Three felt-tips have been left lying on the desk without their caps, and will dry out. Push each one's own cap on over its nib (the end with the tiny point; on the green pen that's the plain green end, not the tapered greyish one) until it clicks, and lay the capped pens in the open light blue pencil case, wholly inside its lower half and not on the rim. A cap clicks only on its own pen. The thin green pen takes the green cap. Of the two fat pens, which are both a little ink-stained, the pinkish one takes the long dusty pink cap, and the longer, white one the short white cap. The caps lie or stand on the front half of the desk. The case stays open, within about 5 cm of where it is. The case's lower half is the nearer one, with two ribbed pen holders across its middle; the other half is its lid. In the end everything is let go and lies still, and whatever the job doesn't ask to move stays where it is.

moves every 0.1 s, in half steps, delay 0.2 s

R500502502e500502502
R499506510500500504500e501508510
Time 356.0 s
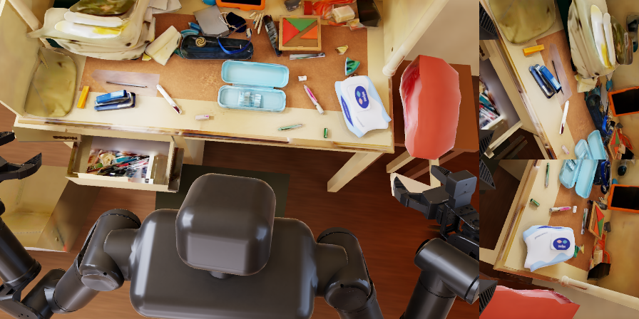C573 R610738314478559578596498529094e589743208 L366740333547557567582500443095e386746238

R498512520503498508500e504514520
R495518533503496510500e504522530
R492524545503496514500e505526542
R485528555503494516500e506530554
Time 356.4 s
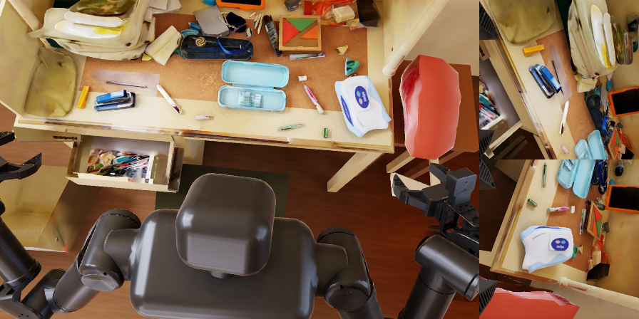C573 R610741317475557579596501529094e590745212 L366740333547557567582500443095e386746238

R479532564502494518500e507532562
R468536575502490518500e508532572
R461540586499488516500e507530578
R451542590497486514500e507526586
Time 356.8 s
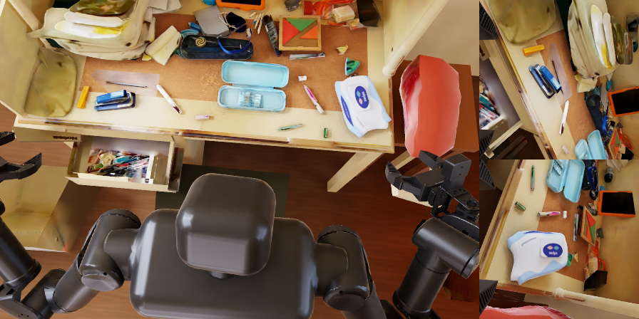C573 R606747330466552578594511533094e591751223 L366740333547557567582500443095e386746238

R440540595495484512500e506522592
R432540598493482511500e504516596
R424538599493480507500e504510598
R419536593490478501500e502504596
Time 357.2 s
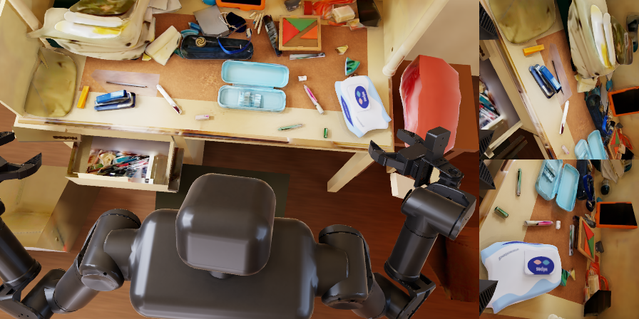C573 R596756349454551572589520542094e592755241 L366740333547557567582500443095e386746238

R417534589490478495500e502496596
R419530585489480491500e500490594
R424530577489480487500e500484590
R429526568489482483500e499480584
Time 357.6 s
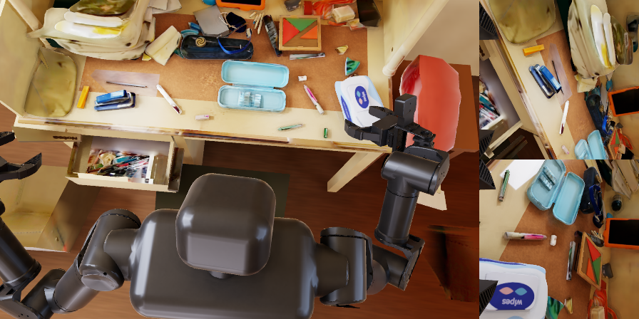C573 R580763367447558561583521552094e592755260 L366740333547557567582500443095e386746238

R441524559490484481500e499476578
R450522552490484479500e500474570
R464520545492486477500e499470564
R471516541494490476500e499472556
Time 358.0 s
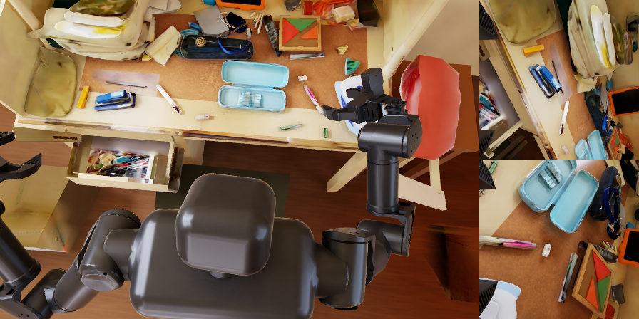C573 R568768380449569551579514560094e592751275 L366740333547557567582500443095e386746238

R481514532494492476500e498472548
R490510527494494478500e499474540
R496506520497496482500e501478532
R499504514497496488500e500484522
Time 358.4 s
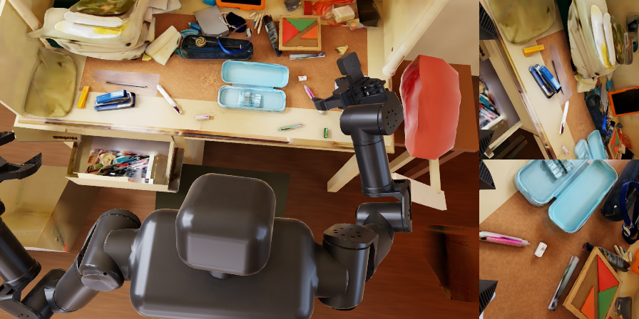C573 R564771387458579545577504564094e591746285 L366740333547557567582500443095e386746238

R501504508497498492500e499490512
R500502504e501496506
hold
hold
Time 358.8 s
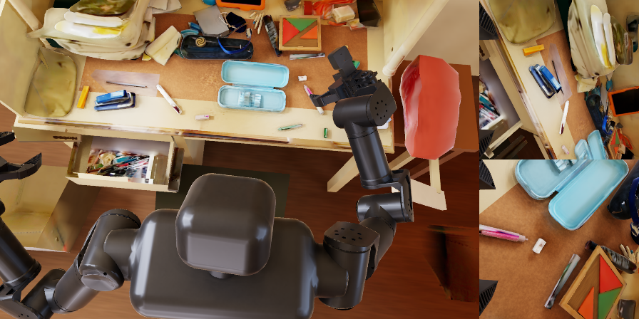C573 R564772389462582543576500565094e591744289 L366740333547557567582500443095e386746238

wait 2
L502502502e500500502
L509506511500502498500e501504508
L522512522500506496500e501506516
L533516535499508494500e500510524
L544520544499510492500e501512532
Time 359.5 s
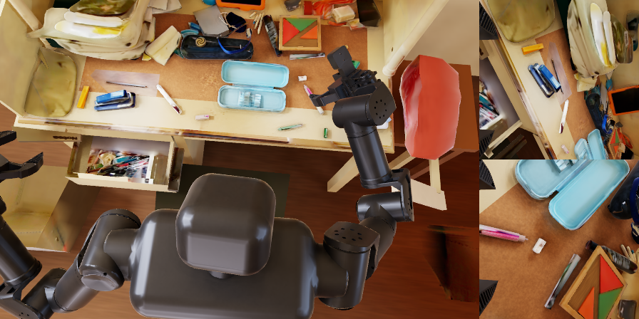C573 R564772389462582543576500565094e591744289 L368742335549557566581499441095e386747240

L557524553499512492500e503514538
L567526561497514492500e504516546
L580526566497516492500e504514552
L592526571497520492500e505514556
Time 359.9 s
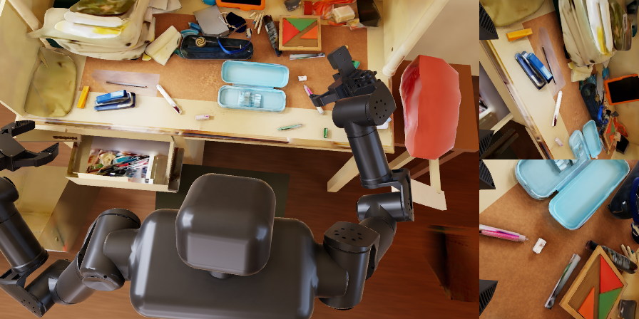C573 R564772389462582543576500565094e591744289 L379746345557555561576494435095e386749247

L604526570497522492500e507512562
L612524571498522494500e507512566
L620522566496524496500e510508569
L626518562496526498500e510504573
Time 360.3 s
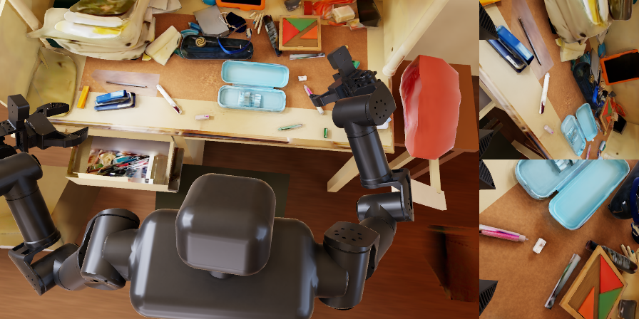C573 R564772389462582543576500565094e591744289 L399752360568552552566489425095e388752258

L631518555496526502500e510500573
L632518547494526504500e510496573
L632518539495528508500e512492573
L629520529497528510500e512488571
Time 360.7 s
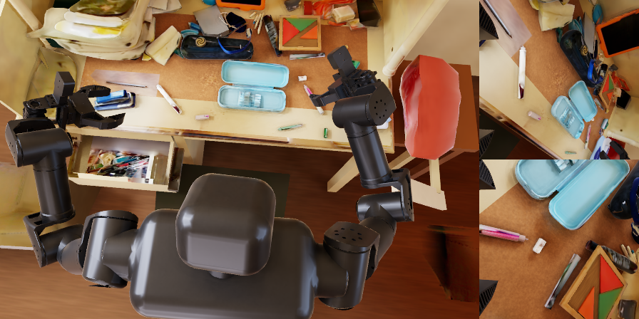C573 R564772389462582543576500565094e591744289 L424756371575555537551486415095e390752272

L624522522497526514500e512486567
L613526513495524516500e513482565
L605528507498524518500e511478563
L593532502498522520500e511476557
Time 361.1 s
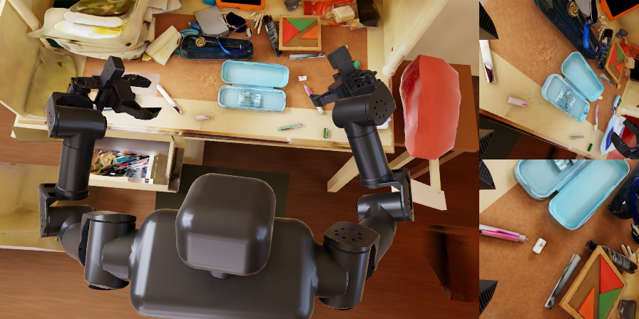C573 R564772389462582543576500565094e591744289 L449761375575563522536488408095e392749286

L580534495498520522500e510474553
L568536494500518524500e510474549
L554538494502518526500e508472546
L542540493502516526500e507472542
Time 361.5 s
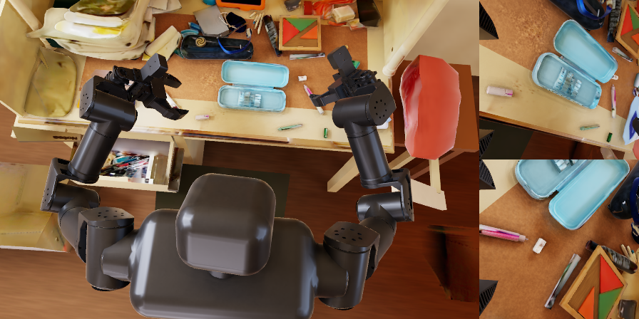C573 R564772389462582543576500565094e591744289 L466768375567574511525492403095e394745297

L529538492502512524500e505472536
L519536492502510522500e505474532
L511534493502510520500e504476528
L506530496502508520500e504478524
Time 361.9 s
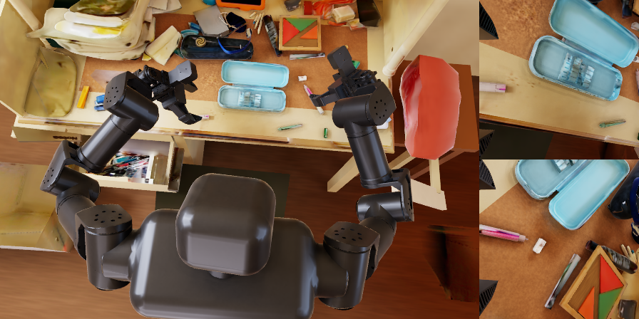C573 R564772389462582543576500565094e591744289 L473776374554584506516497401095e396740304

L500526498502506518500e504482520
L498520500501504514500e503486516
L496516500501502510500e501488510
L498508500e499492506
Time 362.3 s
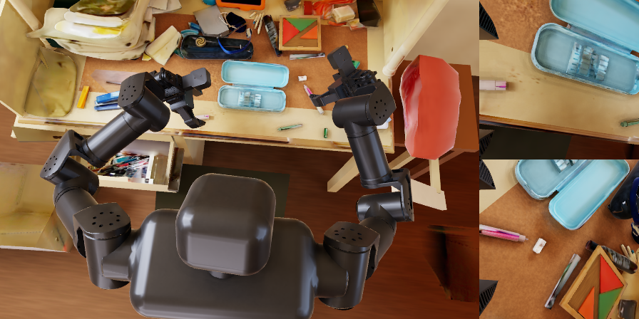C573 R564772389462582543576500565094e591744289 L473781373544590504512499401095e396736308

Le498496502
hold
hold
hold
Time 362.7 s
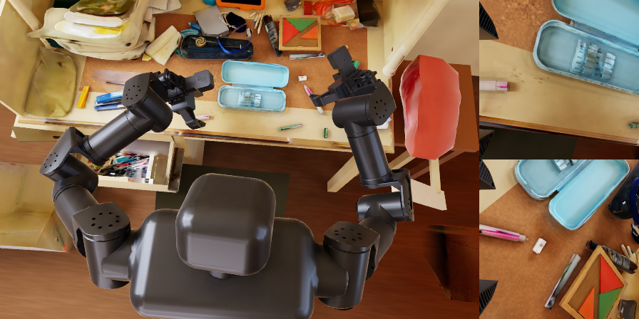C573 R564772389462582543576500565094e591744289 L473782373542591505511500401095e396735309

hold
R500508500500506500460 L498502500500500500460
R498518498500514500460 L498504498500500500460
R492522497500516502460 L498506498500500500460
R492520497500516502460 L500508496500502500460
R494520499502516500470 L500506496500502500472
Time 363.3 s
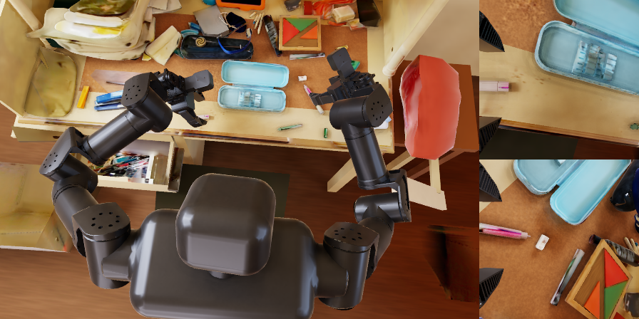C573 R564775389466582546581500559059e589746288 L473783373542591505512500401058e396735309

R492520497502514500481 L498506496500500500482
R492522497500514502491 L498506496500500500492
R494520499500516502500e457526496 L500506496
R494524499500510502500e461526493 L500508498
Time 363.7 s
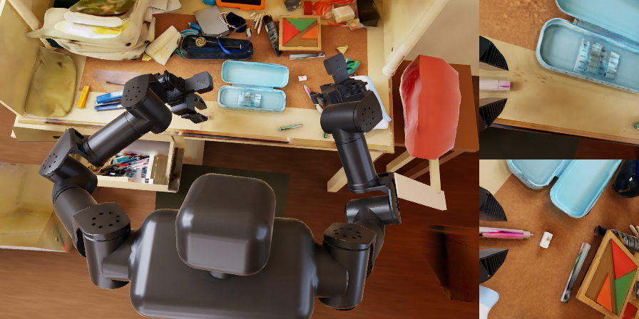C573 R563779388472582550587500549031e584750287 L472784372542591505511500401031e396735308

R492532495 L500512500
R502530498 L500514500
R500526500 L500514500
R498524500 L500512500
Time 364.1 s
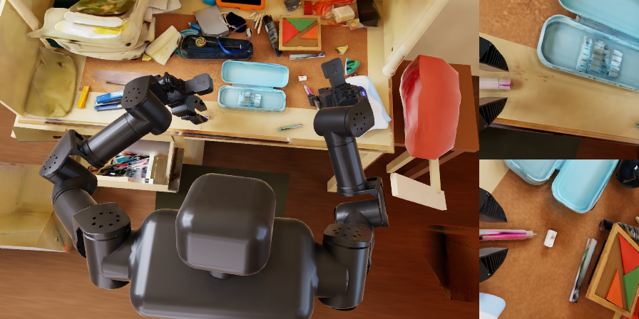C573 R563784388474582551589500546030e579754285 L472786372542591505511500401031e396736307

R498522498 L500510500
R498518498e479512494 L500508500
R498514498e480510496 L502508500
R494514499 L502510500
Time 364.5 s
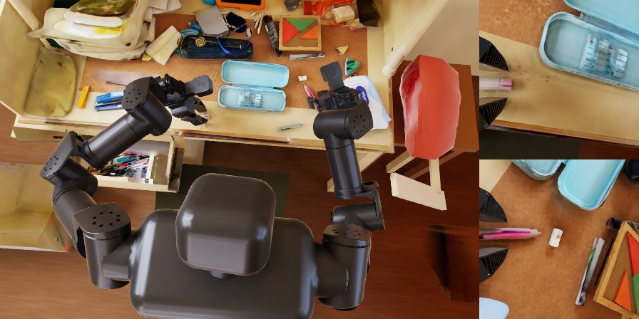C573 R563787388474582551589500545030e576756284 L472788372542591505511500401031e396737307

R498508500500500500470 L502506500500500500469
R498504500500500500470 L502504498500500500469
R500502500500500500479 L502502500500500500479
R500504498500500500487 L500502500500500500487
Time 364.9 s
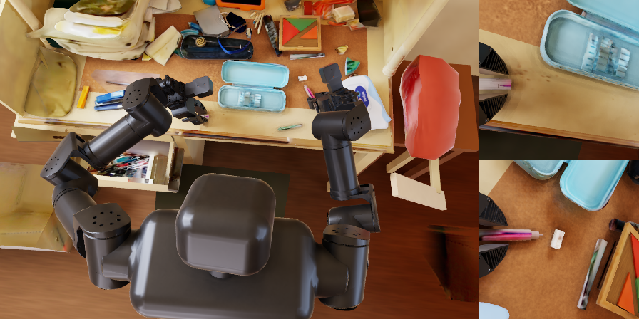C573 R563789388474582551589500546013e574757283 L472789372542591505511500401014e396737306

R500504498500500500487 L500502498500500500487
R500504498498500500487 L500502498500500500487
R500492498 L500494498
R500478498 L500484500
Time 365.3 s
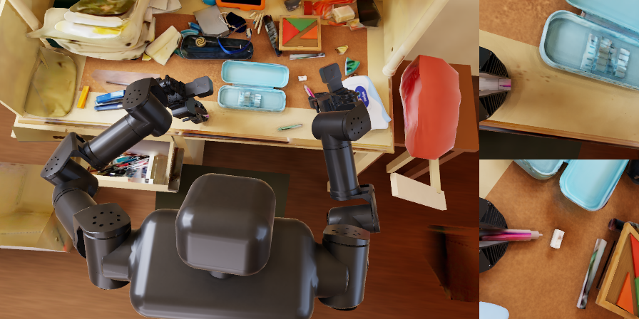C573 R563789388474582551589500546014e575757284 L472789372542591505511500401014e396737306

R500468502 L500478500
R501462506e501492512 L500474502
R500466504e499494510 L500478502
R494480502 L500486502
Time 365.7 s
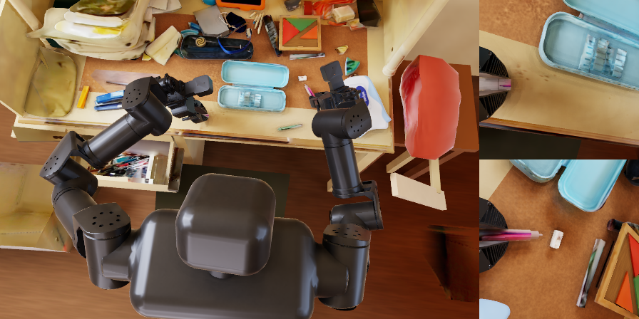C573 R564785387474583550589500545014e576755285 L472786372542591505511500401014e396736307

R496490502 L500494500
R498494502
R500494502
R500494502
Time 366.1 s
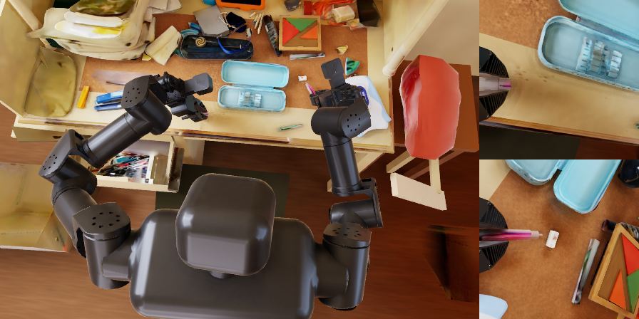C573 R563783388474582550589501546014e576755286 L472785372542591505511500401014e396736307

R500494502
R500494502
R500496502
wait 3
L504496502500500496490e500502498
L512488503497496488490e503508494
L519474508494492478490e505518490
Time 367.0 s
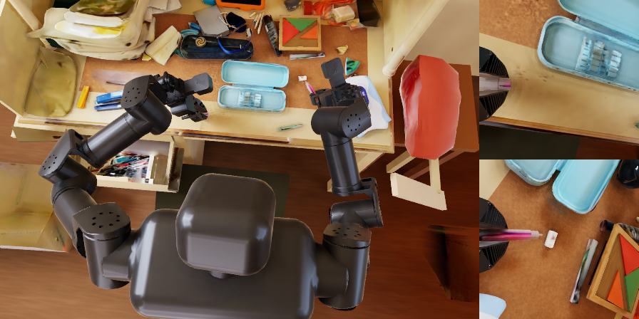C573 R563782388473582551589500546014e576755286 L472784371542590504511500401014e396736307

L525462510491490467490e509526483
L523452514491486459490e508532475
L514446521492482456490e508534471
L502440524492480454490e507534467
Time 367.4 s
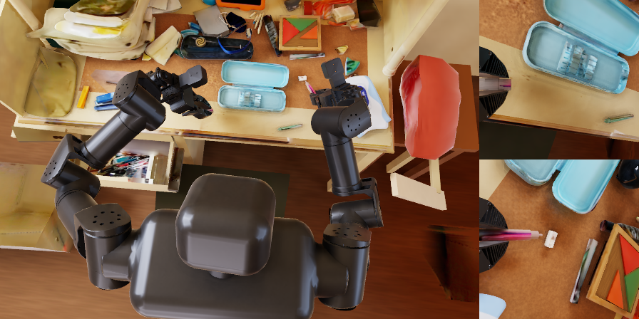C573 R563782388474582551589500546014e576755286 L477777373561579503516491402014e397740304

L488440527492478454490e507534465
L476446526493478458490e505532465
L470454525495482462490e503526468
L470466521498484472490e502520474
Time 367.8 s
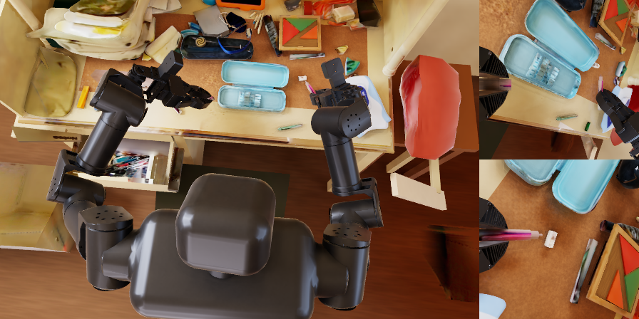C573 R563782388474582551589500546014e576755286 L477764377582557509525479406014e398746298

L477482514499488484490e502514482
L490492505499496492490e501506492
hold
hold
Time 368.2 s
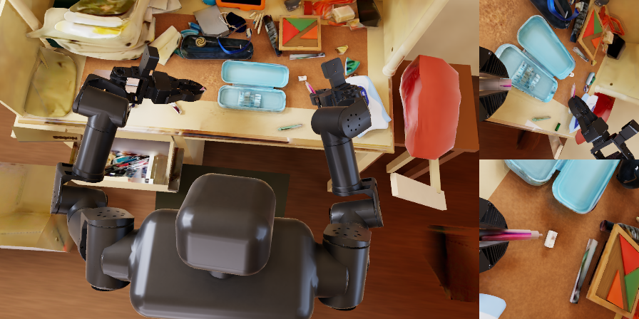C573 R563782388474582551589500546014e576755286 L473759380588545514528474408014e398749295

hold
hold
R496496504502498500490e498500500
R483484515506490496490e499496508
R462466529511480491490e500488518
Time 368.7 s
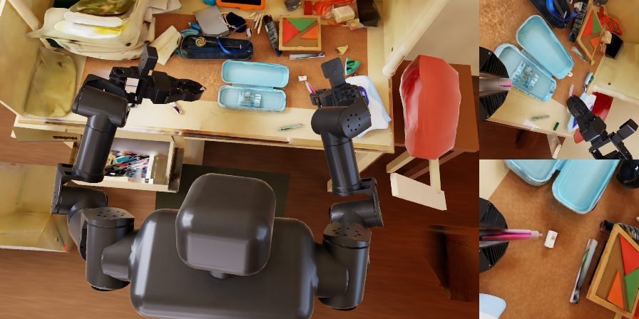C573 R563782388473582551589500546014e576754287 L473759380588545514528474408014e398749294

R441450541515468487490e502482528
R426438546519458482490e503474536
R412428548522452478490e503468540
R397422545524446474490e504464544
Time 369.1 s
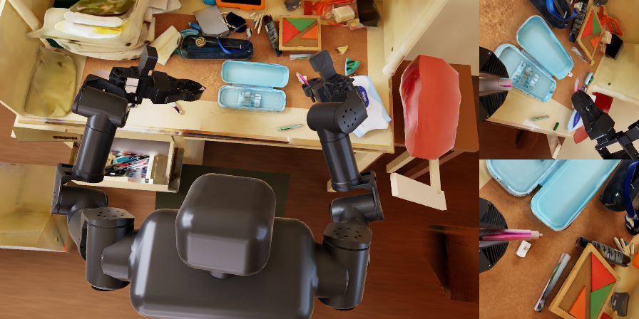C573 R552772396470579553576486564014e576751291 L473759380588545514528474408014e398749294

R389420537526442472490e504458548
R382422526525438468490e506452548
R383428512525438466490e506450546
R386436500525436464490e506446544
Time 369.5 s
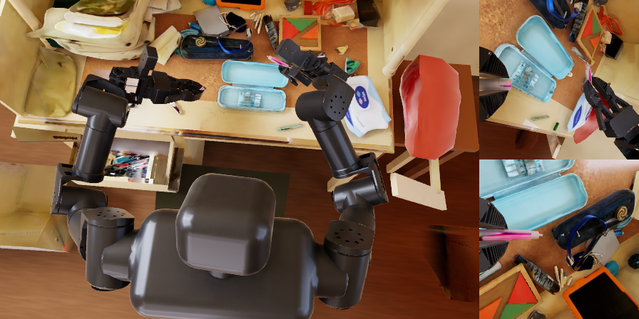C573 R529756404463576554539460583013e577743300 L473759380588545514528474408014e398749294

R395450487525438462490e507446540
R404462478523440462490e507444538
R415474471519442462490e507444534
R435484469517448464490e506446530
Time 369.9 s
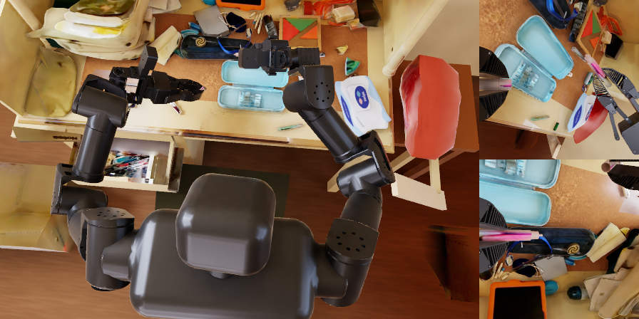C573 R506744401459577549487441580013e578732308 L473759380588545514528474408014e398749294

R451494468515454467490e506450524
R463502469511460469490e506454520
R473506470510466471490e503458516
R486506477508472477490e505466512
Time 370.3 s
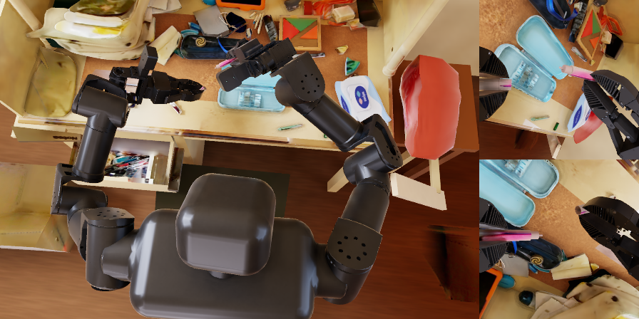C573 R494742395462581544447442561013e579722313 L473759380588545514528474408014e398749294

R493508483505480484490e505476508
R499506492501490490490e502486504
R500504496e500494502
hold
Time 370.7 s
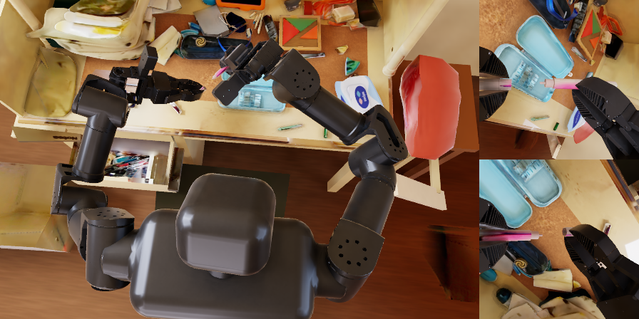C573 R492743391466584542431447549013e580717315 L473759380588545514528474408014e398749294

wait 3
L502500502
L504498506
L511492507
L515488509
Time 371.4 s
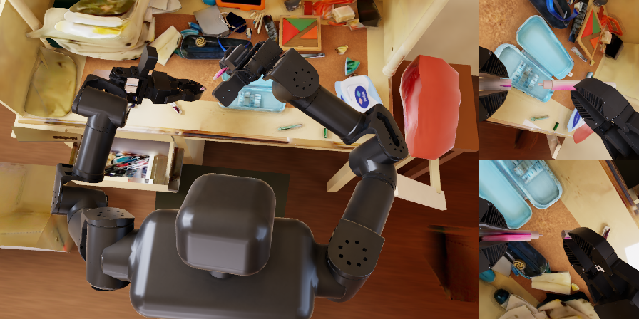C573 R492743391466584542431448549013e580716316 L473759380588545514528473408014e399749295

L517486511
L519484512
L521482512
L523482512
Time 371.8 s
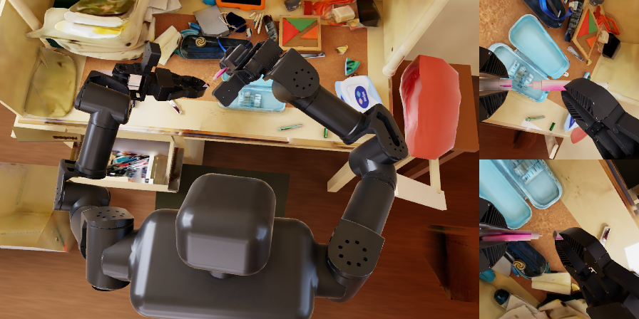C573 R492743391466584542431448550013e580716316 L476757382588545514528473408014e401749298

L521484510
L521484510
L521482512
L523480512
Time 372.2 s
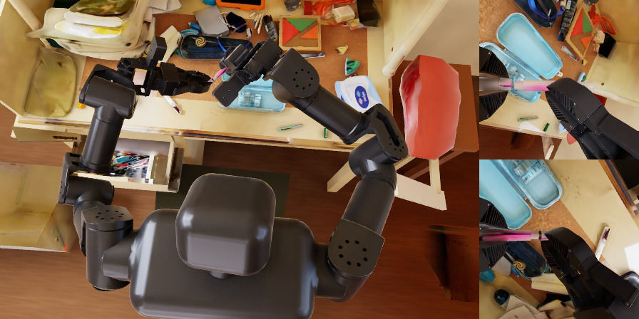C573 R492743391466584542431448550013e580716316 L480754384588545514528473408014e403747302

L523482512
R496500498 L523480512
R492502495 L517484507
R489502491 L510488503
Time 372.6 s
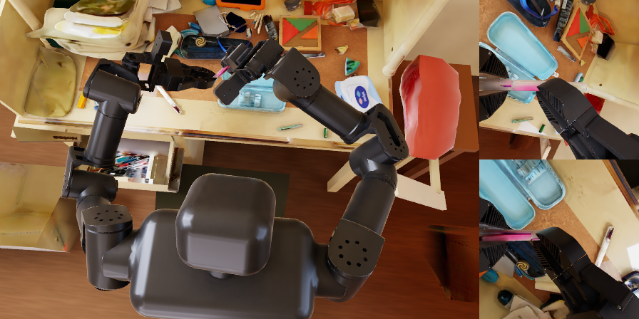C573 R494743392467584543431448551013e580716316 L483751387588546514529473408014e405746305

R489504489 L510490501
R489504489 L510490501
R487504489 L508490499
R487504489 L508490499
R487504489 L508490499
R487504489 L508490499
R487504489 L508490499
R487504489 L508490499
R487504489 L508490499
R487504489 L508490499
R487504489 L508490499
R487504489 L504494498
R487504489 L498498494
R487504489 L493502493
R489504491 L491504493
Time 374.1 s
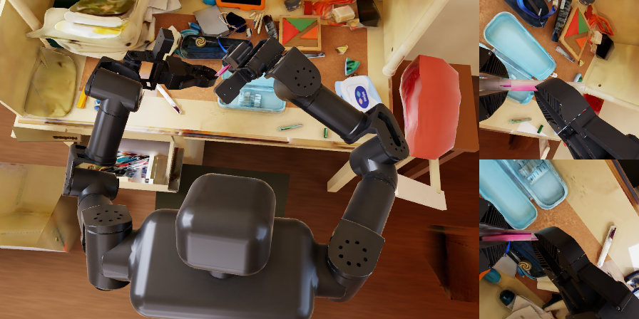C573 R494743392467584543432448551013e580716316 L483751387588545514529473408014e406746305

R494502495 L494504495
R496500498 L498500498500500500518
L500500500500500502518
L500498500500500502515
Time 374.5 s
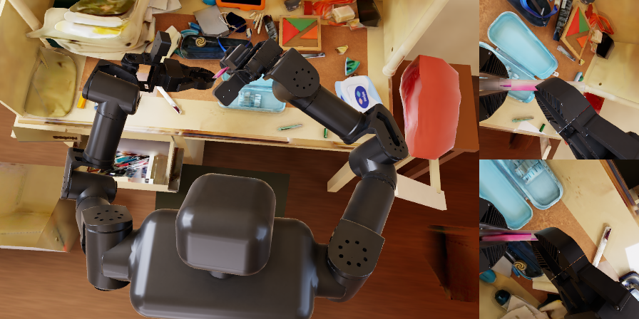C573 R492743391466584542431448550014e580716316 L482752385588545514528473408015e405747304

R508498505 L500498500500500500506
R506498505 L490492499
R506500503 L480486498
R504500504 L474482496
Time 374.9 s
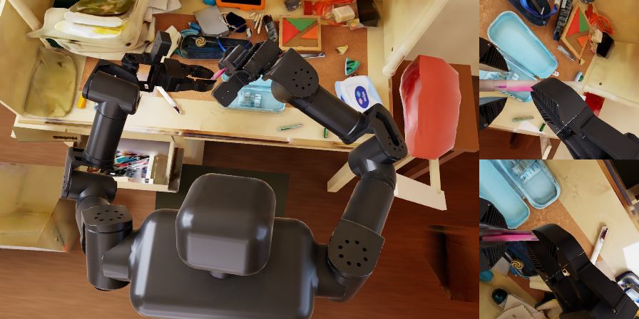C573 R492743390466584541430448549014e580716316 L482751385588545514528473408030e404746304

L476482496
L486488499
L496496500
hold
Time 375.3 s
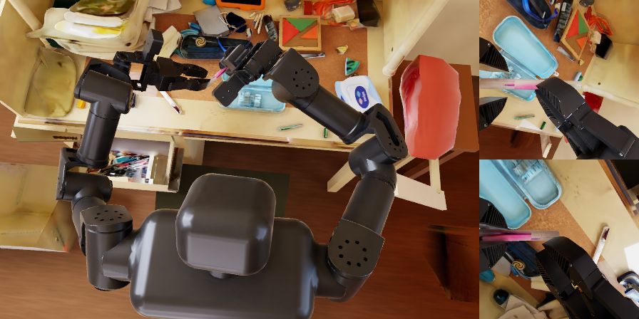C573 R492743391466584541431448550014e580717316 L477749385588545514528473408030e402745303

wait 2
R506510503493508509490e502512496
R525542514472530528490e503538484
R554590520446556547490e505568467
R582636517426574554490e504586453
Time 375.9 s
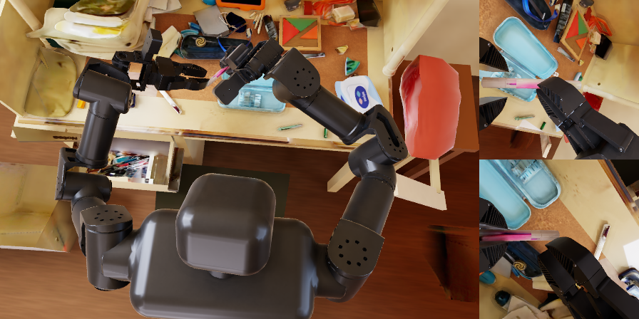C573 R494746392462584538441446560014e580721313 L477748385588545514528473408030e402745303

R594660500422580553490e503590444
R589654481431570542490e503576446
R560608475452546526490e503548462
R525546488479518510490e501520484
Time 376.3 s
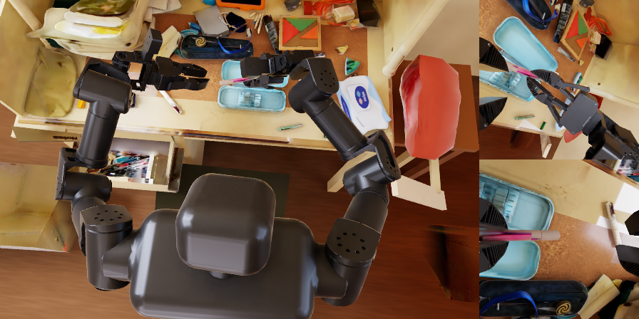C573 R511775392446582519500478597014e581734306 L477748385588545514528473408030e402745303

R502506498
R494498499
R496498500
R496498500
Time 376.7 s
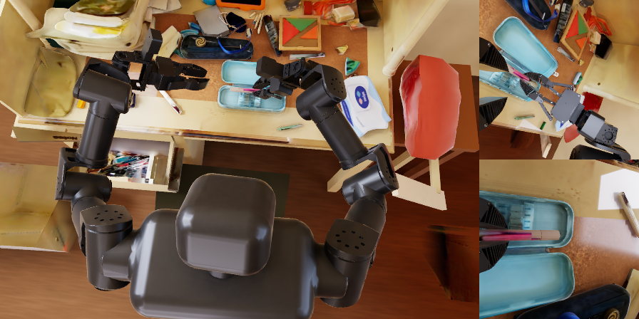C573 R515780391444581516509487599014e581738302 L477748385588545514528473408030e402745303

R496498498
R496498498
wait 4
R500512500500502500490
R502524500500504500490
R504528498
R504520498
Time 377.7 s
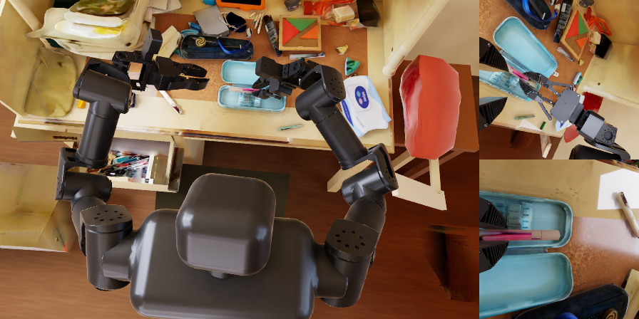C573 R514782391444581517510487599014e581739302 L477748385588545514528473408030e402745303

R502514500
R502508502502502500514
R502504502500502500505
hold
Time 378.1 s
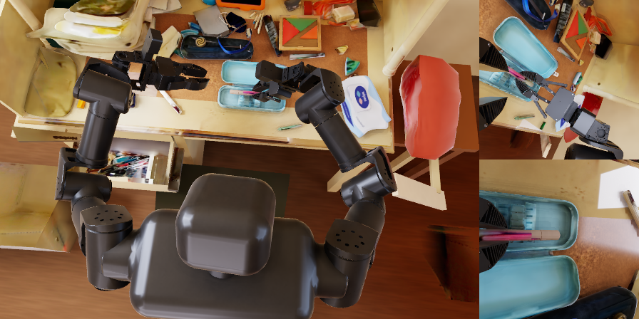C573 R515785391444581517510486599014e581740301 L477748385588545514528473408030e402745303

hold
R502490502
R502478500
R500468502502500500511
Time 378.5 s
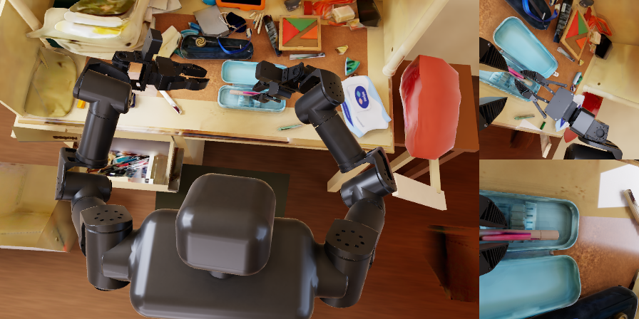C573 R515785391444581517511487599018e581740301 L477748385588545514528473408030e402745303

R502468502502500500511
R504470502500500500509
R504470502
R502468502
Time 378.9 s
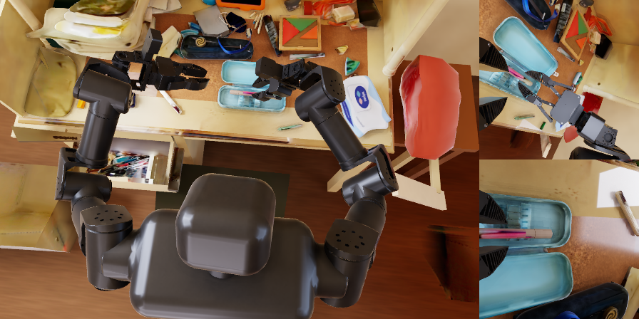C573 R514779391444581517511487599028e581739302 L477748385588545514528473408030e402745303

R502474502
R502488502
R504498500
hold
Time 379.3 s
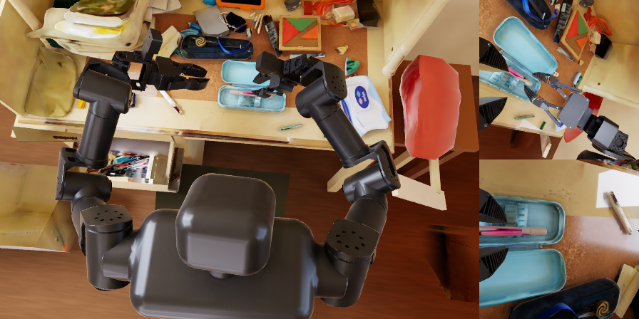C573 R514774391444581517511486599029e582737303 L477748385588545514528473408030e402745303

hold
hold
hold
hold
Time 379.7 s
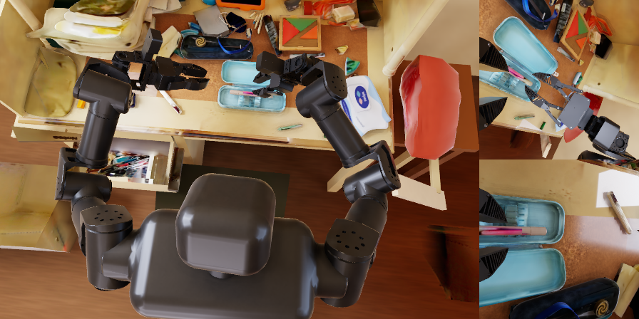C573 R515774391444581517511486598029e582737303 L477748385588545514528473408030e402745303

hold
hold
R506502505502500498500e500496502
R524504522503496492500e499486512
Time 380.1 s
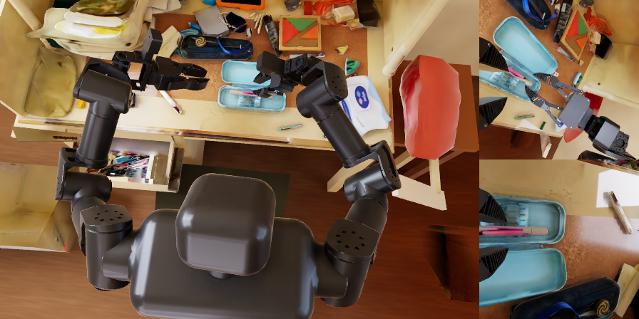C573 R515774391444581517511486599029e582736304 L477748385588545514528473408030e402745303

R552508544504492482500e498470524
R579510560506488475500e497456532
R600508562506486471500e497448536
R617504554503488468500e499444534
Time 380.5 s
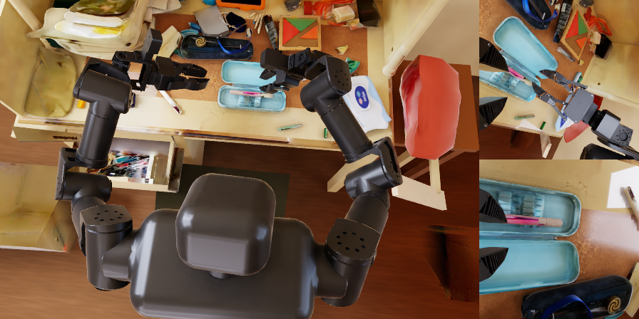C573 R524776398452586517503483598029e582732307 L477748385588545514528473408030e402745303

R622498544501488466500e497442532
R619494532497490468500e496446528
R600492520496494476500e498456520
R561492511499496486500e497472512
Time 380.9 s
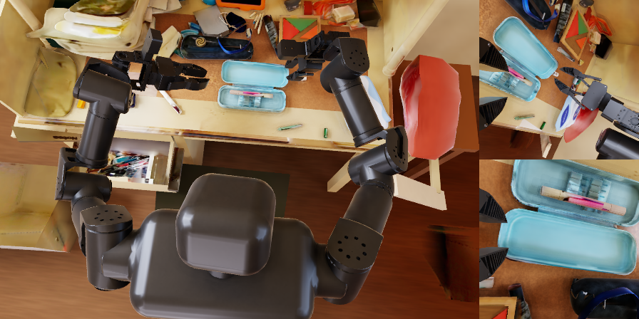C573 R548776407472595513489483598029e582722312 L477748385588545514528473408030e402745303

R524498504499498494500e498490504
R506500501
hold
hold
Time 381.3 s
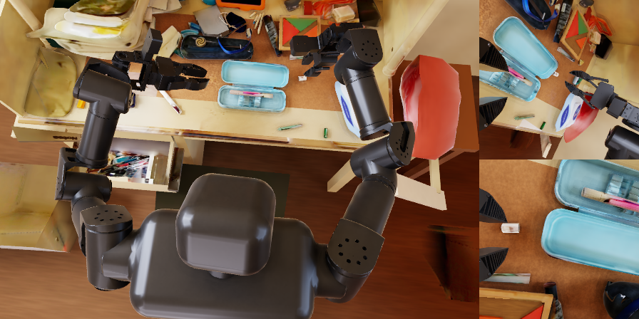C573 R556775408477597512487485598029e582718314 L477748385588545514528473408030e402745303

hold
L500500502502500502500e500500500
L502500506506502503500e500496504
L507500511510506505500e501492508
L509504517515510507500e499488512
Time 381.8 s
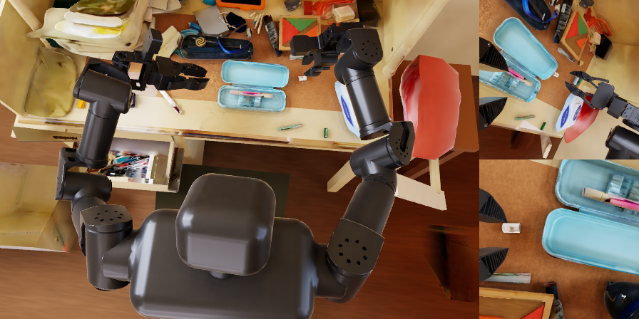C573 R556775408477597512487485598029e581717315 L478748385588546514528475407030e402744304

L510506521519514510500e499486516
L510510523521516514500e500482518
L510514523525520516500e500480520
L508522521526524520500e500478520
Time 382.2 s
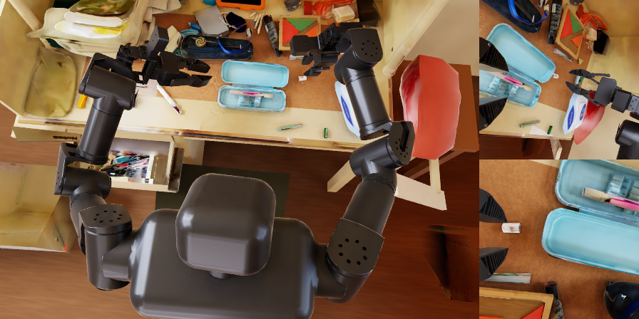C573 R556775408477597512487485598029e581717315 L480749389586550512520489403030e402742307

L503530518526526524500e500474522
L499536514528530528500e498472522
L491544509529532532500e498472522
L480552506525536536500e498470522
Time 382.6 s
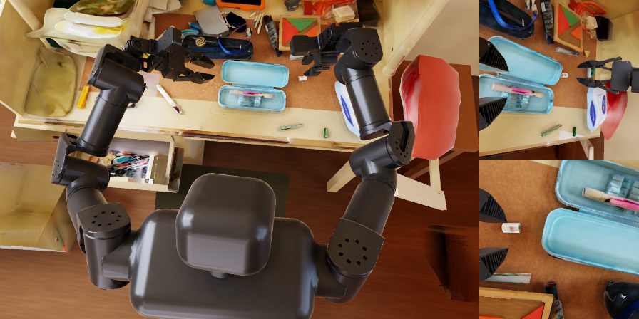C573 R556775408477597512487485598029e581717315 L481754393579561507500511401030e402737311

L470558501523538538500e498468522
L456562500521538540500e496468518
L443564495518538543500e495470516
L433564494516536543500e497470516
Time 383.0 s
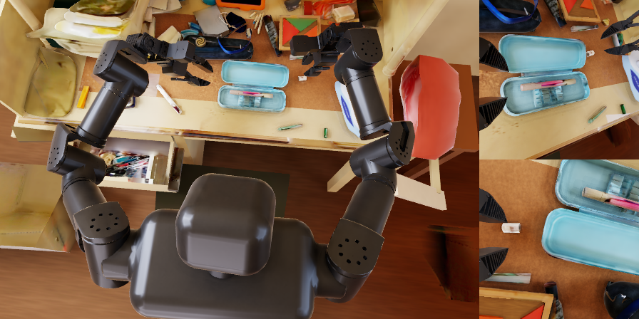C573 R556775408477597512487485598029e581717315 L475765393561579500469525408030e401731315

L423560494512536543500e495472514
L415554493507534542500e497472514
L415544493505530540500e497474510
L415538493503526536500e495478508
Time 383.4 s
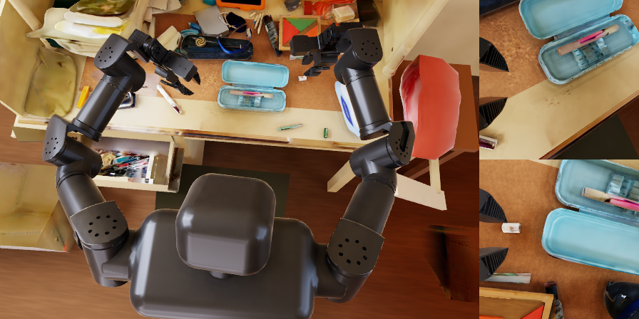C573 R556775408477597512487485598029e581717315 L461777391534594495439518423030e401725318

L423530494503524532500e497482506
L431522496502518526500e496486504
L451514496500512518500e496488502
L470508499499508512500e498492502
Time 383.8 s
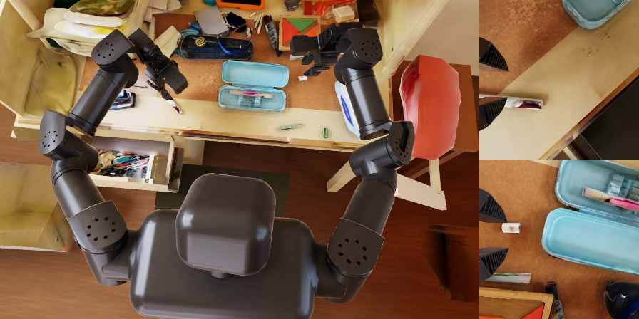C573 R556775408477597512487485598029e581717315 L445783390511599494424504435030e400722320

L486504499501504506500e500498502
L496502500
hold
hold
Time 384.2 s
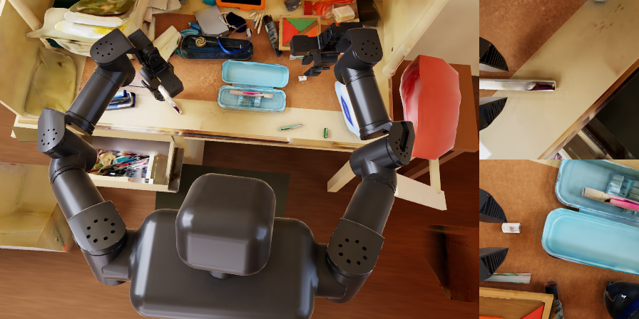C573 R556775408477597512487485598029e581718315 L441784389506600493422500438030e400720320

hold
R500512498500500500494 L500504498
R501524494500502500494 L500508498
R503532492500502500495 L502510498
R505532492 L502508498500498500500
R505530492 L502508498e492486501
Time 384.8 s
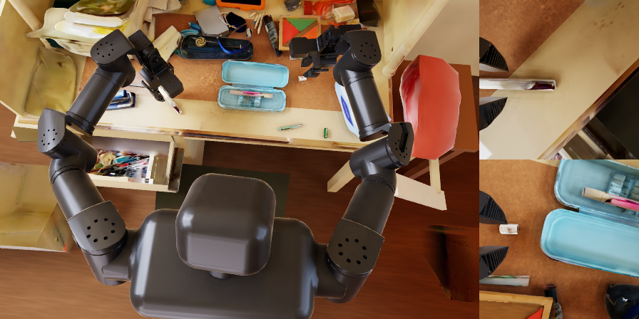C573 R556778407477597512487485598024e582719314 L441785389505600493422500438030e400720320

R503520494 L502506498e492482503
R504520500 L496506500
R502524506 L500512500
R501530506 L500516500
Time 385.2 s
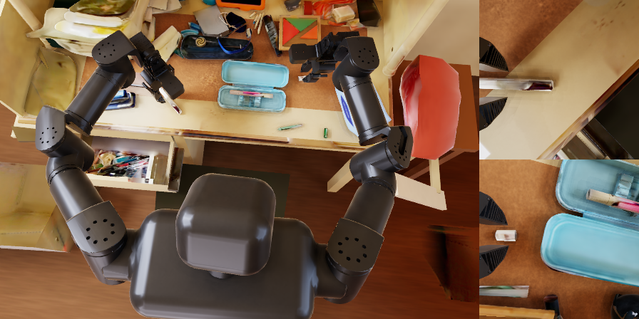C573 R556783406477597512487484598024e582721313 L442786389505600493422500437030e399719320

R500530504 L500518498
R502522504 L500514498
R502514502 L500512498
R500510502 L502510498e498490502
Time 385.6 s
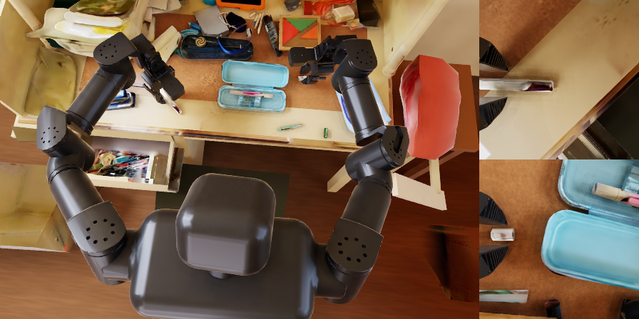C573 R556789407477597512487485598024e579721314 L442789389505600493422500437030e399719320

R500506502500502500476 L502508498500500500469e496488502
R500504500500502500476 L496502500500500502469
R500504498500500500484 L498504500500500500478
R502506498500500500487 L500504498500500500487
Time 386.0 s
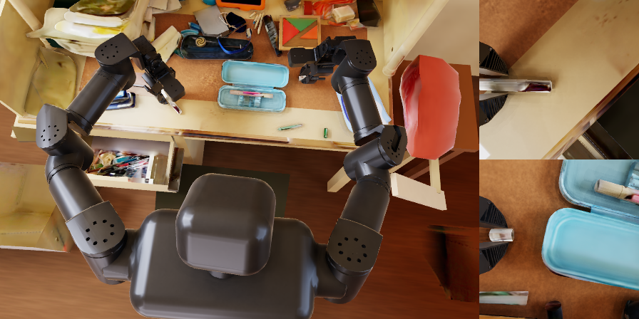C573 R556789408477597512488484598014e579721314 L442790389506600494422500437013e399718320

R502506498500500500486 L500504498498500500487
R502504498500500500486 L500504498498500500487
R502492498 L500502498
R502480498 L500498498
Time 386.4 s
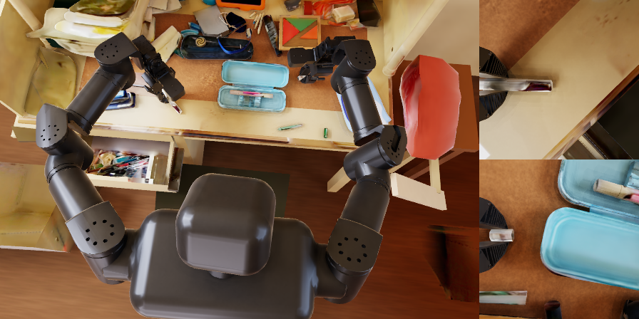C573 R556789408477596513487484598014e579721314 L442790389506600493422500437014e399718321

R502470502 L500494498
R500464504 L500492498
R498462504 L498490500
R498464504 L500488502
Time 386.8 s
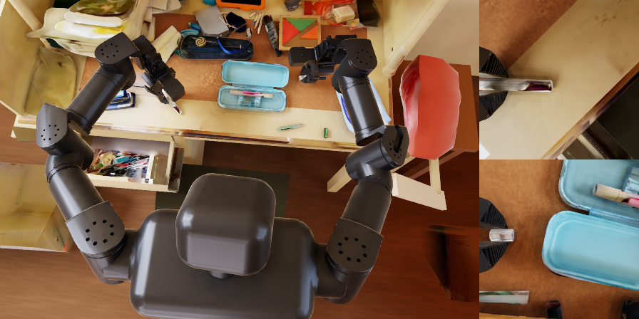C573 R557786407478597512487485598014e580721314 L442790388505600493422500437014e399718321

R498468504 L500488504e494484502
R500476504 L500488504e494482502
R498478504 L497488506
R498476502 L500490504
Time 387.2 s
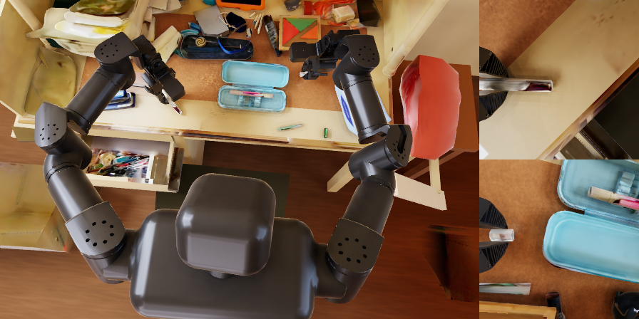C573 R557781407478597512487485598014e581720314 L442789388505600492422499437014e399717321

R498474504 L502488504
R500476504 L502488504
R500478504 L500488504
R500478502 L500490504
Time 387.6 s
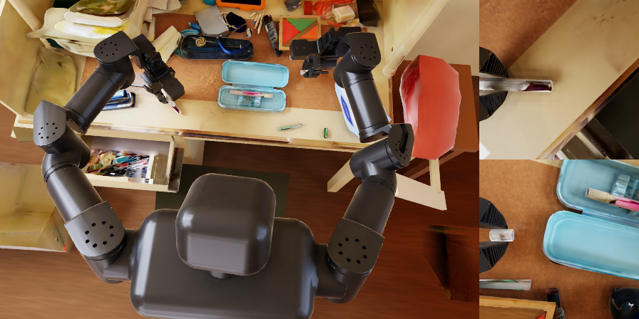C573 R556778407478597512487485598014e582719314 L442788388505600492422499437014e398716321

R498480502 L500490504
R498482504e508484501 L500490504
R498482504e508482503 L500490504e496484502
R504484504 L500492504e496484502
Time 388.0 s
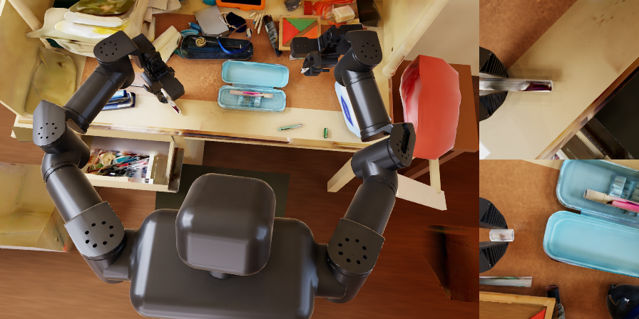C573 R556775407477596512488485598014e583718314 L442787388505600492422499437014e398715321

R500486502 L498494502
R500488502
R498488502
R498488502 L500498500
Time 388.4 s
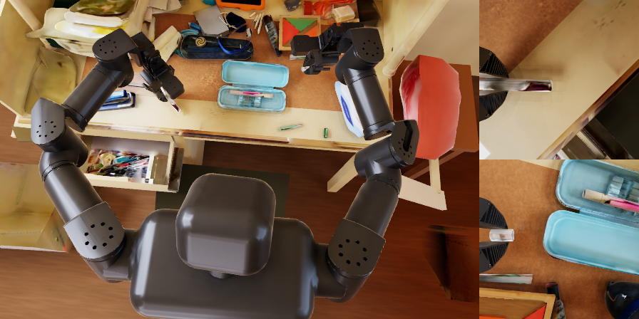C573 R557774407477597512487485598014e584716314 L442786389505600493422500437014e398714321

R498486502
R500486502
R500486502 L500498500
R500488502
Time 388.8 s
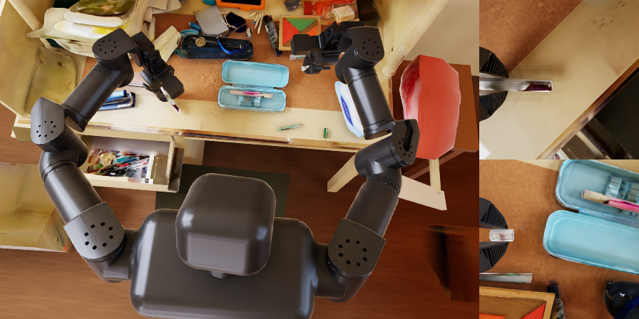C573 R556773407477597512487485598014e584716314 L442786389506600493422500437014e398713321

R498486502 L500498500
R498486502 L500498500
R498486502e508484501 L500498500e496488502
R500488502e508484501 Le496486502
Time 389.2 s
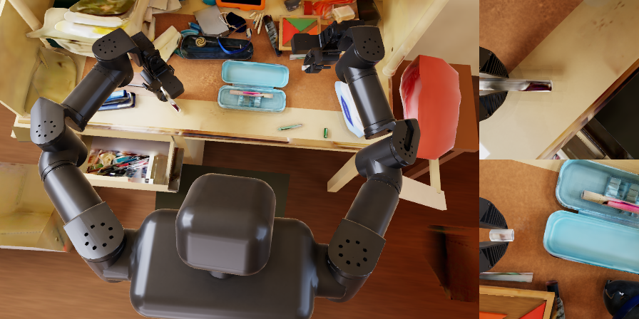C573 R556772407478597512487485598014e584715314 L442786389506600493422500437014e397713321

R504490504
R500494502
R498494502
R498494502
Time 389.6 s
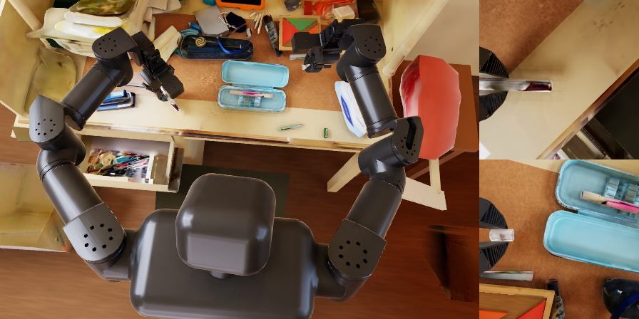C573 R557771407477597512487485598014e585714314 L442785389506600493422500437014e397712321

R498494502
R500496502
hold
hold
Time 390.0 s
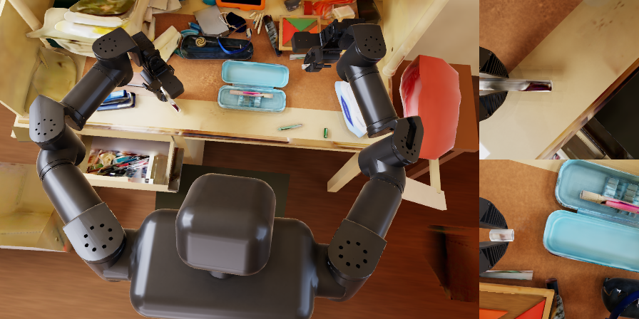C573 R556770407477597512487485598014e585713314 L442786389506600493422500437014e397712321

hold
R492502501500500502490e500502500
R466508499503498510490e502510496
R432518498506496522490e503524490
R401524490509496533490e503538484
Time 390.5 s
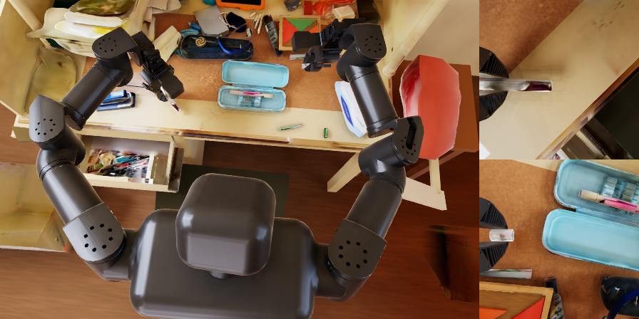C573 R554770408474596514488483598014e585715314 L442786389506600493422500437014e397711322

R378522484510496543490e506546479
R359516476508498551490e504552474
R351504466507502558490e503558468
R352490456503508564490e507562461
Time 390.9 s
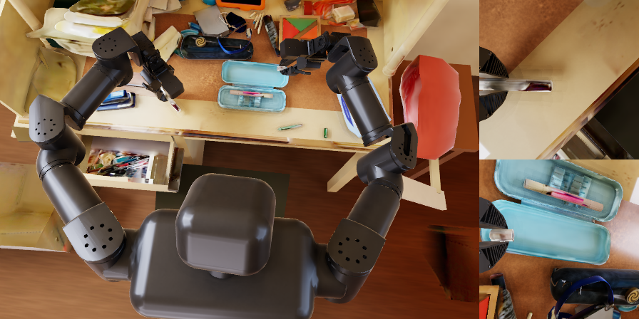C573 R529773406446582520493472596014e586723310 L442786389506600493422500437014e397711322

R361476451500514566490e506562455
R377464448494518567490e506562449
R395454445488522567490e505562445
R419452447481526564490e505558441
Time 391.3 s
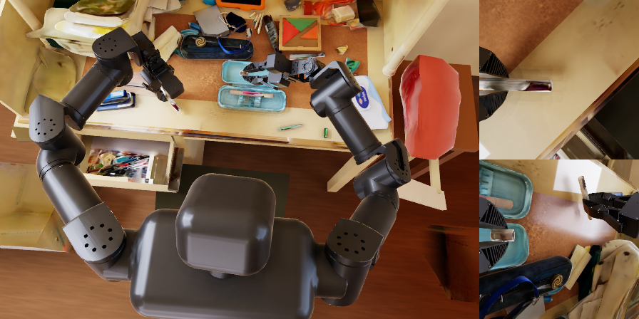C573 R500767398416547528517474595014e587735301 L442786389506600493422500437014e397711322

R440456449475528560490e505554437
R458462451470530555490e505548437
R476474454468528547490e505542437
R486482457467524541490e503536442
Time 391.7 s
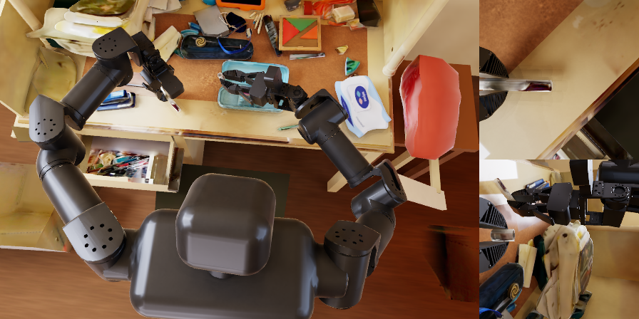C573 R486757389411513543544503590014e588745290 L442786389506600493422500437014e397711322

R493490460467522533490e501530446
R497496462468518527490e502524452
R499498468474514520490e503518460
R500504476481510514490e501512470
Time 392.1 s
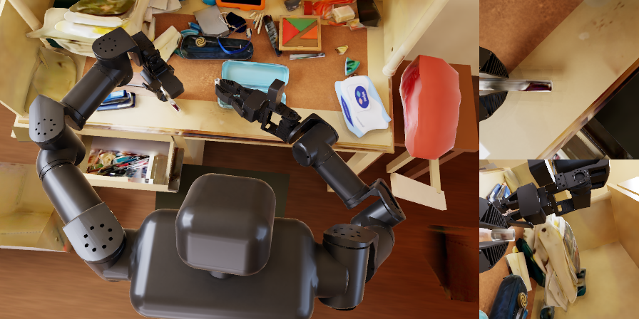C573 R484754381417503556553536577014e588751280 L442786389506600493422500437014e397711322

R501502484489506509490e500506482
R501500494e501502492
hold
hold
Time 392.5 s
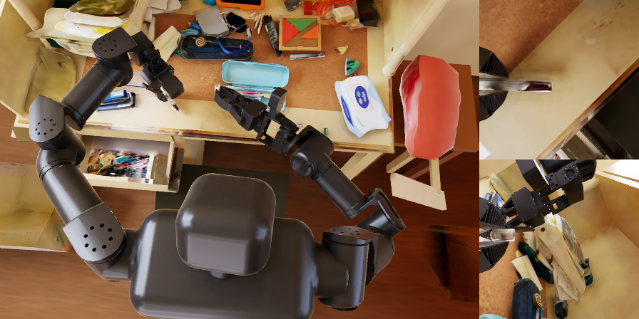C573 R484755378420503560554547570014e589754275 L442786389506600493422500437014e397711322

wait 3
L506496501500498498490e500500500
L522492502497490490490e502502500
L546482502492482481490e506506501
L566474502488474471490e510512503
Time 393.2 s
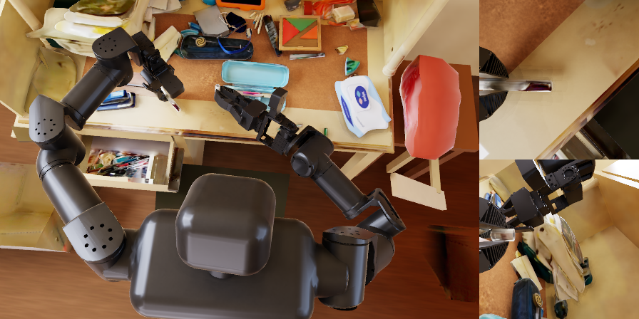C573 R485755378420503560554547570014e589754275 L443785389509599492424502434014e398712322

L581466503483468461490e512516503
L587456507476462456490e514518503
L591444508470460450490e518518504
L591434506463458447490e518520504
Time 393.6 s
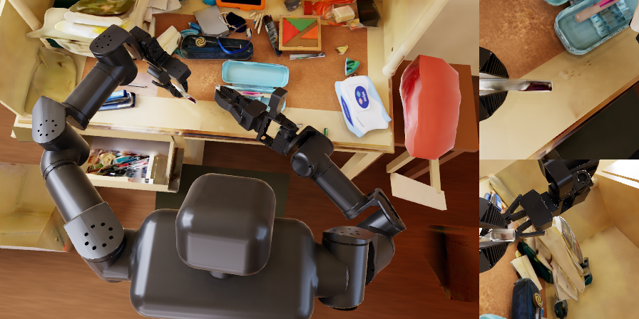C573 R485755378420503560554547570014e589754275 L459777390537592485443510418014e400714322

L585428507457458445490e518522502
L579422505451462444490e520524502
L569416506449466444490e520526500
L557414505445470446490e518526498
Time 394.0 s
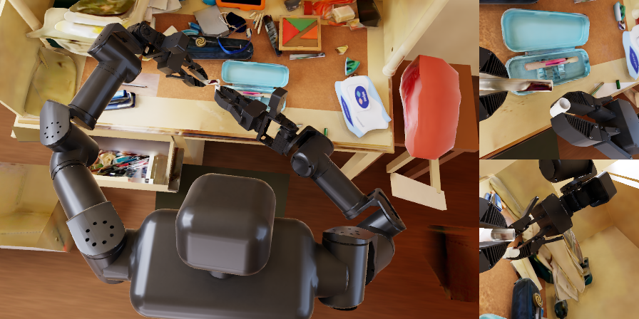C573 R485755378420503560554547570014e589754275 L478761391575563478472499404014e403718323

L545414504446476448490e516524499
L532416503448482450490e514522497
L520424502452486454490e512522497
L510434503458490459490e510520495
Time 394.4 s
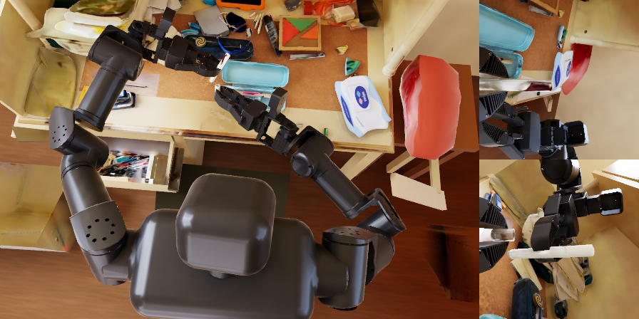C573 R485755378420503560554547570014e589754275 L488743391595520476483468407014e407722323

L504446502467494467490e510516497
L504458498476500474490e510512499
L500478500485500485490e506506499
L500492502494498495490e502504500
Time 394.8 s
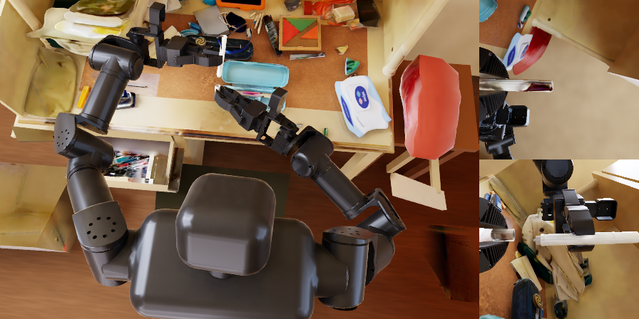C573 R485755378420503560554547570014e589754275 L489731391597491479477451416013e408725322

hold
hold
hold
hold
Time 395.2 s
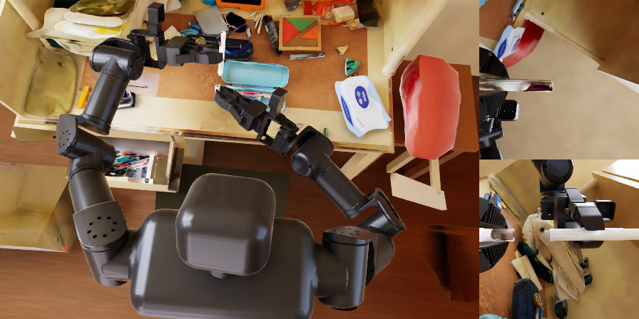C573 R485755378420503560554547570014e589753275 L489730392597488480477449417013e409726322

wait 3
R504490502
R510480505
R508482503
R502484506
R499486506
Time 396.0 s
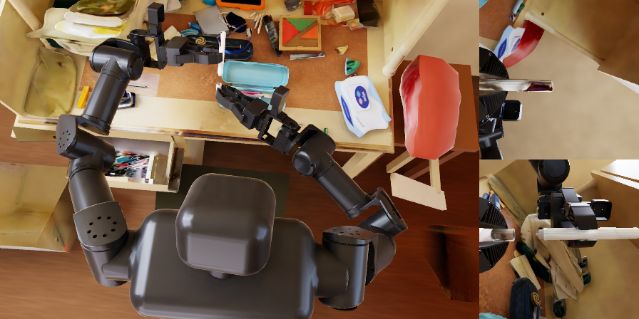C573 R486752379420503560554547570014e590753276 L489730392597488481477449417013e409726322

R501476512
R501472512
R501470514
R503470516
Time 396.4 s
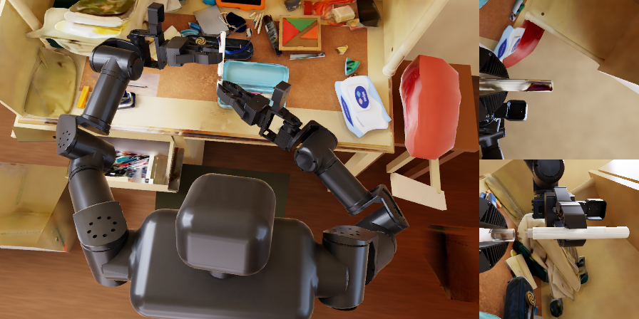C573 R486749380420504560554547570014e590751278 L489730392597488481477449417014e409726322

R501470516
R502470518
R503472516
R505474514 L502504498
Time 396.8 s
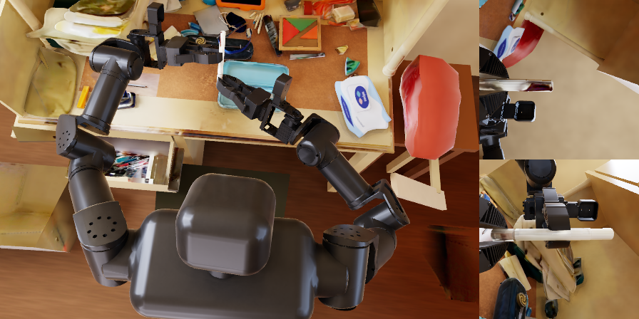C573 R486745383419505559554548570014e590750280 L489729392597487481477449417014e409726322

R505478512 L502504496
R505478510 L502506496
R505478510 L504506496
R507480509 L504508496
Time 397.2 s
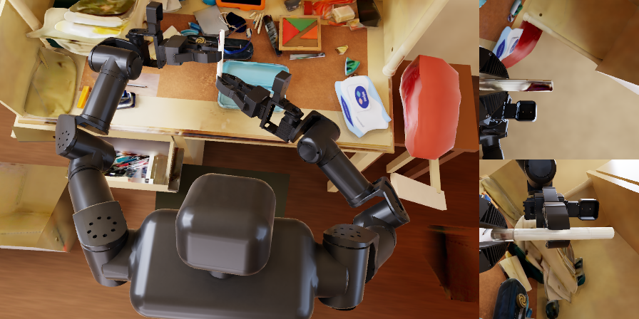C573 R486744383419505559554548570014e590750282 L489729392597487481477450417014e409726322

R507480509 L504508496
R507480509 L504506496
R507480509 L504506496
R505480510 L504508496
R505480510 L504508496
R505482510 L504508496
R507482507 L504508496
R507482507 L504508496
R505482510 L504508496
R505482508 L504508496
R505482508 L504508496
R507482507 L504508496
R505482508 L503508494
R505482508 L503508494
R505484508 L504510496
R505484508 L504510496
R505484508 L503510494
R505484508 L501510494
R505484508 L501510494
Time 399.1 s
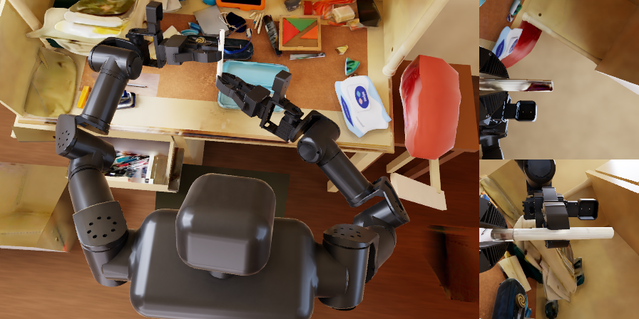C573 R486744383419505559554548570014e590750282 L489728392597487481477450417014e409726322

R505478512 L504510496
R507472515 L504510496
R507474513 L504510496
R507476511 L503510494
R507478511 L503512494
R507478511 L503512494
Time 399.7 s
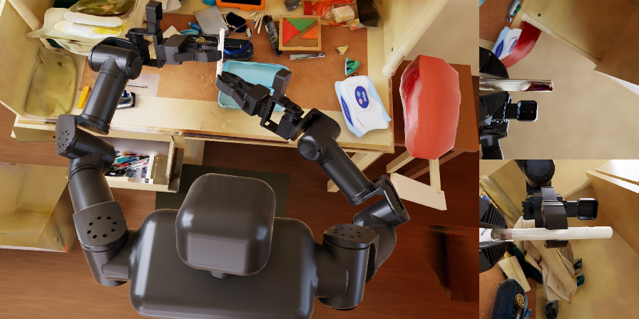C573 R486744384419505558553548570014e590749282 L489728393597487481477450417014e409726322

R507478511 L503512494
R507478511 L503512494
R507478511 L503512494
R507478511 L503512494
R507478511 L503512494
R507478511 L503512494
R507478511 L503512494
R507478511 L503512494
R507478511 L503512494
R506486505 L503512494
R506492501 L503512494
R504498500 L503512494
R504502498 L501512494
R502506496 L502510496
R501508494 L502508496
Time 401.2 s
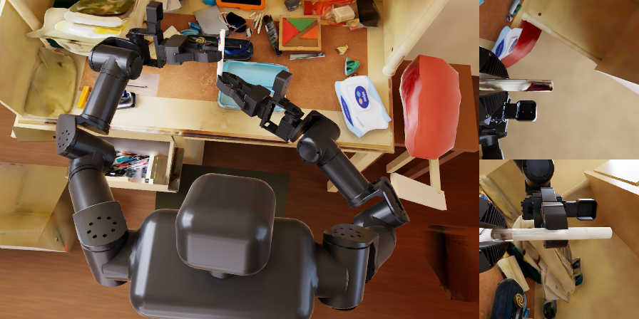C573 R486744383420504559554547570014e590750281 L489729392597487481477450417014e409726322

R502504496502500500517 L500506498
R502502498502500500517
R502500498500500500515
R498506494498498498507 L500492502
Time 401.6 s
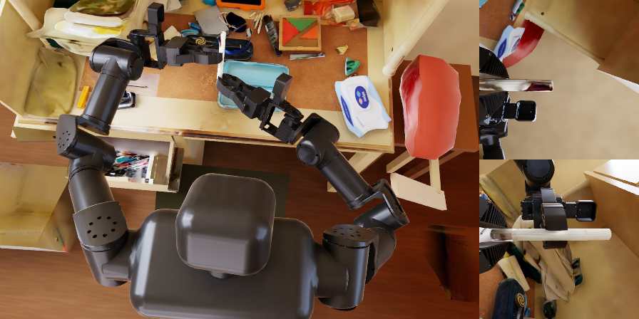C573 R487744383420502560554547570024e590750280 L489731391597488480477448418014e409726322

R505500492 L500492502
R515492489 L500494502
R521486488 L500496502
R519490488 L500496502
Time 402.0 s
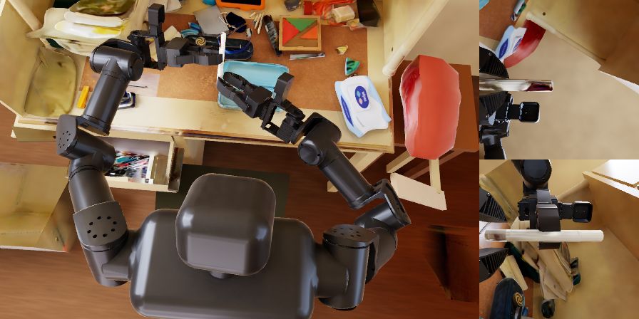C573 R489743382420503560554547570030e591749280 L489731391597488480477448418014e409726322

R509496491
R501504494
R496506494
R498508494
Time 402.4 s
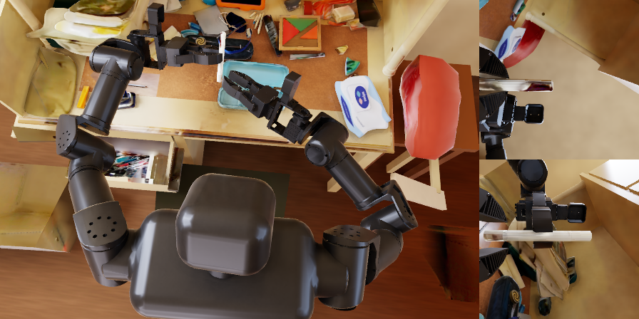C573 R491740381420503560554547570030e594748279 L489730391597488480477449417014e409726322

R498506494
R498506496
R498504496
R498504498
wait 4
R504504502e500500498
R515514509494506499500e504500496
R532528517487514493500e507498493
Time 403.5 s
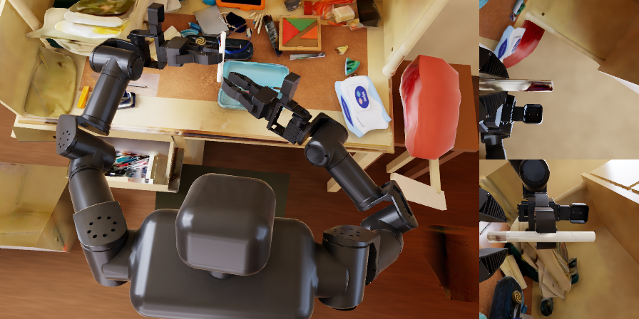C573 R491741381420503559554547570030e594748278 L489730392597488480477449417014e409726322

R550538522481520490500e511496489
R564548523477524488500e515496487
R576558520475526486500e517494485
R585566513470526482500e519492482
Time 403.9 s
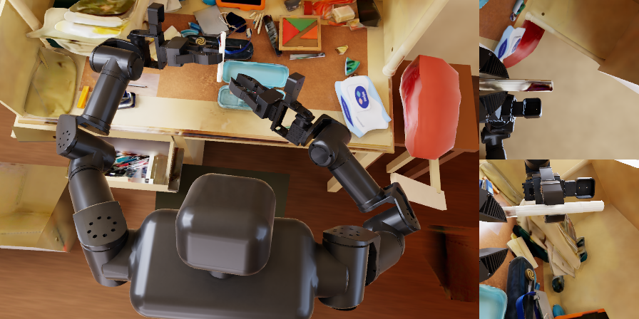C573 R500750385429517568566552555030e596748276 L489730392597488480477449417014e409726322

R596572502468528479500e521490482
R604570491468530475500e520490480
R606572477466528473500e520490478
R609564465468524473500e522488478
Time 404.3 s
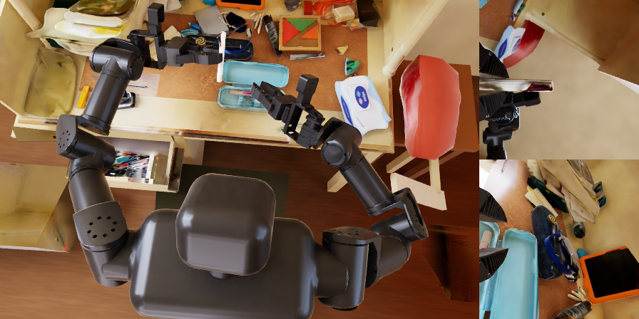C573 R520766385449544574582550527030e600746273 L489730392597488480477449417014e409726322

R613556456469522470500e522486478
R610546451471520468500e520486480
R604534445473518468500e519486482
R598524444477514470500e519486482
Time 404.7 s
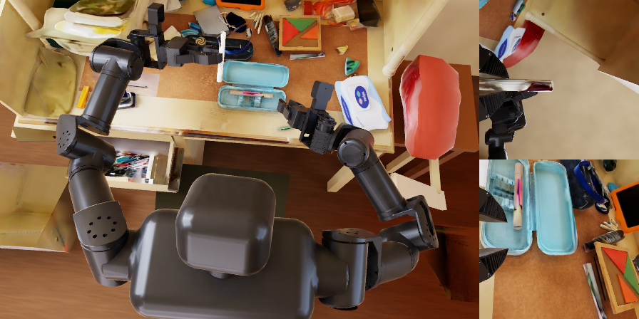C573 R542779376473570566594534502030e604743268 L489730392597488480477449417014e409726322

R590514446480510472500e517486485
R582506451482508473500e515486487
R571498460486506475500e513488489
R557496467490506479500e509490489
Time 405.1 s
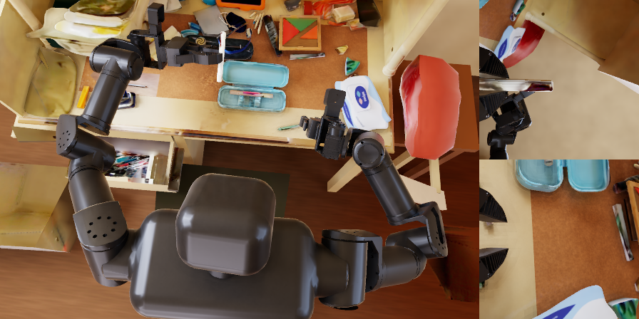C573 R561784364495584554599512490030e607741265 L489730392597488480477449417014e409726322

R540494477495504486500e507494491
R523496486497502492500e505496494
R512496495e502498498
hold
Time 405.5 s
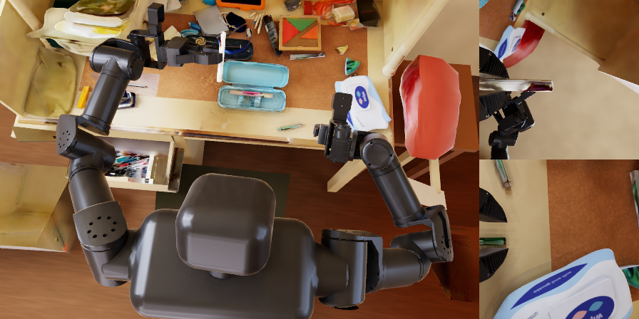C573 R570783359506587550599501487030e609739263 L489730392597488480477449417014e409726322

hold
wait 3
L512504495500502504490e504496504
L545518486501508514490e515490511
L588542469503516530490e532480521
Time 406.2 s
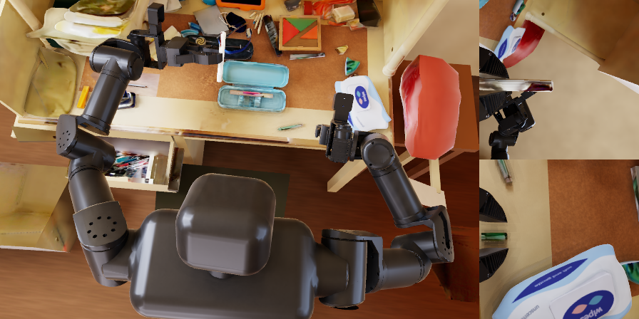C573 R571783359507586550599500487030e609739263 L490730392597488481477449417014e410725323

L620564452506520546490e545472528
L629582437513524559490e553462534
L621600430522526568490e563450535
L597614434531526578490e567442533
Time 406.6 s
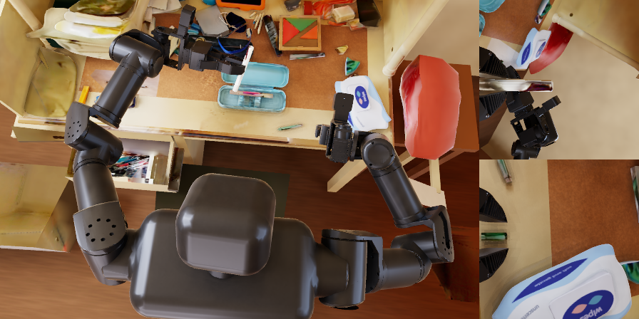C573 R571783359507586550599500487030e609739263 L511743384593519469484446417014e418720327

L560624449541524581490e569436528
L522616474551522580490e566432523
L484604501557518580490e564432517
L460578527558516573490e557434509
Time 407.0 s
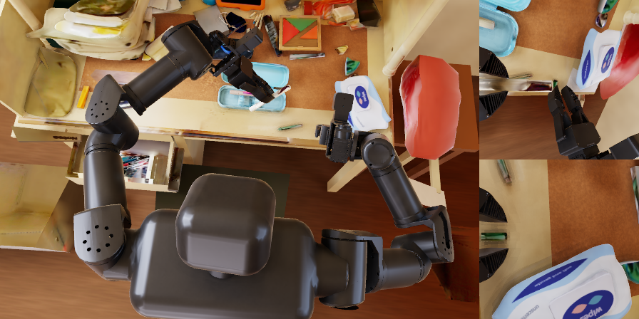C573 R571783359507586550599500487030e609739263 L525767374562573471496466406014e431708333

L446550547557516563490e550440504
L442526555551514552490e538450501
L450510550539510539490e528462500
L469502533524506522490e516476499
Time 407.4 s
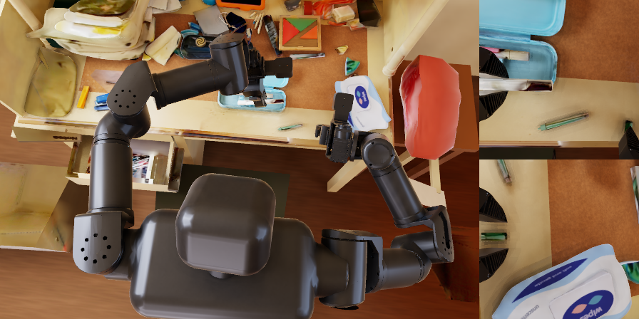C573 R571783359507586550599500487030e609739263 L516778383520598503493504400014e441697335

L483500513511502509490e504490500
L492500503
L496502498
L496502500
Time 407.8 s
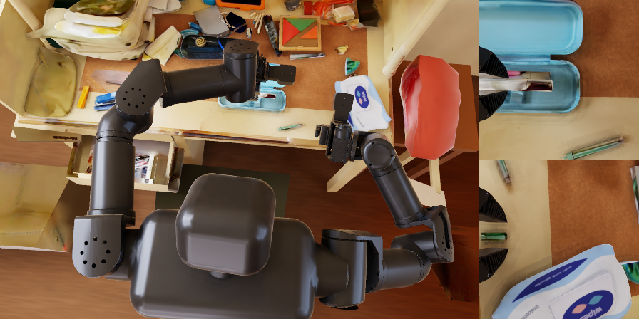C573 R571783359507586550599500487030e609739263 L513778387511599513489514402014e444693335

L496502500
L496502500
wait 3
L498512500506498499490
L500524502514496499490
L503532494514496499490
L505532492512496499490
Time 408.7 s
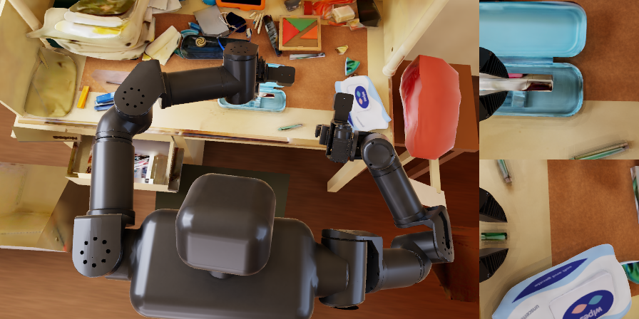C573 R571783359507586550599500487030e609739263 L512781388510598519491520402013e443695335

L503520494508498499490
L503512494
L504508498
L502506498500500498514
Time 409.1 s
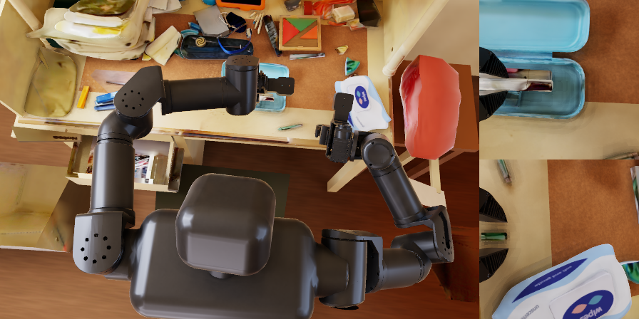C573 R571783359507586550599500487030e609739263 L512785387510596526493526404014e442700335

L502502500500500498506
hold
hold
L504488500
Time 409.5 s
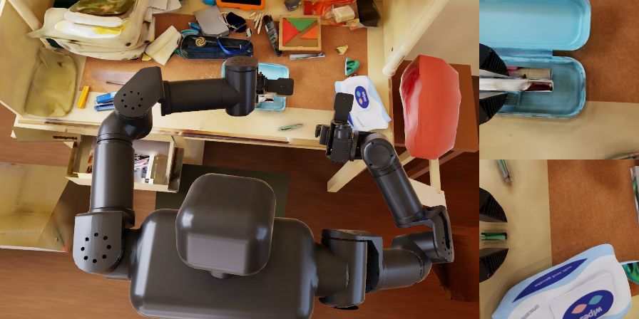C573 R571783359507586550599500487030e609739263 L512786387510596526493526404019e442700335

L504476500
L502466502500500500511
L500466502500500500511
L500466502500500500508
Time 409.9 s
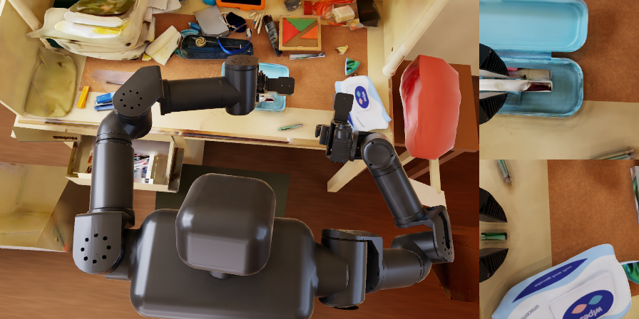C573 R571783359507586550599500487030e609739263 L512782387510596525493526404021e441698335

L500468500
L502468502
L502474502
L500484502
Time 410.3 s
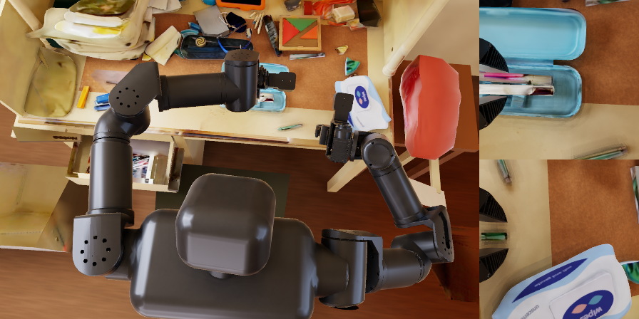C573 R571783359507586550599500487030e609739263 L512776387510596525493526404029e441695335

L500494500
hold
hold
hold
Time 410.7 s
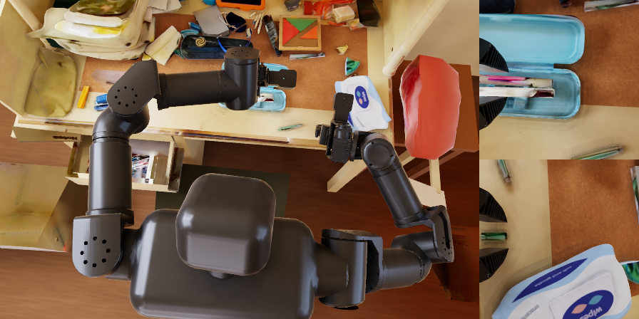C573 R571783359507586550599500487030e609739263 L512775387510596525493526404029e441694335

L509504493498500496500e498504500
L530520475495502486500e492516501
L560536451490504473500e482532500
L583542431483500461500e476544500
L594532424482494453500e474552496
L594516426482488449500e469554495
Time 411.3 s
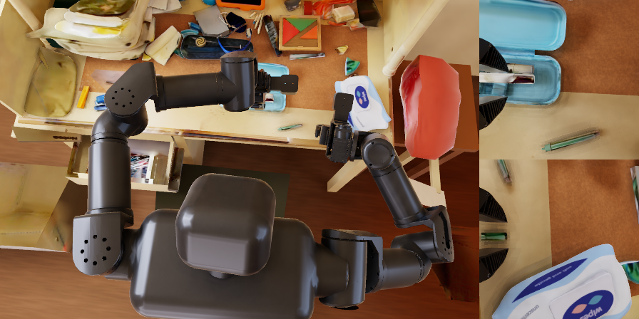C573 R571783359507586550599500487030e609739263 L523780378528594518496520402029e438699335

L585500435480482452500e471554492
L566490454481476459500e475548490
L548486470483478469500e481538492
L527492484490486481500e488524495
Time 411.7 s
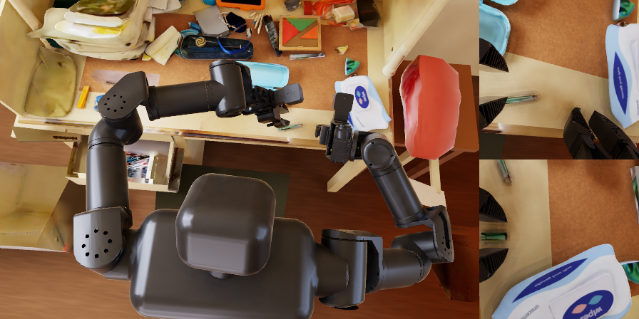C573 R571783359507586550599500487030e609739263 L541780366556582513514506401029e433708334

L511496493495494492500e496512496
hold
hold
hold
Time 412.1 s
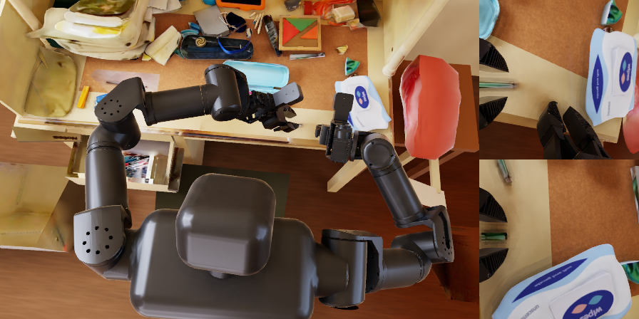C573 R571783359507586550599500487030e609739263 L544779364562578513521500402029e431712333

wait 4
R502508504 L506512499500502500500
R504514506500498500500 L510522497500506500500
R504512504 L508522495
R502514502e508490501 L504522500
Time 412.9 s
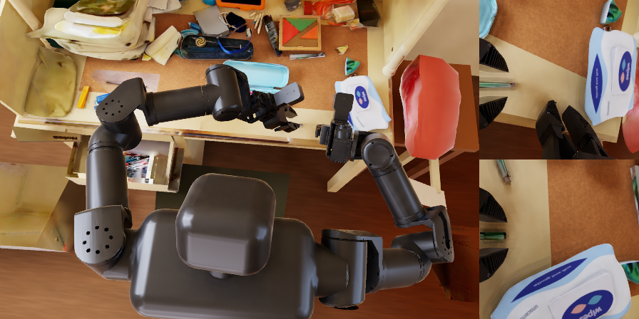C573 R571784359506586550599500487030e609739263 L545781364562578511518500402029e432712333

R500516502e508490499 L504526500
R502518502 L502532498
R502518502 L502532498
R500512502 L502520500
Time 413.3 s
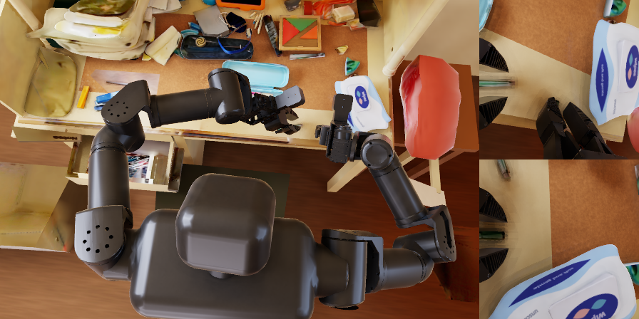C573 R571787360506586550599500488030e610738263 L546786364562578511518500402029e433714332

R498510500 L500512498
R500510500 L500508500
R500508500500500500469 L500508500502500500471
R498504500500500502469 L500504500500500500471
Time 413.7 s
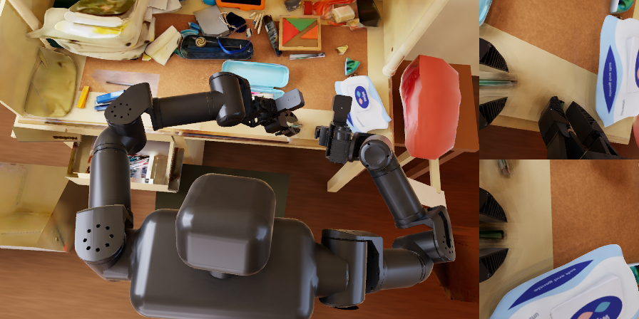C573 R572789360506586550599500488030e610739263 L546788364562578511518500402029e434716332

R500502500498500500478 L500502498500500500480
R502504500498500500488 L500500498500500500491
R502504500500500500488 L500500500500500500491
R500504500500500500488 L500502500500502500491
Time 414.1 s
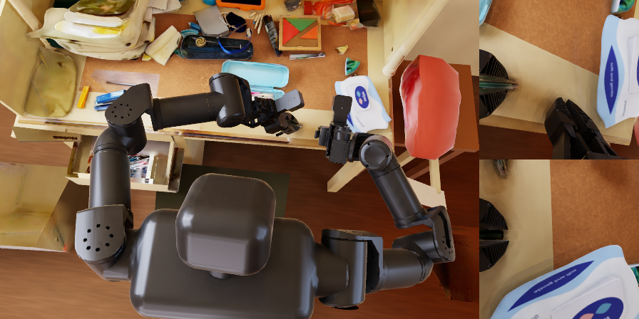C573 R571789360506587550599500488012e610739263 L546789364562578512518500402010e434716332

R500500498 L494494499
R500496498 L488488499
R500494500 L486482499
R500490500 L490480501
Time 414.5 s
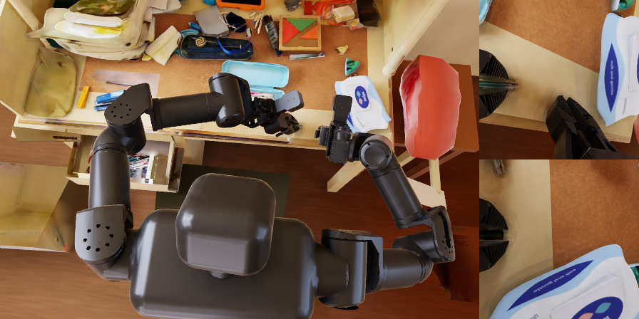C573 R571789360506587550599500488012e610738263 L545788363562578511517500402010e433716332

R502488502e510486503 L492482501
R500488504e510484503 L492484503
R500490504 L494486502
R498490502 L494486502
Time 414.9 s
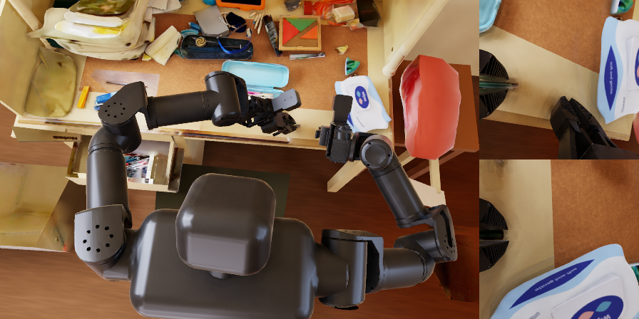C573 R572788360506587549599500488012e610737263 L543786363562578511517500402010e430714332

R500490502 L494488501
R500490504 L494488502
R500490504 L496488502
R500490504 L496488502
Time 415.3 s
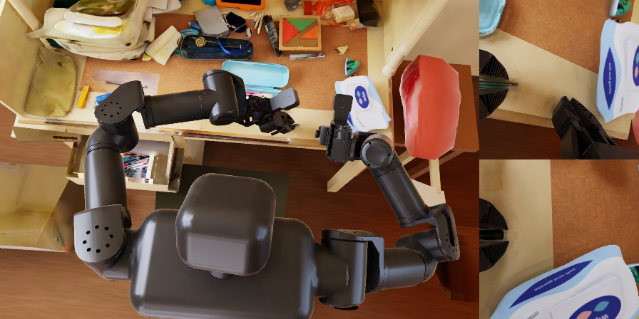C573 R571787359506587549599500488012e611736264 L542784362562578511517500402010e429714332

R500492504 L496490500
R502492504 L496492502
R502492502e510486503 L496492502
R500490502e510484503 L496490502
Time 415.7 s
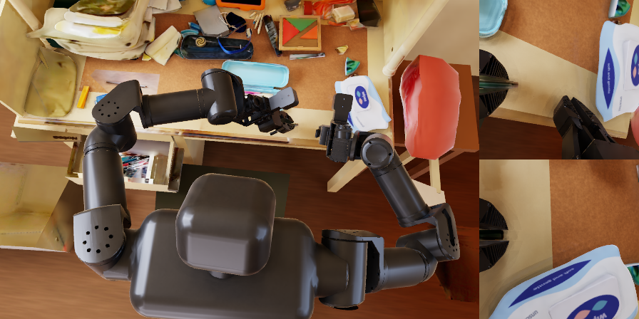C573 R571786360506587549599500488012e611736264 L541783362562578511517500402010e428713332

R498494502 L496490500
R498496502 L496490502
R502496502 L496490502
R502496500 L498490502
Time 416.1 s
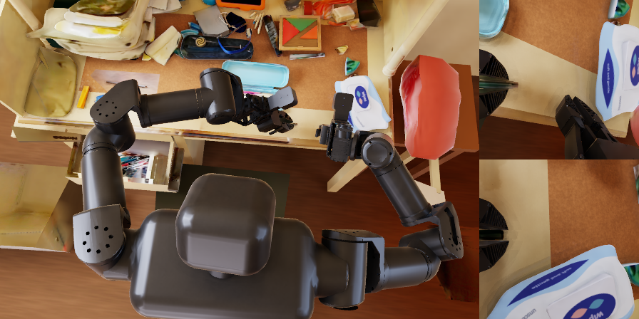C573 R571785360506587550599500488012e612735264 L540782362562578511517500402010e427712332

R502496500 L498492502
R502496500 L496492502
R502496502 L496492502
R500496502 L498492502
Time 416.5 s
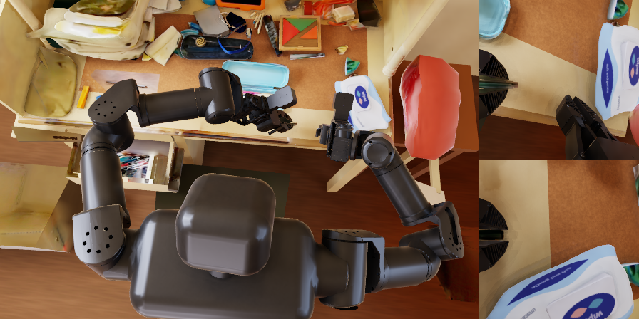C573 R571785360506587550599500488012e612734264 L540781362562578511517500402010e426712332

R500496502e506488501 L500494502
Re506488501 L500496502
L500496502
L500496502
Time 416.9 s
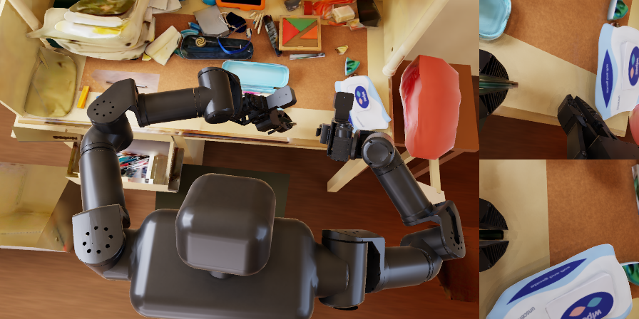C573 R572784360506587550599500488012e613733264 L540781362562578511517500402010e426712332

L500496502
hold
hold
hold
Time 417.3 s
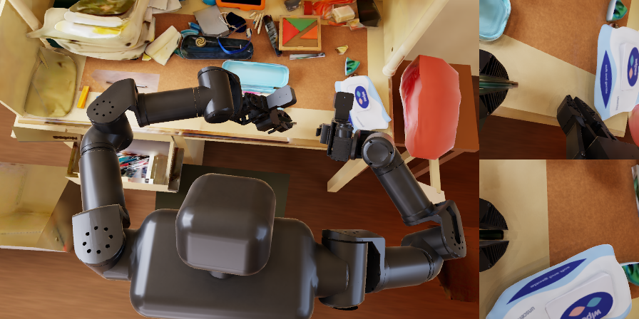C573 R571784360506587550599500488012e613733264 L540780362562578511517500402010e426712332

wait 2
L500498504502500500491e500500500
L501492516508500497491e496500500
L505484532516500495491e492498499
L508474546523502492491e488496499
L510464553531504489491e484494499
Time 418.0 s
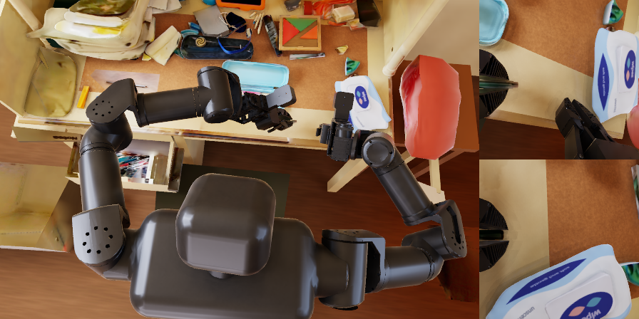C573 R571784360506587550599500488012e613733264 L540778366564576515518505402009e425711332

L513452555537508487491e480492498
L514440551541512485491e478490498
L516428543545514484491e476490496
L515422531547518484491e474490496
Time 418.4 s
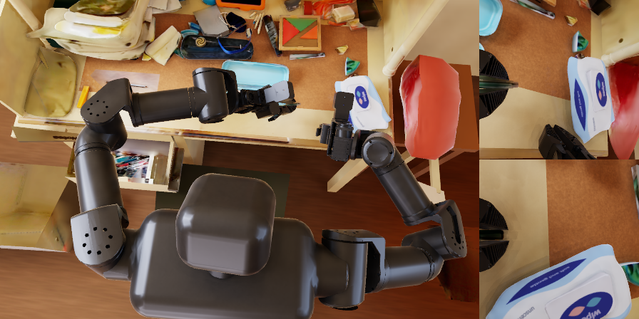C573 R571784360506587550599500488012e613733264 L543768378572563530514530406009e421710332

L519414512549522484491e471490494
L518414495551526486491e471488494
L518414470551532486491e471488494
L514424449551536488491e469488493
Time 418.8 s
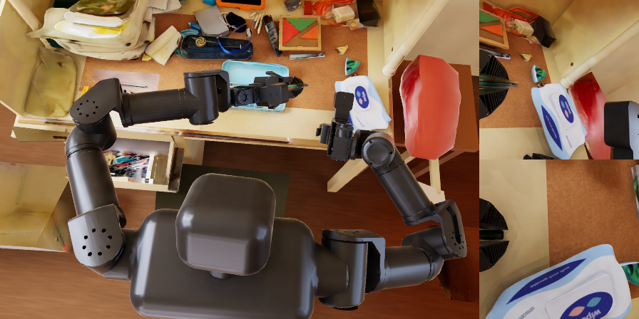C573 R571784360506587550599500488012e613733264 L547749382583541538506561421009e416708331

L508436429549538492491e469490493
L505450411546540494491e471490490
L498464402544540496491e473488490
L491484394542542500491e473490490
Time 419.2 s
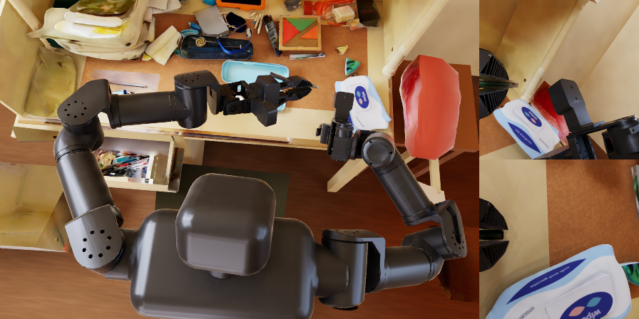C573 R571784360506587550599500488012e613733264 L549734369594522525493586449009e410705329

L483498393538542503491e475490490
L477510398534538503491e477490490
L472520404531534505491e477492490
L471526412527532506491e481494492
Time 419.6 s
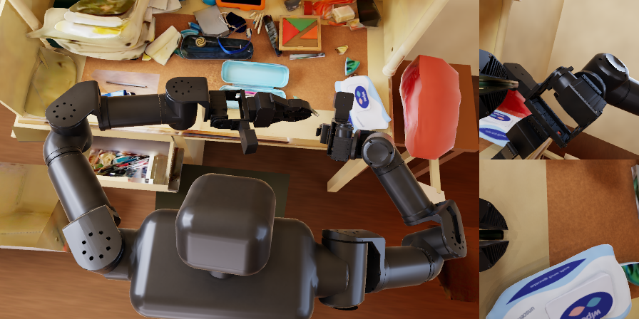C573 R571784360506587550599500488012e613733264 L546732347598519502482596480009e405703327

L470528426523528506491e483494493
L473526442517522507491e487496493
L478522458512516505491e492496495
L486514475506510503491e496498498
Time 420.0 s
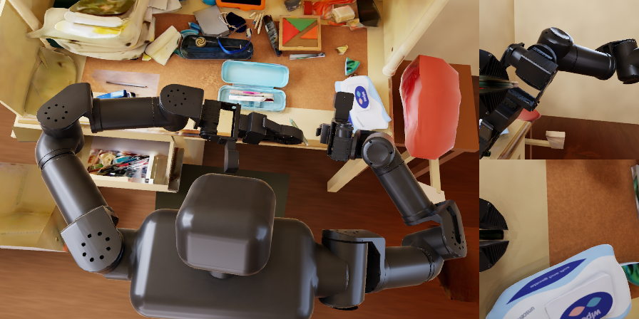C573 R571784360506587550599500488012e613733264 L540737332596524486476597501009e401702326

L493508489e498500498
L498504496
hold
hold
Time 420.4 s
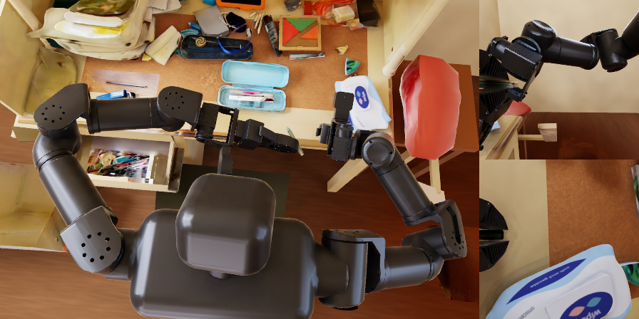C573 R571784360506587550599500488012e613733265 L539739329595526483475597505009e400702325

hold
R492498503500498504490e500500502
R471490508499490514490e499498510
R443478515498482528490e498498520
R417458521497474540490e494496529
R397432519498468550490e493494537
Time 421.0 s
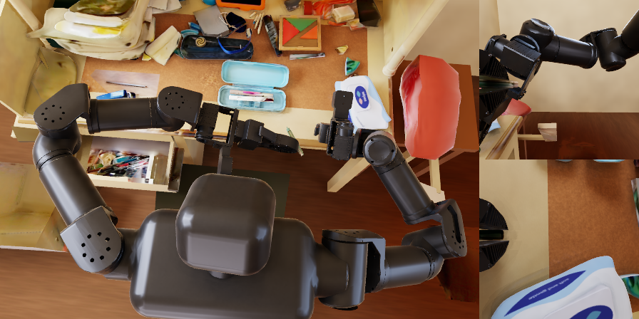C573 R564783361492587549599511495012e613732267 L539739329595526483475597505009e400702325

R389406511501464558490e493492539
R389382497501460562490e491490539
R402364484501460560490e491488541
R420356477503464556490e493486537
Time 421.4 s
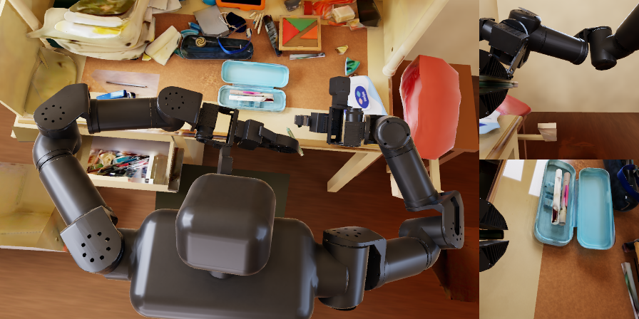C573 R540764361445574538583551521012e612730274 L539739329595526483475597505009e400702325

R439366471502468550490e495486531
R461392471503474538490e494490525
R481434484502486522490e495494514
R494474497501496508490e499498506
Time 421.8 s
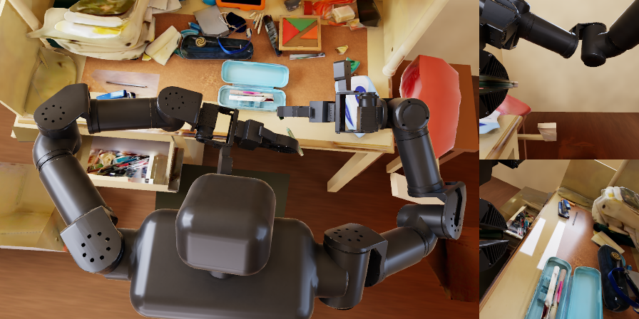C573 R526738355415548521552576539012e611728280 L538739329595526483475597505009e400702325

R500494500
hold
hold
hold
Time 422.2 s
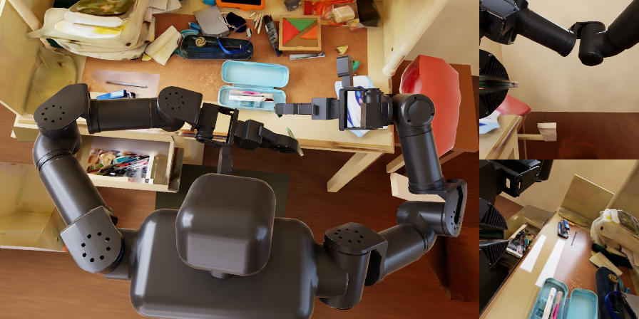C573 R526734354413545520549578540012e611727280 L538739329595526483475597505009e400702325

hold
R503502494
R507502487
R511502483
R511502483
R510502481e520482474
R510502479e524478472
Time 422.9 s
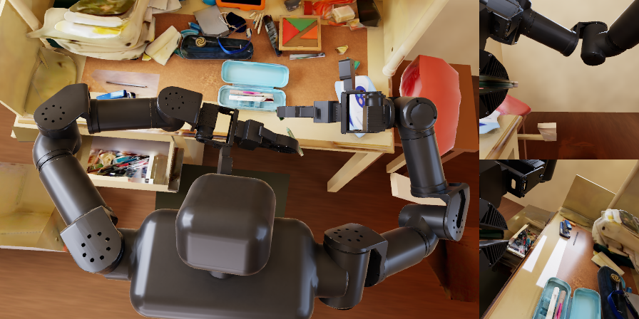C573 R527734351413545520549578540012e612727278 L538739329595526483475597505009e400702325

R510506481
R509506483
R509504483
R509504485e514484479
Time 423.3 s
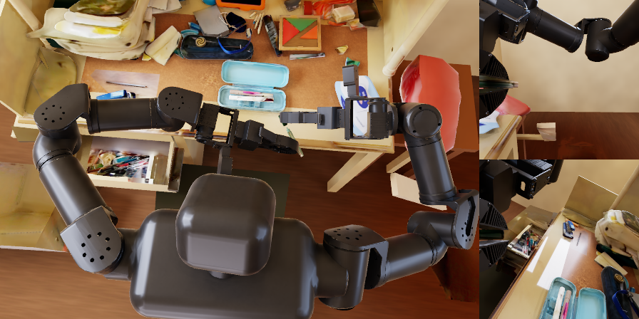C573 R529735347413544520549578540012e615724273 L538739328595526482475597505009e400702325

R507504487e514480481
R505504488
R505504490
R503502490
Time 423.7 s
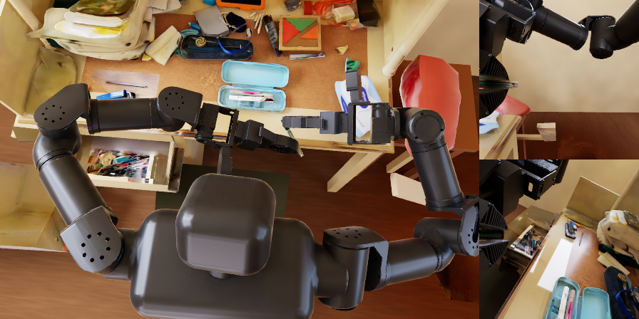C573 R530735345413545520549578540012e617722269 L538739328595526482475597505009e400702325

R503502490
R503504490e511482487
R503504490e511480487 L501500506
R503506488 L501500506
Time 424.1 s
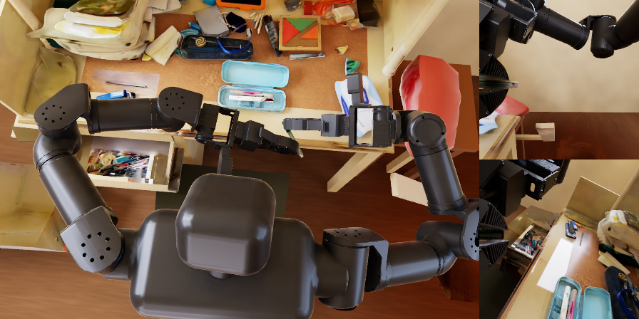C573 R531735344413544521548578540012e618721267 L539739328595526482475597505009e400702325

R503506488 L499502508
R503506488 L499502508
R503504488 L499500510
R503506488 L499500510
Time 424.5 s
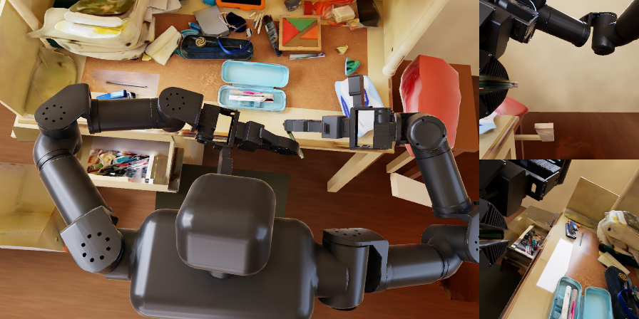C573 R531735343413544521549578540012e620719265 L539739327595526481475597505009e401702325

R503506488 L499500512
R503506488e507484489 L497502514
R505508486e509482489 L497502516
R505508486 L497502516
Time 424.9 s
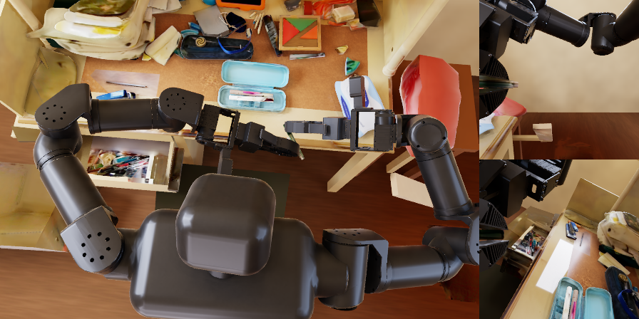C573 R532735342412543521548578540012e620719264 L539739326595525481475597505009e401702325

R505510486 L498502518
R505510486 L498502520
R503510488 L496502522502494502491
R503510490 L496504524502494502491
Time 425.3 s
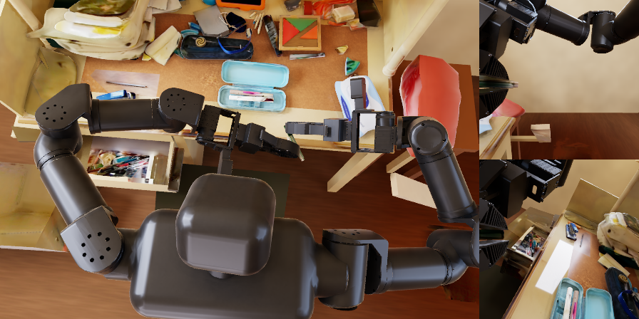C573 R532735341412543521548578540012e621717263 L539738325595525480475597505010e401702325

R503510490 L496502524502494500491
R503510490 L496502526502494500491
R503510490 L496502526500494500491
R503510492 L496502526500494502491
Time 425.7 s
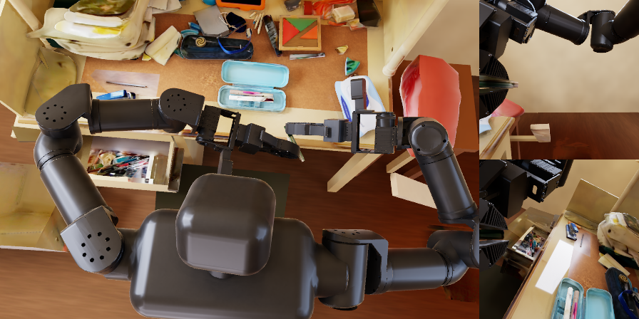C573 R532735341412543521548578540012e621717262 L539738325595525479475597505010e401702325

R503510492 L496502526502492502491
R503510492 L496502526502492502491
R503510490 L496502526502494500491
R503510490 L496502526
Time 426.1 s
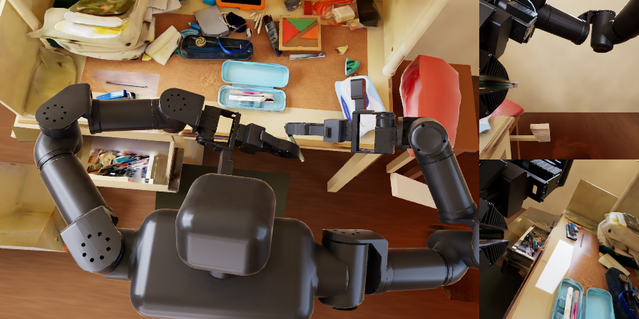C573 R532735341412543521548578540012e621717262 L539739325595526480475597505010e401702325

R503510492 L496502526502494500491
R503510492 L496502526500494502491
R503510492 L496502526500494502491
R503510490 L496502526502494500491
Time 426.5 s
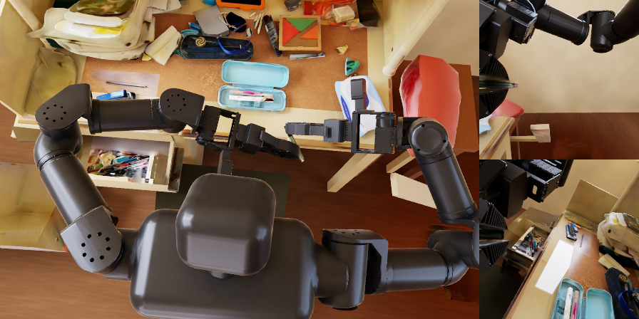C573 R532735341412543521548578540012e621717262 L539738325595525479475597505010e401702325

R503510490 L498502526502494500491
R503510490 L498502526502494502491
R503510492 L496502526502492502491
R501510492 L496502526502492500491
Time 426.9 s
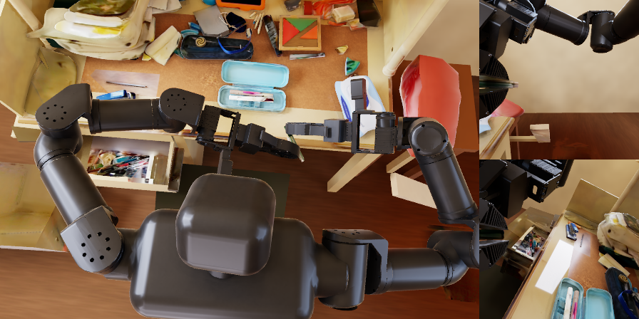C573 R532735341412543522548578540012e621717262 L539739325594525479475597505010e401702325

R501510490 L496502524500494500491
R503510490 L496502524500494500491
R503510490 L496502526502494502491
R503508492 L496502526502494502491
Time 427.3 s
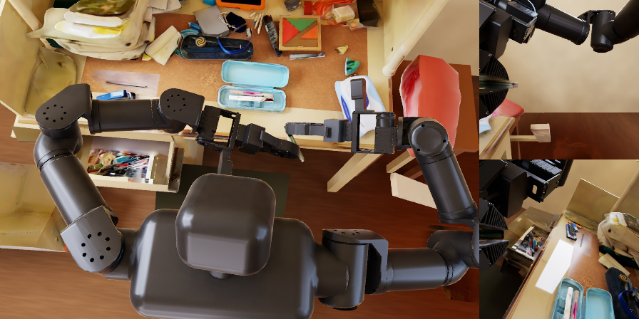C573 R532735341412543521548578540012e621717262 L539739325595525479475597505010e401702325

R503508492 L496502526502494500491
R501510492 L496502526502494500491
R501510490 L496502524500494502491
R503510490 L496502524500494502491
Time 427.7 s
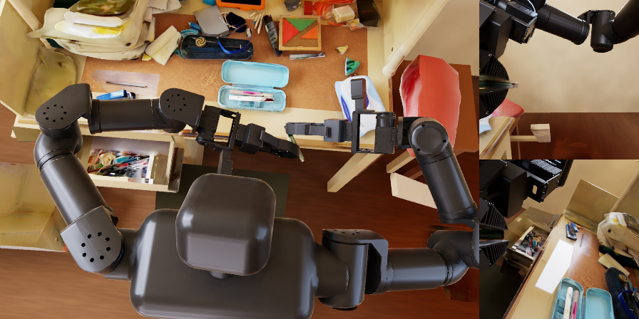C573 R532735341412543522548578540012e621717262 L539738325595525480475597506010e401702325

R503510490 L496502524502494500491
R503508490 L496502526502494500491
R503510492 L496502526500494500491
R501510492 L496502526500494502491
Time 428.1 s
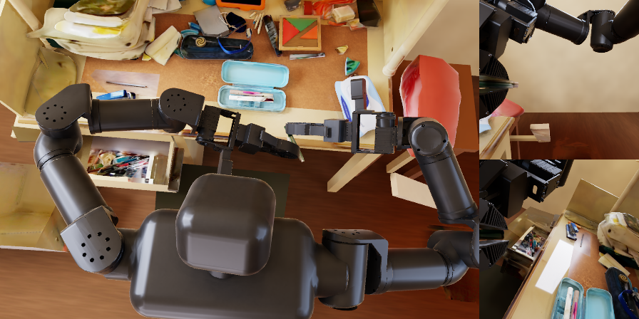C573 R532735341412543522548578540012e621717262 L539739325595525479475597506010e401702325

R501510490 L498502526502492502491
R503510490 L498502526502492500491
R503508490 L496500524502494500491
R501508490 L496502524502494500491
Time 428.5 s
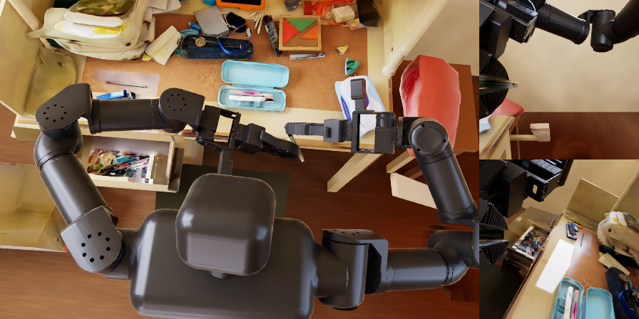C573 R532735341412543522548578540012e621717262 L539739325595526480475597505010e401702326

R501508490 L496502524502494500491
R498506502 L496500526500494500491
R493506513 L496502524500494502491
R492504519 L496502522
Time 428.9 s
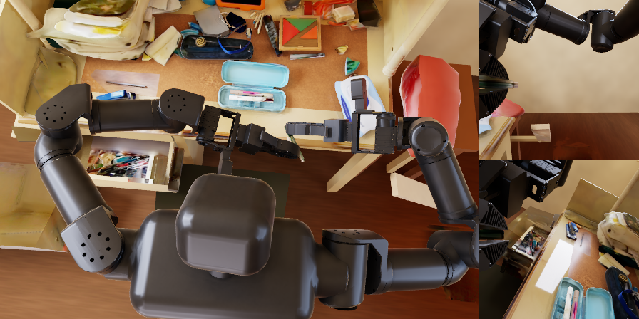C573 R532735341413544521549578540012e621717263 L539739326595525480475597505010e401702325

R493500515 L497498514
R497498506500498500519 L501498508
R498500500500498502519 L502498500
R498500498500498502516
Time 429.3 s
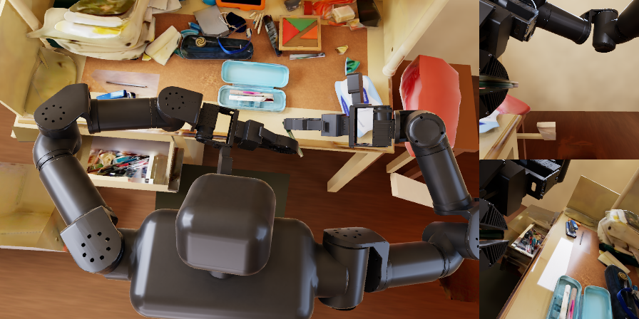C573 R531736344413545520549577540013e620718267 L538739329595526483474597505010e400702325

R500500500500500500507e504488498 L499498494
R510492499e509480493 L499500494
R520486496 L500500496
R524482496
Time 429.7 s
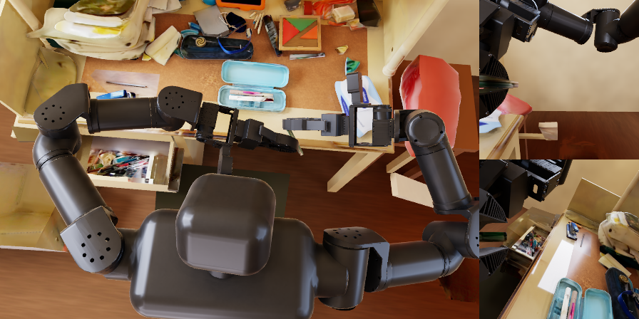C573 R532735344412544520548578540029e620717267 L538739329595526483474597505010e400702325

R524482496
R524482496
R524482496
R524482496
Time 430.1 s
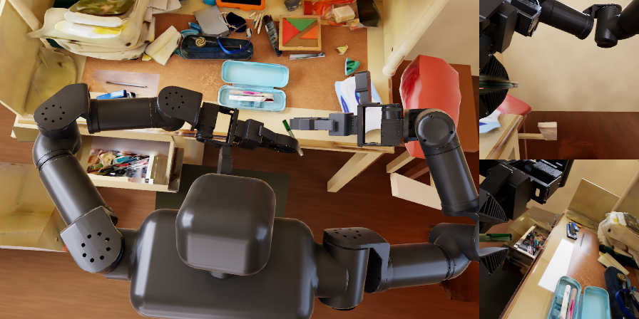C573 R536732343413544519548578540029e622713265 L538739329595526483474597505010e400702325

R524482496e511466485
R522484496e511466485
R522488498
R522486496
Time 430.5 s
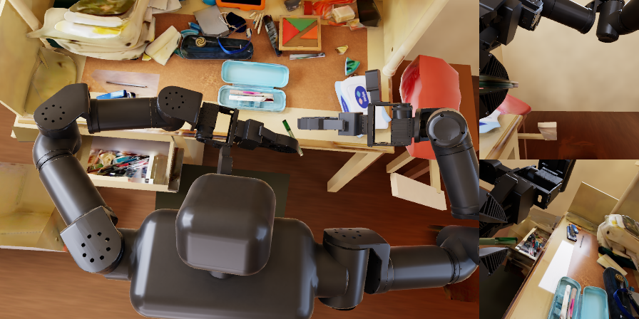C573 R541728342412544520548578540029e623709263 L538739329595526483474597505010e400702325

R526482496
R526482496
R522486498
R512494501e505478492
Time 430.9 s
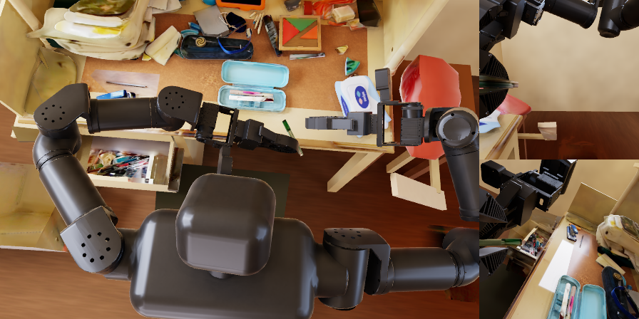C573 R545725340412544519548578540029e624705261 L538739329595526483474597505010e400702325

R504498502e503482494
hold
hold
hold
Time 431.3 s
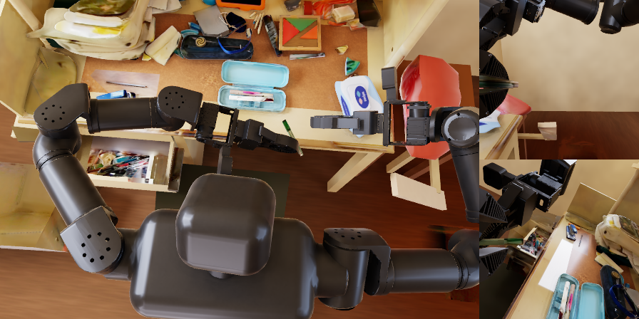C573 R547724341413544520548578540029e625702260 L538739329595526483474597505010e400702325

L503500512498496500491e500502500
L510500545494484502491e504506502
L516504595486468505491e508510503
L515512635479456510491e515512507
L504526662469446515491e519516506
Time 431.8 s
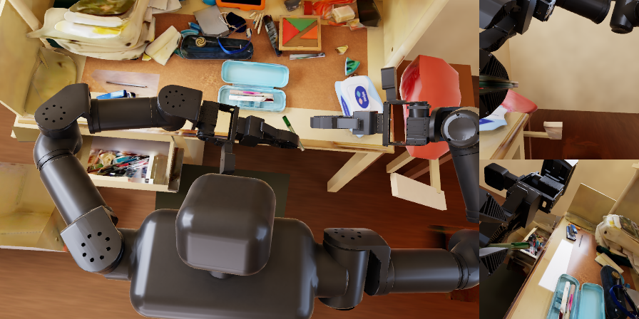C573 R547724340412544520548578540029e625702260 L540739338596528492472596497010e402703326

L486542672459440519491e521518506
L466564663450438522491e521522506
L450582643442440523491e523522506
L437596610436444523491e523524506
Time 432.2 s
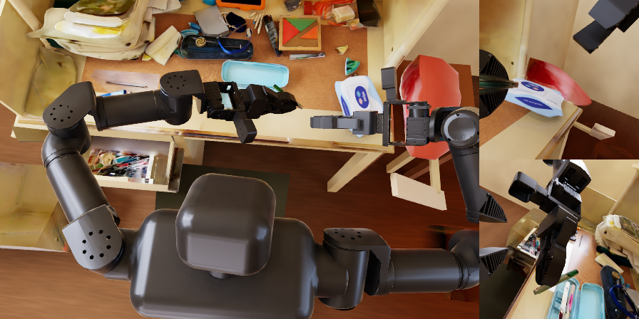C573 R547724341412544520548578540029e625702260 L538748371588543520468584457010e405706327

L432600570432448522491e522524504
L434596530429456518491e520522502
L446584499435466515491e518520502
L458564483445474511491e516516503
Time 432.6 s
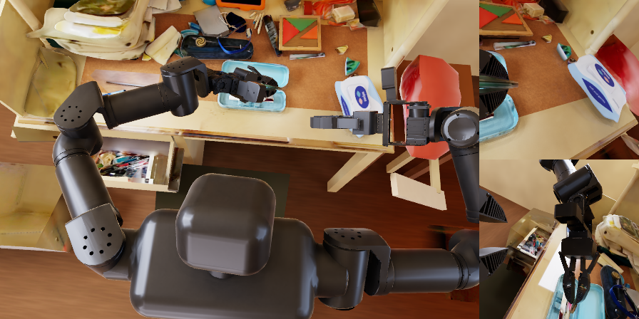C573 R547724341412544520548578540029e625702260 L524769386570568521481546413010e410710328

L472544476456482506491e512512501
L483526485472490504491e508508501
L494510497490496503491e504504502
hold
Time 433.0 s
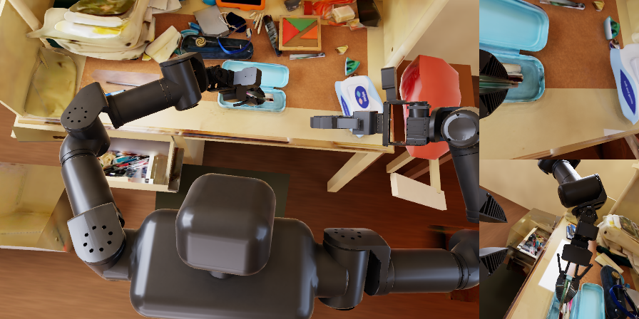C573 R547724341412544520548578540029e625702260 L518779382564577506492515401010e412713328

hold
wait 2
L498510500
L498520500500502500491
L498524500498504500491
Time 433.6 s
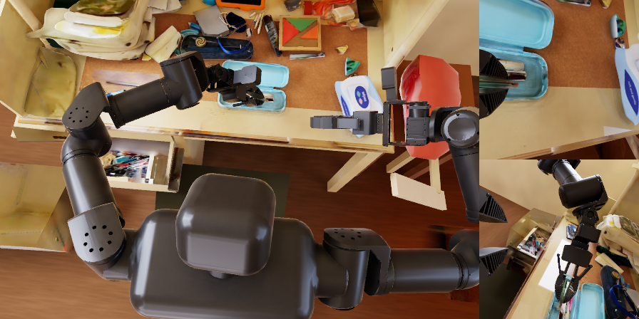C573 R547724341412544520548578540029e625702260 L518779382563577507493514401009e413713328

L496522498
L498516500
L500512500
L500508498500502500514
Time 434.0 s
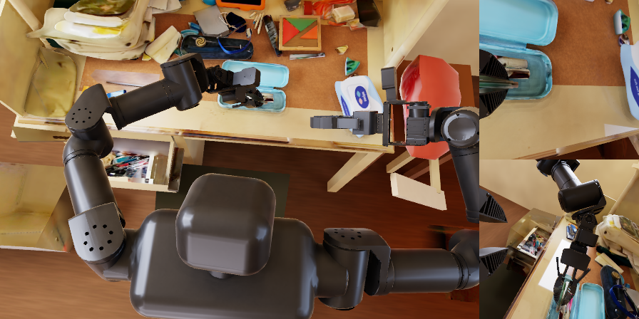C573 R547724341412544520548578540029e625702260 L517783382563577505491514401009e413715328

L498504498500502500506
L498504500
L498504500
L498492500
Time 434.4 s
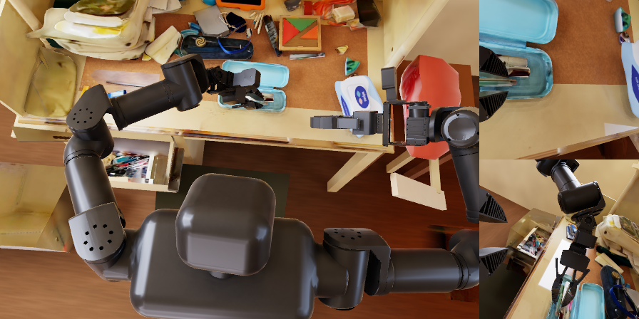C573 R547724341412544520548578540029e625702260 L518784382564577505490514401016e414715328

L498480498
L498470500500500500515
L500464504502500498515
L500464504502500500511
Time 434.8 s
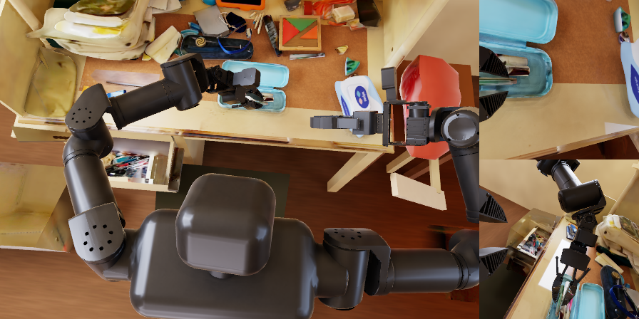C573 R547724341412544520548578540029e625702260 L517781382563577504490513401018e413714328

L500478502
L500488502
hold
hold
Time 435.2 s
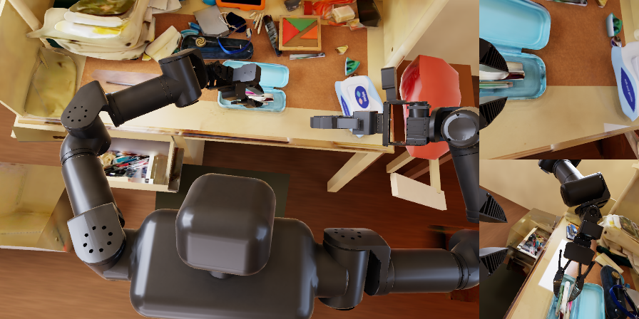C573 R547724341412544520548578540029e625702260 L517777382563577505490514402029e411712328

hold
L480492502e484496495
L432476504e444486481
L376456504500498498500e400472460
L341438495e376464438
L340436479e379462424
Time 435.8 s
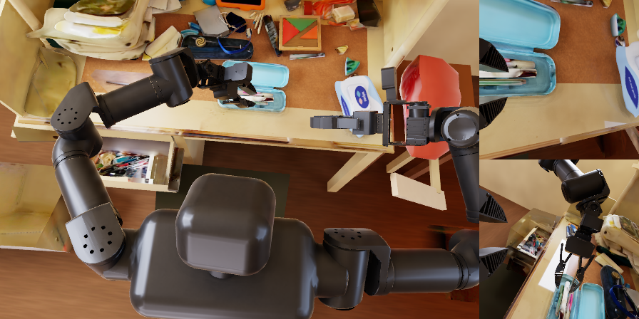C573 R547724341412544520548578540029e625702260 L504773382564577504490513401029e402709324

L369442469e403466424
L420462475e442478449
L471482488e478492478
L498494496
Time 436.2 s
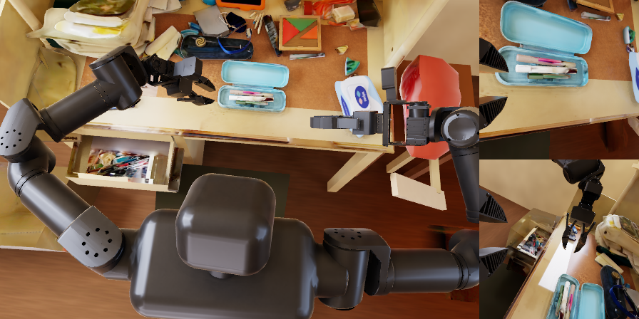C573 R547724341412544520548578540029e625702260 L477762377564577505491513401029e383703312

hold
hold
hold
hold
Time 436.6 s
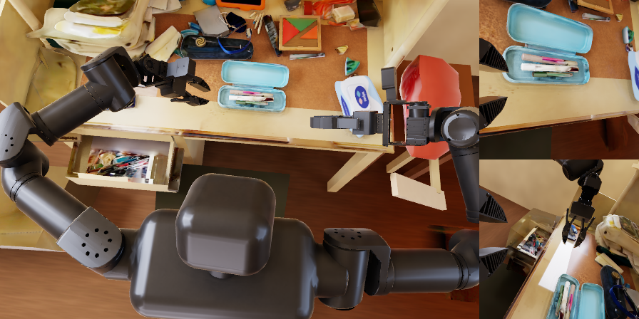C573 R547724341412544520548578540029e625702260 L476762377564577505491514401029e381702310

hold
hold
hold
hold
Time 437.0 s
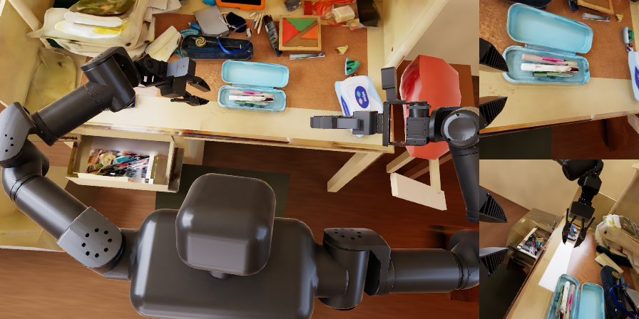C573 R547724341412544520548578540029e625702260 L476762377564577505491514401029e381703310

hold
hold
hold
hold
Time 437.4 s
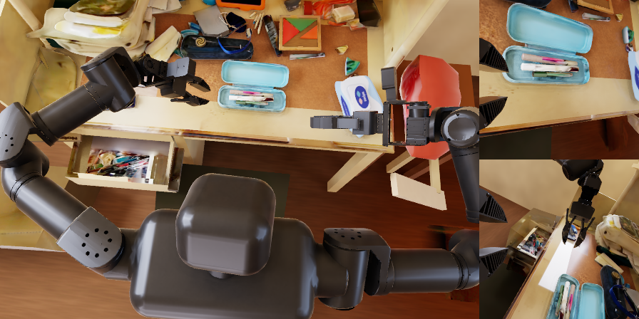C573 R547724341412544520548578540029e625702260 L476762377564577505491514401029e381703310

hold
hold
hold
hold
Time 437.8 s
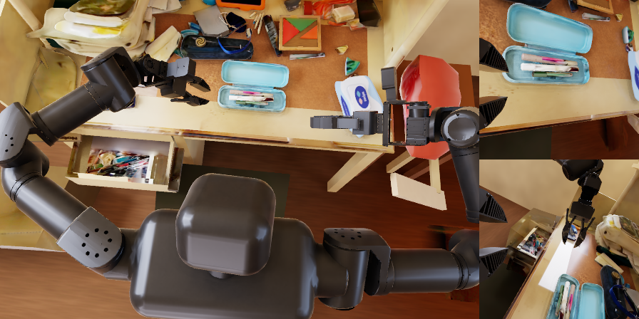C573 R547724341412544520548578540029e625702260 L476762377564577505491514401029e381703310

done
